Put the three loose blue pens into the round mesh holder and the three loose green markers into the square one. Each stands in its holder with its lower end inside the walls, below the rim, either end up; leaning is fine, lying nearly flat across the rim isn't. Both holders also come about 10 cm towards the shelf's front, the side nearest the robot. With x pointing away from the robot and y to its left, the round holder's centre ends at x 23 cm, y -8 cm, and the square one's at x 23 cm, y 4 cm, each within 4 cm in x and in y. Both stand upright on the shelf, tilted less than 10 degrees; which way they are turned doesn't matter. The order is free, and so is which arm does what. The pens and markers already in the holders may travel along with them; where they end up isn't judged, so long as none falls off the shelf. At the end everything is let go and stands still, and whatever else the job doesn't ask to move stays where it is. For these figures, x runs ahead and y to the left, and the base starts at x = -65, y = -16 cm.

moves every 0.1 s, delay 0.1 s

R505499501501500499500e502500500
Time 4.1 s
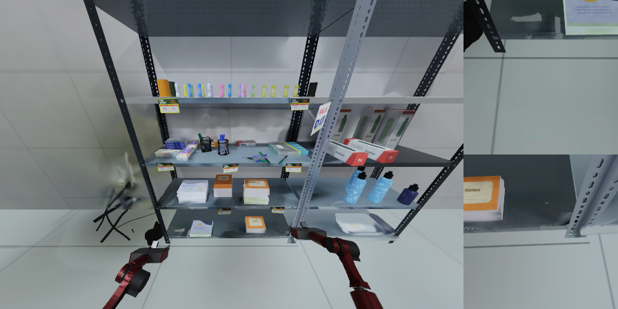C525 R605696389500567574600503498092e607660257 L390712373499570572600502500092e386662241 E500524

R519497501502501495500e506499498 L500498501
R537491502504502491500e513499496 L500497501
R555483504506502486500e520498494 L500498501
R572475504508503481500e527496492
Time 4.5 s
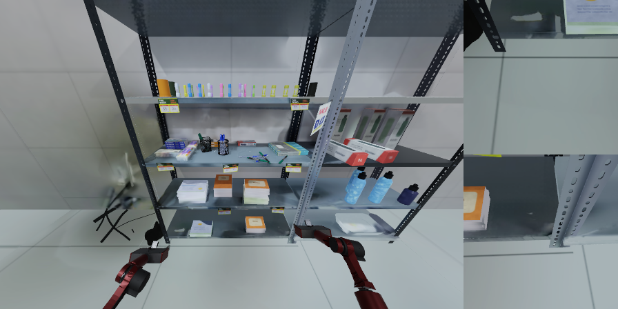C525 R615692391507563578600495496092e611659256 L390712373499570571600502500092e386662241 E500524

R583464502509504477500e532494490
R595451499510503472500e538492488
R598437496511503468500e542489486
R601421492512503463500e547485483
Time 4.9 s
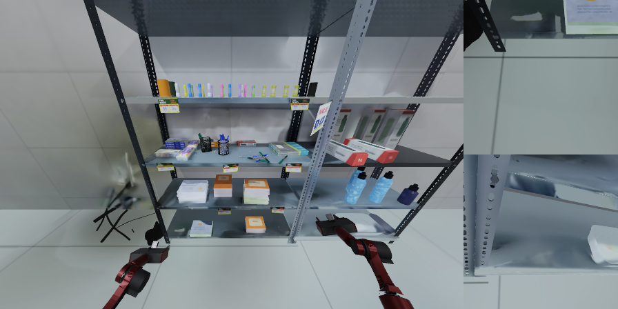C525 R652673392531543585591460487092e625656252 L390712373499570571600502500092e386662241 E500524

R596404487512502459500e550481482
R585390481512501455500e552476480
R570377476511500451500e554470478
R550368473509500447500e554464478
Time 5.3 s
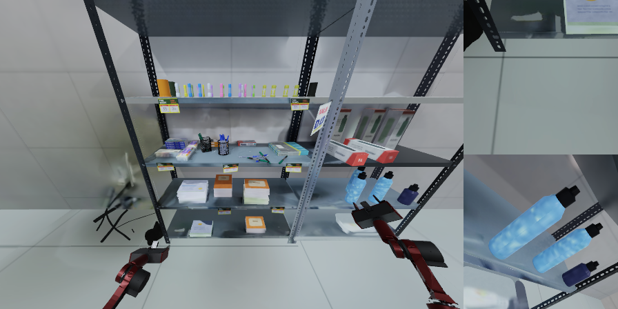C525 R690629386547501588550418474092e646647245 L390712373499570571600502500092e386662241 E500524

R526364471508499444500e554458478
R500366470507498442500e552452478
R475373470506497440500e549446479
R451388471505496437500e546440480
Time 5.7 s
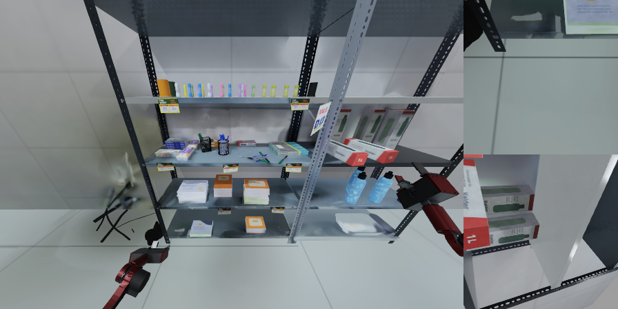C525 R696571373526457586474411463092e668629235 L390712373499570571600502500092e386662241 E500524

R432408472504496435500e540436482
R419431475502495435500e536431483
R412455477501494434500e531426486
R412480478501494433500e525423488
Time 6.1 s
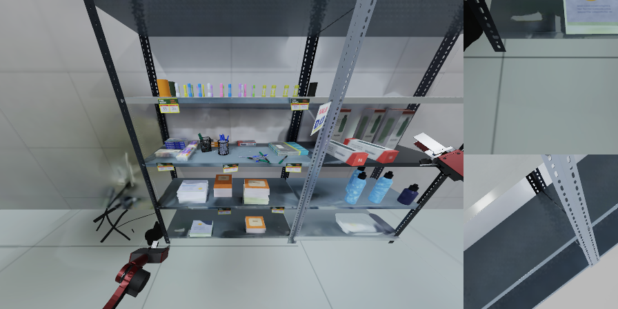C525 R665534361472453583416471455092e684601228 L390712373499570571600502500092e386662241 E500524

R419502479499493434500e518422491
R431521480498492435500e512421495
R446532479498492436500e505421497
R461544481495492438500e499423501
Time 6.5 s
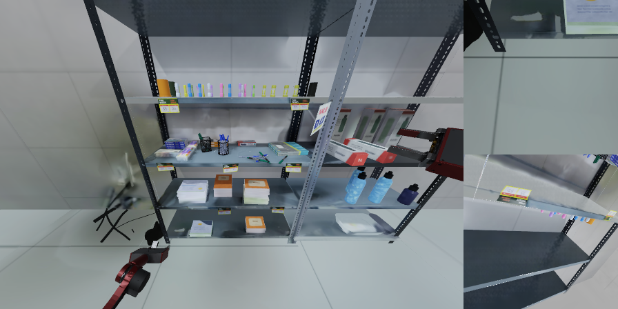C525 R632537352438502578433551446092e691569225 L390712373499570571600502500092e386662241 E500524

R480540480496491440500e493425504
R495539481495491442500e488429507
R507532481495492445500e483433508
R516523483494492448500e480437510
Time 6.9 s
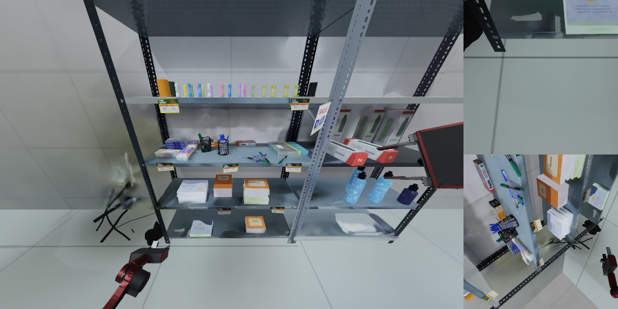C525 R624554343455558568502577436092e688539227 L390712373499570571600502500092e386662241 E500524

R522512485494492451500e477442512
R524503487495493456500e475448512
R524496489495494459500e474454512
R521489491495495463500e474459514
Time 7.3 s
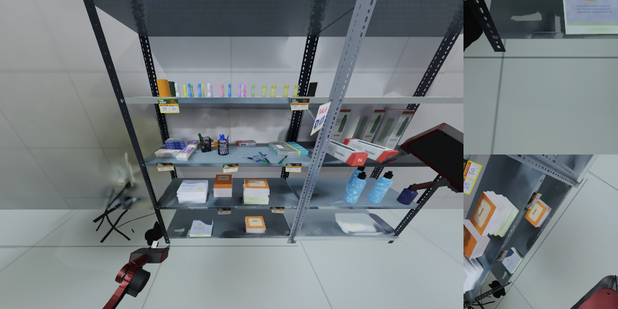C525 R633559336498581559556550434092e679515231 L390712373499570571600502500092e386662241 E500524

R518484493496496467500e475465513
R515483495497497472500e477471512
R511483496497498476500e480476510
R508485497498498481500e484481509
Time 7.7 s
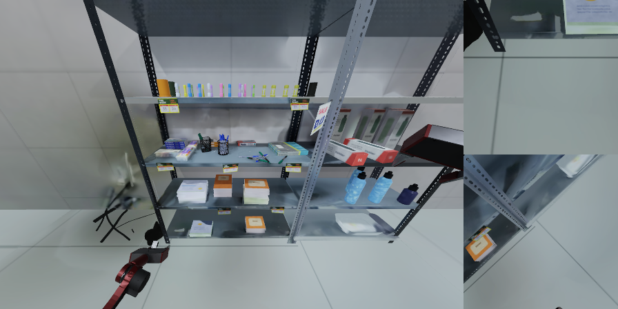C525 R640553333532577555574515435092e669502235 L390712373499570571600502500092e386662241 E500524

R505489499498498487500e489488505
R503493500499499493500e493493503
R501497501e498497502
hold
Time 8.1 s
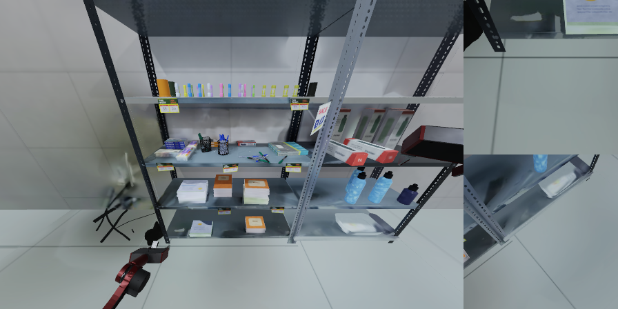C525 R642549332543573554577501436092e665497238 L390712373499570571600502500092e386662241 E500524

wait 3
B503504503
B507507506
B510511508
B513513510
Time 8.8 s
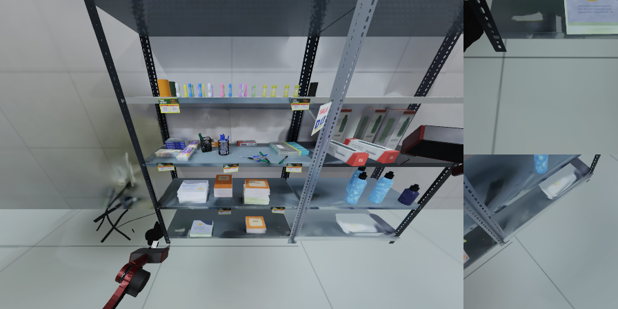C525 R641549333543572554577501436092e664497239 L390712373499570571600502500092e386662241 E500524

B513514511
B514514512
B513514512
B514514512
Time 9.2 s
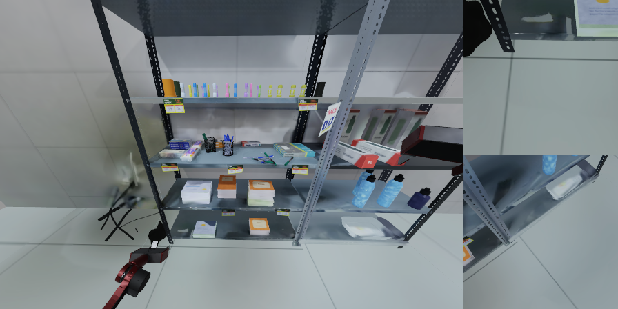C524 R642549335543572554578501437092e666497241 L390713372498570571600502501092e388662241 E500524

B514514512
B514514512
B514514512
B513514512
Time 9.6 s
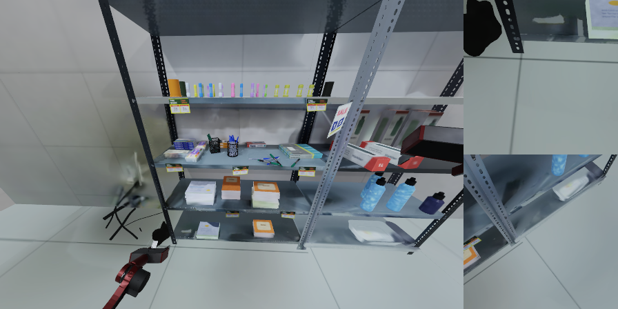C524 R644546338542572555578501438092e669493244 L392709373497570571600502502092e391659241 E500524

B513514512
B513515512
B514514512
B514514511
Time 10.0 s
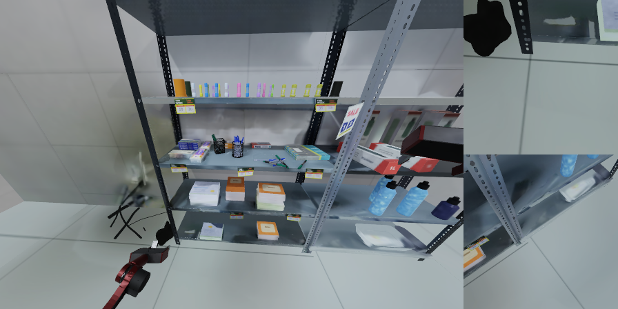C524 R644542332543572554578501437092e668490238 L392706371498570571600502500092e389656239 E500524

B514514512
B514514512
B513514512
B513514512
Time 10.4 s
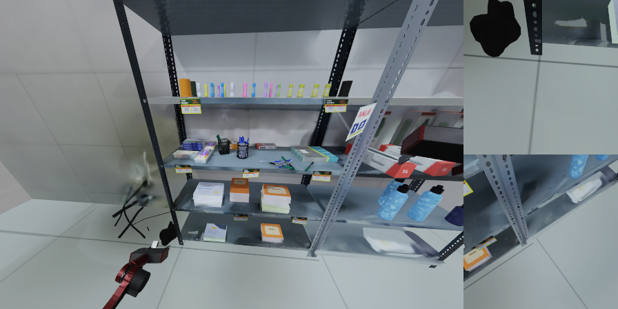C525 R642548332542572555578501438092e667496238 L390712368498570571600502501092e388661237 E500524

B513514512
B514514512
B514514512
B514514512
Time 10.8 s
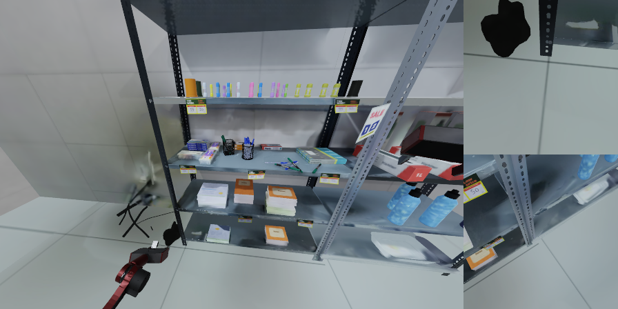C524 R643549336542572555578501438092e668496243 L391712372497570571600502502092e390662240 E500524

B514515511
B514515511
B514514511
B514514512
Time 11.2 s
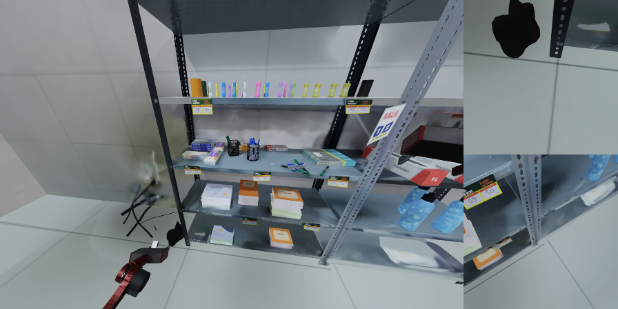C525 R642548335542572555578501438092e667496241 L390712370498570571600502502092e389662239 E500524

B513514512
B513514512
B513514512
B514514512
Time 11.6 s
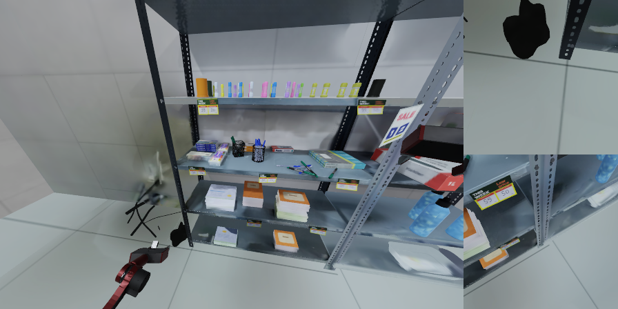C524 R644547335542572555578501438092e669495241 L392710371498570571600502501092e390660239 E500524

B514514512
B514514512
B514514512
B514514512
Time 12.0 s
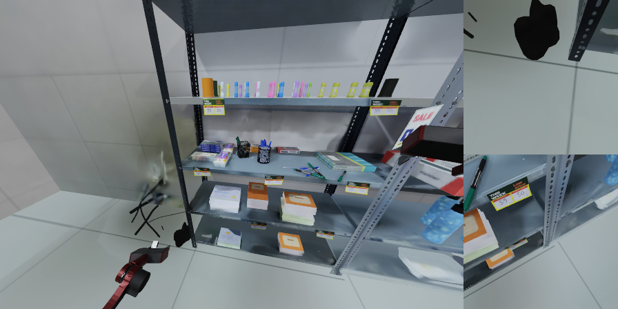C525 R644548337542572555579501439092e669495243 L391711370497570571600502503092e391661239 E500524

B514514512
B513514511
B513514512
B513514511
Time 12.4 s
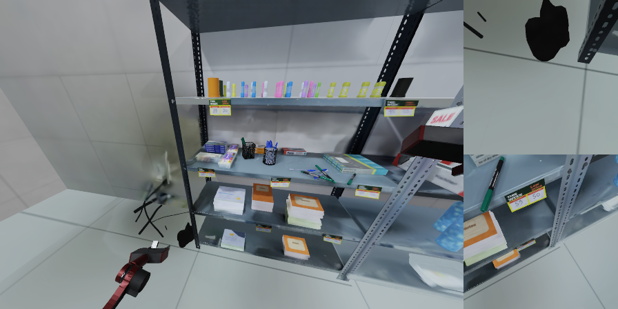C525 R646548331542572555578501438092e671495237 L394711367498570571600502501092e392661235 E500524

B514514512
B514514512
B514514512
B514514512
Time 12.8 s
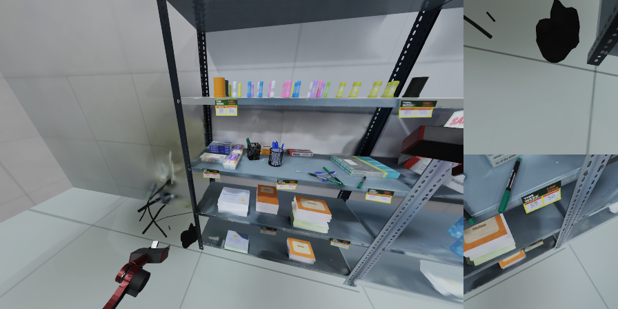C524 R644546334543572554578501437092e668494240 L392710371498570571600502501092e389660240 E500524

B514514512
B514514512
B514514512
B513514511
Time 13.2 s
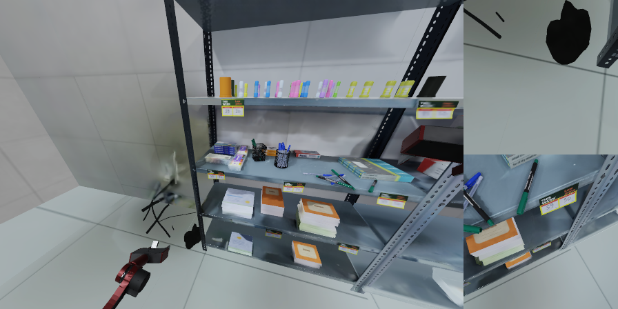C524 R645548333542572555578501438092e670496239 L393712370498570571600502501092e391662238 E500524

B513514511
B513514512
B514514512
B514514512
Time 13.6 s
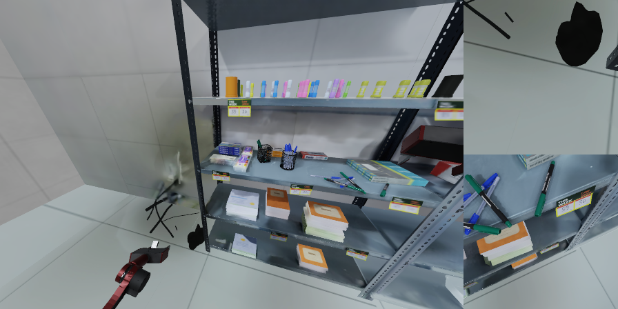C524 R644547336542572555579501438092e670495242 L392711370497570571600502502092e391661238 E500524

B514514512
B514514512
B514514511
B514514511
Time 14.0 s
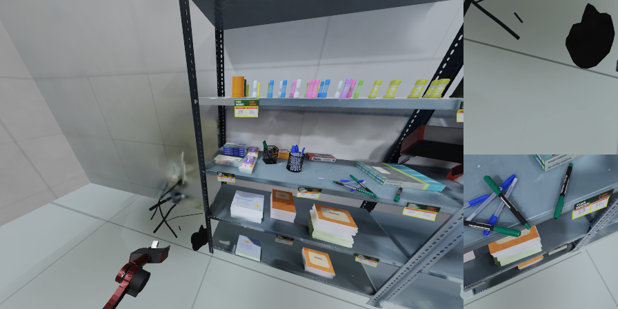C525 R645552334543572555578501438092e669500240 L393715371498570571600502501092e391665239 E500524

B514514512
B514514512
B513514512
B513513512
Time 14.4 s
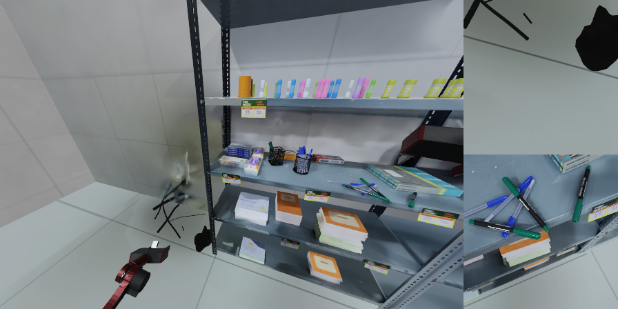C525 R644550337541572555579501439092e670498244 L391714369496570571600502503092e392664237 E500524

B513513512
B510510508
B507506505
B504503503
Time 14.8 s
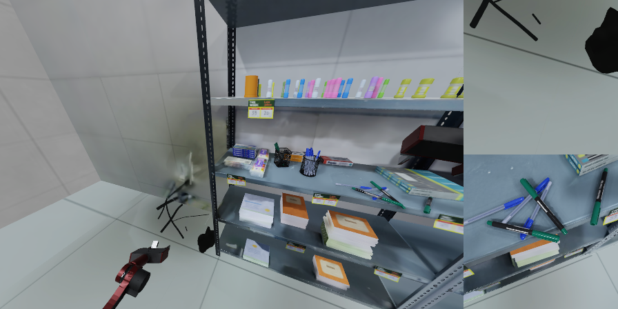C525 R644549335542572555578501438092e669497241 L392713371498570571600502501092e390663240 E500524

hold
hold
hold
hold
E299535
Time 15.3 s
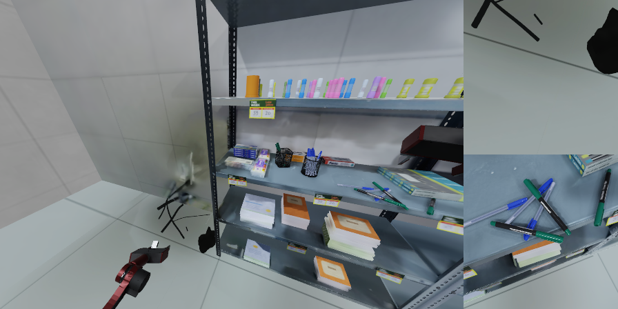C525 R644548334542572555578501438092e669496240 L392712370498570571600502501092e390661238 E496525

E299535
E342514
E412501
E476501
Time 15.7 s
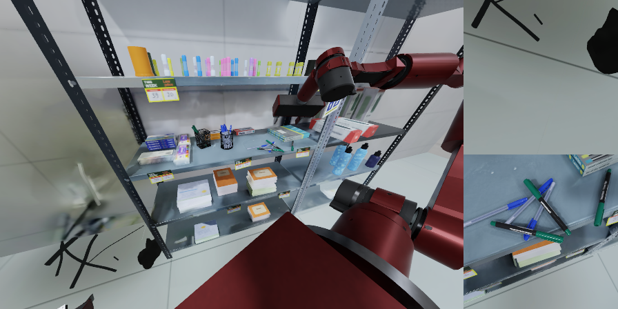C532 R562547396504572569600501493092e635495333 L334711282457570557581502558092e407661173 E464531

hold
hold
R495499504501500500500e495498503
R478499515505499500500e480492510
R456501526508497499500e460487520
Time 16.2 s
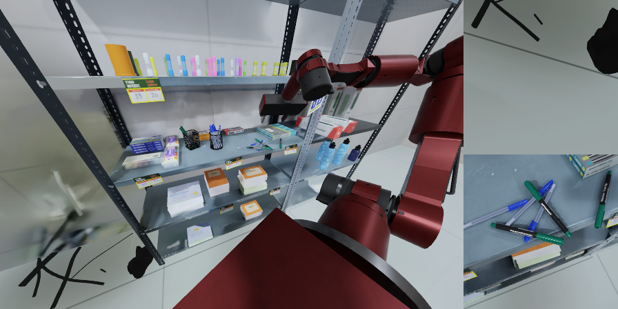C532 R547546404499571571600501501092e624493346 L330710272453570554577502564092e412659168 E460531

R434507531510493499500e442487529
R416517529511489499500e431493535
R405529522509486500500e423502538
R402539510507484501500e424511537
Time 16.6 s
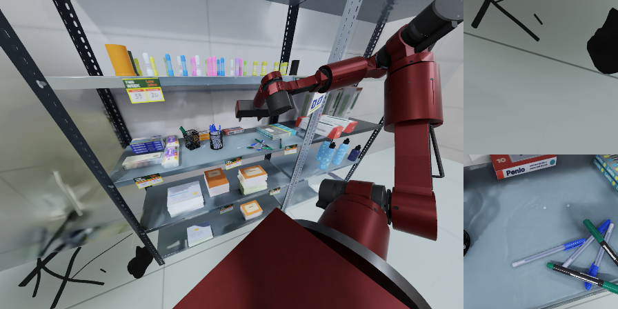C532 R517550416490559580599500513092e601490358 L330710272453570554577502564092e412659168 E460531

R411544498504484501500e431518532
R428541491501485500500e446520524
R456528492500491500500e467514514
R484512496500497501500e487506505
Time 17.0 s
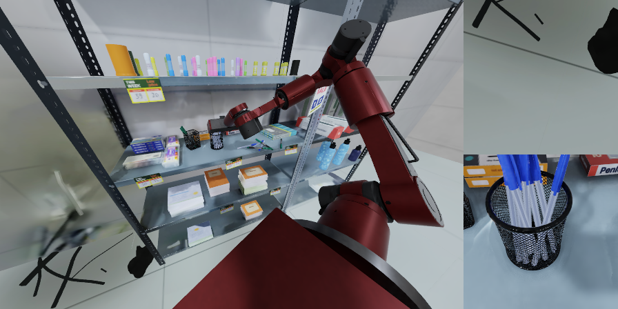C532 R484566417472555579594500534092e577495370 L330710272453570554577502564092e412659168 E460531

R497502499
hold
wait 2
R501504502499500499500
R502509504497500498500
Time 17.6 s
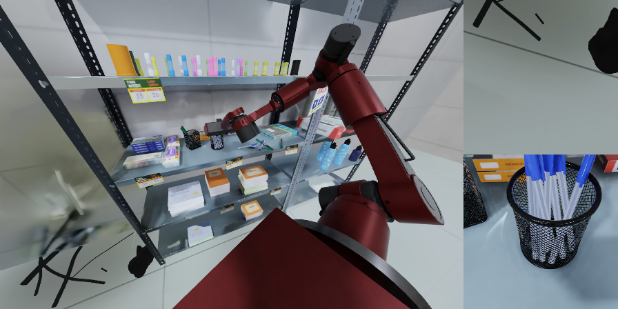C532 R482567416470555578594501535092e574497371 L330710272453570554577502564092e412659168 E460531

R502510506496500498500
R501510508496500499500
R500509509496500499500
R499507508497500499500
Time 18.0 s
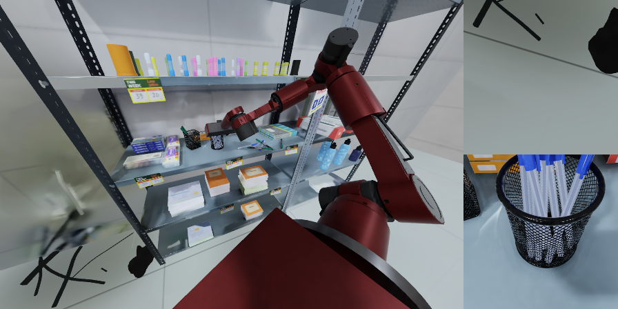C532 R482571419471559575594500535092e574498373 L330710272453570554577502564092e412659168 E460531

R498506509497500499500
R497507509496500498500
R497506510496500498500
R497505510496500499500
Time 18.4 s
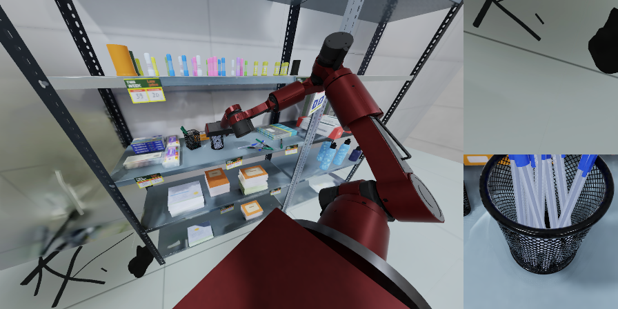C532 R481574423473564572594500535092e574500374 L330710272453570554577502564092e412659168 E460531

R496505510496500499500
R496505510496500499500
R496505510497500499500
R496505510497500499500
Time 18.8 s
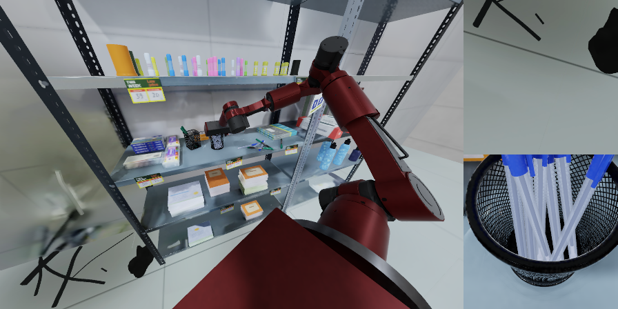C532 R480576427474568568593500536092e573502376 L330710272453570554577502564092e412659168 E460531

R496505509496500498500
R496504509496501498500
R496504510496501499500
R496504510496500499500
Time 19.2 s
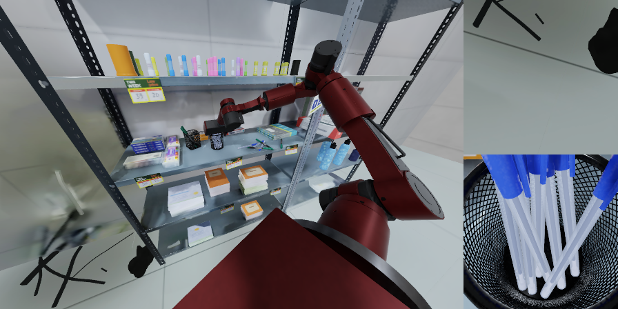C532 R478578432476572565594500535092e571504377 L330710272453570554577502564092e412659168 E460531

R498502506498500499481
R499500501500500500481
R500500500500500500493
R500500500500500500493
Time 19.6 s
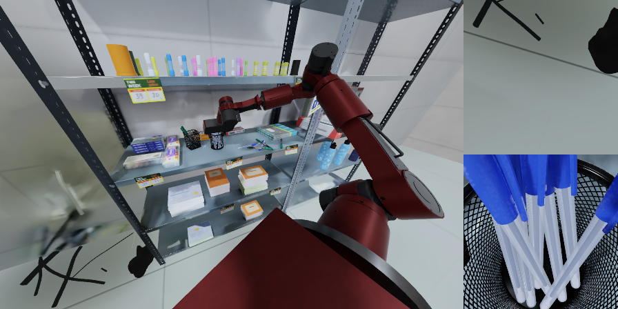C532 R478578434476574563594500535080e570505378 L330710272453570554577502564092e412659168 E460531

R501492494500500500493
R502485489
R503483486
R504484485
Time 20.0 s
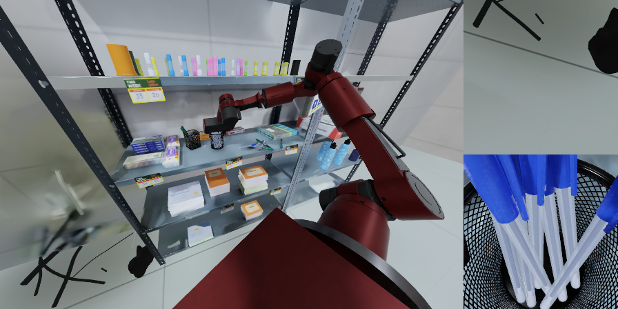C532 R478575430477575562594500535080e571503376 L330710272453570554577502564092e412659168 E460531

R504485483
R503485483
R501491490
R500498497
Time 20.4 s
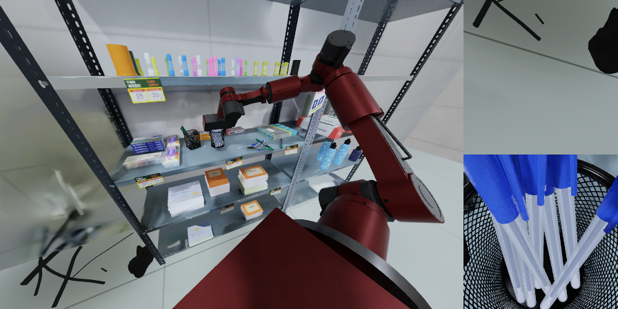C532 R480570424477575562594500535080e573499374 L330710272453570554577502564092e412659168 E460531

hold
hold
R501501495
R503503490499500501490
R503503489
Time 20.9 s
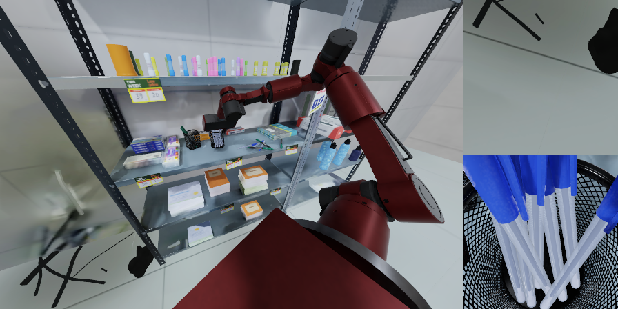C532 R480570422476575562594500535080e573499373 L330710272453570554577502564092e412659168 E460531

R503504489500500501504
R502505488
R503505488500500500490
R503505489
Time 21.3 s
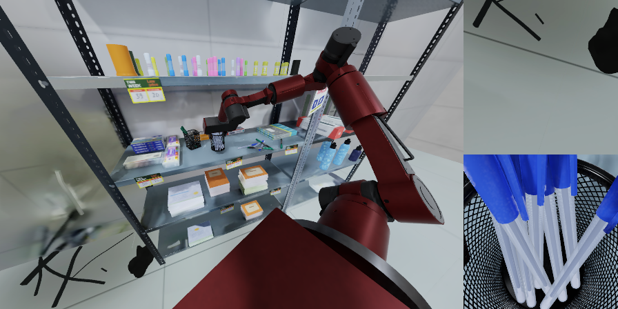C532 R481572417475575562594502535080e574498372 L330710272453570554577502564092e412659168 E460531

R502506489500500500504
R502507489
R502508490501500500490
R502509492
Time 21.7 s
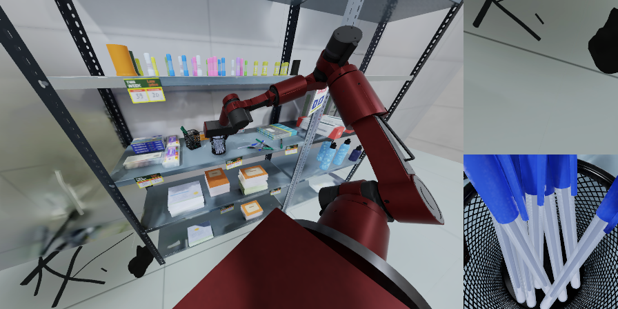C532 R482575412476575562594502535080e574498372 L330710272453570554577502564092e412659168 E460531

R501510493500500499504
R501508496
R500505498500500500490
R500503500
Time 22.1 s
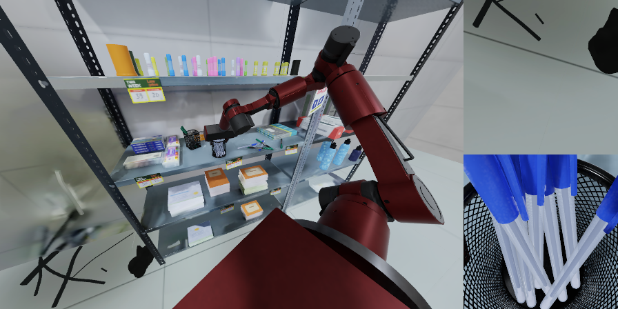C532 R482578410476574562594501535080e573498372 L330710272453570554577502564092e412659168 E460531

R500503500500500500504
R500502500500500500514
R500501500500500500512
hold
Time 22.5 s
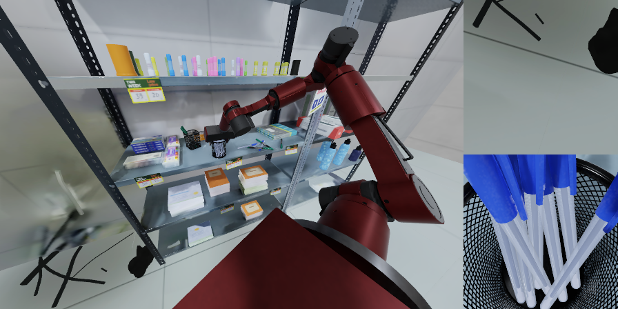C532 R482578410476574563594501535090e573498372 L330710272453570554577502564092e412659168 E460531

hold
R504489489
R508478479
R511467471
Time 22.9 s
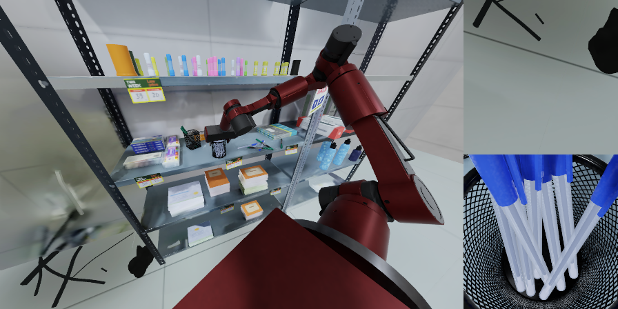C532 R484576407476575562594501535092e574496371 L330710272453570554577502564092e412659168 E460531

R513462466
R503465482504493503500
R493471499507487506500
R491473504507486508500
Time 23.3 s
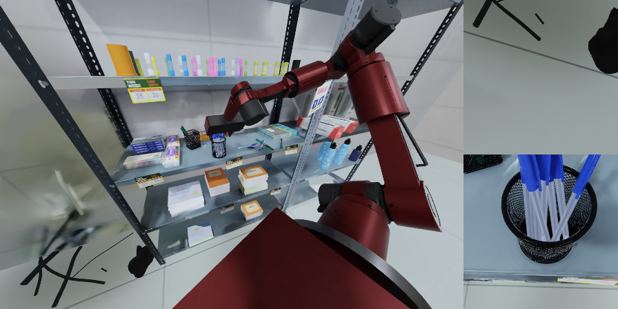C532 R486562398470571563591502541092e582490364 L330710272453570554577502564092e412659168 E460531

R491472504507485508500
R496485503504492504500
R500496501
hold
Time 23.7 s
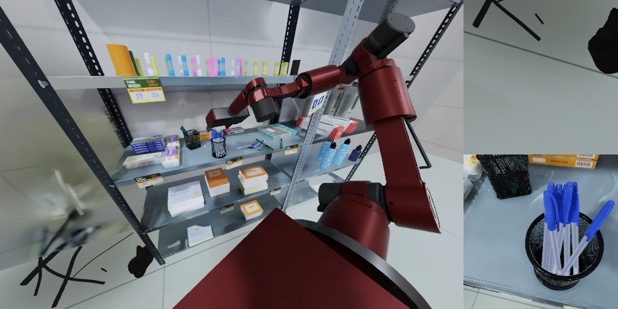C532 R483554399455564562583505555092e591493366 L330710272453570554577502564092e412659168 E460531

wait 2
R490499505501499501500e493503505
R466499518503496502500e476513517
R441504533505494502500e456527530
R428514543506493502500e445540537
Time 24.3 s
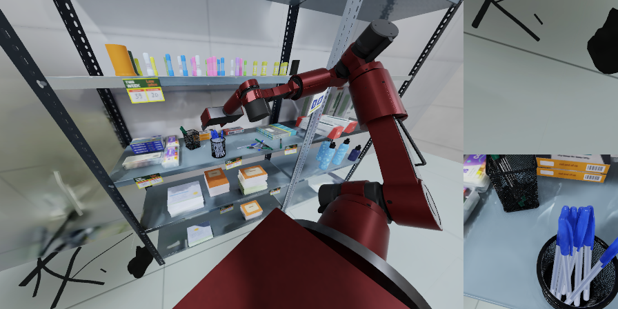C532 R473553405451560563581505558092e585498371 L330710272453570554577502564092e412659168 E460531

R431525545506494502500e445549535
R446530541505497501500e455548528
R468524526503499500500e471533516
R488512510e488514506
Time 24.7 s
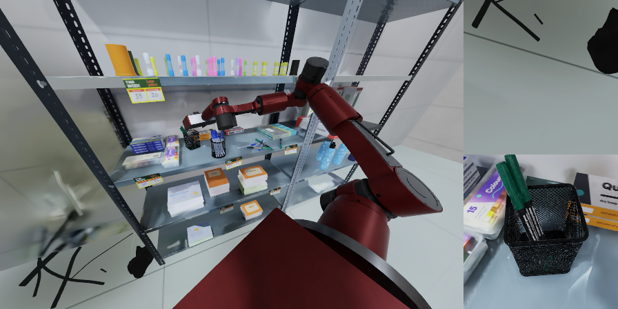C532 R448562422445554564577501564092e566514383 L330710272453570554577502564092e412659168 E460531

R498503501
hold
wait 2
R500505502499499499500
R501510504498499498500
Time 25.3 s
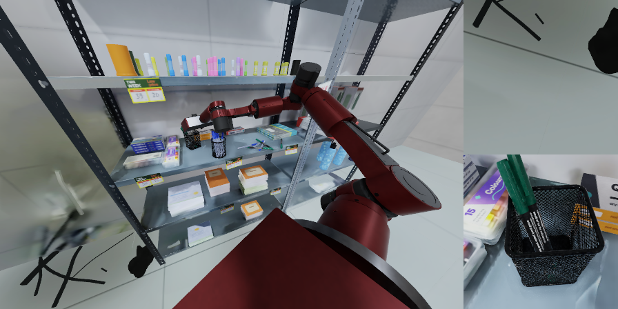C532 R447564424445554564576501565092e564517385 L330710272453570554577502564092e412659168 E460531

R501511504498499498500
R501512504498499498500
R500511505497499497500
R499511505497499497500
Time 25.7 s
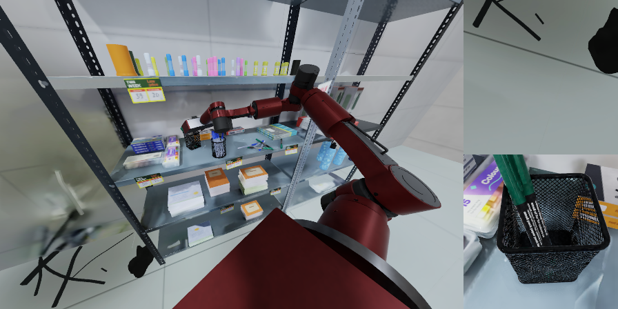C532 R447568425446557562575500566092e563519385 L330710272453570554577502564092e412659168 E460531

R497511505498499498500
R497511505498499498500
R496510506497499498500
R495510507497499498500
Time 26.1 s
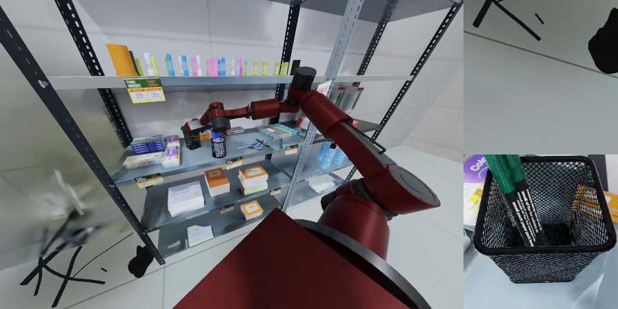C532 R446573428447561559574500567092e562520386 L330710272453570554577502564092e412659168 E460531

R493509506497499498500
R493508506497499497500
R493507507498499497500
R493506507498499498500
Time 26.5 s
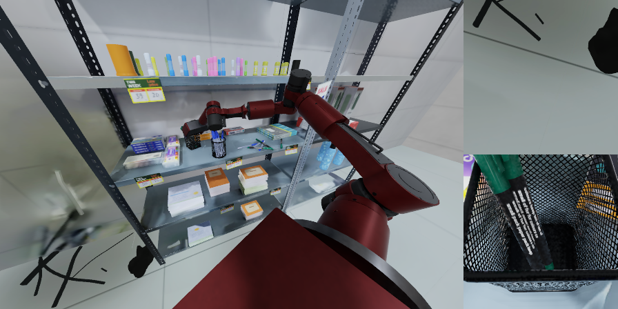C532 R443576431449566555573500568092e559522386 L330710272453570554577502564092e412659168 E460531

R492506507497499498500
R492506507497499498500
R495503504498500499478
R499501501500500499478
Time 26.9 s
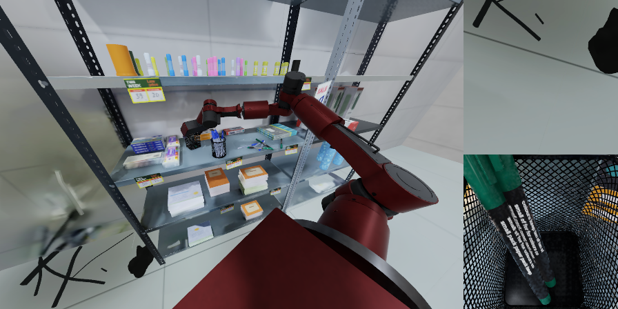C532 R440578434450569552572500569085e555523386 L330710272453570554577502564092e412659168 E460531

R500500500500500500492
R500499500500500500493
R502492494500505500493
R504486488500511500490
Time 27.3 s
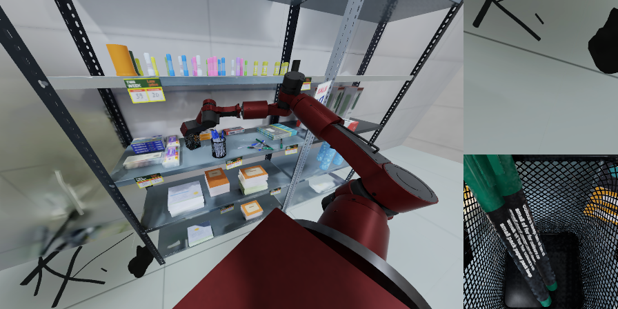C532 R441578434451569553574501568078e553523385 L330710272453570554577502564092e412659168 E460531

R505483484500512500490
R505484483501511500490
R506485482501511500490
R506485481500511500490
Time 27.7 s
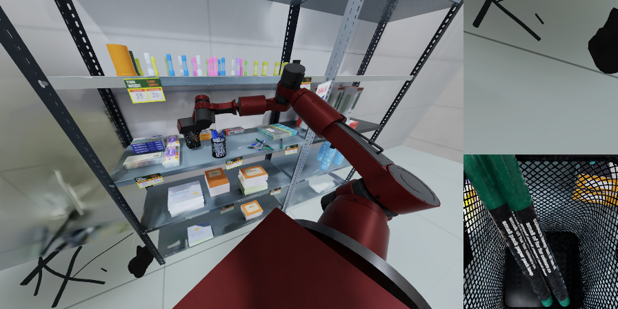C532 R443572427461569560584501554078e549517382 L330710272453570554577502564092e412659168 E460531

R503491489500506500490
R500497497
hold
hold
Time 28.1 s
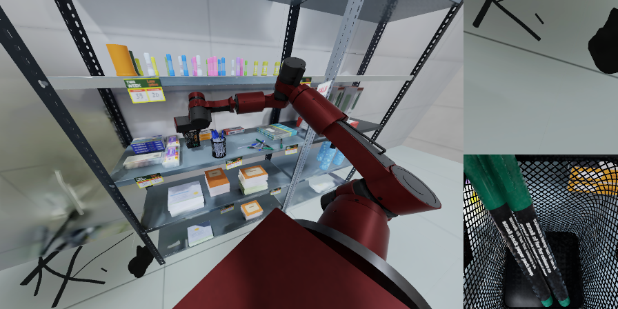C532 R444570423465570563588501547078e546514379 L330710272453570554577502564092e412659168 E460531

hold
R502500495500503499490
R505501490500505499490
R504501488500504500490
R504502488500504500490
R504502488500504500490
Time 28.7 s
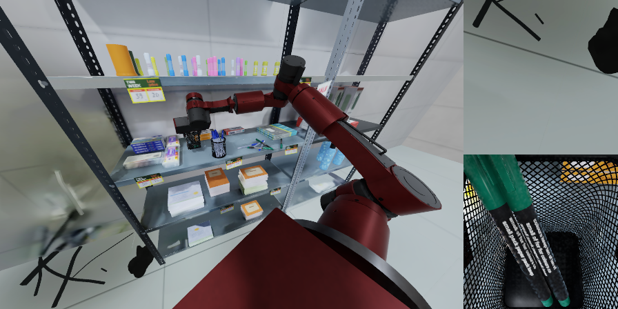C532 R446570419470570565591501542078e545513377 L330710272453570554577502564092e412659168 E460531

R504501488500504500490
R504502488500504500490
R503502488500503499490
R503502489501503499490
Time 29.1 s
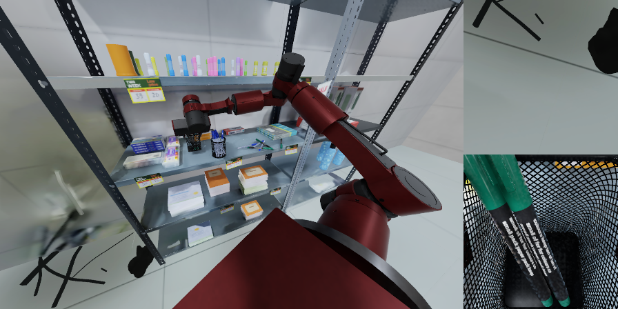C532 R447571414474570566593501536078e543512376 L330710272453570554577502564092e412659168 E460531

R504502488501504500490
R504502488500504500490
R504503489500504500490
R504503488500504500490
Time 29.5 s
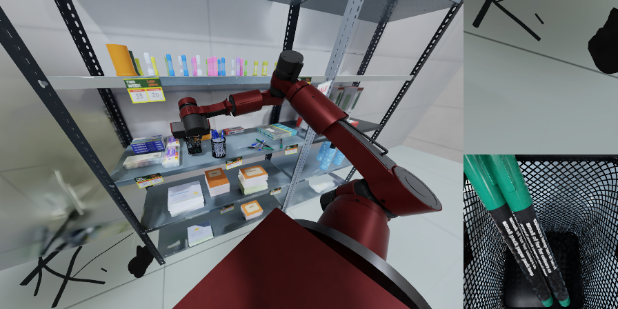C532 R449572409478570568595500530078e540510374 L330710272453570554577502564092e412659168 E460531

R503503488500504500490
R503503489500504500490
R504504488500503500490
R504504489500504500490
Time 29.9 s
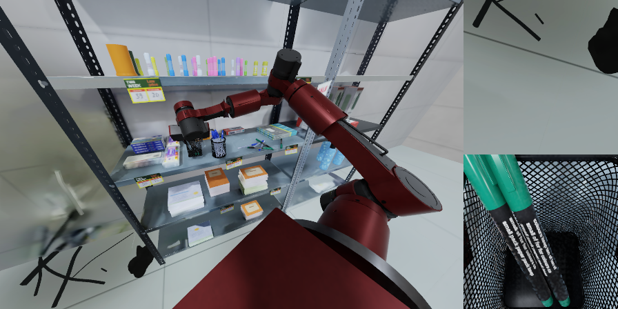C532 R451574405482570569597500524078e537510372 L330710272453570554577502564092e412659168 E460531

R503504489500504500490
R503505489500504500490
R504505489500504499490
R503507490500504499490
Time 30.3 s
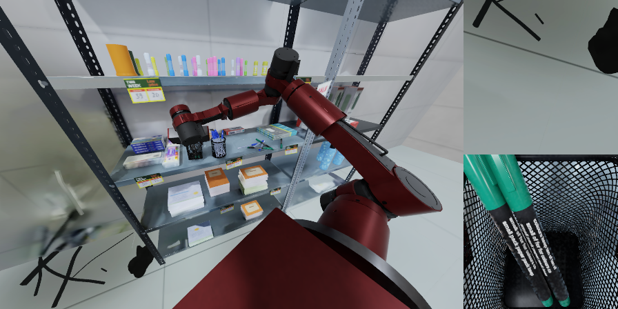C532 R452575400487570571598500518078e535509370 L330710272453570554577502564092e412659168 E460531

R503508491500504500490
R502506495
R500504498
R500504500
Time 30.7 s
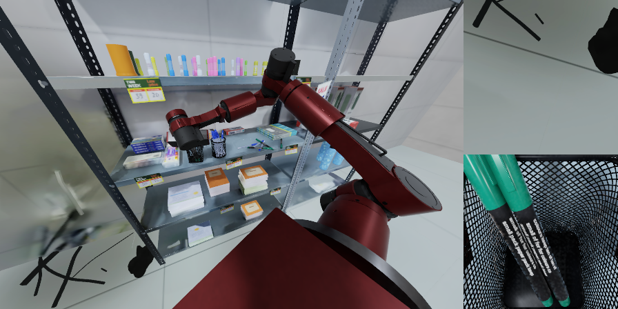C532 R453578397490570571599500514078e532510369 L330710272453570554577502564092e412659168 E460531

R500504500
R500502500500500500515
R500500500500499500515
R500500500500500500505
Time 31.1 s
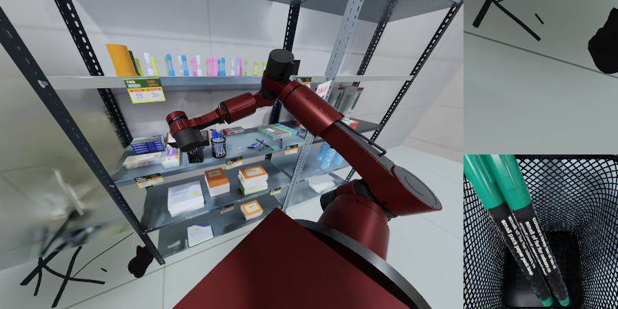C532 R453579397490569571599500514089e532510369 L330710272453570554577502564092e412659168 E460531

hold
R501488489
R503478478
R504468469
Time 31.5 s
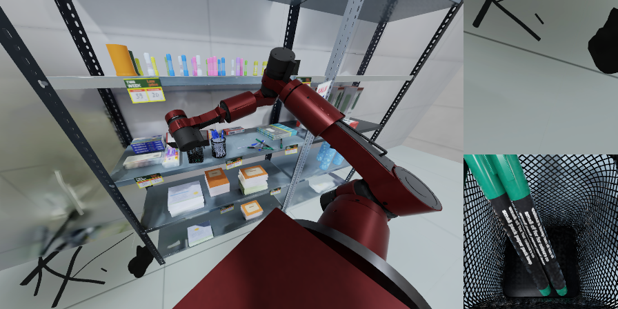C532 R454576394490570571599500514092e532508368 L330710272453570554577502564092e412659168 E460531

R505463463
R515465476499505506460
R524469492498511511460
R528470499498513512464
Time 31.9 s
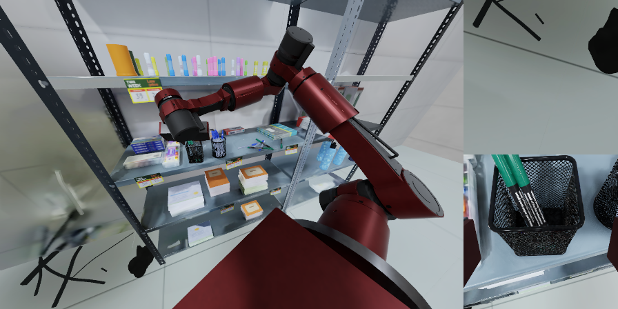C532 R458563382490570571599506508062e535500362 L330710272453570554577502564092e412659168 E460531

R528471498498513512476
R528471498497513512491
R528471497497513512500
R528471497497513513500
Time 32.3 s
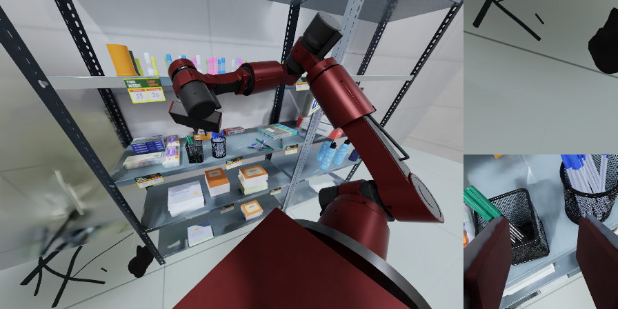C532 R470551381491571570596524488034e547493362 L330710272453570554577502564092e412659168 E460531

R528471498498513513500
R528471498498514512500
R528471497497513512500
R516483498498507507500
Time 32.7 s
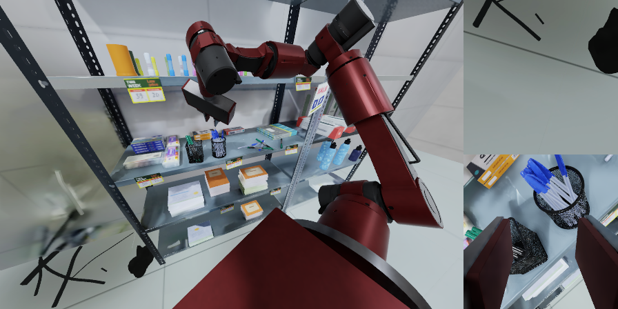C532 R482539380492572569586541468033e558488360 L330710272453570554577502564092e412659168 E460531

R505494500
hold
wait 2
R504507514500503503500e508504507
R518527547498512512500e530515522
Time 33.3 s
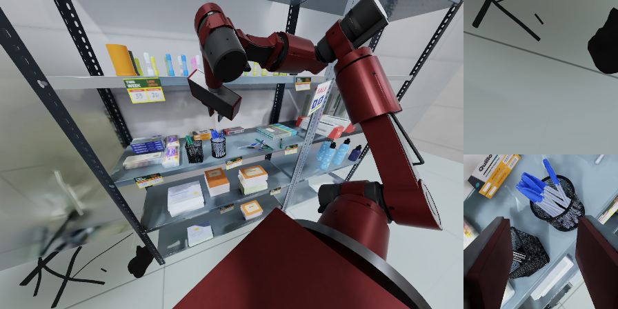C532 R485536381491572569582545464033e564488361 L330710272453570554577502564092e412659168 E460531

R539555579495520520500e556530537
R558580589492524522500e574543540
R569594575490524521500e577548533
R565590550490519517500e569545521
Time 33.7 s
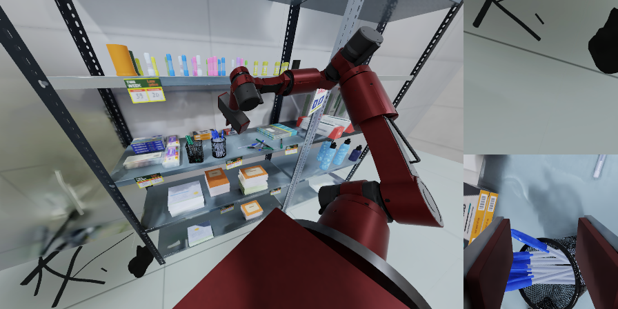C532 R502562411490575566552560439033e585499372 L330710272453570554577502564092e412659168 E460531

R544561524493511511500e545530510
R518525507497504504500e518512503
R503504501
hold
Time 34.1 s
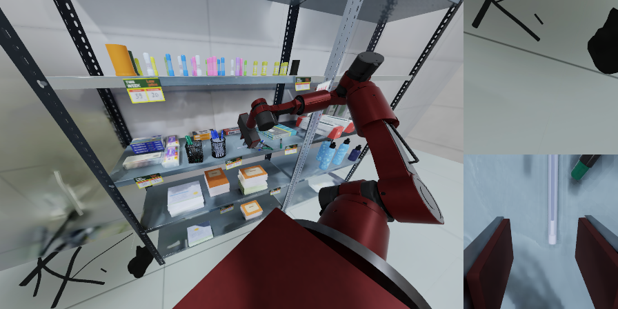C532 R517582421489579561534560428033e602511377 L330710272453570554577502564092e412659168 E460531

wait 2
R499502503
R498505506
R498506507
R498506506
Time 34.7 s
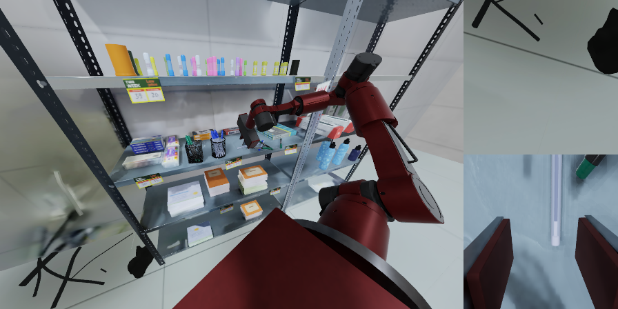C532 R517583422489578561534561428033e602511378 L330710272453570554577502564092e412659168 E460531

R498504504
R498504504
R498506505
R498507506494501497500
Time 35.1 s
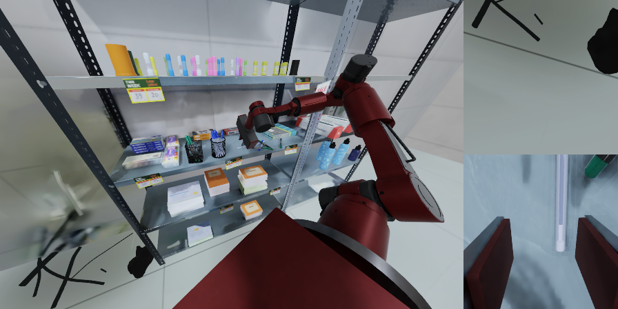C532 R516585424489578561534561428033e600512379 L330710272453570554577502564092e412659168 E460531

R499508505487501493500
R498508504485501493500
R498508504485501494500
R499505502491500496500
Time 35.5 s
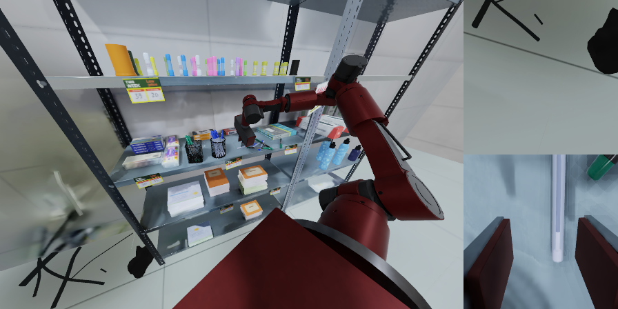C532 R515588427497589546538544419033e594513381 L330710272453570554577502564092e412659168 E460531

R499505502491500495500
R499507503486500493500
R498508502484501493500
R498508501485501493500
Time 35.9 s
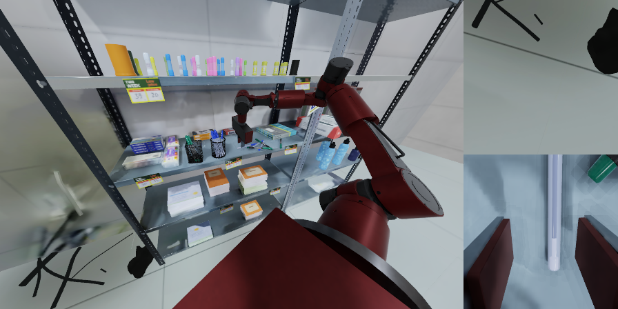C532 R515591428504595530542525413033e586514383 L330710272453570554577502564092e412659168 E460531

R498507500485501492500
R499506500484501492500
R499505500491500496500
R499505500
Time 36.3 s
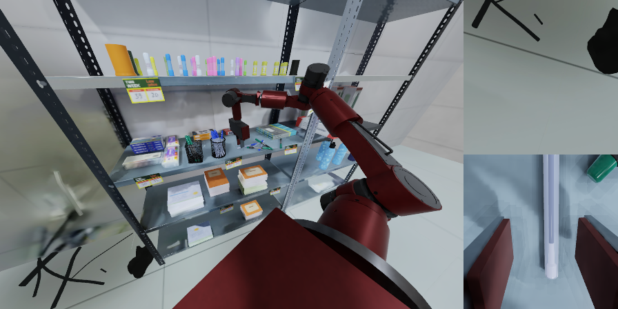C532 R515593428515599509542502409033e573518386 L330710272453570554577502564092e412659168 E460531

R500503500
R500503500
R500503500
R500503500
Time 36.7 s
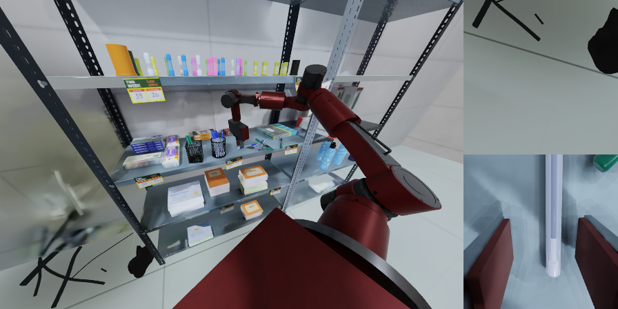C532 R514595428515599508543501410033e572519386 L330710272453570554577502564092e412659168 E460531

R500503500
R500502500
R500502500
R500503500
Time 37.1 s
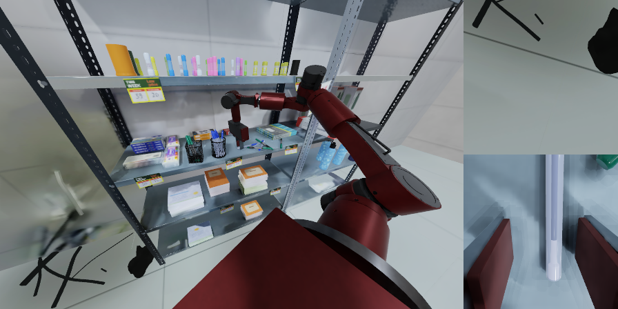C532 R514596428515599508543501410033e572519386 L330710272453570554577502564092e412659168 E460531

R500503500
R500502500
R500500500
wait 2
R500499500
R500498499
hold
R500499500500500500495
R501499500500500500495
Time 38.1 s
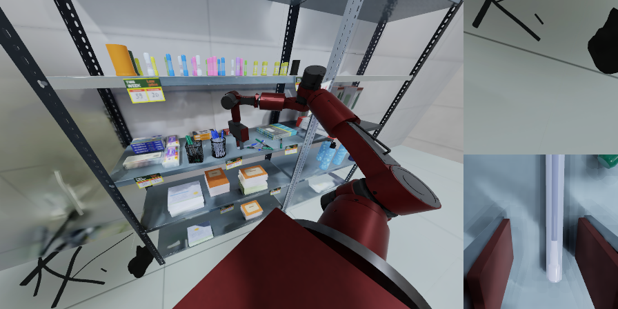C532 R514596428515599508543501410032e572519386 L330710272453570554577502564092e412659168 E460531

R501500500500500500492
R500500500500500500492
R500499501500500500492
R500499500500500500492
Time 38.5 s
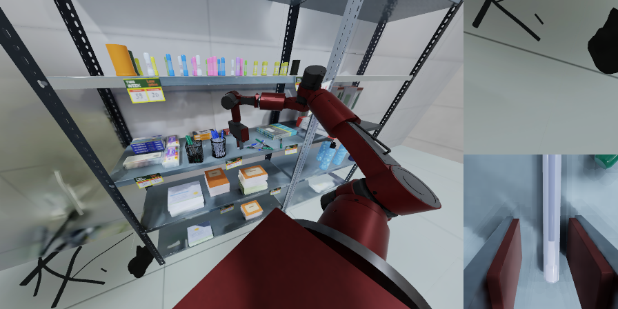C532 R514596428515599508543501410022e572519386 L330710272453570554577502564092e412659168 E460531

R500500500500500500492
R500500500500500500492
R500499500500500500494
R500499500500500500495
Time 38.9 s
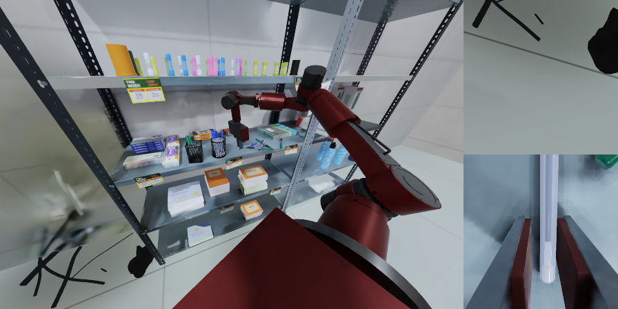C532 R514596428515599508543501410011e572519386 L330710272453570554577502564092e412659168 E460531

R500500500500500500495
R500500500500500500495
R500500500500500500495
R500500500500500500495
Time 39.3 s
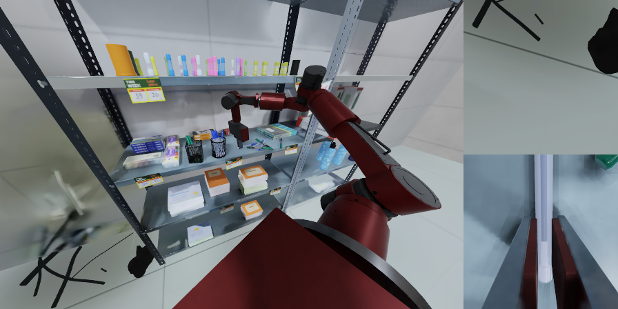C532 R514596428515599508543501410007e573519386 L330710272453570554577502564092e412659168 E460531

R500497502506502505494
R500495505512504509494
R500493505513504511494
R500491504513504512494
R500489503513504513494
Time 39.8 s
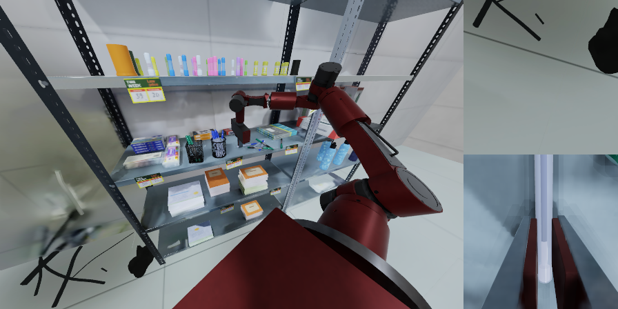C532 R514594429503597523536521409007e584517384 L330710272453570554577502564092e412659168 E460531

R499488502512505513494
R498486501510505514494
R497484500510504514494
R495481499509505515494
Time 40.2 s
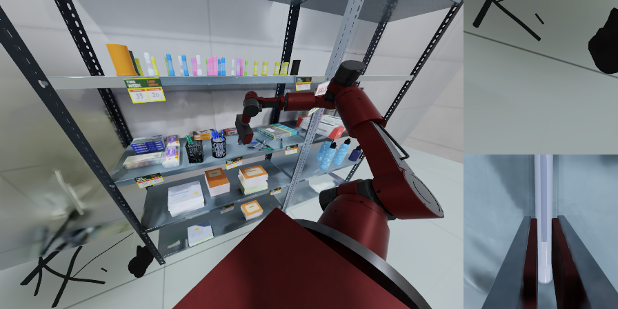C532 R513589430487591540523542412007e598516381 L330710272453570554577502564092e412659168 E460531

R494478498507505516494
R492474495506505516494
R490471493505505517494
R488469491502505517494
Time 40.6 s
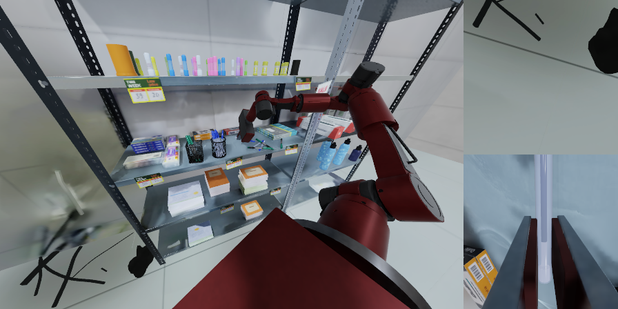C532 R510579428470581551504554416007e609517378 L330710272453570554577502564092e412659168 E460531

R488469491500506517494
R486467489499505517494
R485467488499505517494
R483467487497505517494
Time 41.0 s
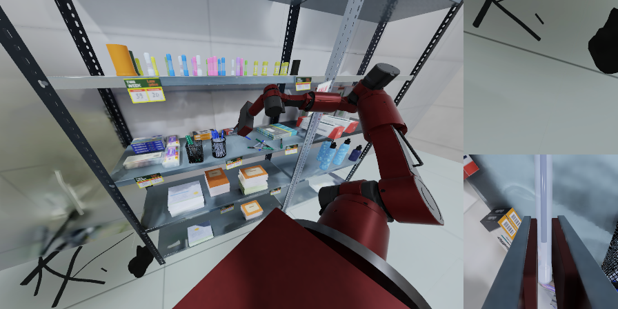C532 R504566424455571554483553417007e615518376 L330710272453570554577502564092e412659168 E460531

R481467487495504517494
R481469487495503517494
R481470487495503517494
R482474488494502517494
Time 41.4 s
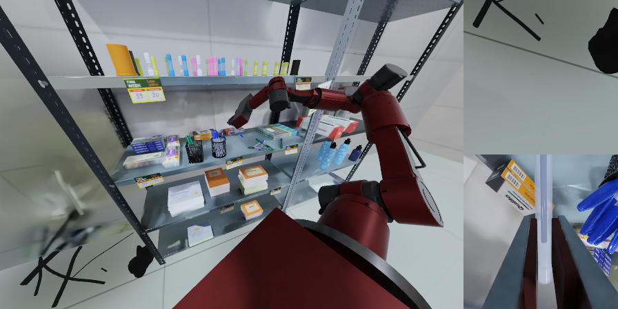C532 R496552419441561553465540415007e617518375 L330710272453570554577502564092e412659168 E460531

R482476490494501517494
R482478491494500516494
R481479490494500516494
R482482491493499517494
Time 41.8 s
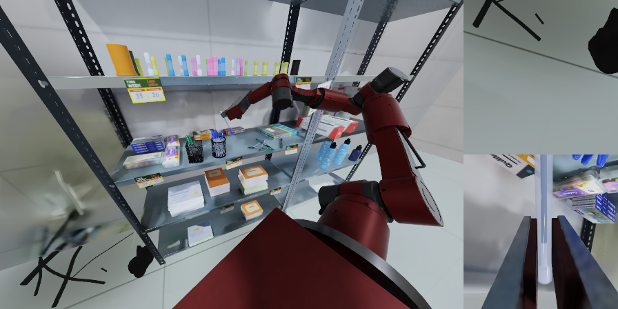C532 R488541414428549549456522413007e618521375 L330710272453570554577502564092e412659168 E460531

R483485492494497517494
R485488494494496516494
R485490495493495516494
R492495498496497509494
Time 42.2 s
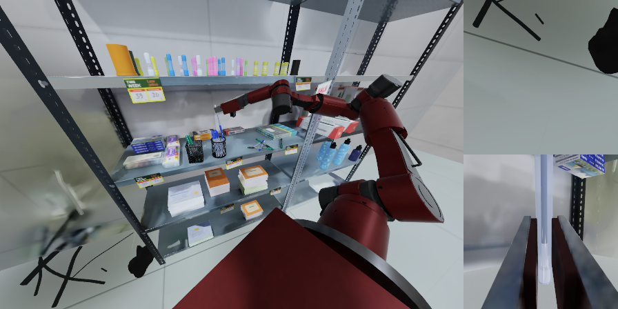C532 R481534411415533541457502410007e620525377 L330710272453570554577502564092e412659168 E460531

hold
hold
hold
R500506500500500500508
R501511500
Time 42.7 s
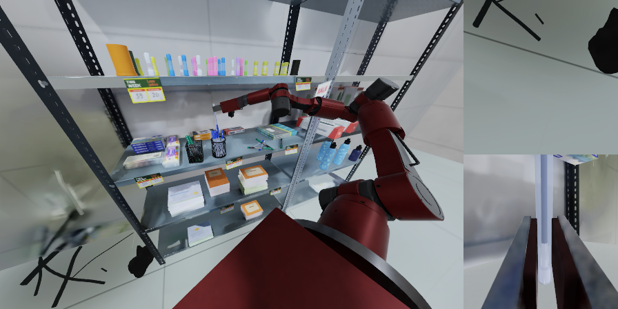C532 R479534411413529539458498409007e621528377 L330710272453570554577502564092e412659168 E460531

R502512500
R502512500500500501508
R502512500
R502513500
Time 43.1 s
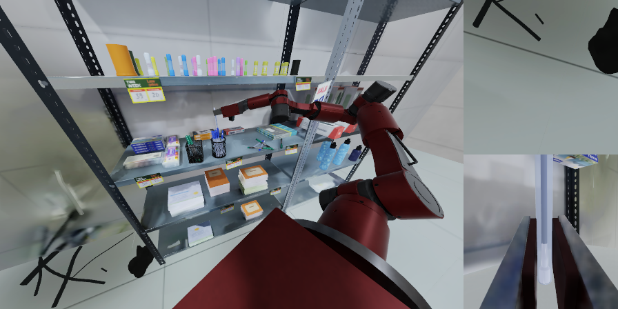C532 R480539411413529540458498409007e622530378 L330710272453570554577502564092e412659168 E460531

R501512500
R501512500
R502512500
R502513500
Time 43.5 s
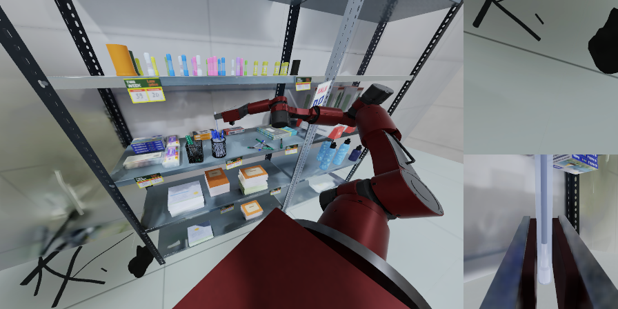C532 R481543411413529540458498409007e623533378 L330710272453570554577502564092e412659168 E460531

R501513500
R501512500
R501512500
R501512499
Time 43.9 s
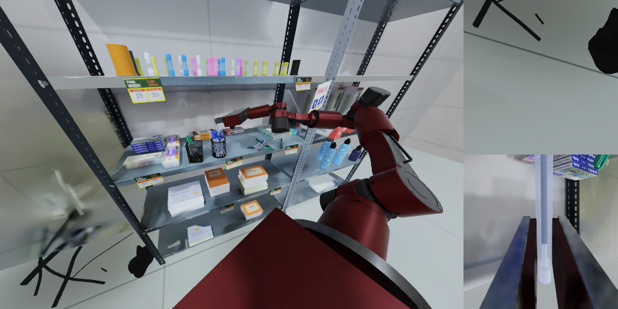C532 R481549411413529540458498409007e623535378 L330710272453570554577502564092e412659168 E460531

R501513499
R502513500
R502512500
R501509500
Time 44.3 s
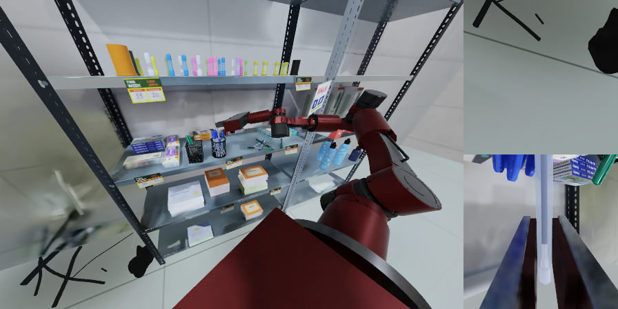C532 R482554410413529540458498409007e624538379 L330710272453570554577502564092e412659168 E460531

R500507500
R500506500
R500506500
R500505501
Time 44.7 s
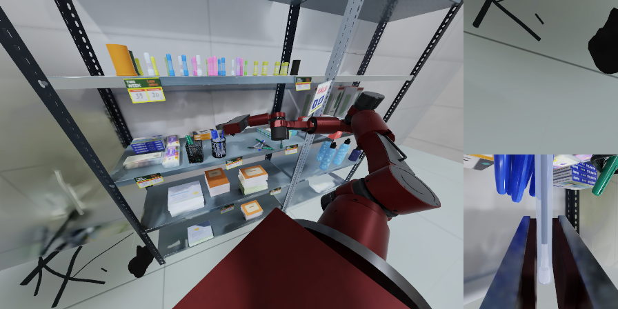C532 R482557411413529540458498409007e624539379 L330710272453570554577502564092e412659168 E460531

R500505500
R500505500
R500505500
R500503500500500500519
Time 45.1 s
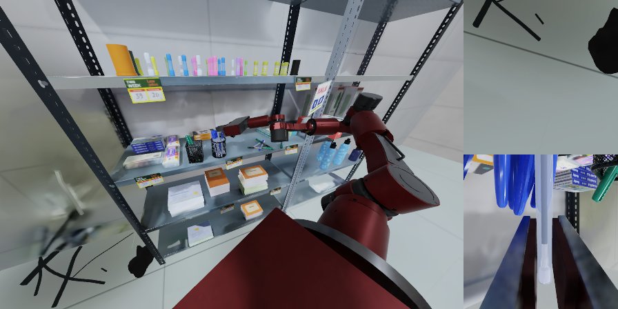C532 R482559411413529540458498409007e624540379 L330710272453570554577502564092e412659168 E460531

R500501500499500500519
R500500500499500500505
R500499500
R510491496
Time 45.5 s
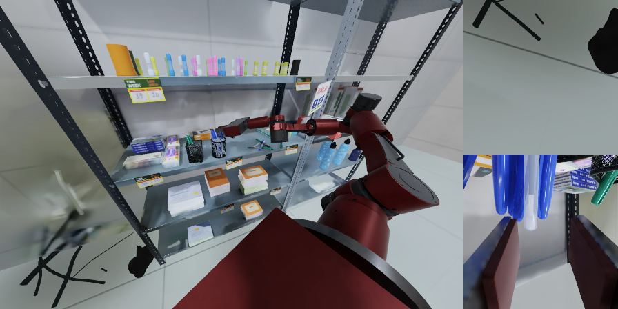C532 R482559410413529539458497409026e625540379 L330710272453570554577502564092e412659168 E460531

R519483492
R524476490
R526473489
R535469493501504494500
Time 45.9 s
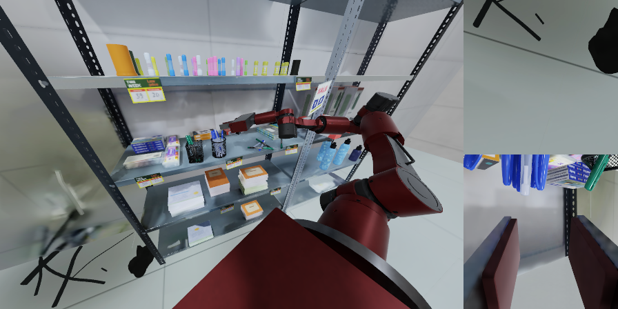C532 R489552407413529539459498409026e631539374 L330710272453570554577502564092e412659168 E460531

R543465496502507489500
R524478497501504494500
R506492498
hold
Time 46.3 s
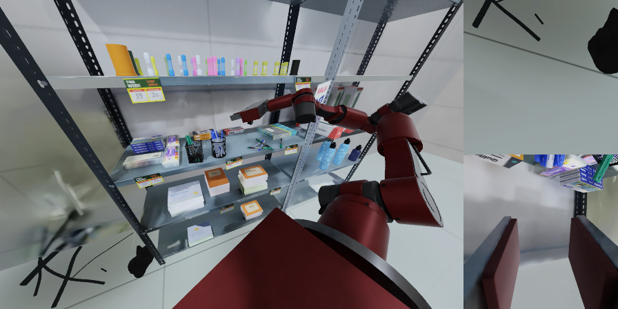C532 R502542405419537545453504412026e637536368 L330710272453570554577502564092e412659168 E460531

hold
hold
R502505503500500497500e499499500
R509517512500502491500e498496500
R520533521499504484500e497493500
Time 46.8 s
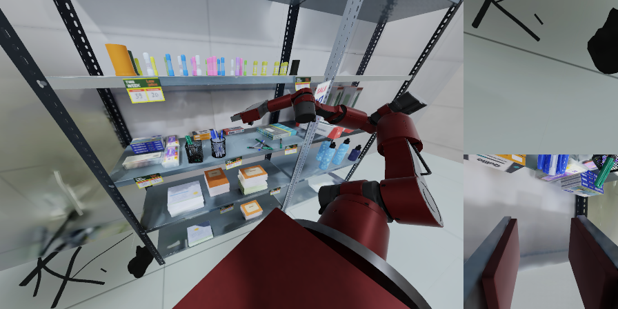C532 R503545406420540545453506412026e637536369 L330710272453570554577502564092e412659168 E460531

R531545525499505477500e496490499
R542552525498504471500e495487499
R552553521496502468500e495485499
R560549514494500467500e495484498
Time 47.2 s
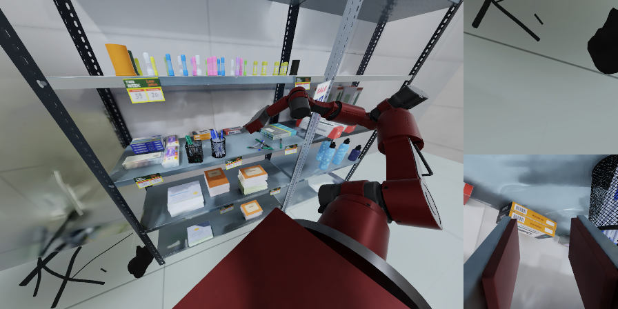C532 R518565416443567548453521414026e635531368 L330710272453570554577502564092e412659168 E460531

R562541505493498468500e495485497
R560532499492497471500e495485497
R553522495491497476500e496487497
R541513493492497482500e497490497
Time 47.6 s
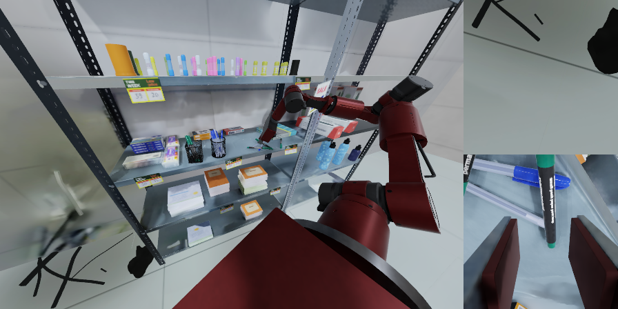C532 R544582418479590537468530410026e633526367 L330710272453570554577502564092e412659168 E460531

R525506495495498489500e499494498
R509502498498499496500e500498499
hold
hold
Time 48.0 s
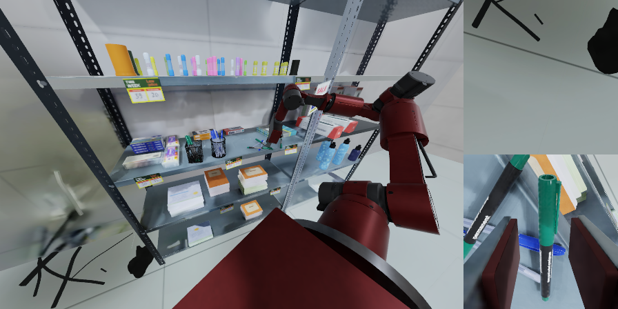C532 R552585416490595531475528407026e633523367 L330710272453570554577502564092e412659168 E460531

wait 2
R499502502498501501500
R498505503495501502500
R497507503494501502500
R497508503494501502500
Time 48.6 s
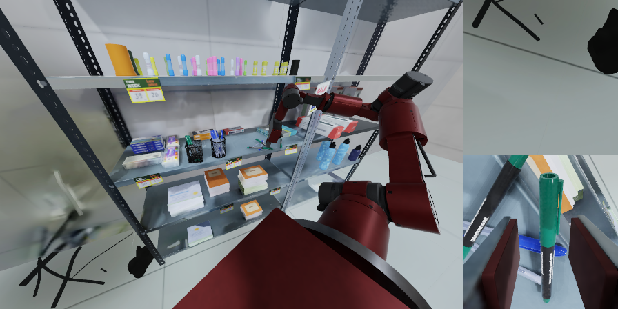C532 R552586417489596527473523407026e632524368 L330710272453570554577502564092e412659168 E460531

R498508503494501502500
R498508503494501502500
R497507502494500501500
R498508502494501501500
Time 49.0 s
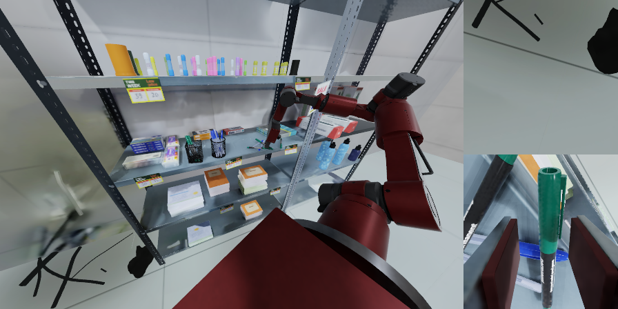C532 R551589418486597519472514405026e630524369 L330710272453570554577502564092e412659168 E460531

R498508502494501502500
R499508501494501502500
R499508501494501502500
R499507501494501502500
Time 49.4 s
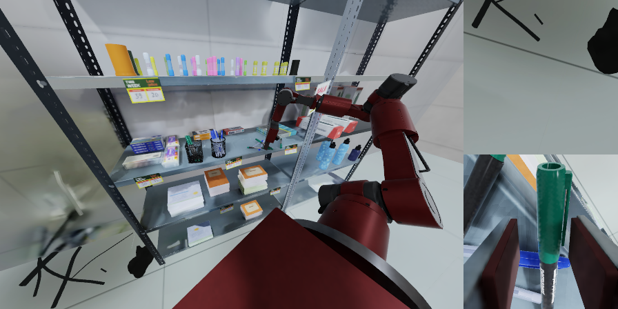C532 R550592419484598510470505405026e629525371 L330710272453570554577502564092e412659168 E460531

R499506500497500501500
R500506500
R500504500
R500503500
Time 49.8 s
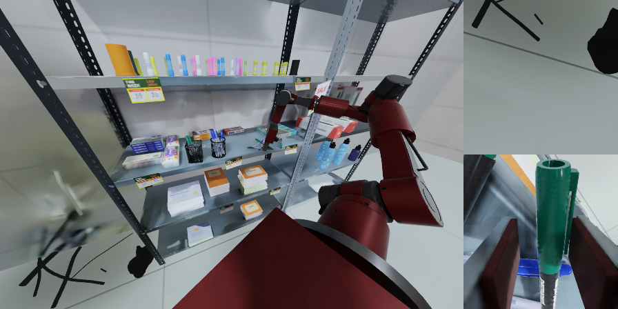C532 R550594419482598506470501405026e628526372 L330710272453570554577502564092e412659168 E460531

R500503500
R500503500
R500503500
R500503500
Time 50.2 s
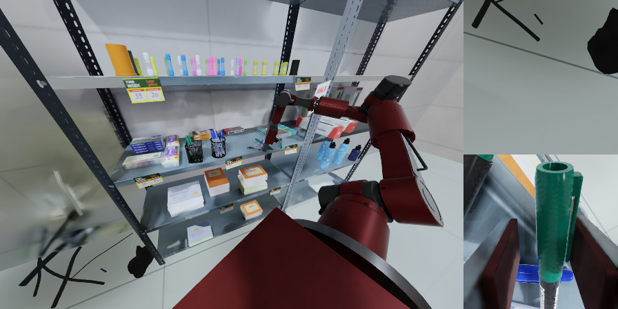C532 R549595419482598506470501405026e628526372 L330710272453570554577502564092e412659168 E460531

R500503500
R500502500
R500502501
R500500500
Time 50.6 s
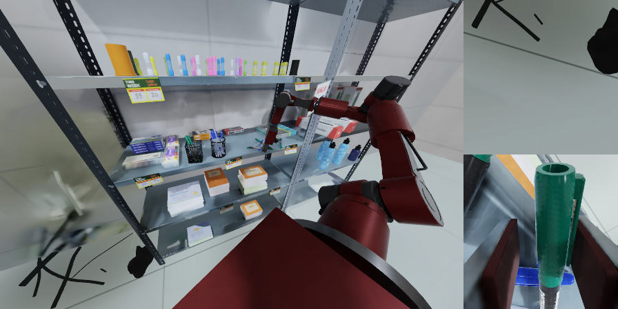C532 R549596419482598506470501405026e628527372 L330710272453570554577502564092e412659168 E460531

R500500500
R501500500
R501499499
R500499499
hold
R500499500500500500495
R501499500500500500495
R501500500500500500492
R500500500500500500492
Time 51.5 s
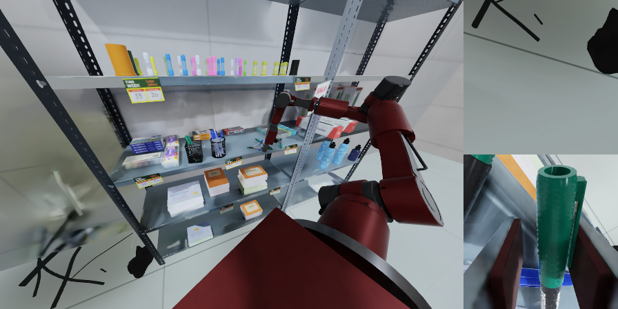C532 R550596419482598507470501405021e628527372 L330710272453570554577502564092e412659168 E460531

R500500500500500500492
R500500500500500500493
R500500500500500500494
R500500500500500500495
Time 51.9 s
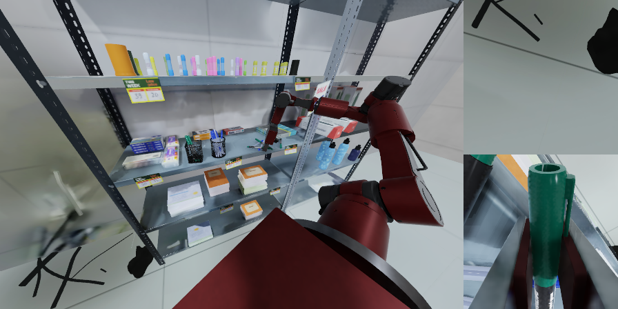C532 R550596419482598507470501405011e628527372 L330710272453570554577502564092e412659168 E460531

R500500500500500500495
R500500500500500500495
R495489498505494497490
R491478495509488494491
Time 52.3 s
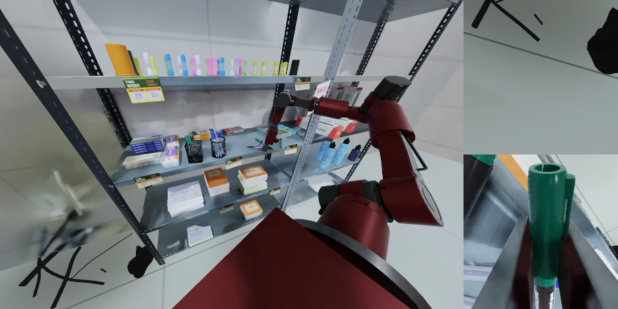C532 R550595419483598507472502404010e628526372 L330710272453570554577502564092e412659168 E460531

R484473491511486494491
R479473489511486494491
R474473485511486493491
R470473483511486493491
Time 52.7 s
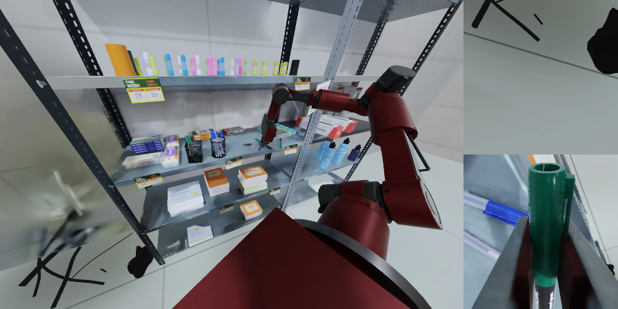C532 R542585415490598519492519402010e622518372 L330710272453570554577502564092e412659168 E460531

R466472481511486493491
R464472480511486493491
R463470478511486493491
R462469476511487493491
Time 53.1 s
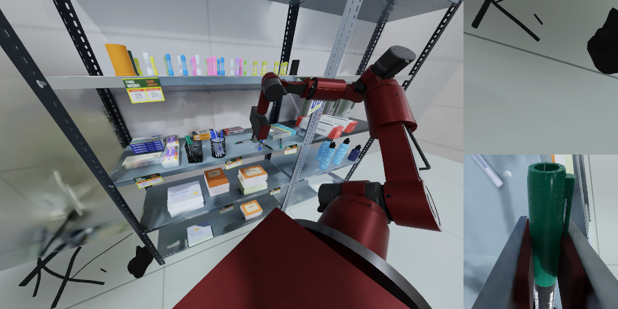C532 R528574407494594533515533407010e609506371 L330710272453570554577502564092e412659168 E460531

R466469477511487493491
R469468478511486492491
R477467481511486492491
R482467483511487492491
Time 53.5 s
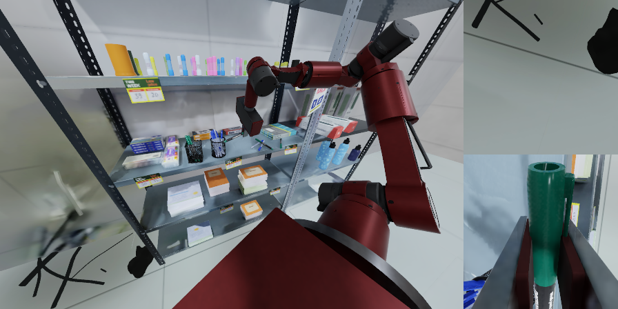C532 R515560397497588547537545418010e595495366 L330710272453570554577502564092e412659168 E460531

R490467486511487492491
R497468488511487491491
R500481494506493495491
R499495499
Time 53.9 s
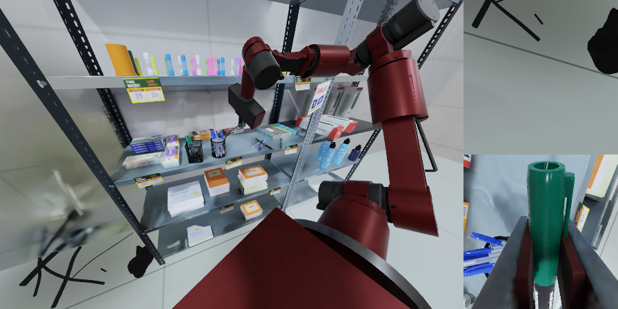C532 R511548392497581559556550434010e590488360 L330710272453570554577502564092e412659168 E460532

hold
hold
R498500502501498499491e499500501
R491498507504495497491e492500502
R481496513508490494491e483499503
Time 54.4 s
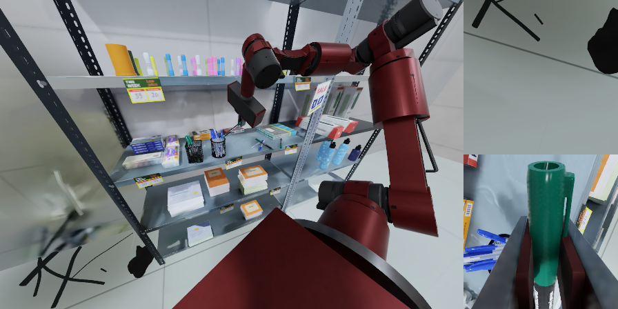C532 R511547392497579561559550437010e589487359 L330710272453570554577502564092e412659168 E460532

R472494517511485490491e475499504
R463493519514482487491e467501505
R455492519517480485491e461502505
R449492517519478482491e458504505
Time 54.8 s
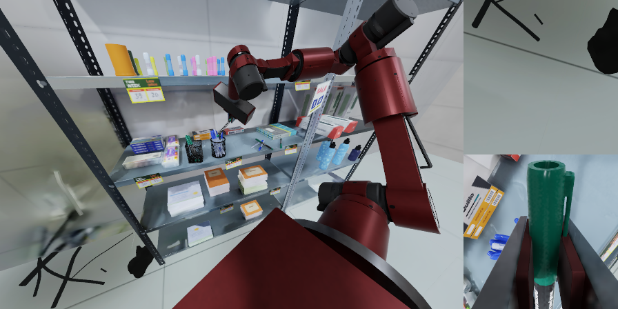C532 R498544400493568573579548462010e578487361 L330710272453570554577502564092e412659168 E460532

R445493512519477481491e456507505
R443494506519477481491e457509505
R442495501520477481491e458511503
R446496496519479482491e462512502
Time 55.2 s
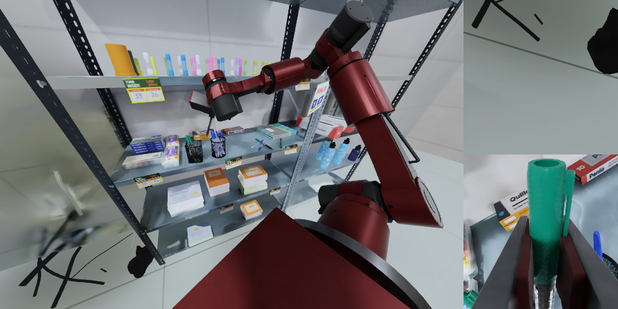C532 R475540405482548586596527505010e561490363 L330710272453570554577502564092e412659168 E460531

R450498491517482484491e465512501
R458499490514486487491e471511500
R468500491510489490491e478509500
R482501494506494495491e488505500
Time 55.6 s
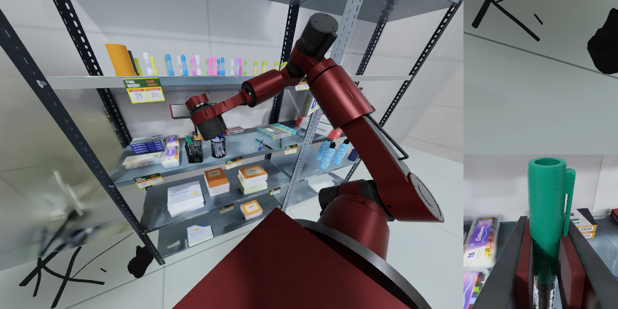C532 R455539402470533590595500532010e547495364 L330710272453570554577502564092e412659168 E460531

R493501497502498498491e495502500
R498500499
hold
hold
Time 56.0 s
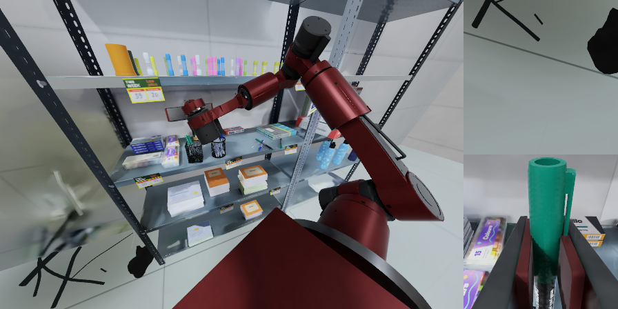C532 R452539401467531589593496535010e545496364 L330710272453570554577502564092e412659168 E460532

hold
R499506500500500501508
R498512501
R498508500
R500507499500500500508
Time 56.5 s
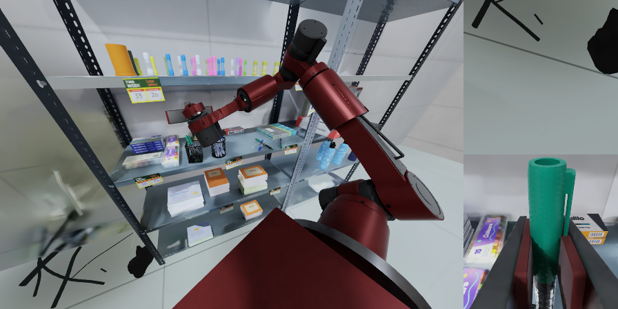C532 R452542402467531589594497535011e544497365 L330710272453570554577502564092e412659168 E460532

R502510498
R503512498
R502512498
R502512498
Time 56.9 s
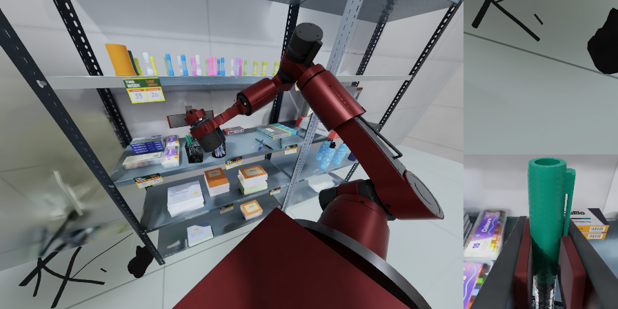C532 R452546401467531589594497535011e543498365 L330710272453570554577502564092e412659168 E460532

R502512498
R502513498
R502513499
R502512499
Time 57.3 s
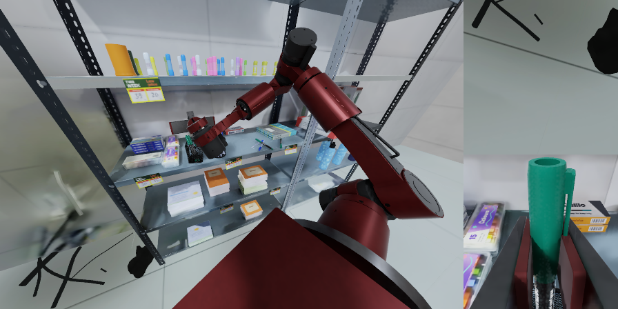C532 R453551400467531589594497535011e541500367 L330710272453570554577502564092e412659168 E460532

R501512498
R501512498
R502513498
R502510499
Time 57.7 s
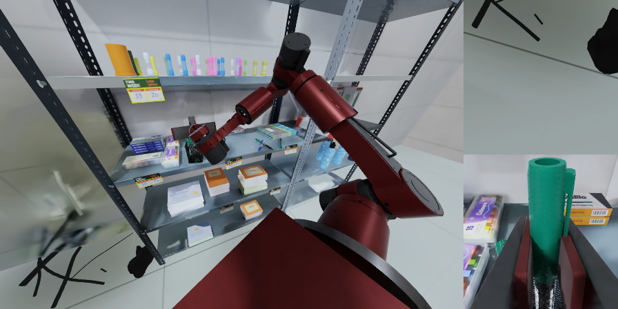C532 R454556400467531589594497535011e540502368 L330710272453570554577502564092e412659168 E460532

R500507500
R500506500
R500506500
R500506500
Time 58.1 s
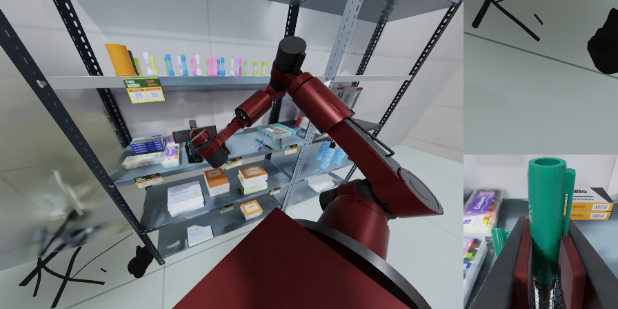C532 R454559400467531589594497535011e539504368 L330710272453570554577502564092e412659168 E460532

R500506500
R500506500
R500506500
R500506500
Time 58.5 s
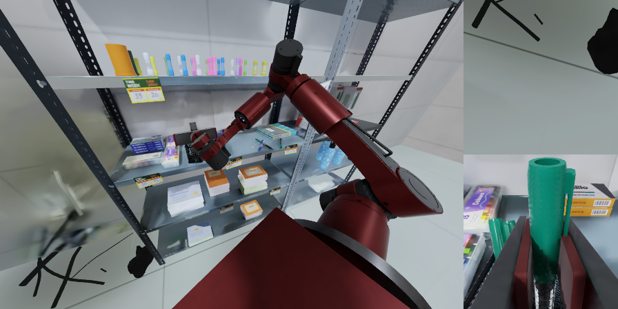C532 R454562400467531589594497535011e538505369 L330710272453570554577502564092e412659168 E460532

R500506500
R500503500500500500516
R500500500500500500516
hold
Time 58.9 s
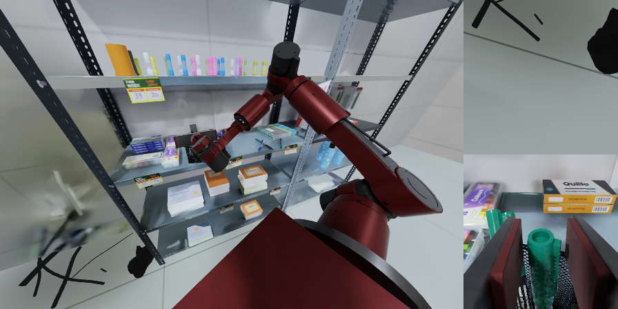C532 R454564400467531589594497535024e537506369 L330710272453570554577502564092e412659168 E460532

hold
R503491490500500500506
R507482481500500500506
R509476475
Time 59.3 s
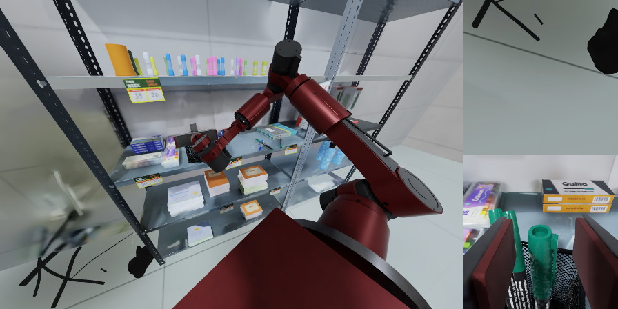C532 R455562397468531589594497535031e537504368 L330710272453570554577502564092e412659168 E460532

R510475473
R506485484
R501496497
hold
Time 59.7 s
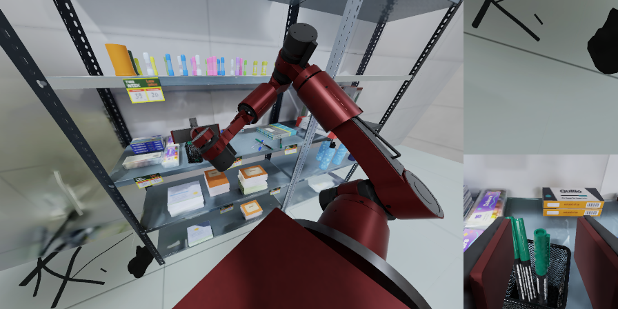C532 R458554389467530589593497536032e539499364 L330710272453570554577502564092e412659168 E460532

hold
R507498509500502499500e507498502
R527495534500507497500e525493507
R556492564499514496500e548489512
R586490585496520496500e571488514
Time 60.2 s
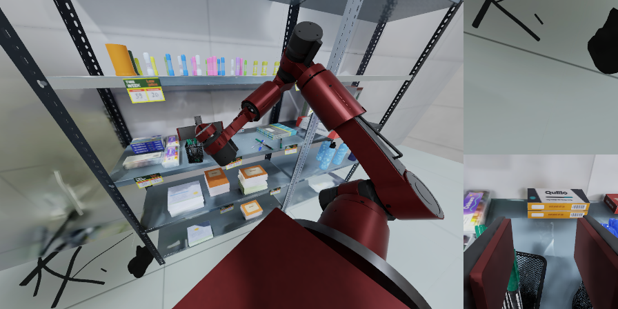C532 R466553399475532591596494529032e547497365 L330710272453570554577502564092e412659168 E460532

R613494594492523497500e589491512
R635504590488525499500e601498507
R648519577484525501500e607508501
R649535559481523505500e605519495
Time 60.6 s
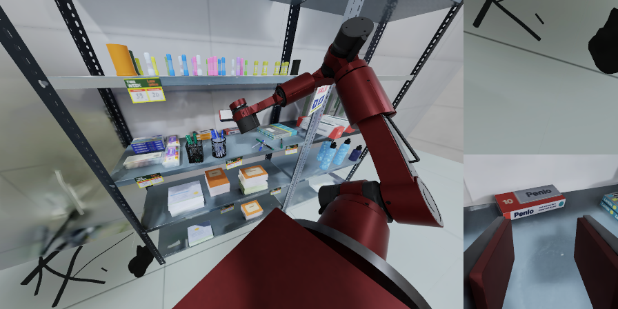C532 R516553435507545589599491496032e583496369 L330710272453570554577502564092e412659168 E460532

R639549538481520508500e598529490
R619558520481516510500e585535488
R593558507483512511500e568536487
R565549499487509509500e549531489
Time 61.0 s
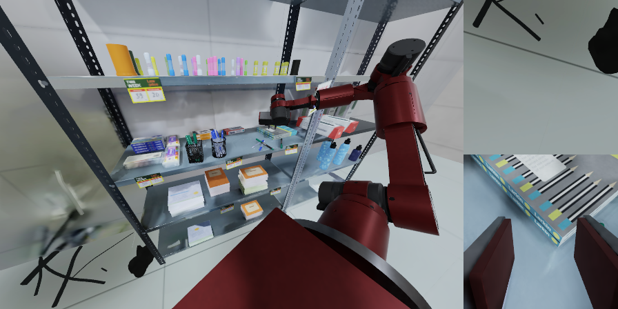C532 R571574449522569569596497472032e620506365 L330710272453570554577502564092e412659168 E460532

R536531497493505506500e528520493
R513511499498502503500e511508497
R502501500
hold
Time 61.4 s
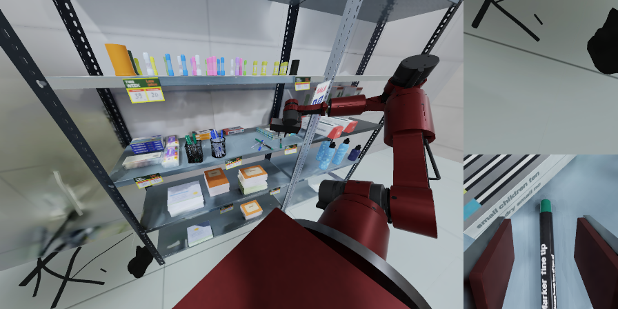C532 R584585448521577561594501466032e632514362 L330710272453570554577502564092e412659168 E460532

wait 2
R502503504497500500500
R503507507495499501500
R503508507495500502500
R504508507495500502500
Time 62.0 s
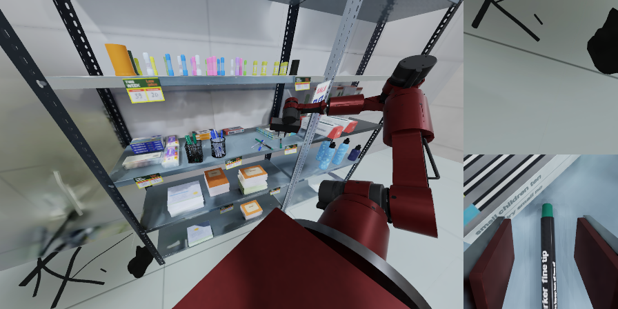C532 R585586450520579558594501467032e632514363 L330710272453570554577502564092e412659168 E460532

R503508507494500502500
R503509507494500502500
R503510507495500502500
R503510506495500502500
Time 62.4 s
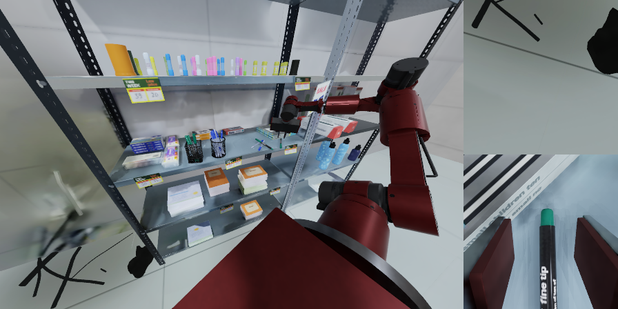C532 R586590453517584551594501467032e630516365 L330710272453570554577502564092e412659168 E460532

R502509504494500501500
R501509502494500501500
R501508501497500501500
R500506501
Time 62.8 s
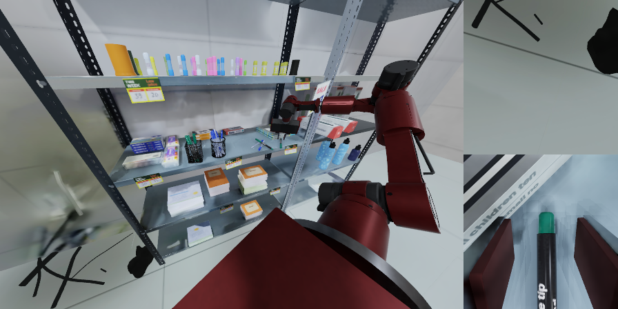C532 R587594454515588544594500467032e629517367 L330710272453570554577502564092e412659168 E460532

R500504501
R500503500
R500502500500500500468
R500501500500500500468
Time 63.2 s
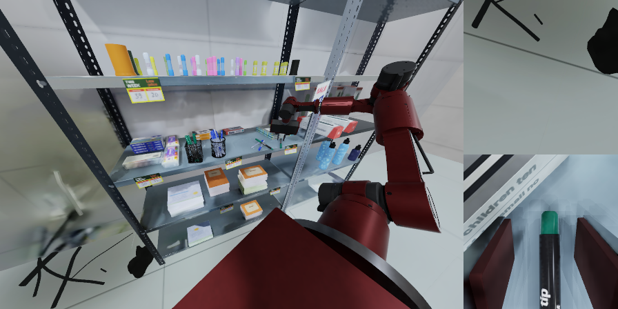C532 R587595455515589544595500467021e629517367 L330710272453570554577502564092e412659168 E460532

R500500500500500500490
R500500500500500500491
R494482492505502494491
R488465484510503489491
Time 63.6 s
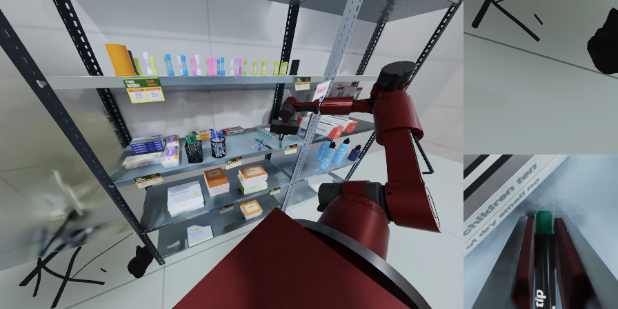C532 R587594454517588545594499466010e627516367 L330710272453570554577502564092e412659168 E460532

R479454486513502487491
R476454489513503487491
R473452493512502488491
R473451496511501490491
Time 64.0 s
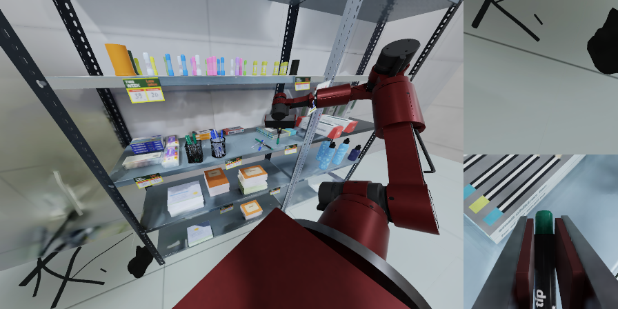C532 R578577448534574558591489460010e616503365 L330710272453570554577502564092e412659168 E460532

R478452498512501490491
R481450498514500489491
R489471499508500493491
R497491500
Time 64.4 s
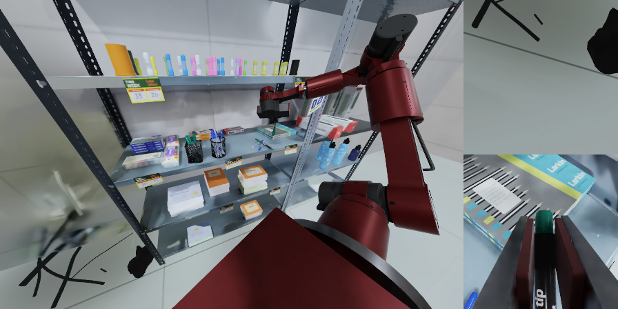C532 R570558448545558569589483457010e603493363 L330710272453570554577502564092e412659168 E460532

hold
hold
hold
R494494501502499498491e494498501
R476478504509498494491e475494502
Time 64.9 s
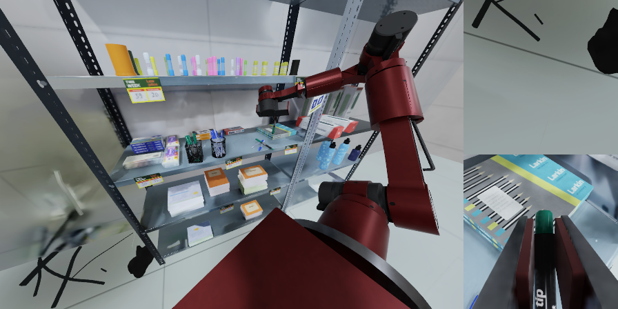C532 R569556448546556569588482457010e599492363 L330710272453570554577502564092e412659168 E460532

R449458506519496490491e449490504
R418446501527492488491e426491504
R388444488532488488491e409497501
R364452469534483491491e397506497
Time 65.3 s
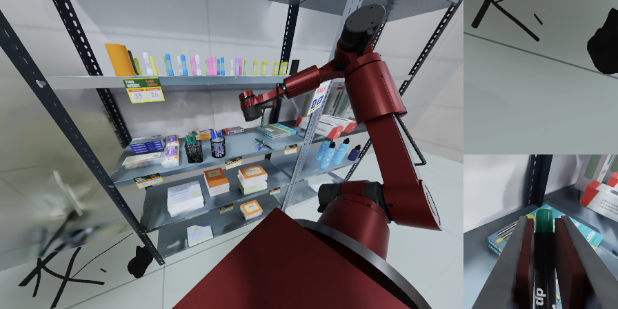C532 R543537449545525586589483458010e577490364 L330710272453570554577502564092e412659168 E460532

R350467446533477496491e395516490
R351484426530473502491e400525484
R366499414525472506491e410532479
R392509413518474508491e426533477
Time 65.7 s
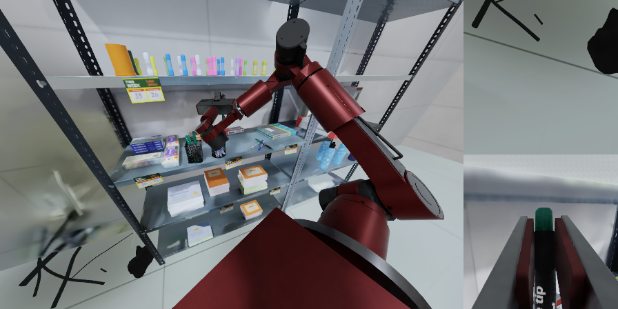C532 R483525425515479597599496484010e537496360 L330710272453570554577502564092e412659168 E460532

R423512426512479508491e446528479
R457509453506488505491e468518486
R485504482502496501491e488507494
R497501497
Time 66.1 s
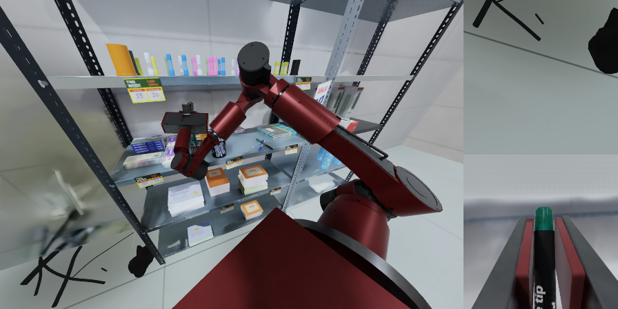C532 R455528400493465593599506509010e516506353 L330710272453570554577502564092e412659168 E460532

hold
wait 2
R501506500500500500508
R501512500
R501514500500500500508
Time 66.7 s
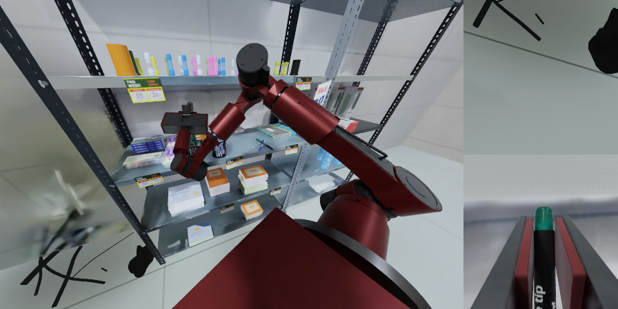C532 R456529400494464593599506509011e515507354 L330710272453570554577502564092e412659168 E460532

R501514499
R501515499
R500514499
R500513499e494504497
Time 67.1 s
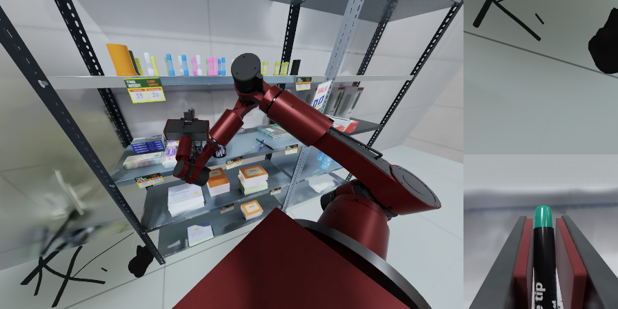C532 R456536400494464593599506509011e513511355 L330710272453570554577502564092e412659168 E460532

R501512498e494503496
R500511498
R500512498
R500513498
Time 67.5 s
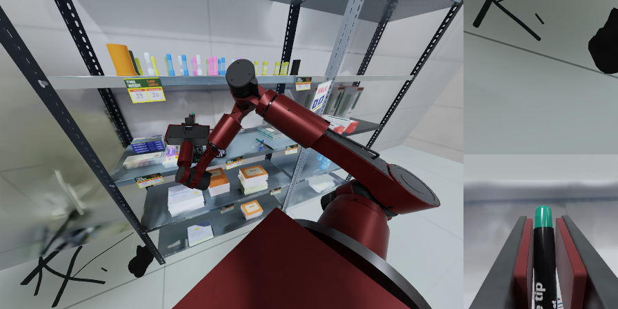C532 R456541399494464593599506509011e510513354 L330710272453570554577502564092e412659168 E460532

R500513498
R500512498
R500512498
R500512499
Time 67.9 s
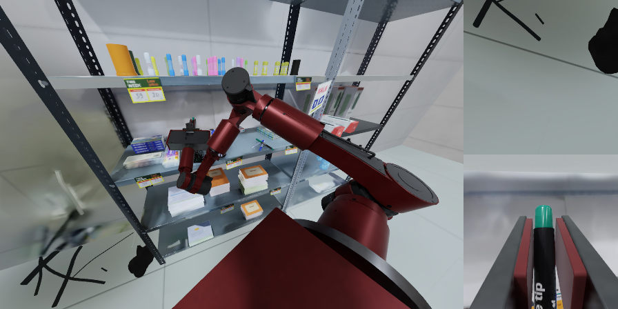C532 R456546399494464593599506509011e508517355 L330710272453570554577502564092e412659168 E460532

R500512499
R500512499
R500513500
R499512501
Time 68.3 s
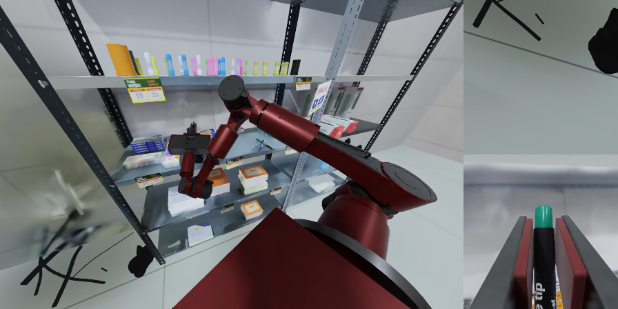C532 R457551398494464593599506509011e507521356 L330710272453570554577502564092e412659168 E460532

R499512501e494505497
R499510500e495504496
R499507500
R500506500
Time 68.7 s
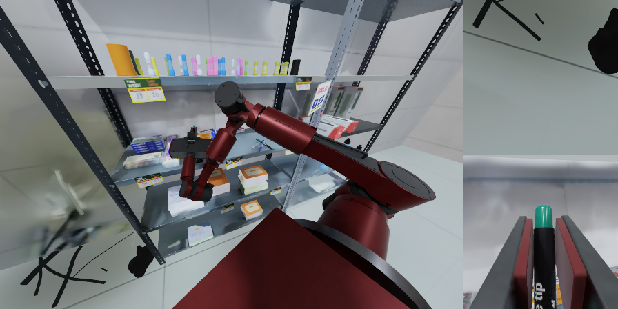C532 R456555399494464593599506509011e505524355 L330710272453570554577502564092e412659168 E460532

R500507500
R500507500
R500507500
R499503500500499501515
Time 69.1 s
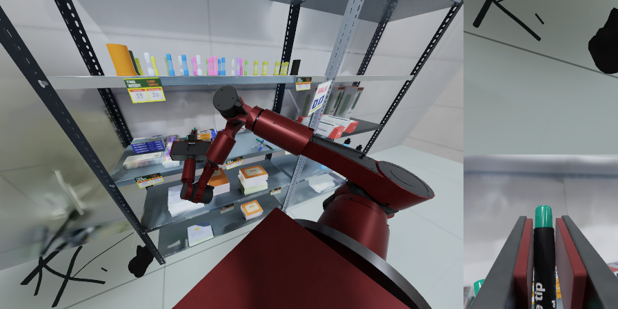C532 R456558399494464593599506509011e504526356 L330710272453570554577502564092e412659168 E460532

R499500499500499501515
R500500499500500500505
hold
R501491490500500500506
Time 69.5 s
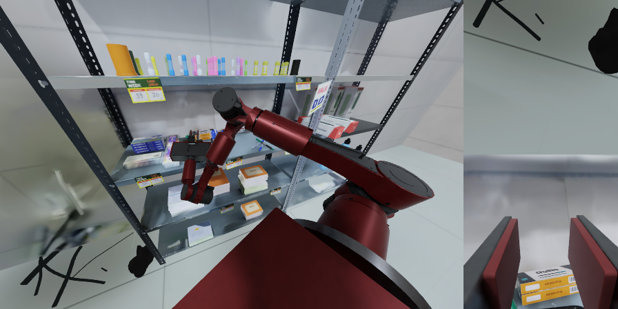C532 R456559399493464593599507510026e504526356 L330710272453570554577502564092e412659168 E460532

R502482480500500500506
R503476474
R503474472
R502485483
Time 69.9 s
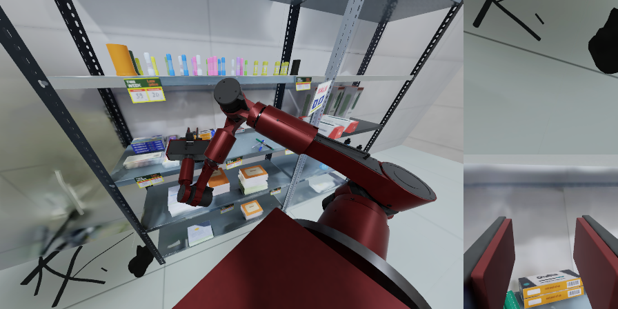C532 R457551390493464593599507510031e504522353 L330710272453570554577502564092e412659168 E460532

R500496495
hold
hold
R504499505499501501500e503498502
R514496520497504503500e511491508
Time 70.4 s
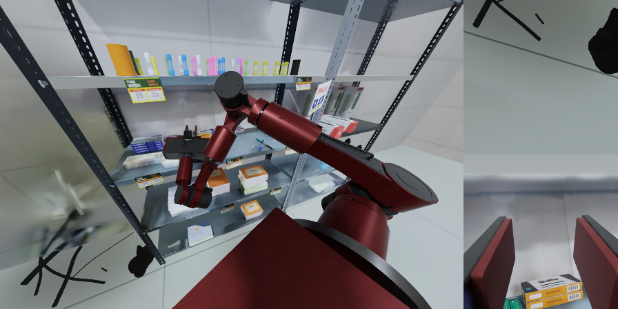C532 R457549388493464593599507510031e505518351 L330710272453570554577502564092e412659168 E460532

R528491539495507506500e523483516
R545486556493511511500e536475522
R564485567490515516500e548470525
R582486572488517521500e562465526
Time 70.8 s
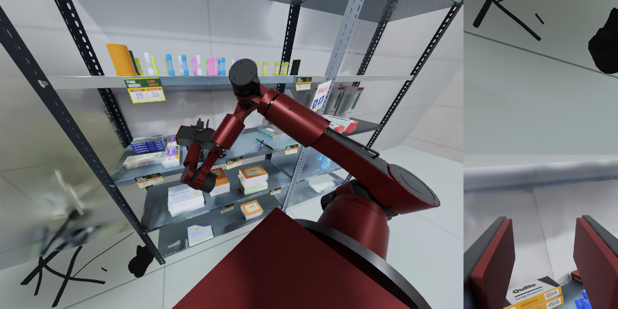C532 R472545406509473596598520496031e516511358 L330710272453570554577502564092e412659168 E460532

R598490571486519526500e575464525
R611498564485521532500e586467522
R618509551484523538500e595472517
R617522536484524543500e602480510
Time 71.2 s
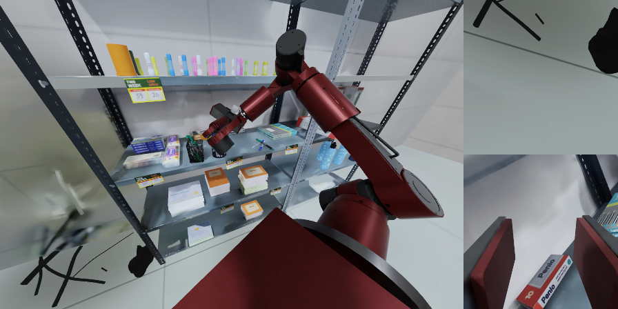C532 R514544433541505591575554463031e548498367 L330710272453570554577502564092e412659168 E460532

R610534520485525547500e606490504
R594545505485525549500e606501498
R573551492486525551500e603513493
R551553482486525551500e597523489
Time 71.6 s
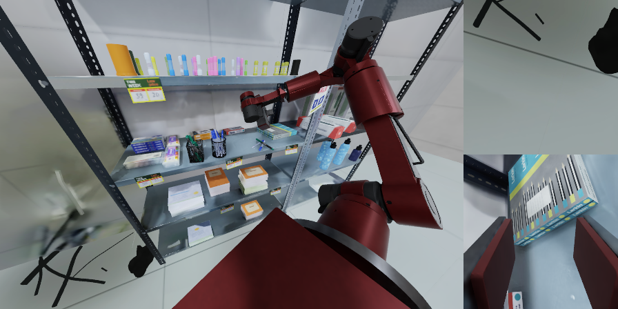C532 R556559439548557567507573432031e591495367 L330710272453570554577502564092e412659168 E460532

R530551477486523549500e588532487
R512543475487521546500e577538486
R498534475487520542500e564541486
R489524477488517537500e551540488
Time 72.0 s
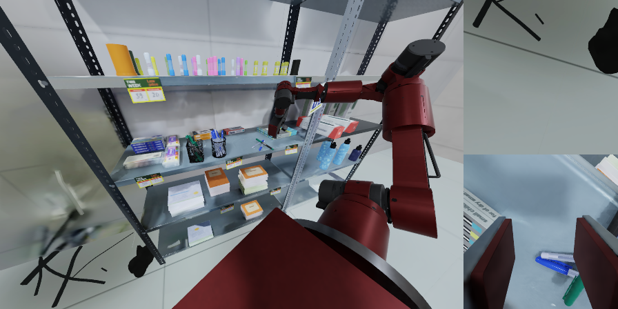C532 R567579430512590541440540431031e625508362 L330710272453570554577502564092e412659168 E460532

R486516481490513530500e539535490
R488509486492509521500e526527493
R492504492495505512500e514516496
R497501498498502505500e505506498
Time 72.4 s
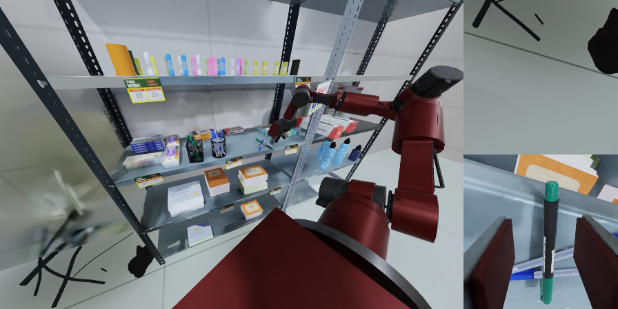C532 R562585423482594529420503440031e640521358 L330710272453570554577502564092e412659168 E460532

hold
hold
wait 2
R499503502
R497506503
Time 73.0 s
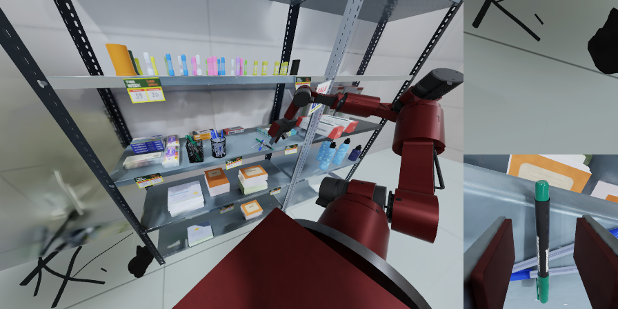C532 R561585422480594528419500441031e641522358 L330710272453570554577502564092e412659168 E460532

R497507504
R497508504
R498508504
R498508504
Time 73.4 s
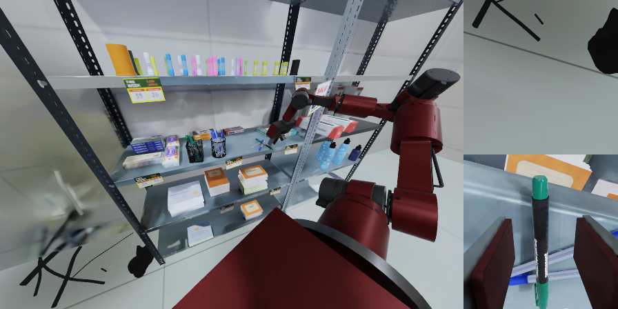C532 R560588424479594528419500441031e640522359 L330710272453570554577502564092e412659168 E460532

R498508503
R498509502
R499508502
R500507502
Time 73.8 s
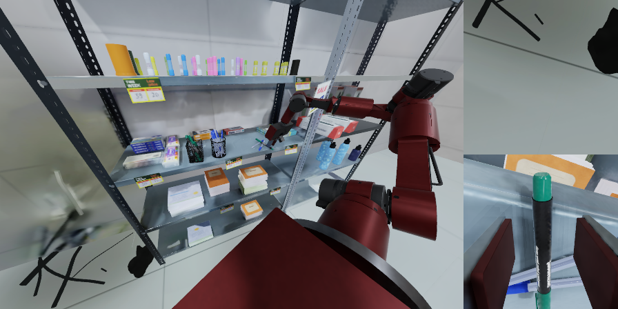C532 R559591425479594528419500441031e639522360 L330710272453570554577502564092e412659168 E460532

R499506501
R499506500
R500505500
R500504500
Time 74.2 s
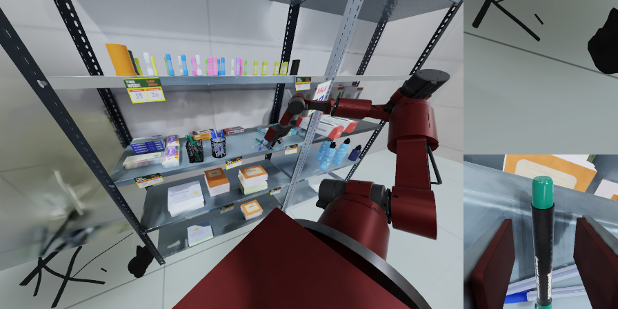C532 R558594426479594528419500441031e639523361 L330710272453570554577502564092e412659168 E460532

R500503500
R500503500
R500502500
R500502500
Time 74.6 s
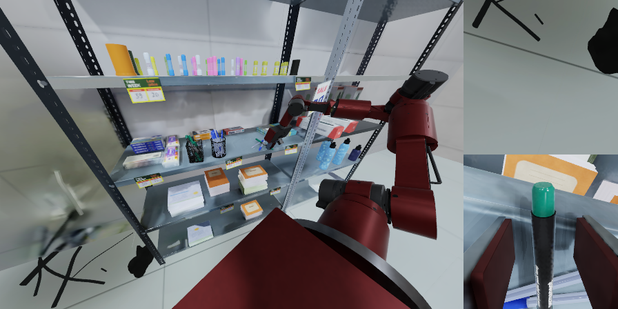C532 R558595426479594528419500441031e639523361 L330710272453570554577502564092e412659168 E460532

R500503500
R501503500
R500500500
R500500500
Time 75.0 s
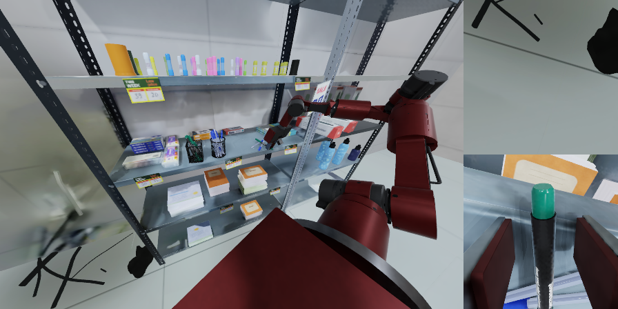C532 R558595426479593529419500441031e639523361 L330710272453570554577502564092e412659168 E460532

R500500500
R501499499
R501499499
hold
R500500500500500500495
R500500500500500500495
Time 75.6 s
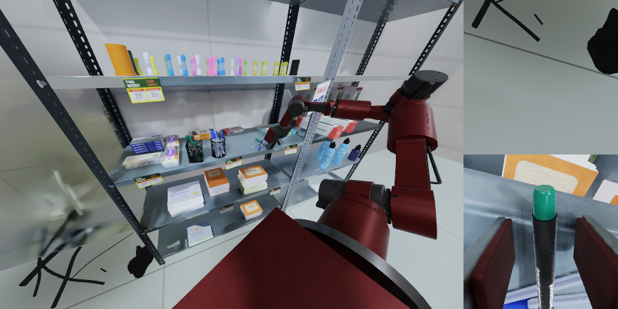C532 R558595426479594529419500441030e639523361 L330710272453570554577502564092e412659168 E460532

R500499500500500500492
R500499499500500500492
R500500500500500500492
R500500500500500500492
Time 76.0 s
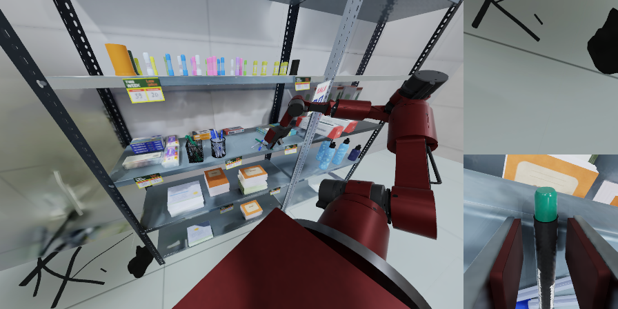C532 R559595426480594528419500441021e639523361 L330710272453570554577502564092e412659168 E460532

R500500500500500500492
R500499500500500500493
R500500500500500500494
R500500500500500500495
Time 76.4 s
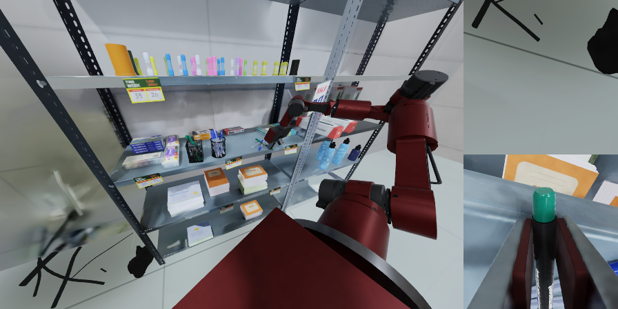C532 R559595426480594528419500441011e639523361 L330710272453570554577502564092e412659168 E460532

R500500500500500500495
R500500500500500500495
R500500500500500500495
R500500500500500500506
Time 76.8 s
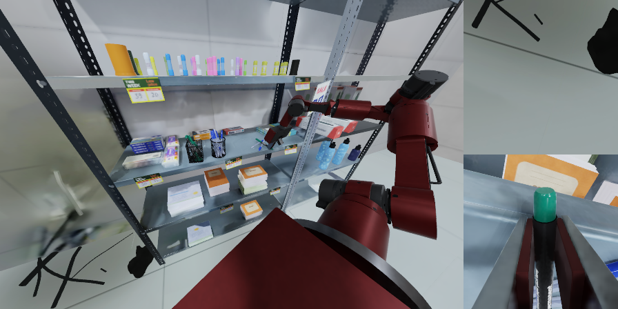C532 R559595426480594528419500441010e639523361 L330710272453570554577502564092e412659168 E460532

R494492501505495500490
R489483502510489500490
R482479499512488500491
R478479496512488499491
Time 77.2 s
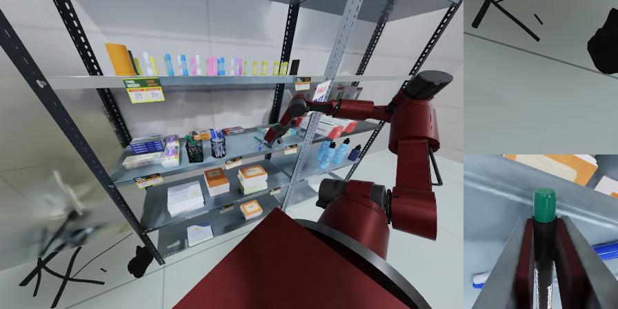C532 R555591425477591534426506434010e640523360 L330710272453570554577502564092e412659168 E460532

R474478493512488498491
R471477492512489498491
R469477490512489498491
R468477488511489497491
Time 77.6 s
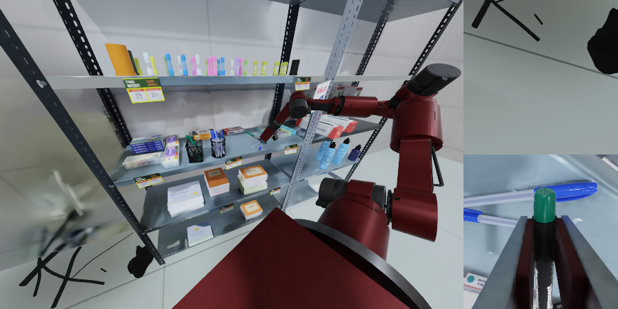C532 R544582422472585546438521424010e637518360 L330710272453570554577502564092e412659168 E460532

R470476488512489496491
R474477489512489495491
R479478490512489494491
R483479491512490494491
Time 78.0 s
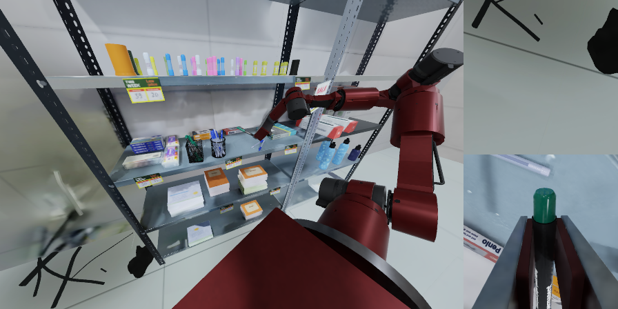C532 R532572418469578555453538420010e632510359 L330710272453570554577502564092e412659168 E460532

R491488495507494497491
R497497499
R500500500
hold
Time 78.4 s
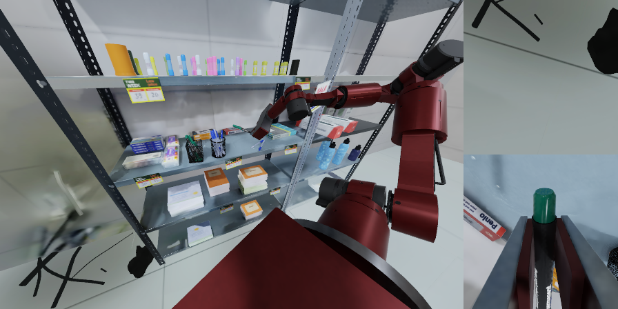C532 R529568416468574559460546421010e629507358 L330710272453570554577502564092e412659168 E460532

hold
hold
hold
hold
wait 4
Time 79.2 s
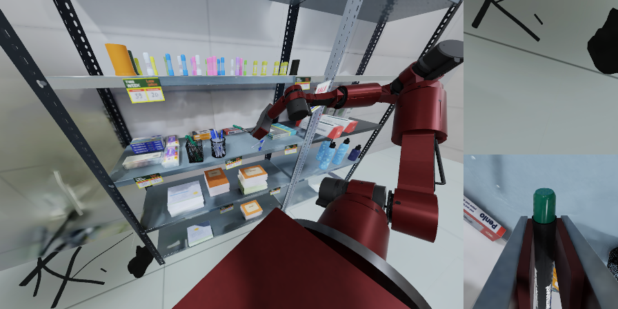C532 R529568416468574559460546421010e629507358 L330710272453570554577502564092e412659168 E460532

hold
hold
hold
hold
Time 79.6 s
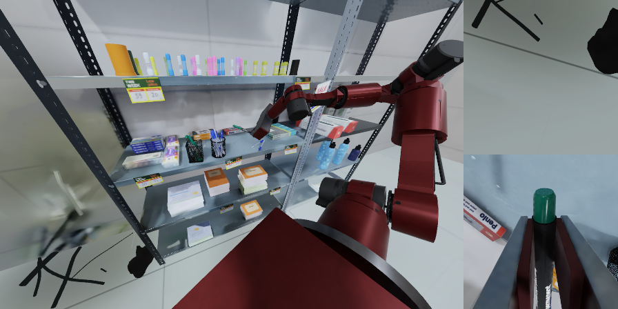C532 R529568416468574559460546421010e629507358 L330710272453570554577502564092e412659168 E460532

hold
hold
hold
hold
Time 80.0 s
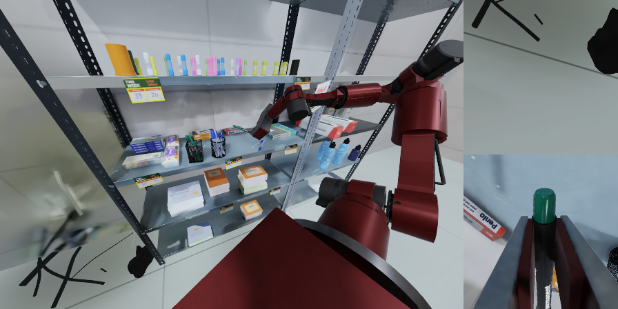C532 R529568416468574559460546421010e629507358 L330710272453570554577502564092e412659168 E460532

hold
hold
hold
hold
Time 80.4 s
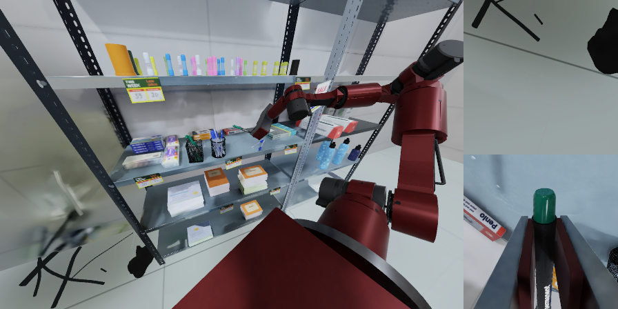C532 R529568416468574559460546421009e629507358 L330710272453570554577502564092e412659168 E460532

hold
hold
R498498500501499499491e497497500
R494494502505496497491e494493499
R489488505510491494491e491489498
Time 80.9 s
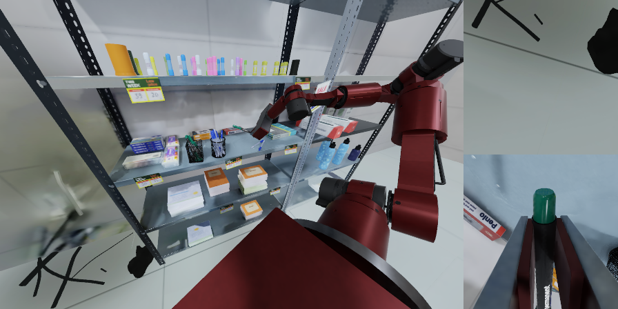C532 R528568416468573560462548421010e629506358 L330710272453570554577502564092e412659168 E460532

R483482506514486490491e487484497
R476477506517482487491e482480495
R471473504521479485491e479477493
R466470501524477482491e476475491
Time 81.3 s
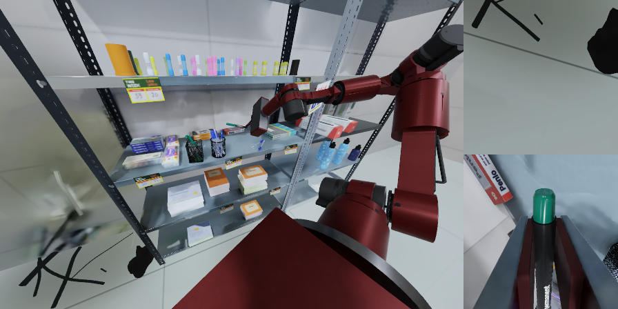C532 R520559418464564568490569429010e622499356 L330710272453570554577502564092e412659168 E460532

R461469498526474479491e472473490
R457470493527473477491e470472487
R454472487529472475491e468473485
R452475481530471474491e467474484
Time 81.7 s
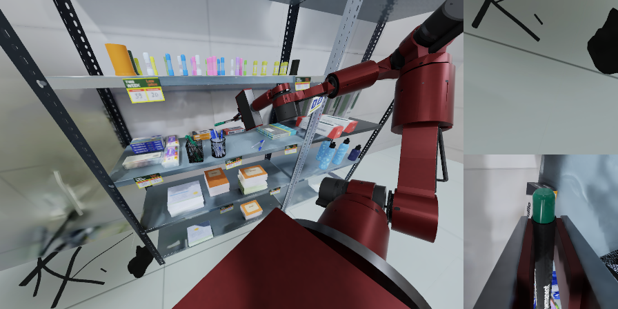C532 R503547417455549574538586466010e611488352 L330710272453570554577502564092e412659168 E460532

R452480476530471473491e466475482
R453485472530472472491e466477481
R456490470530474473491e466480481
R459496468528475474491e468482481
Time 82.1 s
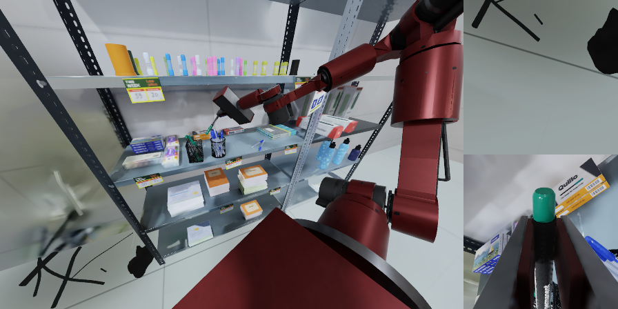C532 R483539407441538571573563526010e597478344 L330710272453570554577502564092e412659168 E460532

R464501468526477475491e470485481
R469504470523479478491e473487482
R475507474520482481491e477490484
R481507479516486484491e481493487
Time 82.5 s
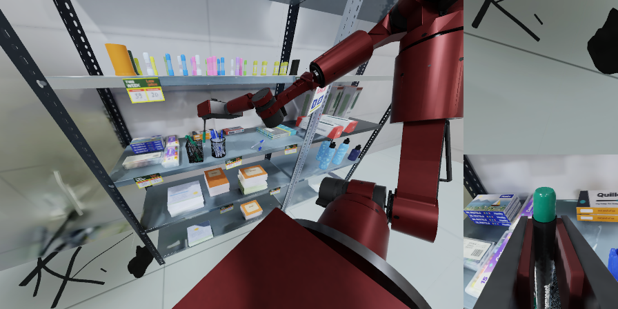C532 R469540394431536563572519567010e585472337 L330710272453570554577502564092e412659168 E460532

R487506484512490489491e486495490
R493504491507494494491e492497494
R497501497502498498491e497499498
hold
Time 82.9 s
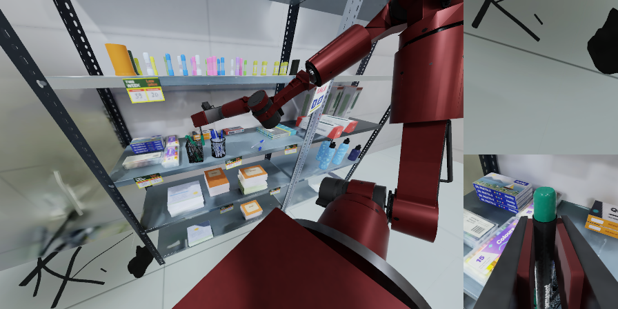C532 R464542389429536560564498577010e580470334 L330710272453570554577502564092e412659168 E460532

hold
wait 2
R495495504500500500508
R490490508
R489490508
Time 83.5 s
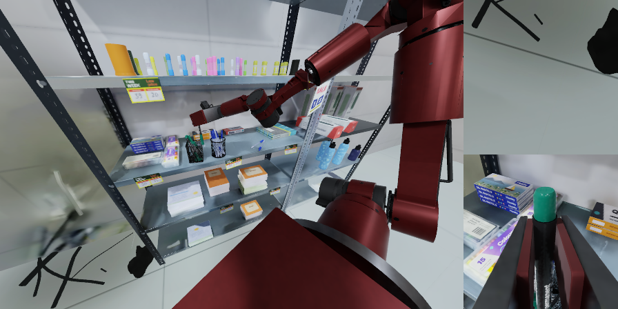C532 R463540390428536560563498577010e579470333 L330710272453570554577502564092e412659168 E460532

R490492507500500500508
R492494506
R491496507
R490497508
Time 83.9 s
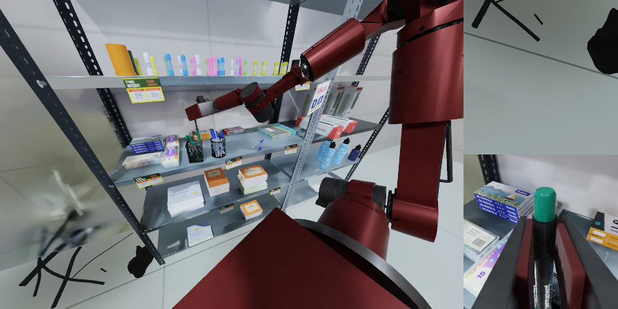C532 R459536393428536560563498577010e576470332 L330710272453570554577502564092e412659168 E460532

R491497507
R491500508
R490502509
R491502507
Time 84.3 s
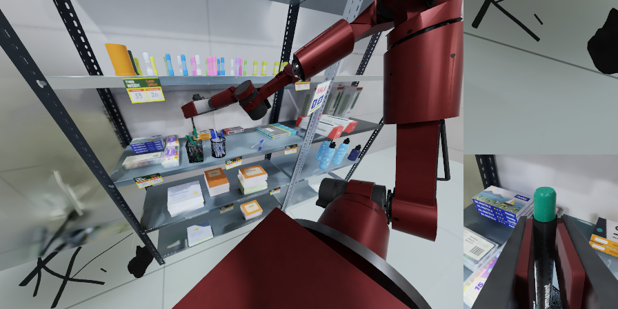C532 R455536396428536560564499577010e572470333 L330710272453570554577502564092e412659168 E460532

R493506505501500499500
R494511505
R495511504
R499510501
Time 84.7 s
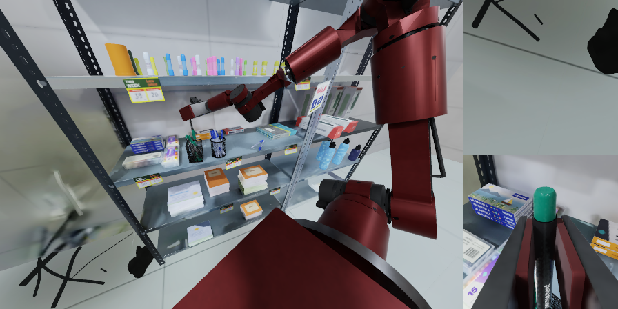C532 R452539398429537560563497577010e569472337 L330710272453570554577502564092e412659168 E460532

R502511499
R502512499
R502511500
R502511499
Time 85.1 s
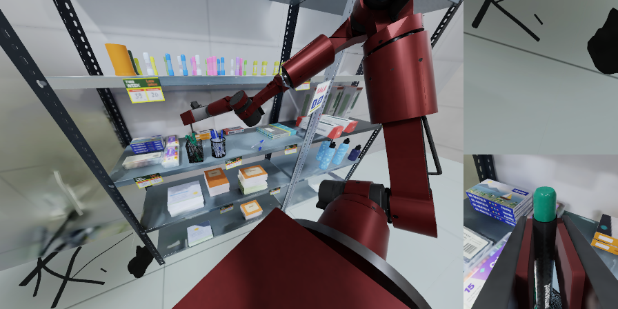C532 R452543398429536560563497577010e568473341 L330710272453570554577502564092e412659168 E460532

R502512499
R502512499
R503512499
R502511499
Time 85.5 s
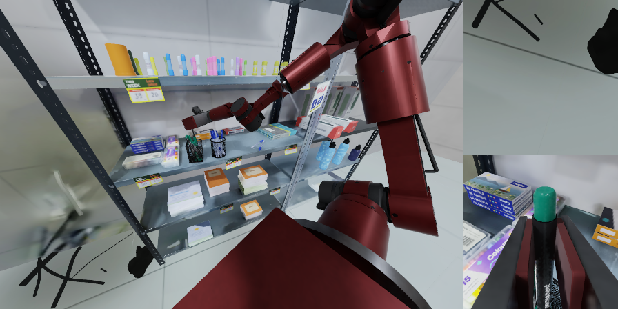C532 R453548398429536560563497577010e568475345 L330710272453570554577502564092e412659168 E460532

R502511500
R502512499
R502512499
R502512499e502510516
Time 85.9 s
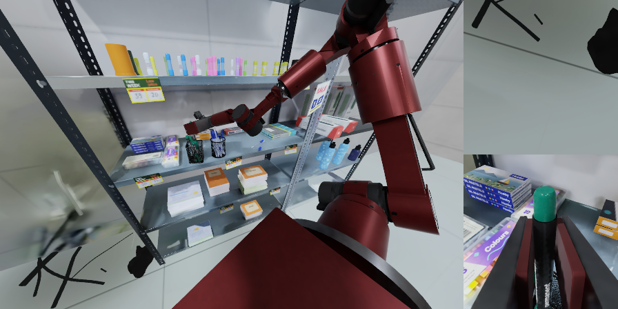C532 R454553398429536560563497577010e567478349 L330710272453570554577502564092e412659168 E460532

R502512500e502511517
R501510500
R500507500
R500506500
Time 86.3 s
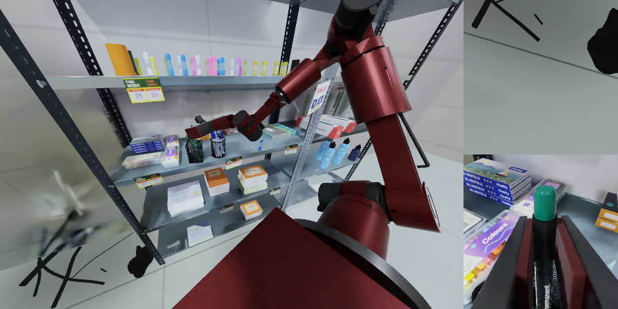C532 R454557397429536560563497577010e567481354 L330710272453570554577502564092e412659168 E460532

R500506500
R500506500e503509512
R500506500e503510514
R501507501
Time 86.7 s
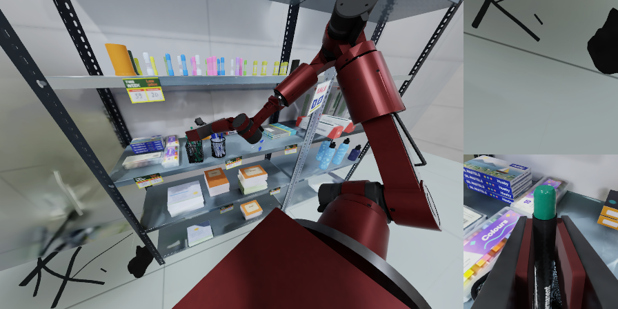C532 R454559397429536560563497577010e567483357 L330710272453570554577502564092e412659168 E460532

R501507500
R500504500500500500516
R500501500500500500516
Re505505506
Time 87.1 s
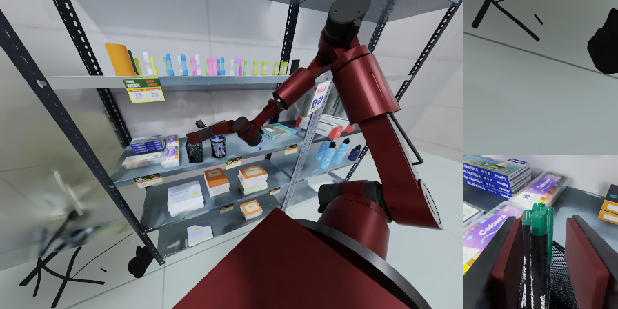C532 R454561397429537560563497577024e567485359 L330710272453570554577502564092e412659168 E460532

Re505506507
R508492494499500500506
R516483488499500500506
R520475484
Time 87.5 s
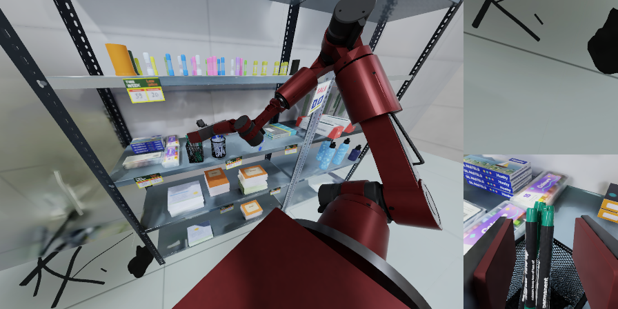C532 R456559396429537560563497577031e570484358 L330710272453570554577502564092e412659168 E460532

R522473482
R527474491498505504500
R532474500495511508500
R519484502496507505500
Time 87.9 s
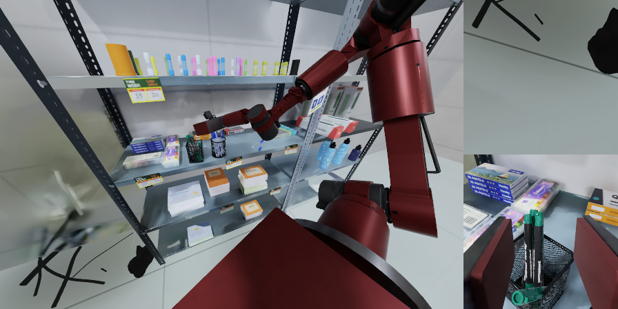C532 R467549390431536562567502574032e581478349 L330710272453570554577502564092e412659168 E460532

R505495500
hold
hold
hold
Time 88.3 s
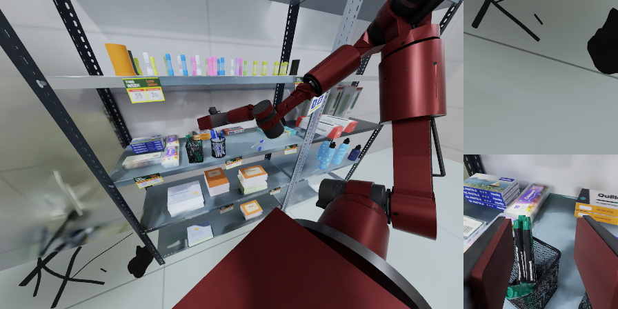C532 R470546391432535564570506571032e585477347 L330710272453570554577502564092e412659168 E460532

R502499506499503502500e501503506
R508499523494510506500e502510515
R520503544488520510500e506518527
R535512561482529512500e509527537
R551527567478535512500e512534541
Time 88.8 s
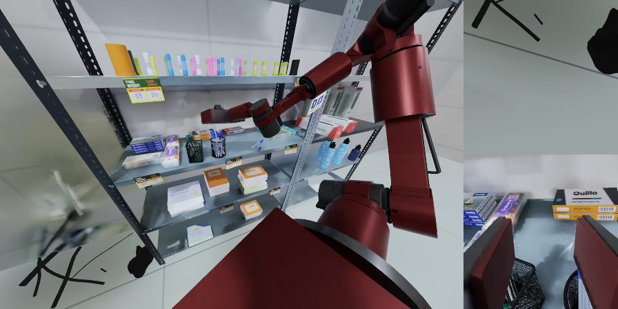C532 R477547404443537573582521553032e587482354 L330710272453570554577502564092e412659168 E460532

R569543566474541511500e515541543
R581557554472543507500e517544540
R586566536472541503500e519545535
R584566516473538500500e519543529
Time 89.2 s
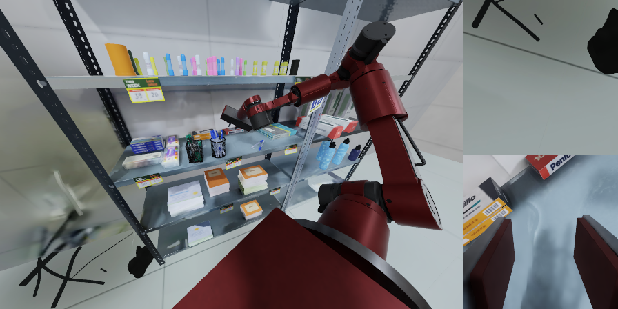C532 R506565428484561578590542486032e593498370 L330710272453570554577502564092e412659168 E460532

R574557501475532498500e518537521
R556543493480523498500e515529514
R533525493488513499500e510518508
R513510497496505499500e504507503
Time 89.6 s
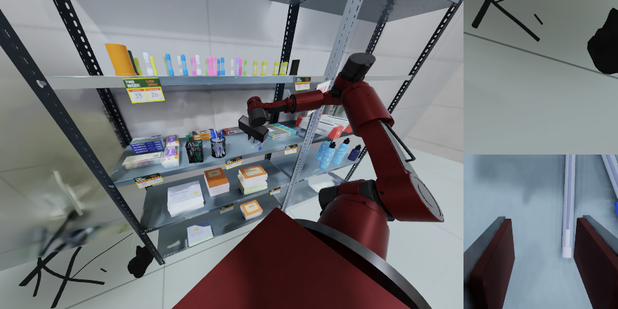C532 R533586429513582555575528440032e599512379 L330710272453570554577502564092e412659168 E460532

R503502499
R500501499
hold
hold
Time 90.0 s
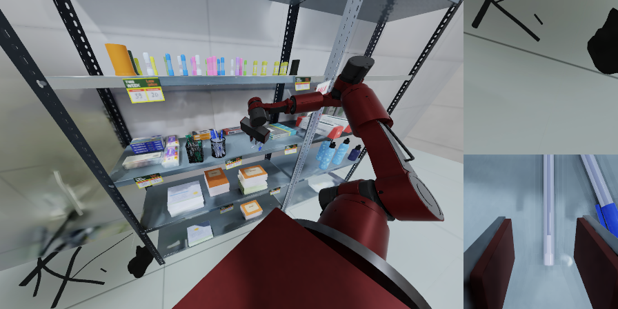C532 R535587428515583553573527437032e600513380 L330710272453570554577502564092e412659168 E460532

R501505503493500499500
R501509505488500497500
R501511505486500496500
R500512504486500496500
R500512503486500497500
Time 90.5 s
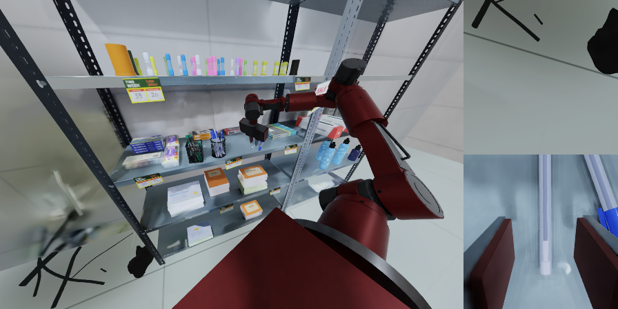C532 R536591430519590539574513434032e596515381 L330710272453570554577502564092e412659168 E460532

R500510501487500497500
R500508501492501498500
R500507500
R500506500500499500495
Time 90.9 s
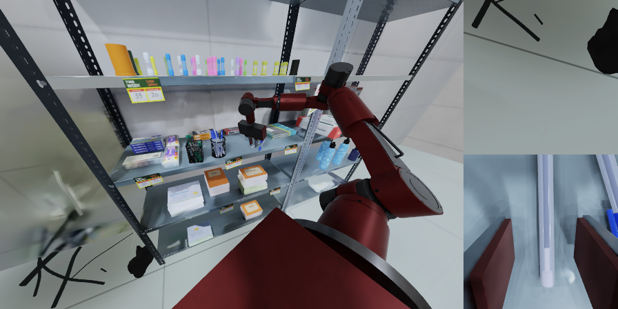C532 R536594431522594525574501433032e591517384 L330710272453570554577502564092e412659168 E460532

R500504500500499500495
R500502500500500500492
R500501500500500500492
R500500500500500500492
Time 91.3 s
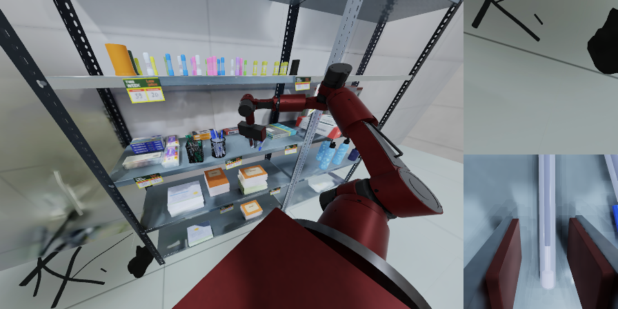C532 R536596431522594525574501433023e591518384 L330710272453570554577502564092e412659168 E460532

R500500500500500500492
R500500500500500500492
R500500500500500500493
R500500500500500500494
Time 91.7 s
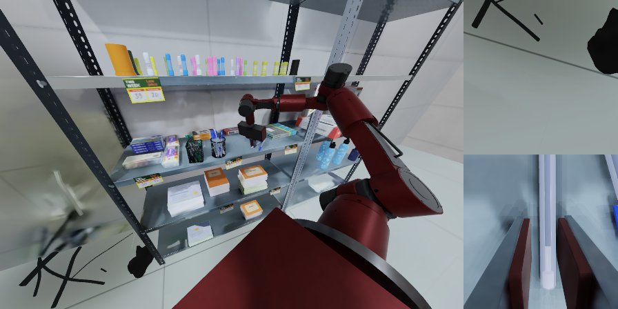C532 R536596431522594525574501433012e591518384 L330710272453570554577502564092e412659168 E460532

R500501500500500500495
R500500500500500500495
R500499500500500500495
R496495499504502506495
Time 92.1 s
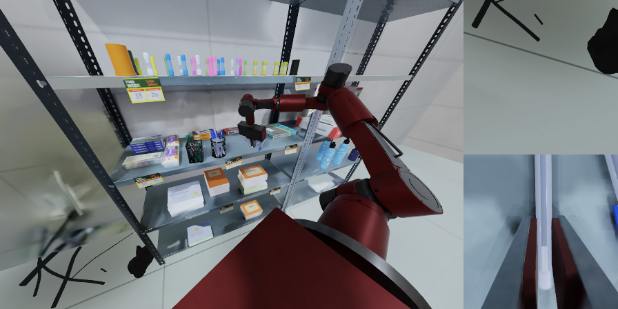C532 R536596431522594525574501433007e592518384 L330710272453570554577502564092e412659168 E460532

R493490499508504513506
R492486499509504516500
R492485498508504516500
R491485498507505515500
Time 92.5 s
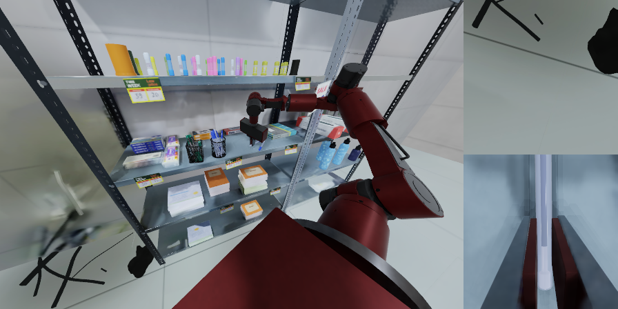C532 R533592430506594534569521430007e601518381 L330710272453570554577502564092e412659168 E460532

R490484498507506516500
R489483497507505516500
R489482496506505516500
R488481495504506517500
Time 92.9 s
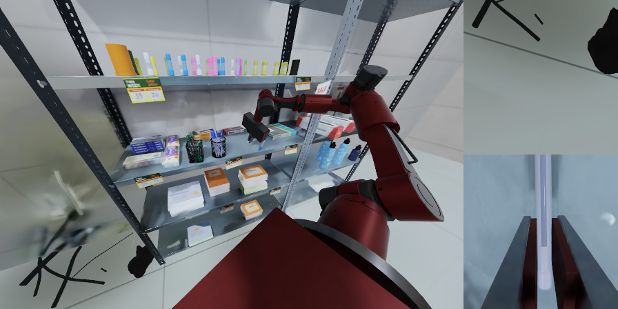C532 R528585429488589544555543428007e612520378 L330710272453570554577502564092e412659168 E460532

R487480495503506517500
R486480495502506517500
R486480494502506517500
R484478493500507516500
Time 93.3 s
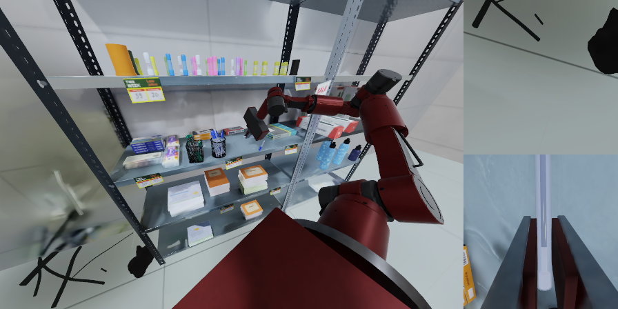C532 R522577427471582550535558426007e620522375 L330710272453570554577502564092e412659168 E460532

R483476492498507516500
R482477491497506517500
R482478491496506517500
R481477491495507515500
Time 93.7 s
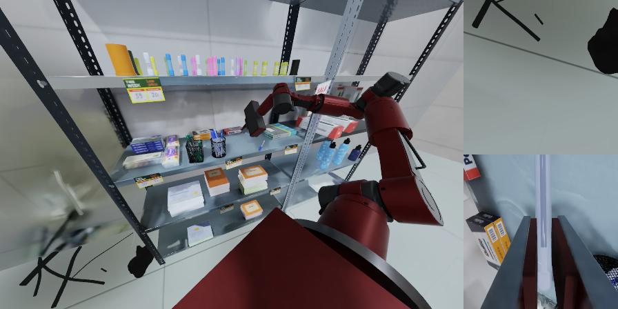C532 R515567424456574551512561422007e623524374 L330710272453570554577502564092e412659168 E460532

R479475490493507515500
R479476489492506515500
R480478490492506514500
R479479491491506514500
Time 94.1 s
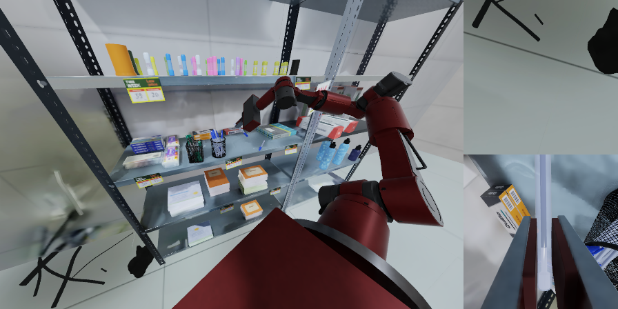C532 R506557420445568549490553416007e622523374 L330710272453570554577502564092e412659168 E460532

R479479491490506514500
R479480491490505514500
R478480491490505514500
R478481491490505513500
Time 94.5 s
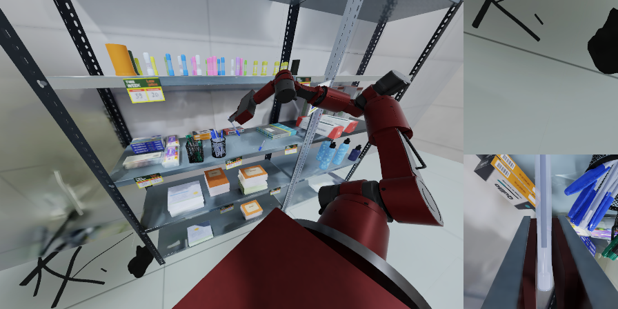C532 R497548416435562545472536411007e620522375 L330710272453570554577502564092e412659168 E460532

R477482491490504513500
R477482492489503514500
R477482493489503514500
R477484494490503514500
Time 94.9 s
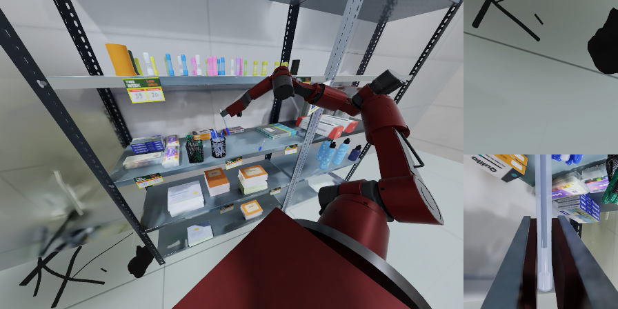C532 R487540413426554540461514409007e618521376 L330710272453570554577502564092e412659168 E460532

R477485494490502515500
R488492497495501509500
R497499500
hold
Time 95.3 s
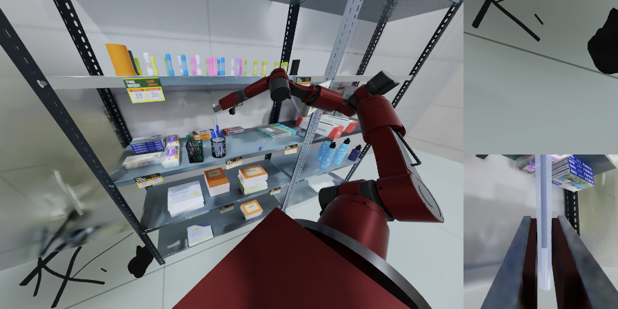C532 R480535411419545537458498409007e616522377 L330710272453570554577502564092e412659168 E460532

hold
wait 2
R500506499500500499508
R500511499
R499509499
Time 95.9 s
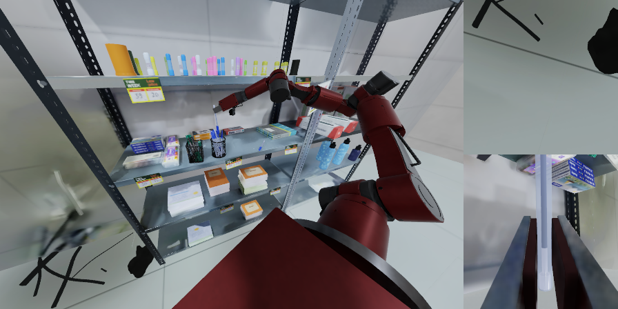C532 R480536411419546537458498409007e616523377 L330710272453570554577502564092e412659168 E460532

R500509499
R501511499
R502512500
R502511500
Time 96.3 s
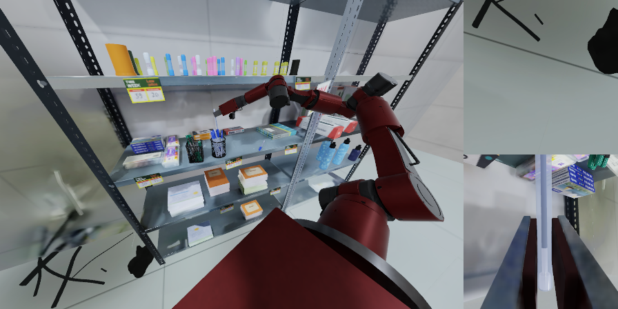C532 R480541410419546537458499409007e617524378 L330710272453570554577502564092e412659168 E460532

R502511500
R502512500
R501512500
R501511500
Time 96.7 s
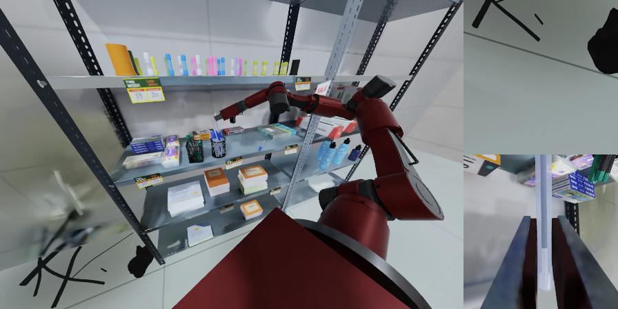C532 R481546410419546537458499409007e618526378 L330710272453570554577502564092e412659168 E460532

R501511500
R502512500
R502512500
R501512500
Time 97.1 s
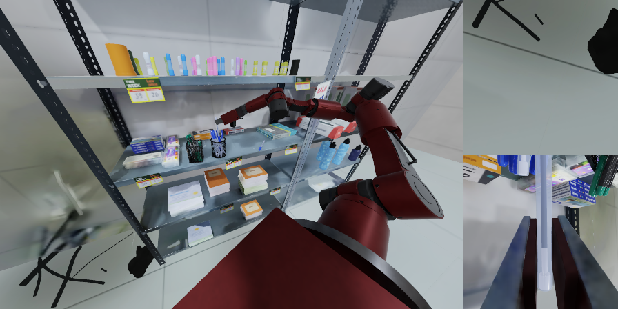C532 R481550410419546537458499409007e619528378 L330710272453570554577502564092e412659168 E460532

R501512500
R501512500
R501509500
R501507500
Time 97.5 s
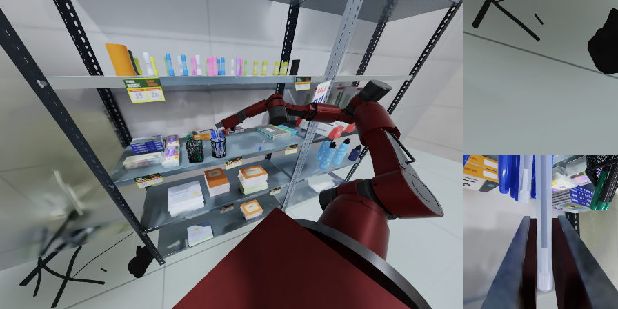C532 R482555410419546537458499409007e620530379 L330710272453570554577502564092e412659168 E460532

R500506500
R500506500
R500506500
R500505500
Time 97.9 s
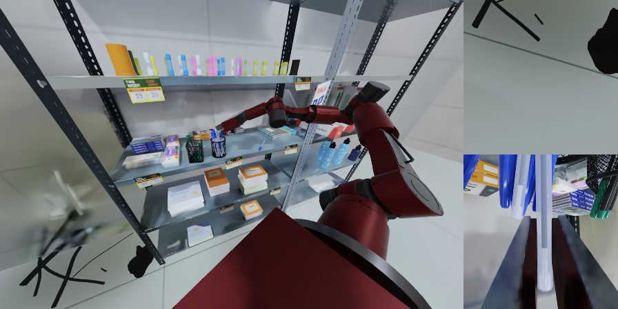C532 R482558410419546537458499409007e620531379 L330710272453570554577502564092e412659168 E460532

R500505500
R500506500
R500504500500500500519
R500500500500500500519
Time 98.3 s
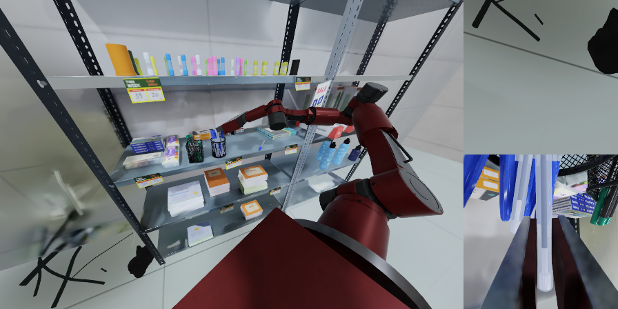C532 R482560410419546537458499409014e620532379 L330710272453570554577502564092e412659168 E460532

R500499500500500500505
hold
R509491497500500500506
R519483493500500500506
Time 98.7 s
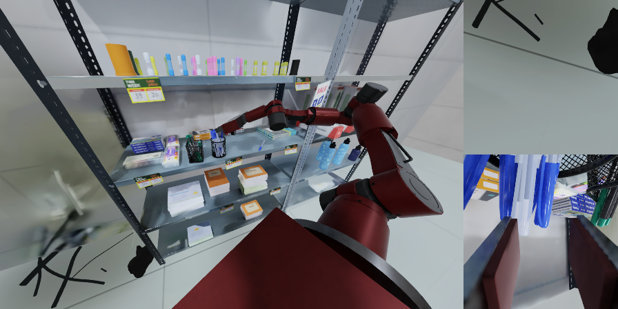C532 R482560410419546537458499409028e621532379 L330710272453570554577502564092e412659168 E460532

R524476490
R526473488
R524474486495505498500
R521479484490510496500
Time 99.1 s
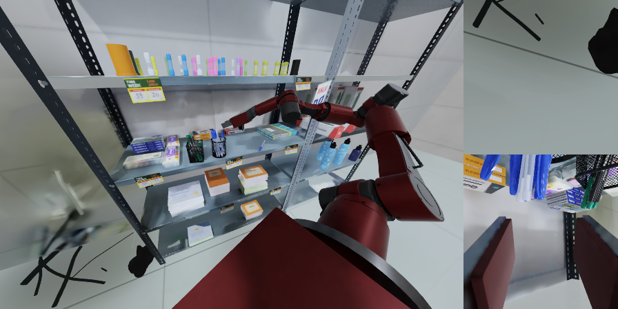C532 R493551406420548537456497410031e628531374 L330710272453570554577502564092e412659168 E460532

R512486489495506497500
R503495496
hold
hold
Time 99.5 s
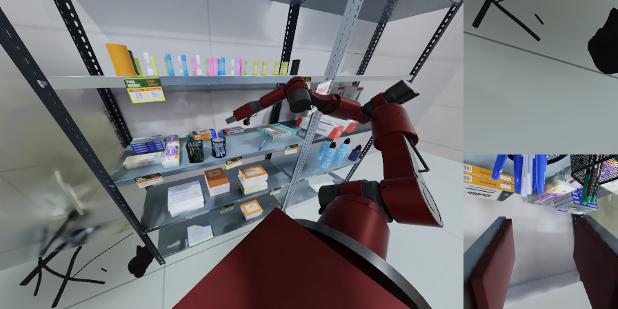C532 R497546402424552539450493414031e629528372 L330710272453570554577502564092e412659168 E460532

hold
R501503503498502500500e499499500
R504513512494507498500e496497501
R510525522489513495500e492494503
R517535531486518493500e489492504
R525543538484524491500e487490504
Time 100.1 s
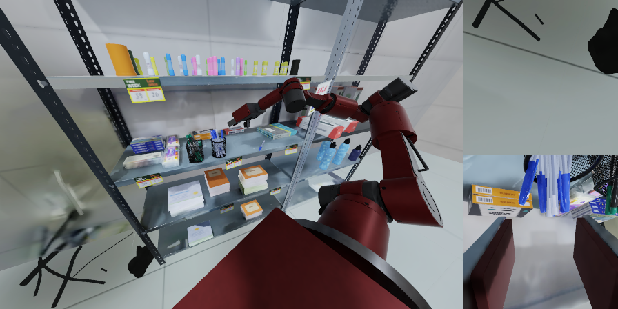C532 R500553409433560543438485423031e626526373 L330710272453570554577502564092e412659168 E460532

R534546540483529490500e484489505
R542548541483533490500e483488505
R548544539486535490500e482487504
R554539537489536489500e480487505
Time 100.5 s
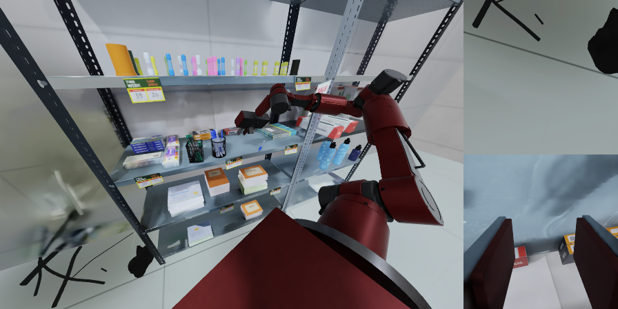C532 R516573426464579549409481464031e620521375 L330710272453570554577502564092e412659168 E460532

R556531532492536489500e480488504
R555524526495534490500e481489504
R551516521498531491500e483490503
R544509516500526492500e486492502
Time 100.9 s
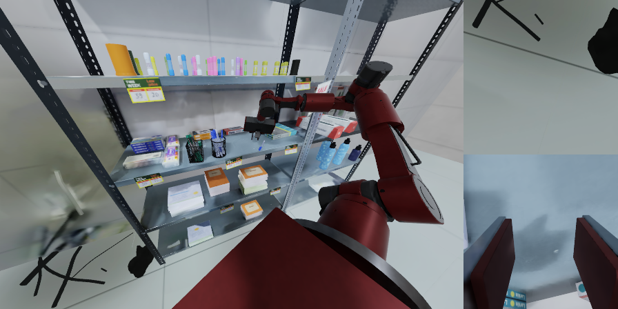C532 R540586439502588548402493518031e612517376 L330710272453570554577502564092e412659168 E460532

R532504510501519494500e489494501
R519502506501511497500e494496501
R507500502500503499500e498499500
hold
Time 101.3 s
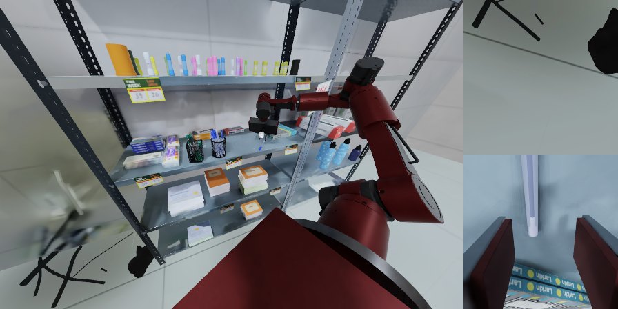C532 R552588443520587546409499541031e608514377 L330710272453570554577502564092e412659168 E460532

hold
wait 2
R502503504495501502500
R505506507490501504500
R506508507489502505500
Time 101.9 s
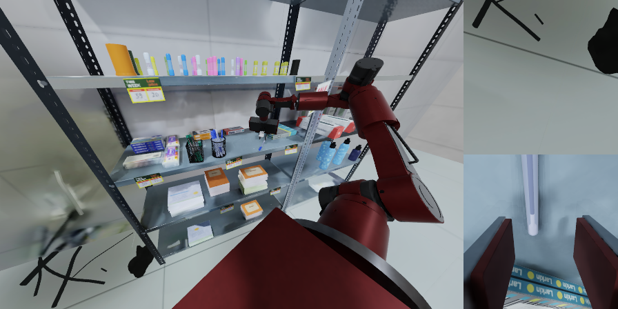C532 R552588444518589542409500541031e608515378 L330710272453570554577502564092e412659168 E460532

R506508507488502505500
R505509506488501505500
R504510506489502506500
R504509504489502505500
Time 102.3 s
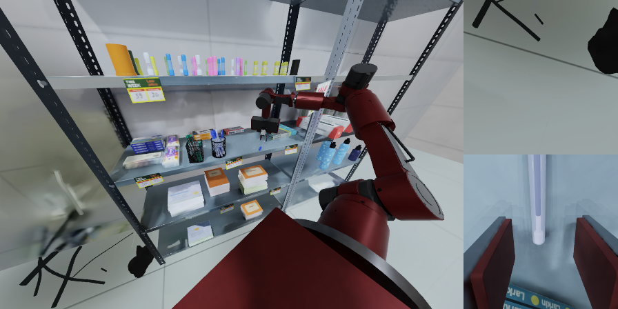C532 R555592447512596525409500542031e608519380 L330710272453570554577502564092e412659168 E460532

R503509503488501505500
R501507502493501503500
R501506501
R501505500
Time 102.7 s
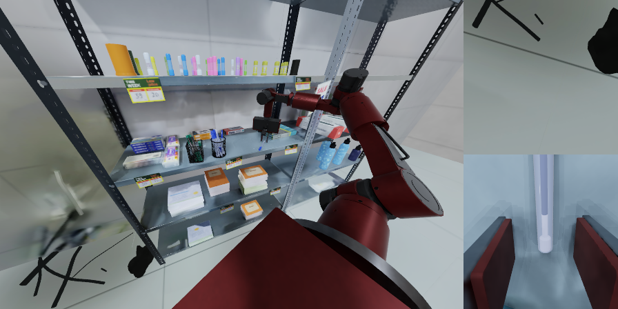C532 R556595448507599513410500544031e606522382 L330710272453570554577502564092e412659168 E460532

R500504500
R500502500500500500469
R500500500500500500469
R500500500500500500492
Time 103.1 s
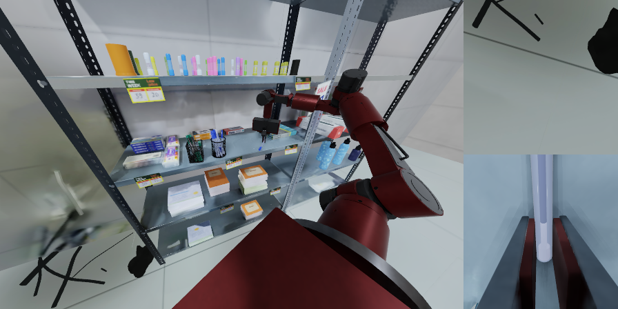C532 R556596448507599513410500544008e606522382 L330710272453570554577502564092e412659168 E460532

R500500500500500500494
R501494498507502503494
R502489496513504506494
R504486496515504507494
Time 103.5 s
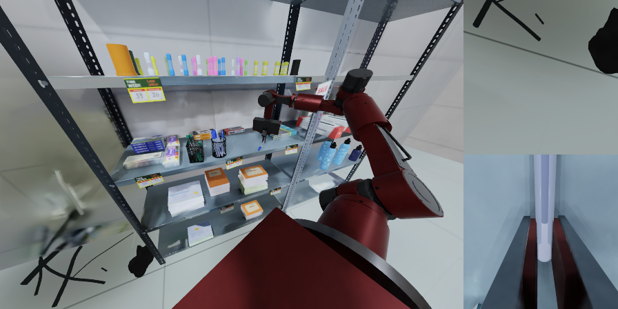C532 R556595447504598519411495546007e610522380 L330710272453570554577502564092e412659168 E460532

R504486497516504506494
R503485497516504505494
R502483496516504505494
R496475490517505503494
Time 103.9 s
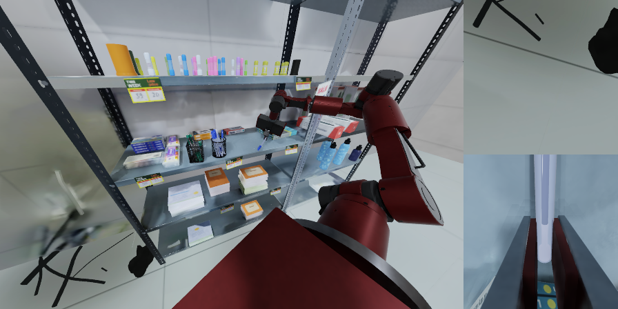C532 R557589446499591542416477549007e624522373 L330710272453570554577502564092e412659168 E460532

R491467485517505502494
R483462481513502500494
R478461477508501498494
R486476486504501498494
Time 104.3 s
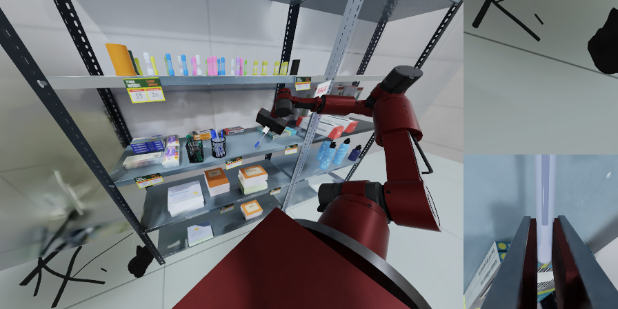C532 R553575439501580559419465548007e627519369 L330710272453570554577502564092e412659168 E460532

R496493496
hold
hold
hold
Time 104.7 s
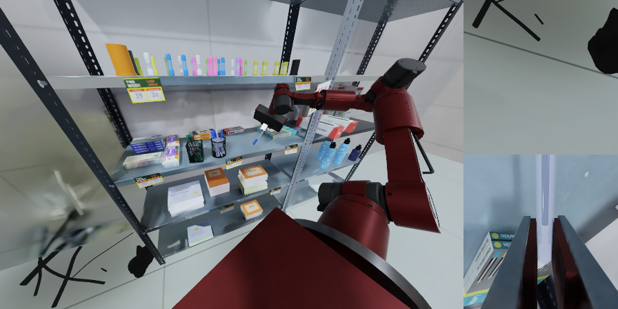C532 R550571437502579562419465547007e623515369 L330710272453570554577502564092e412659168 E460532

R497496502502499499494e497497500
R487486505508497495494e486487501
R472471508517493490494e471474501
R456459507523489486494e456464499
R441451500528486484494e445459495
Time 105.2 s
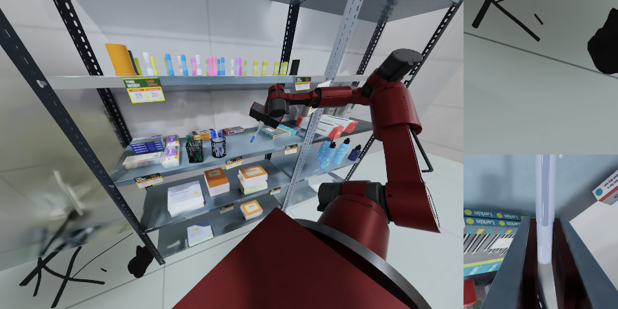C532 R543562439505567574413466536007e615508369 L330710272453570554577502564092e412659168 E460532

R427448490530482485494e438458490
R415450477531478485494e433460484
R411457464529476485494e432465480
R415468455526477486494e436471477
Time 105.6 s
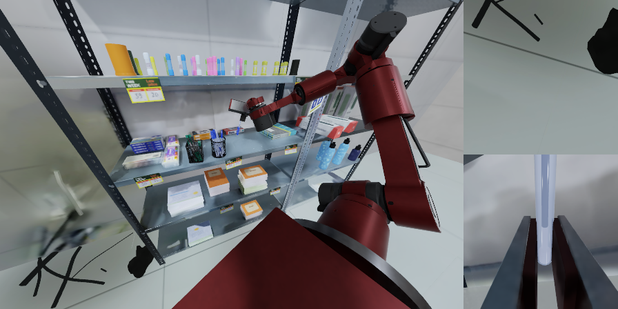C532 R511541433492528596402480497007e590492364 L330710272453570554577502564092e412659168 E460532

R426479453521479489494e444478477
R442489459515482491494e458485480
R466496474509489495494e475492488
R487499489503496498494e489497495
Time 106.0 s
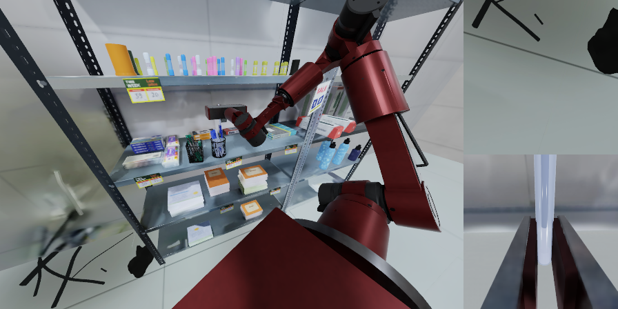C532 R483533417467505594405499467007e569483357 L330710272453570554577502564092e412659168 E460532

R497500498
hold
hold
hold
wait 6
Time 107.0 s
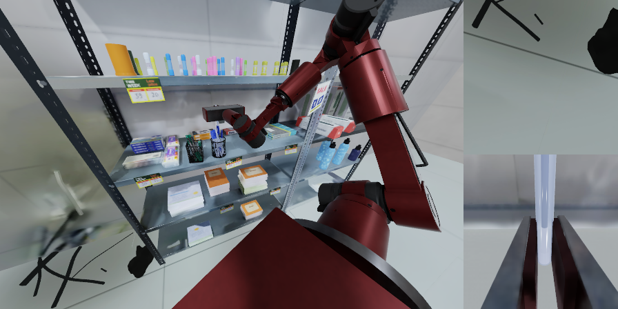C532 R481533415465504594406501465007e567482356 L330710272453570554577502564092e412659168 E460532

hold
hold
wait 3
R500506499501500500508
R500512499
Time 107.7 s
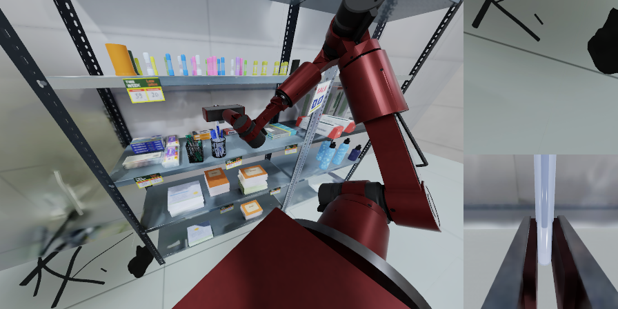C532 R481533415466503594406501466007e567483356 L330710272453570554577502564092e412659168 E460532

R500509500
R501508500500500500508
R501510499
R501512499
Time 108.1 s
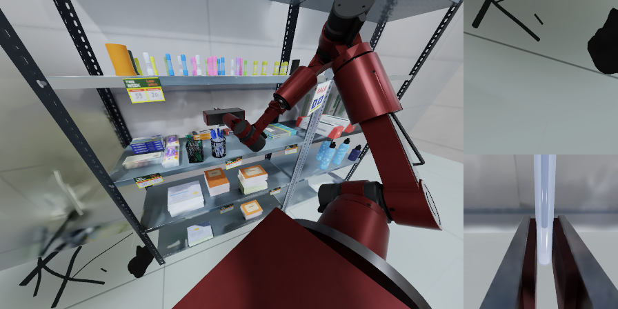C532 R481537415466503594406501466007e564484358 L330710272453570554577502564092e412659168 E460532

R501511500
R501511500
R501512500
R501512500
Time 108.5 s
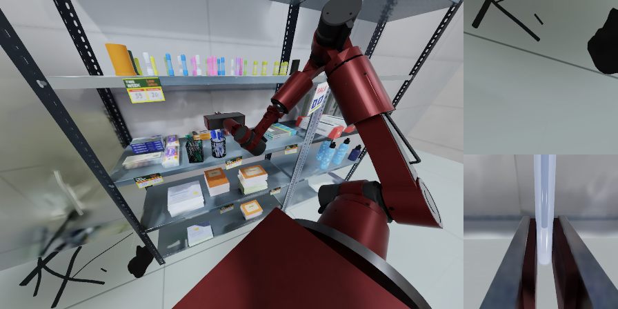C532 R482542415466503594406501466007e562486360 L330710272453570554577502564092e412659168 E460532

R501512500
R501512499
R500512499
R500512500
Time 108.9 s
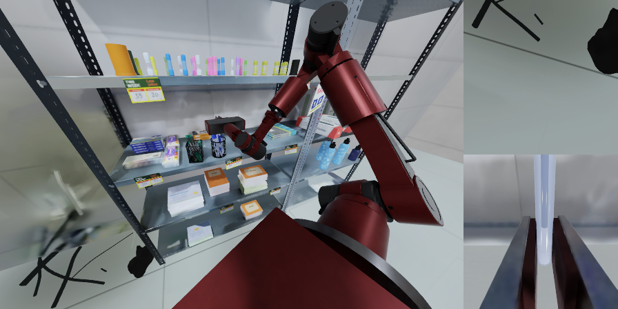C532 R482547415466503594406501466007e559488362 L330710272453570554577502564092e412659168 E460532

R501512500
R501512500e490502499
R500512500e489501498
R500511499
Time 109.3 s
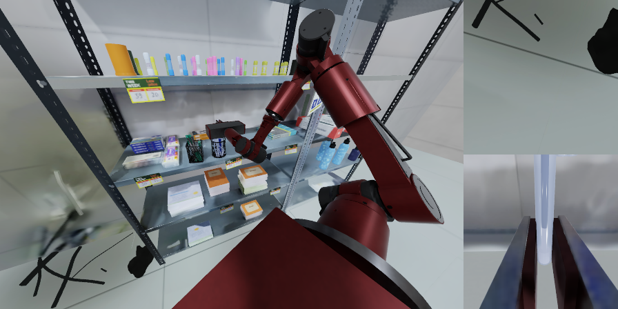C532 R482551415466503594406501466007e555490363 L330710272453570554577502564092e412659168 E460532

R501511499
R501510500
R500508500
R500506500
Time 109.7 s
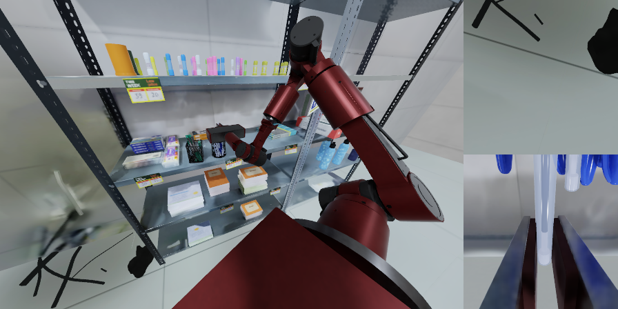C532 R483556415466503594406501466007e552492364 L330710272453570554577502564092e412659168 E460532

R500506500
R500504500500500500519
R500501500500500500519
R500500500500500500505
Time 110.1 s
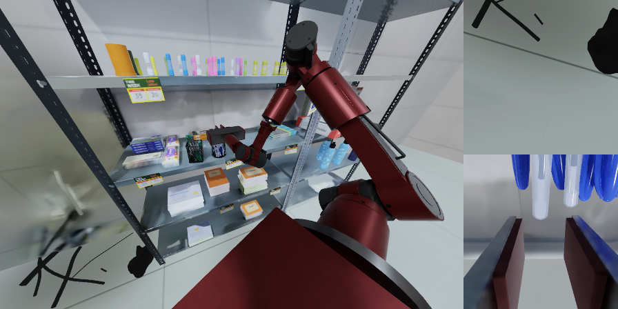C532 R483557415466503594406501466024e551494365 L330710272453570554577502564092e412659168 E460532

hold
R503491490500500500508
R507482481500500500508
R509476476
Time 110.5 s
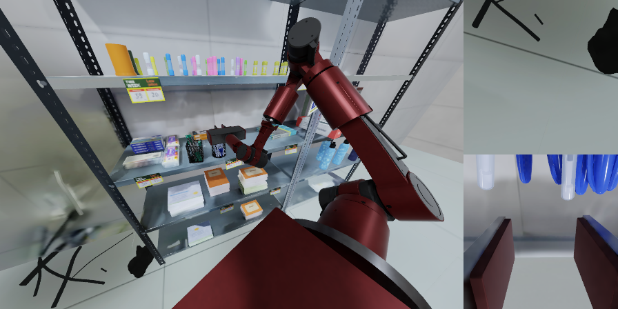C532 R484556412466503594406501466033e552492363 L330710272453570554577502564092e412659168 E460532

R510474473
R524468485
R538464497e564480487
R526477501e544490495
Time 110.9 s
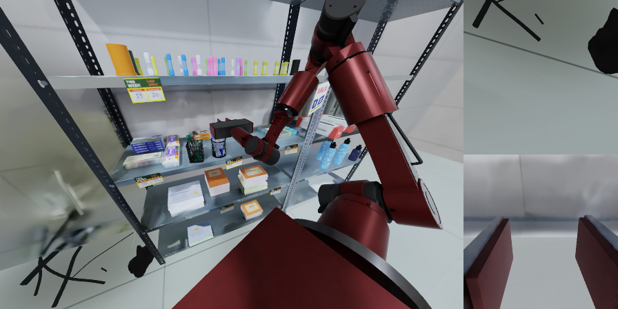C532 R491544404465503594406502465034e561484356 L330710272453570554577502564092e412659168 E460532

R507493501
hold
hold
hold
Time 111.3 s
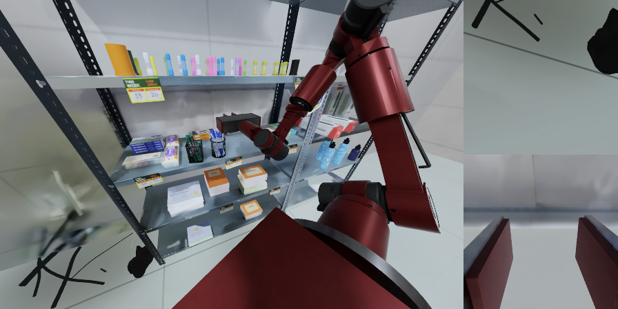C532 R496540404466503594406501465034e571481355 L330710272453570554577502564092e412659168 E460532

hold
hold
hold
hold
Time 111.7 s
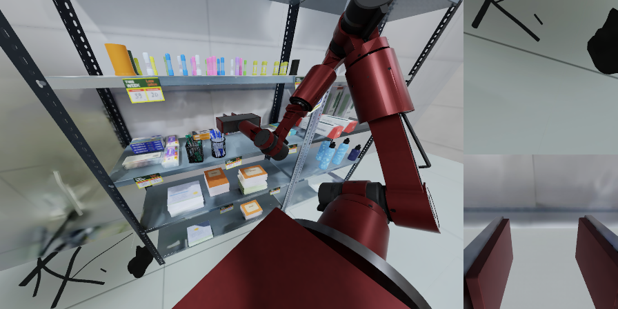C532 R496540404466503594406501465034e571481355 L330710272453570554577502564092e412659168 E460532

hold
hold
hold
hold
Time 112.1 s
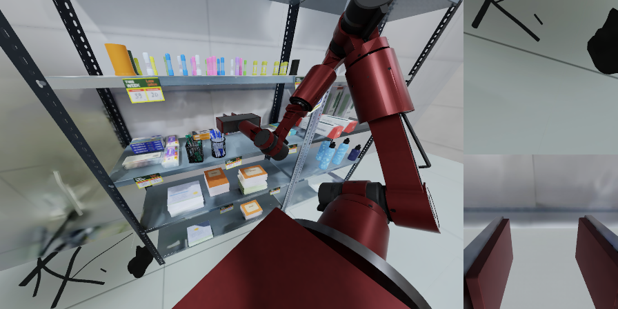C532 R496540404466503594406501465034e571481355 L330710272453570554577502564092e412659168 E460532

hold
hold
hold
hold
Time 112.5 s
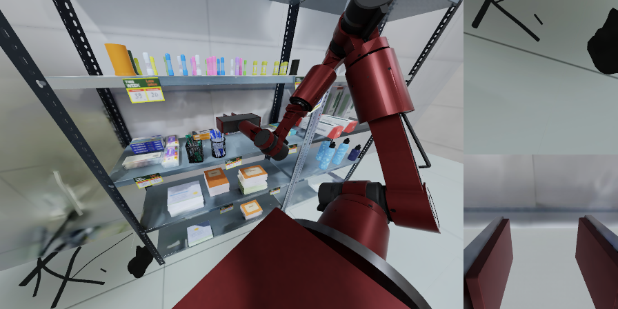C532 R496540404466503594406501465034e571481355 L330710272453570554577502564092e412659168 E460532

done
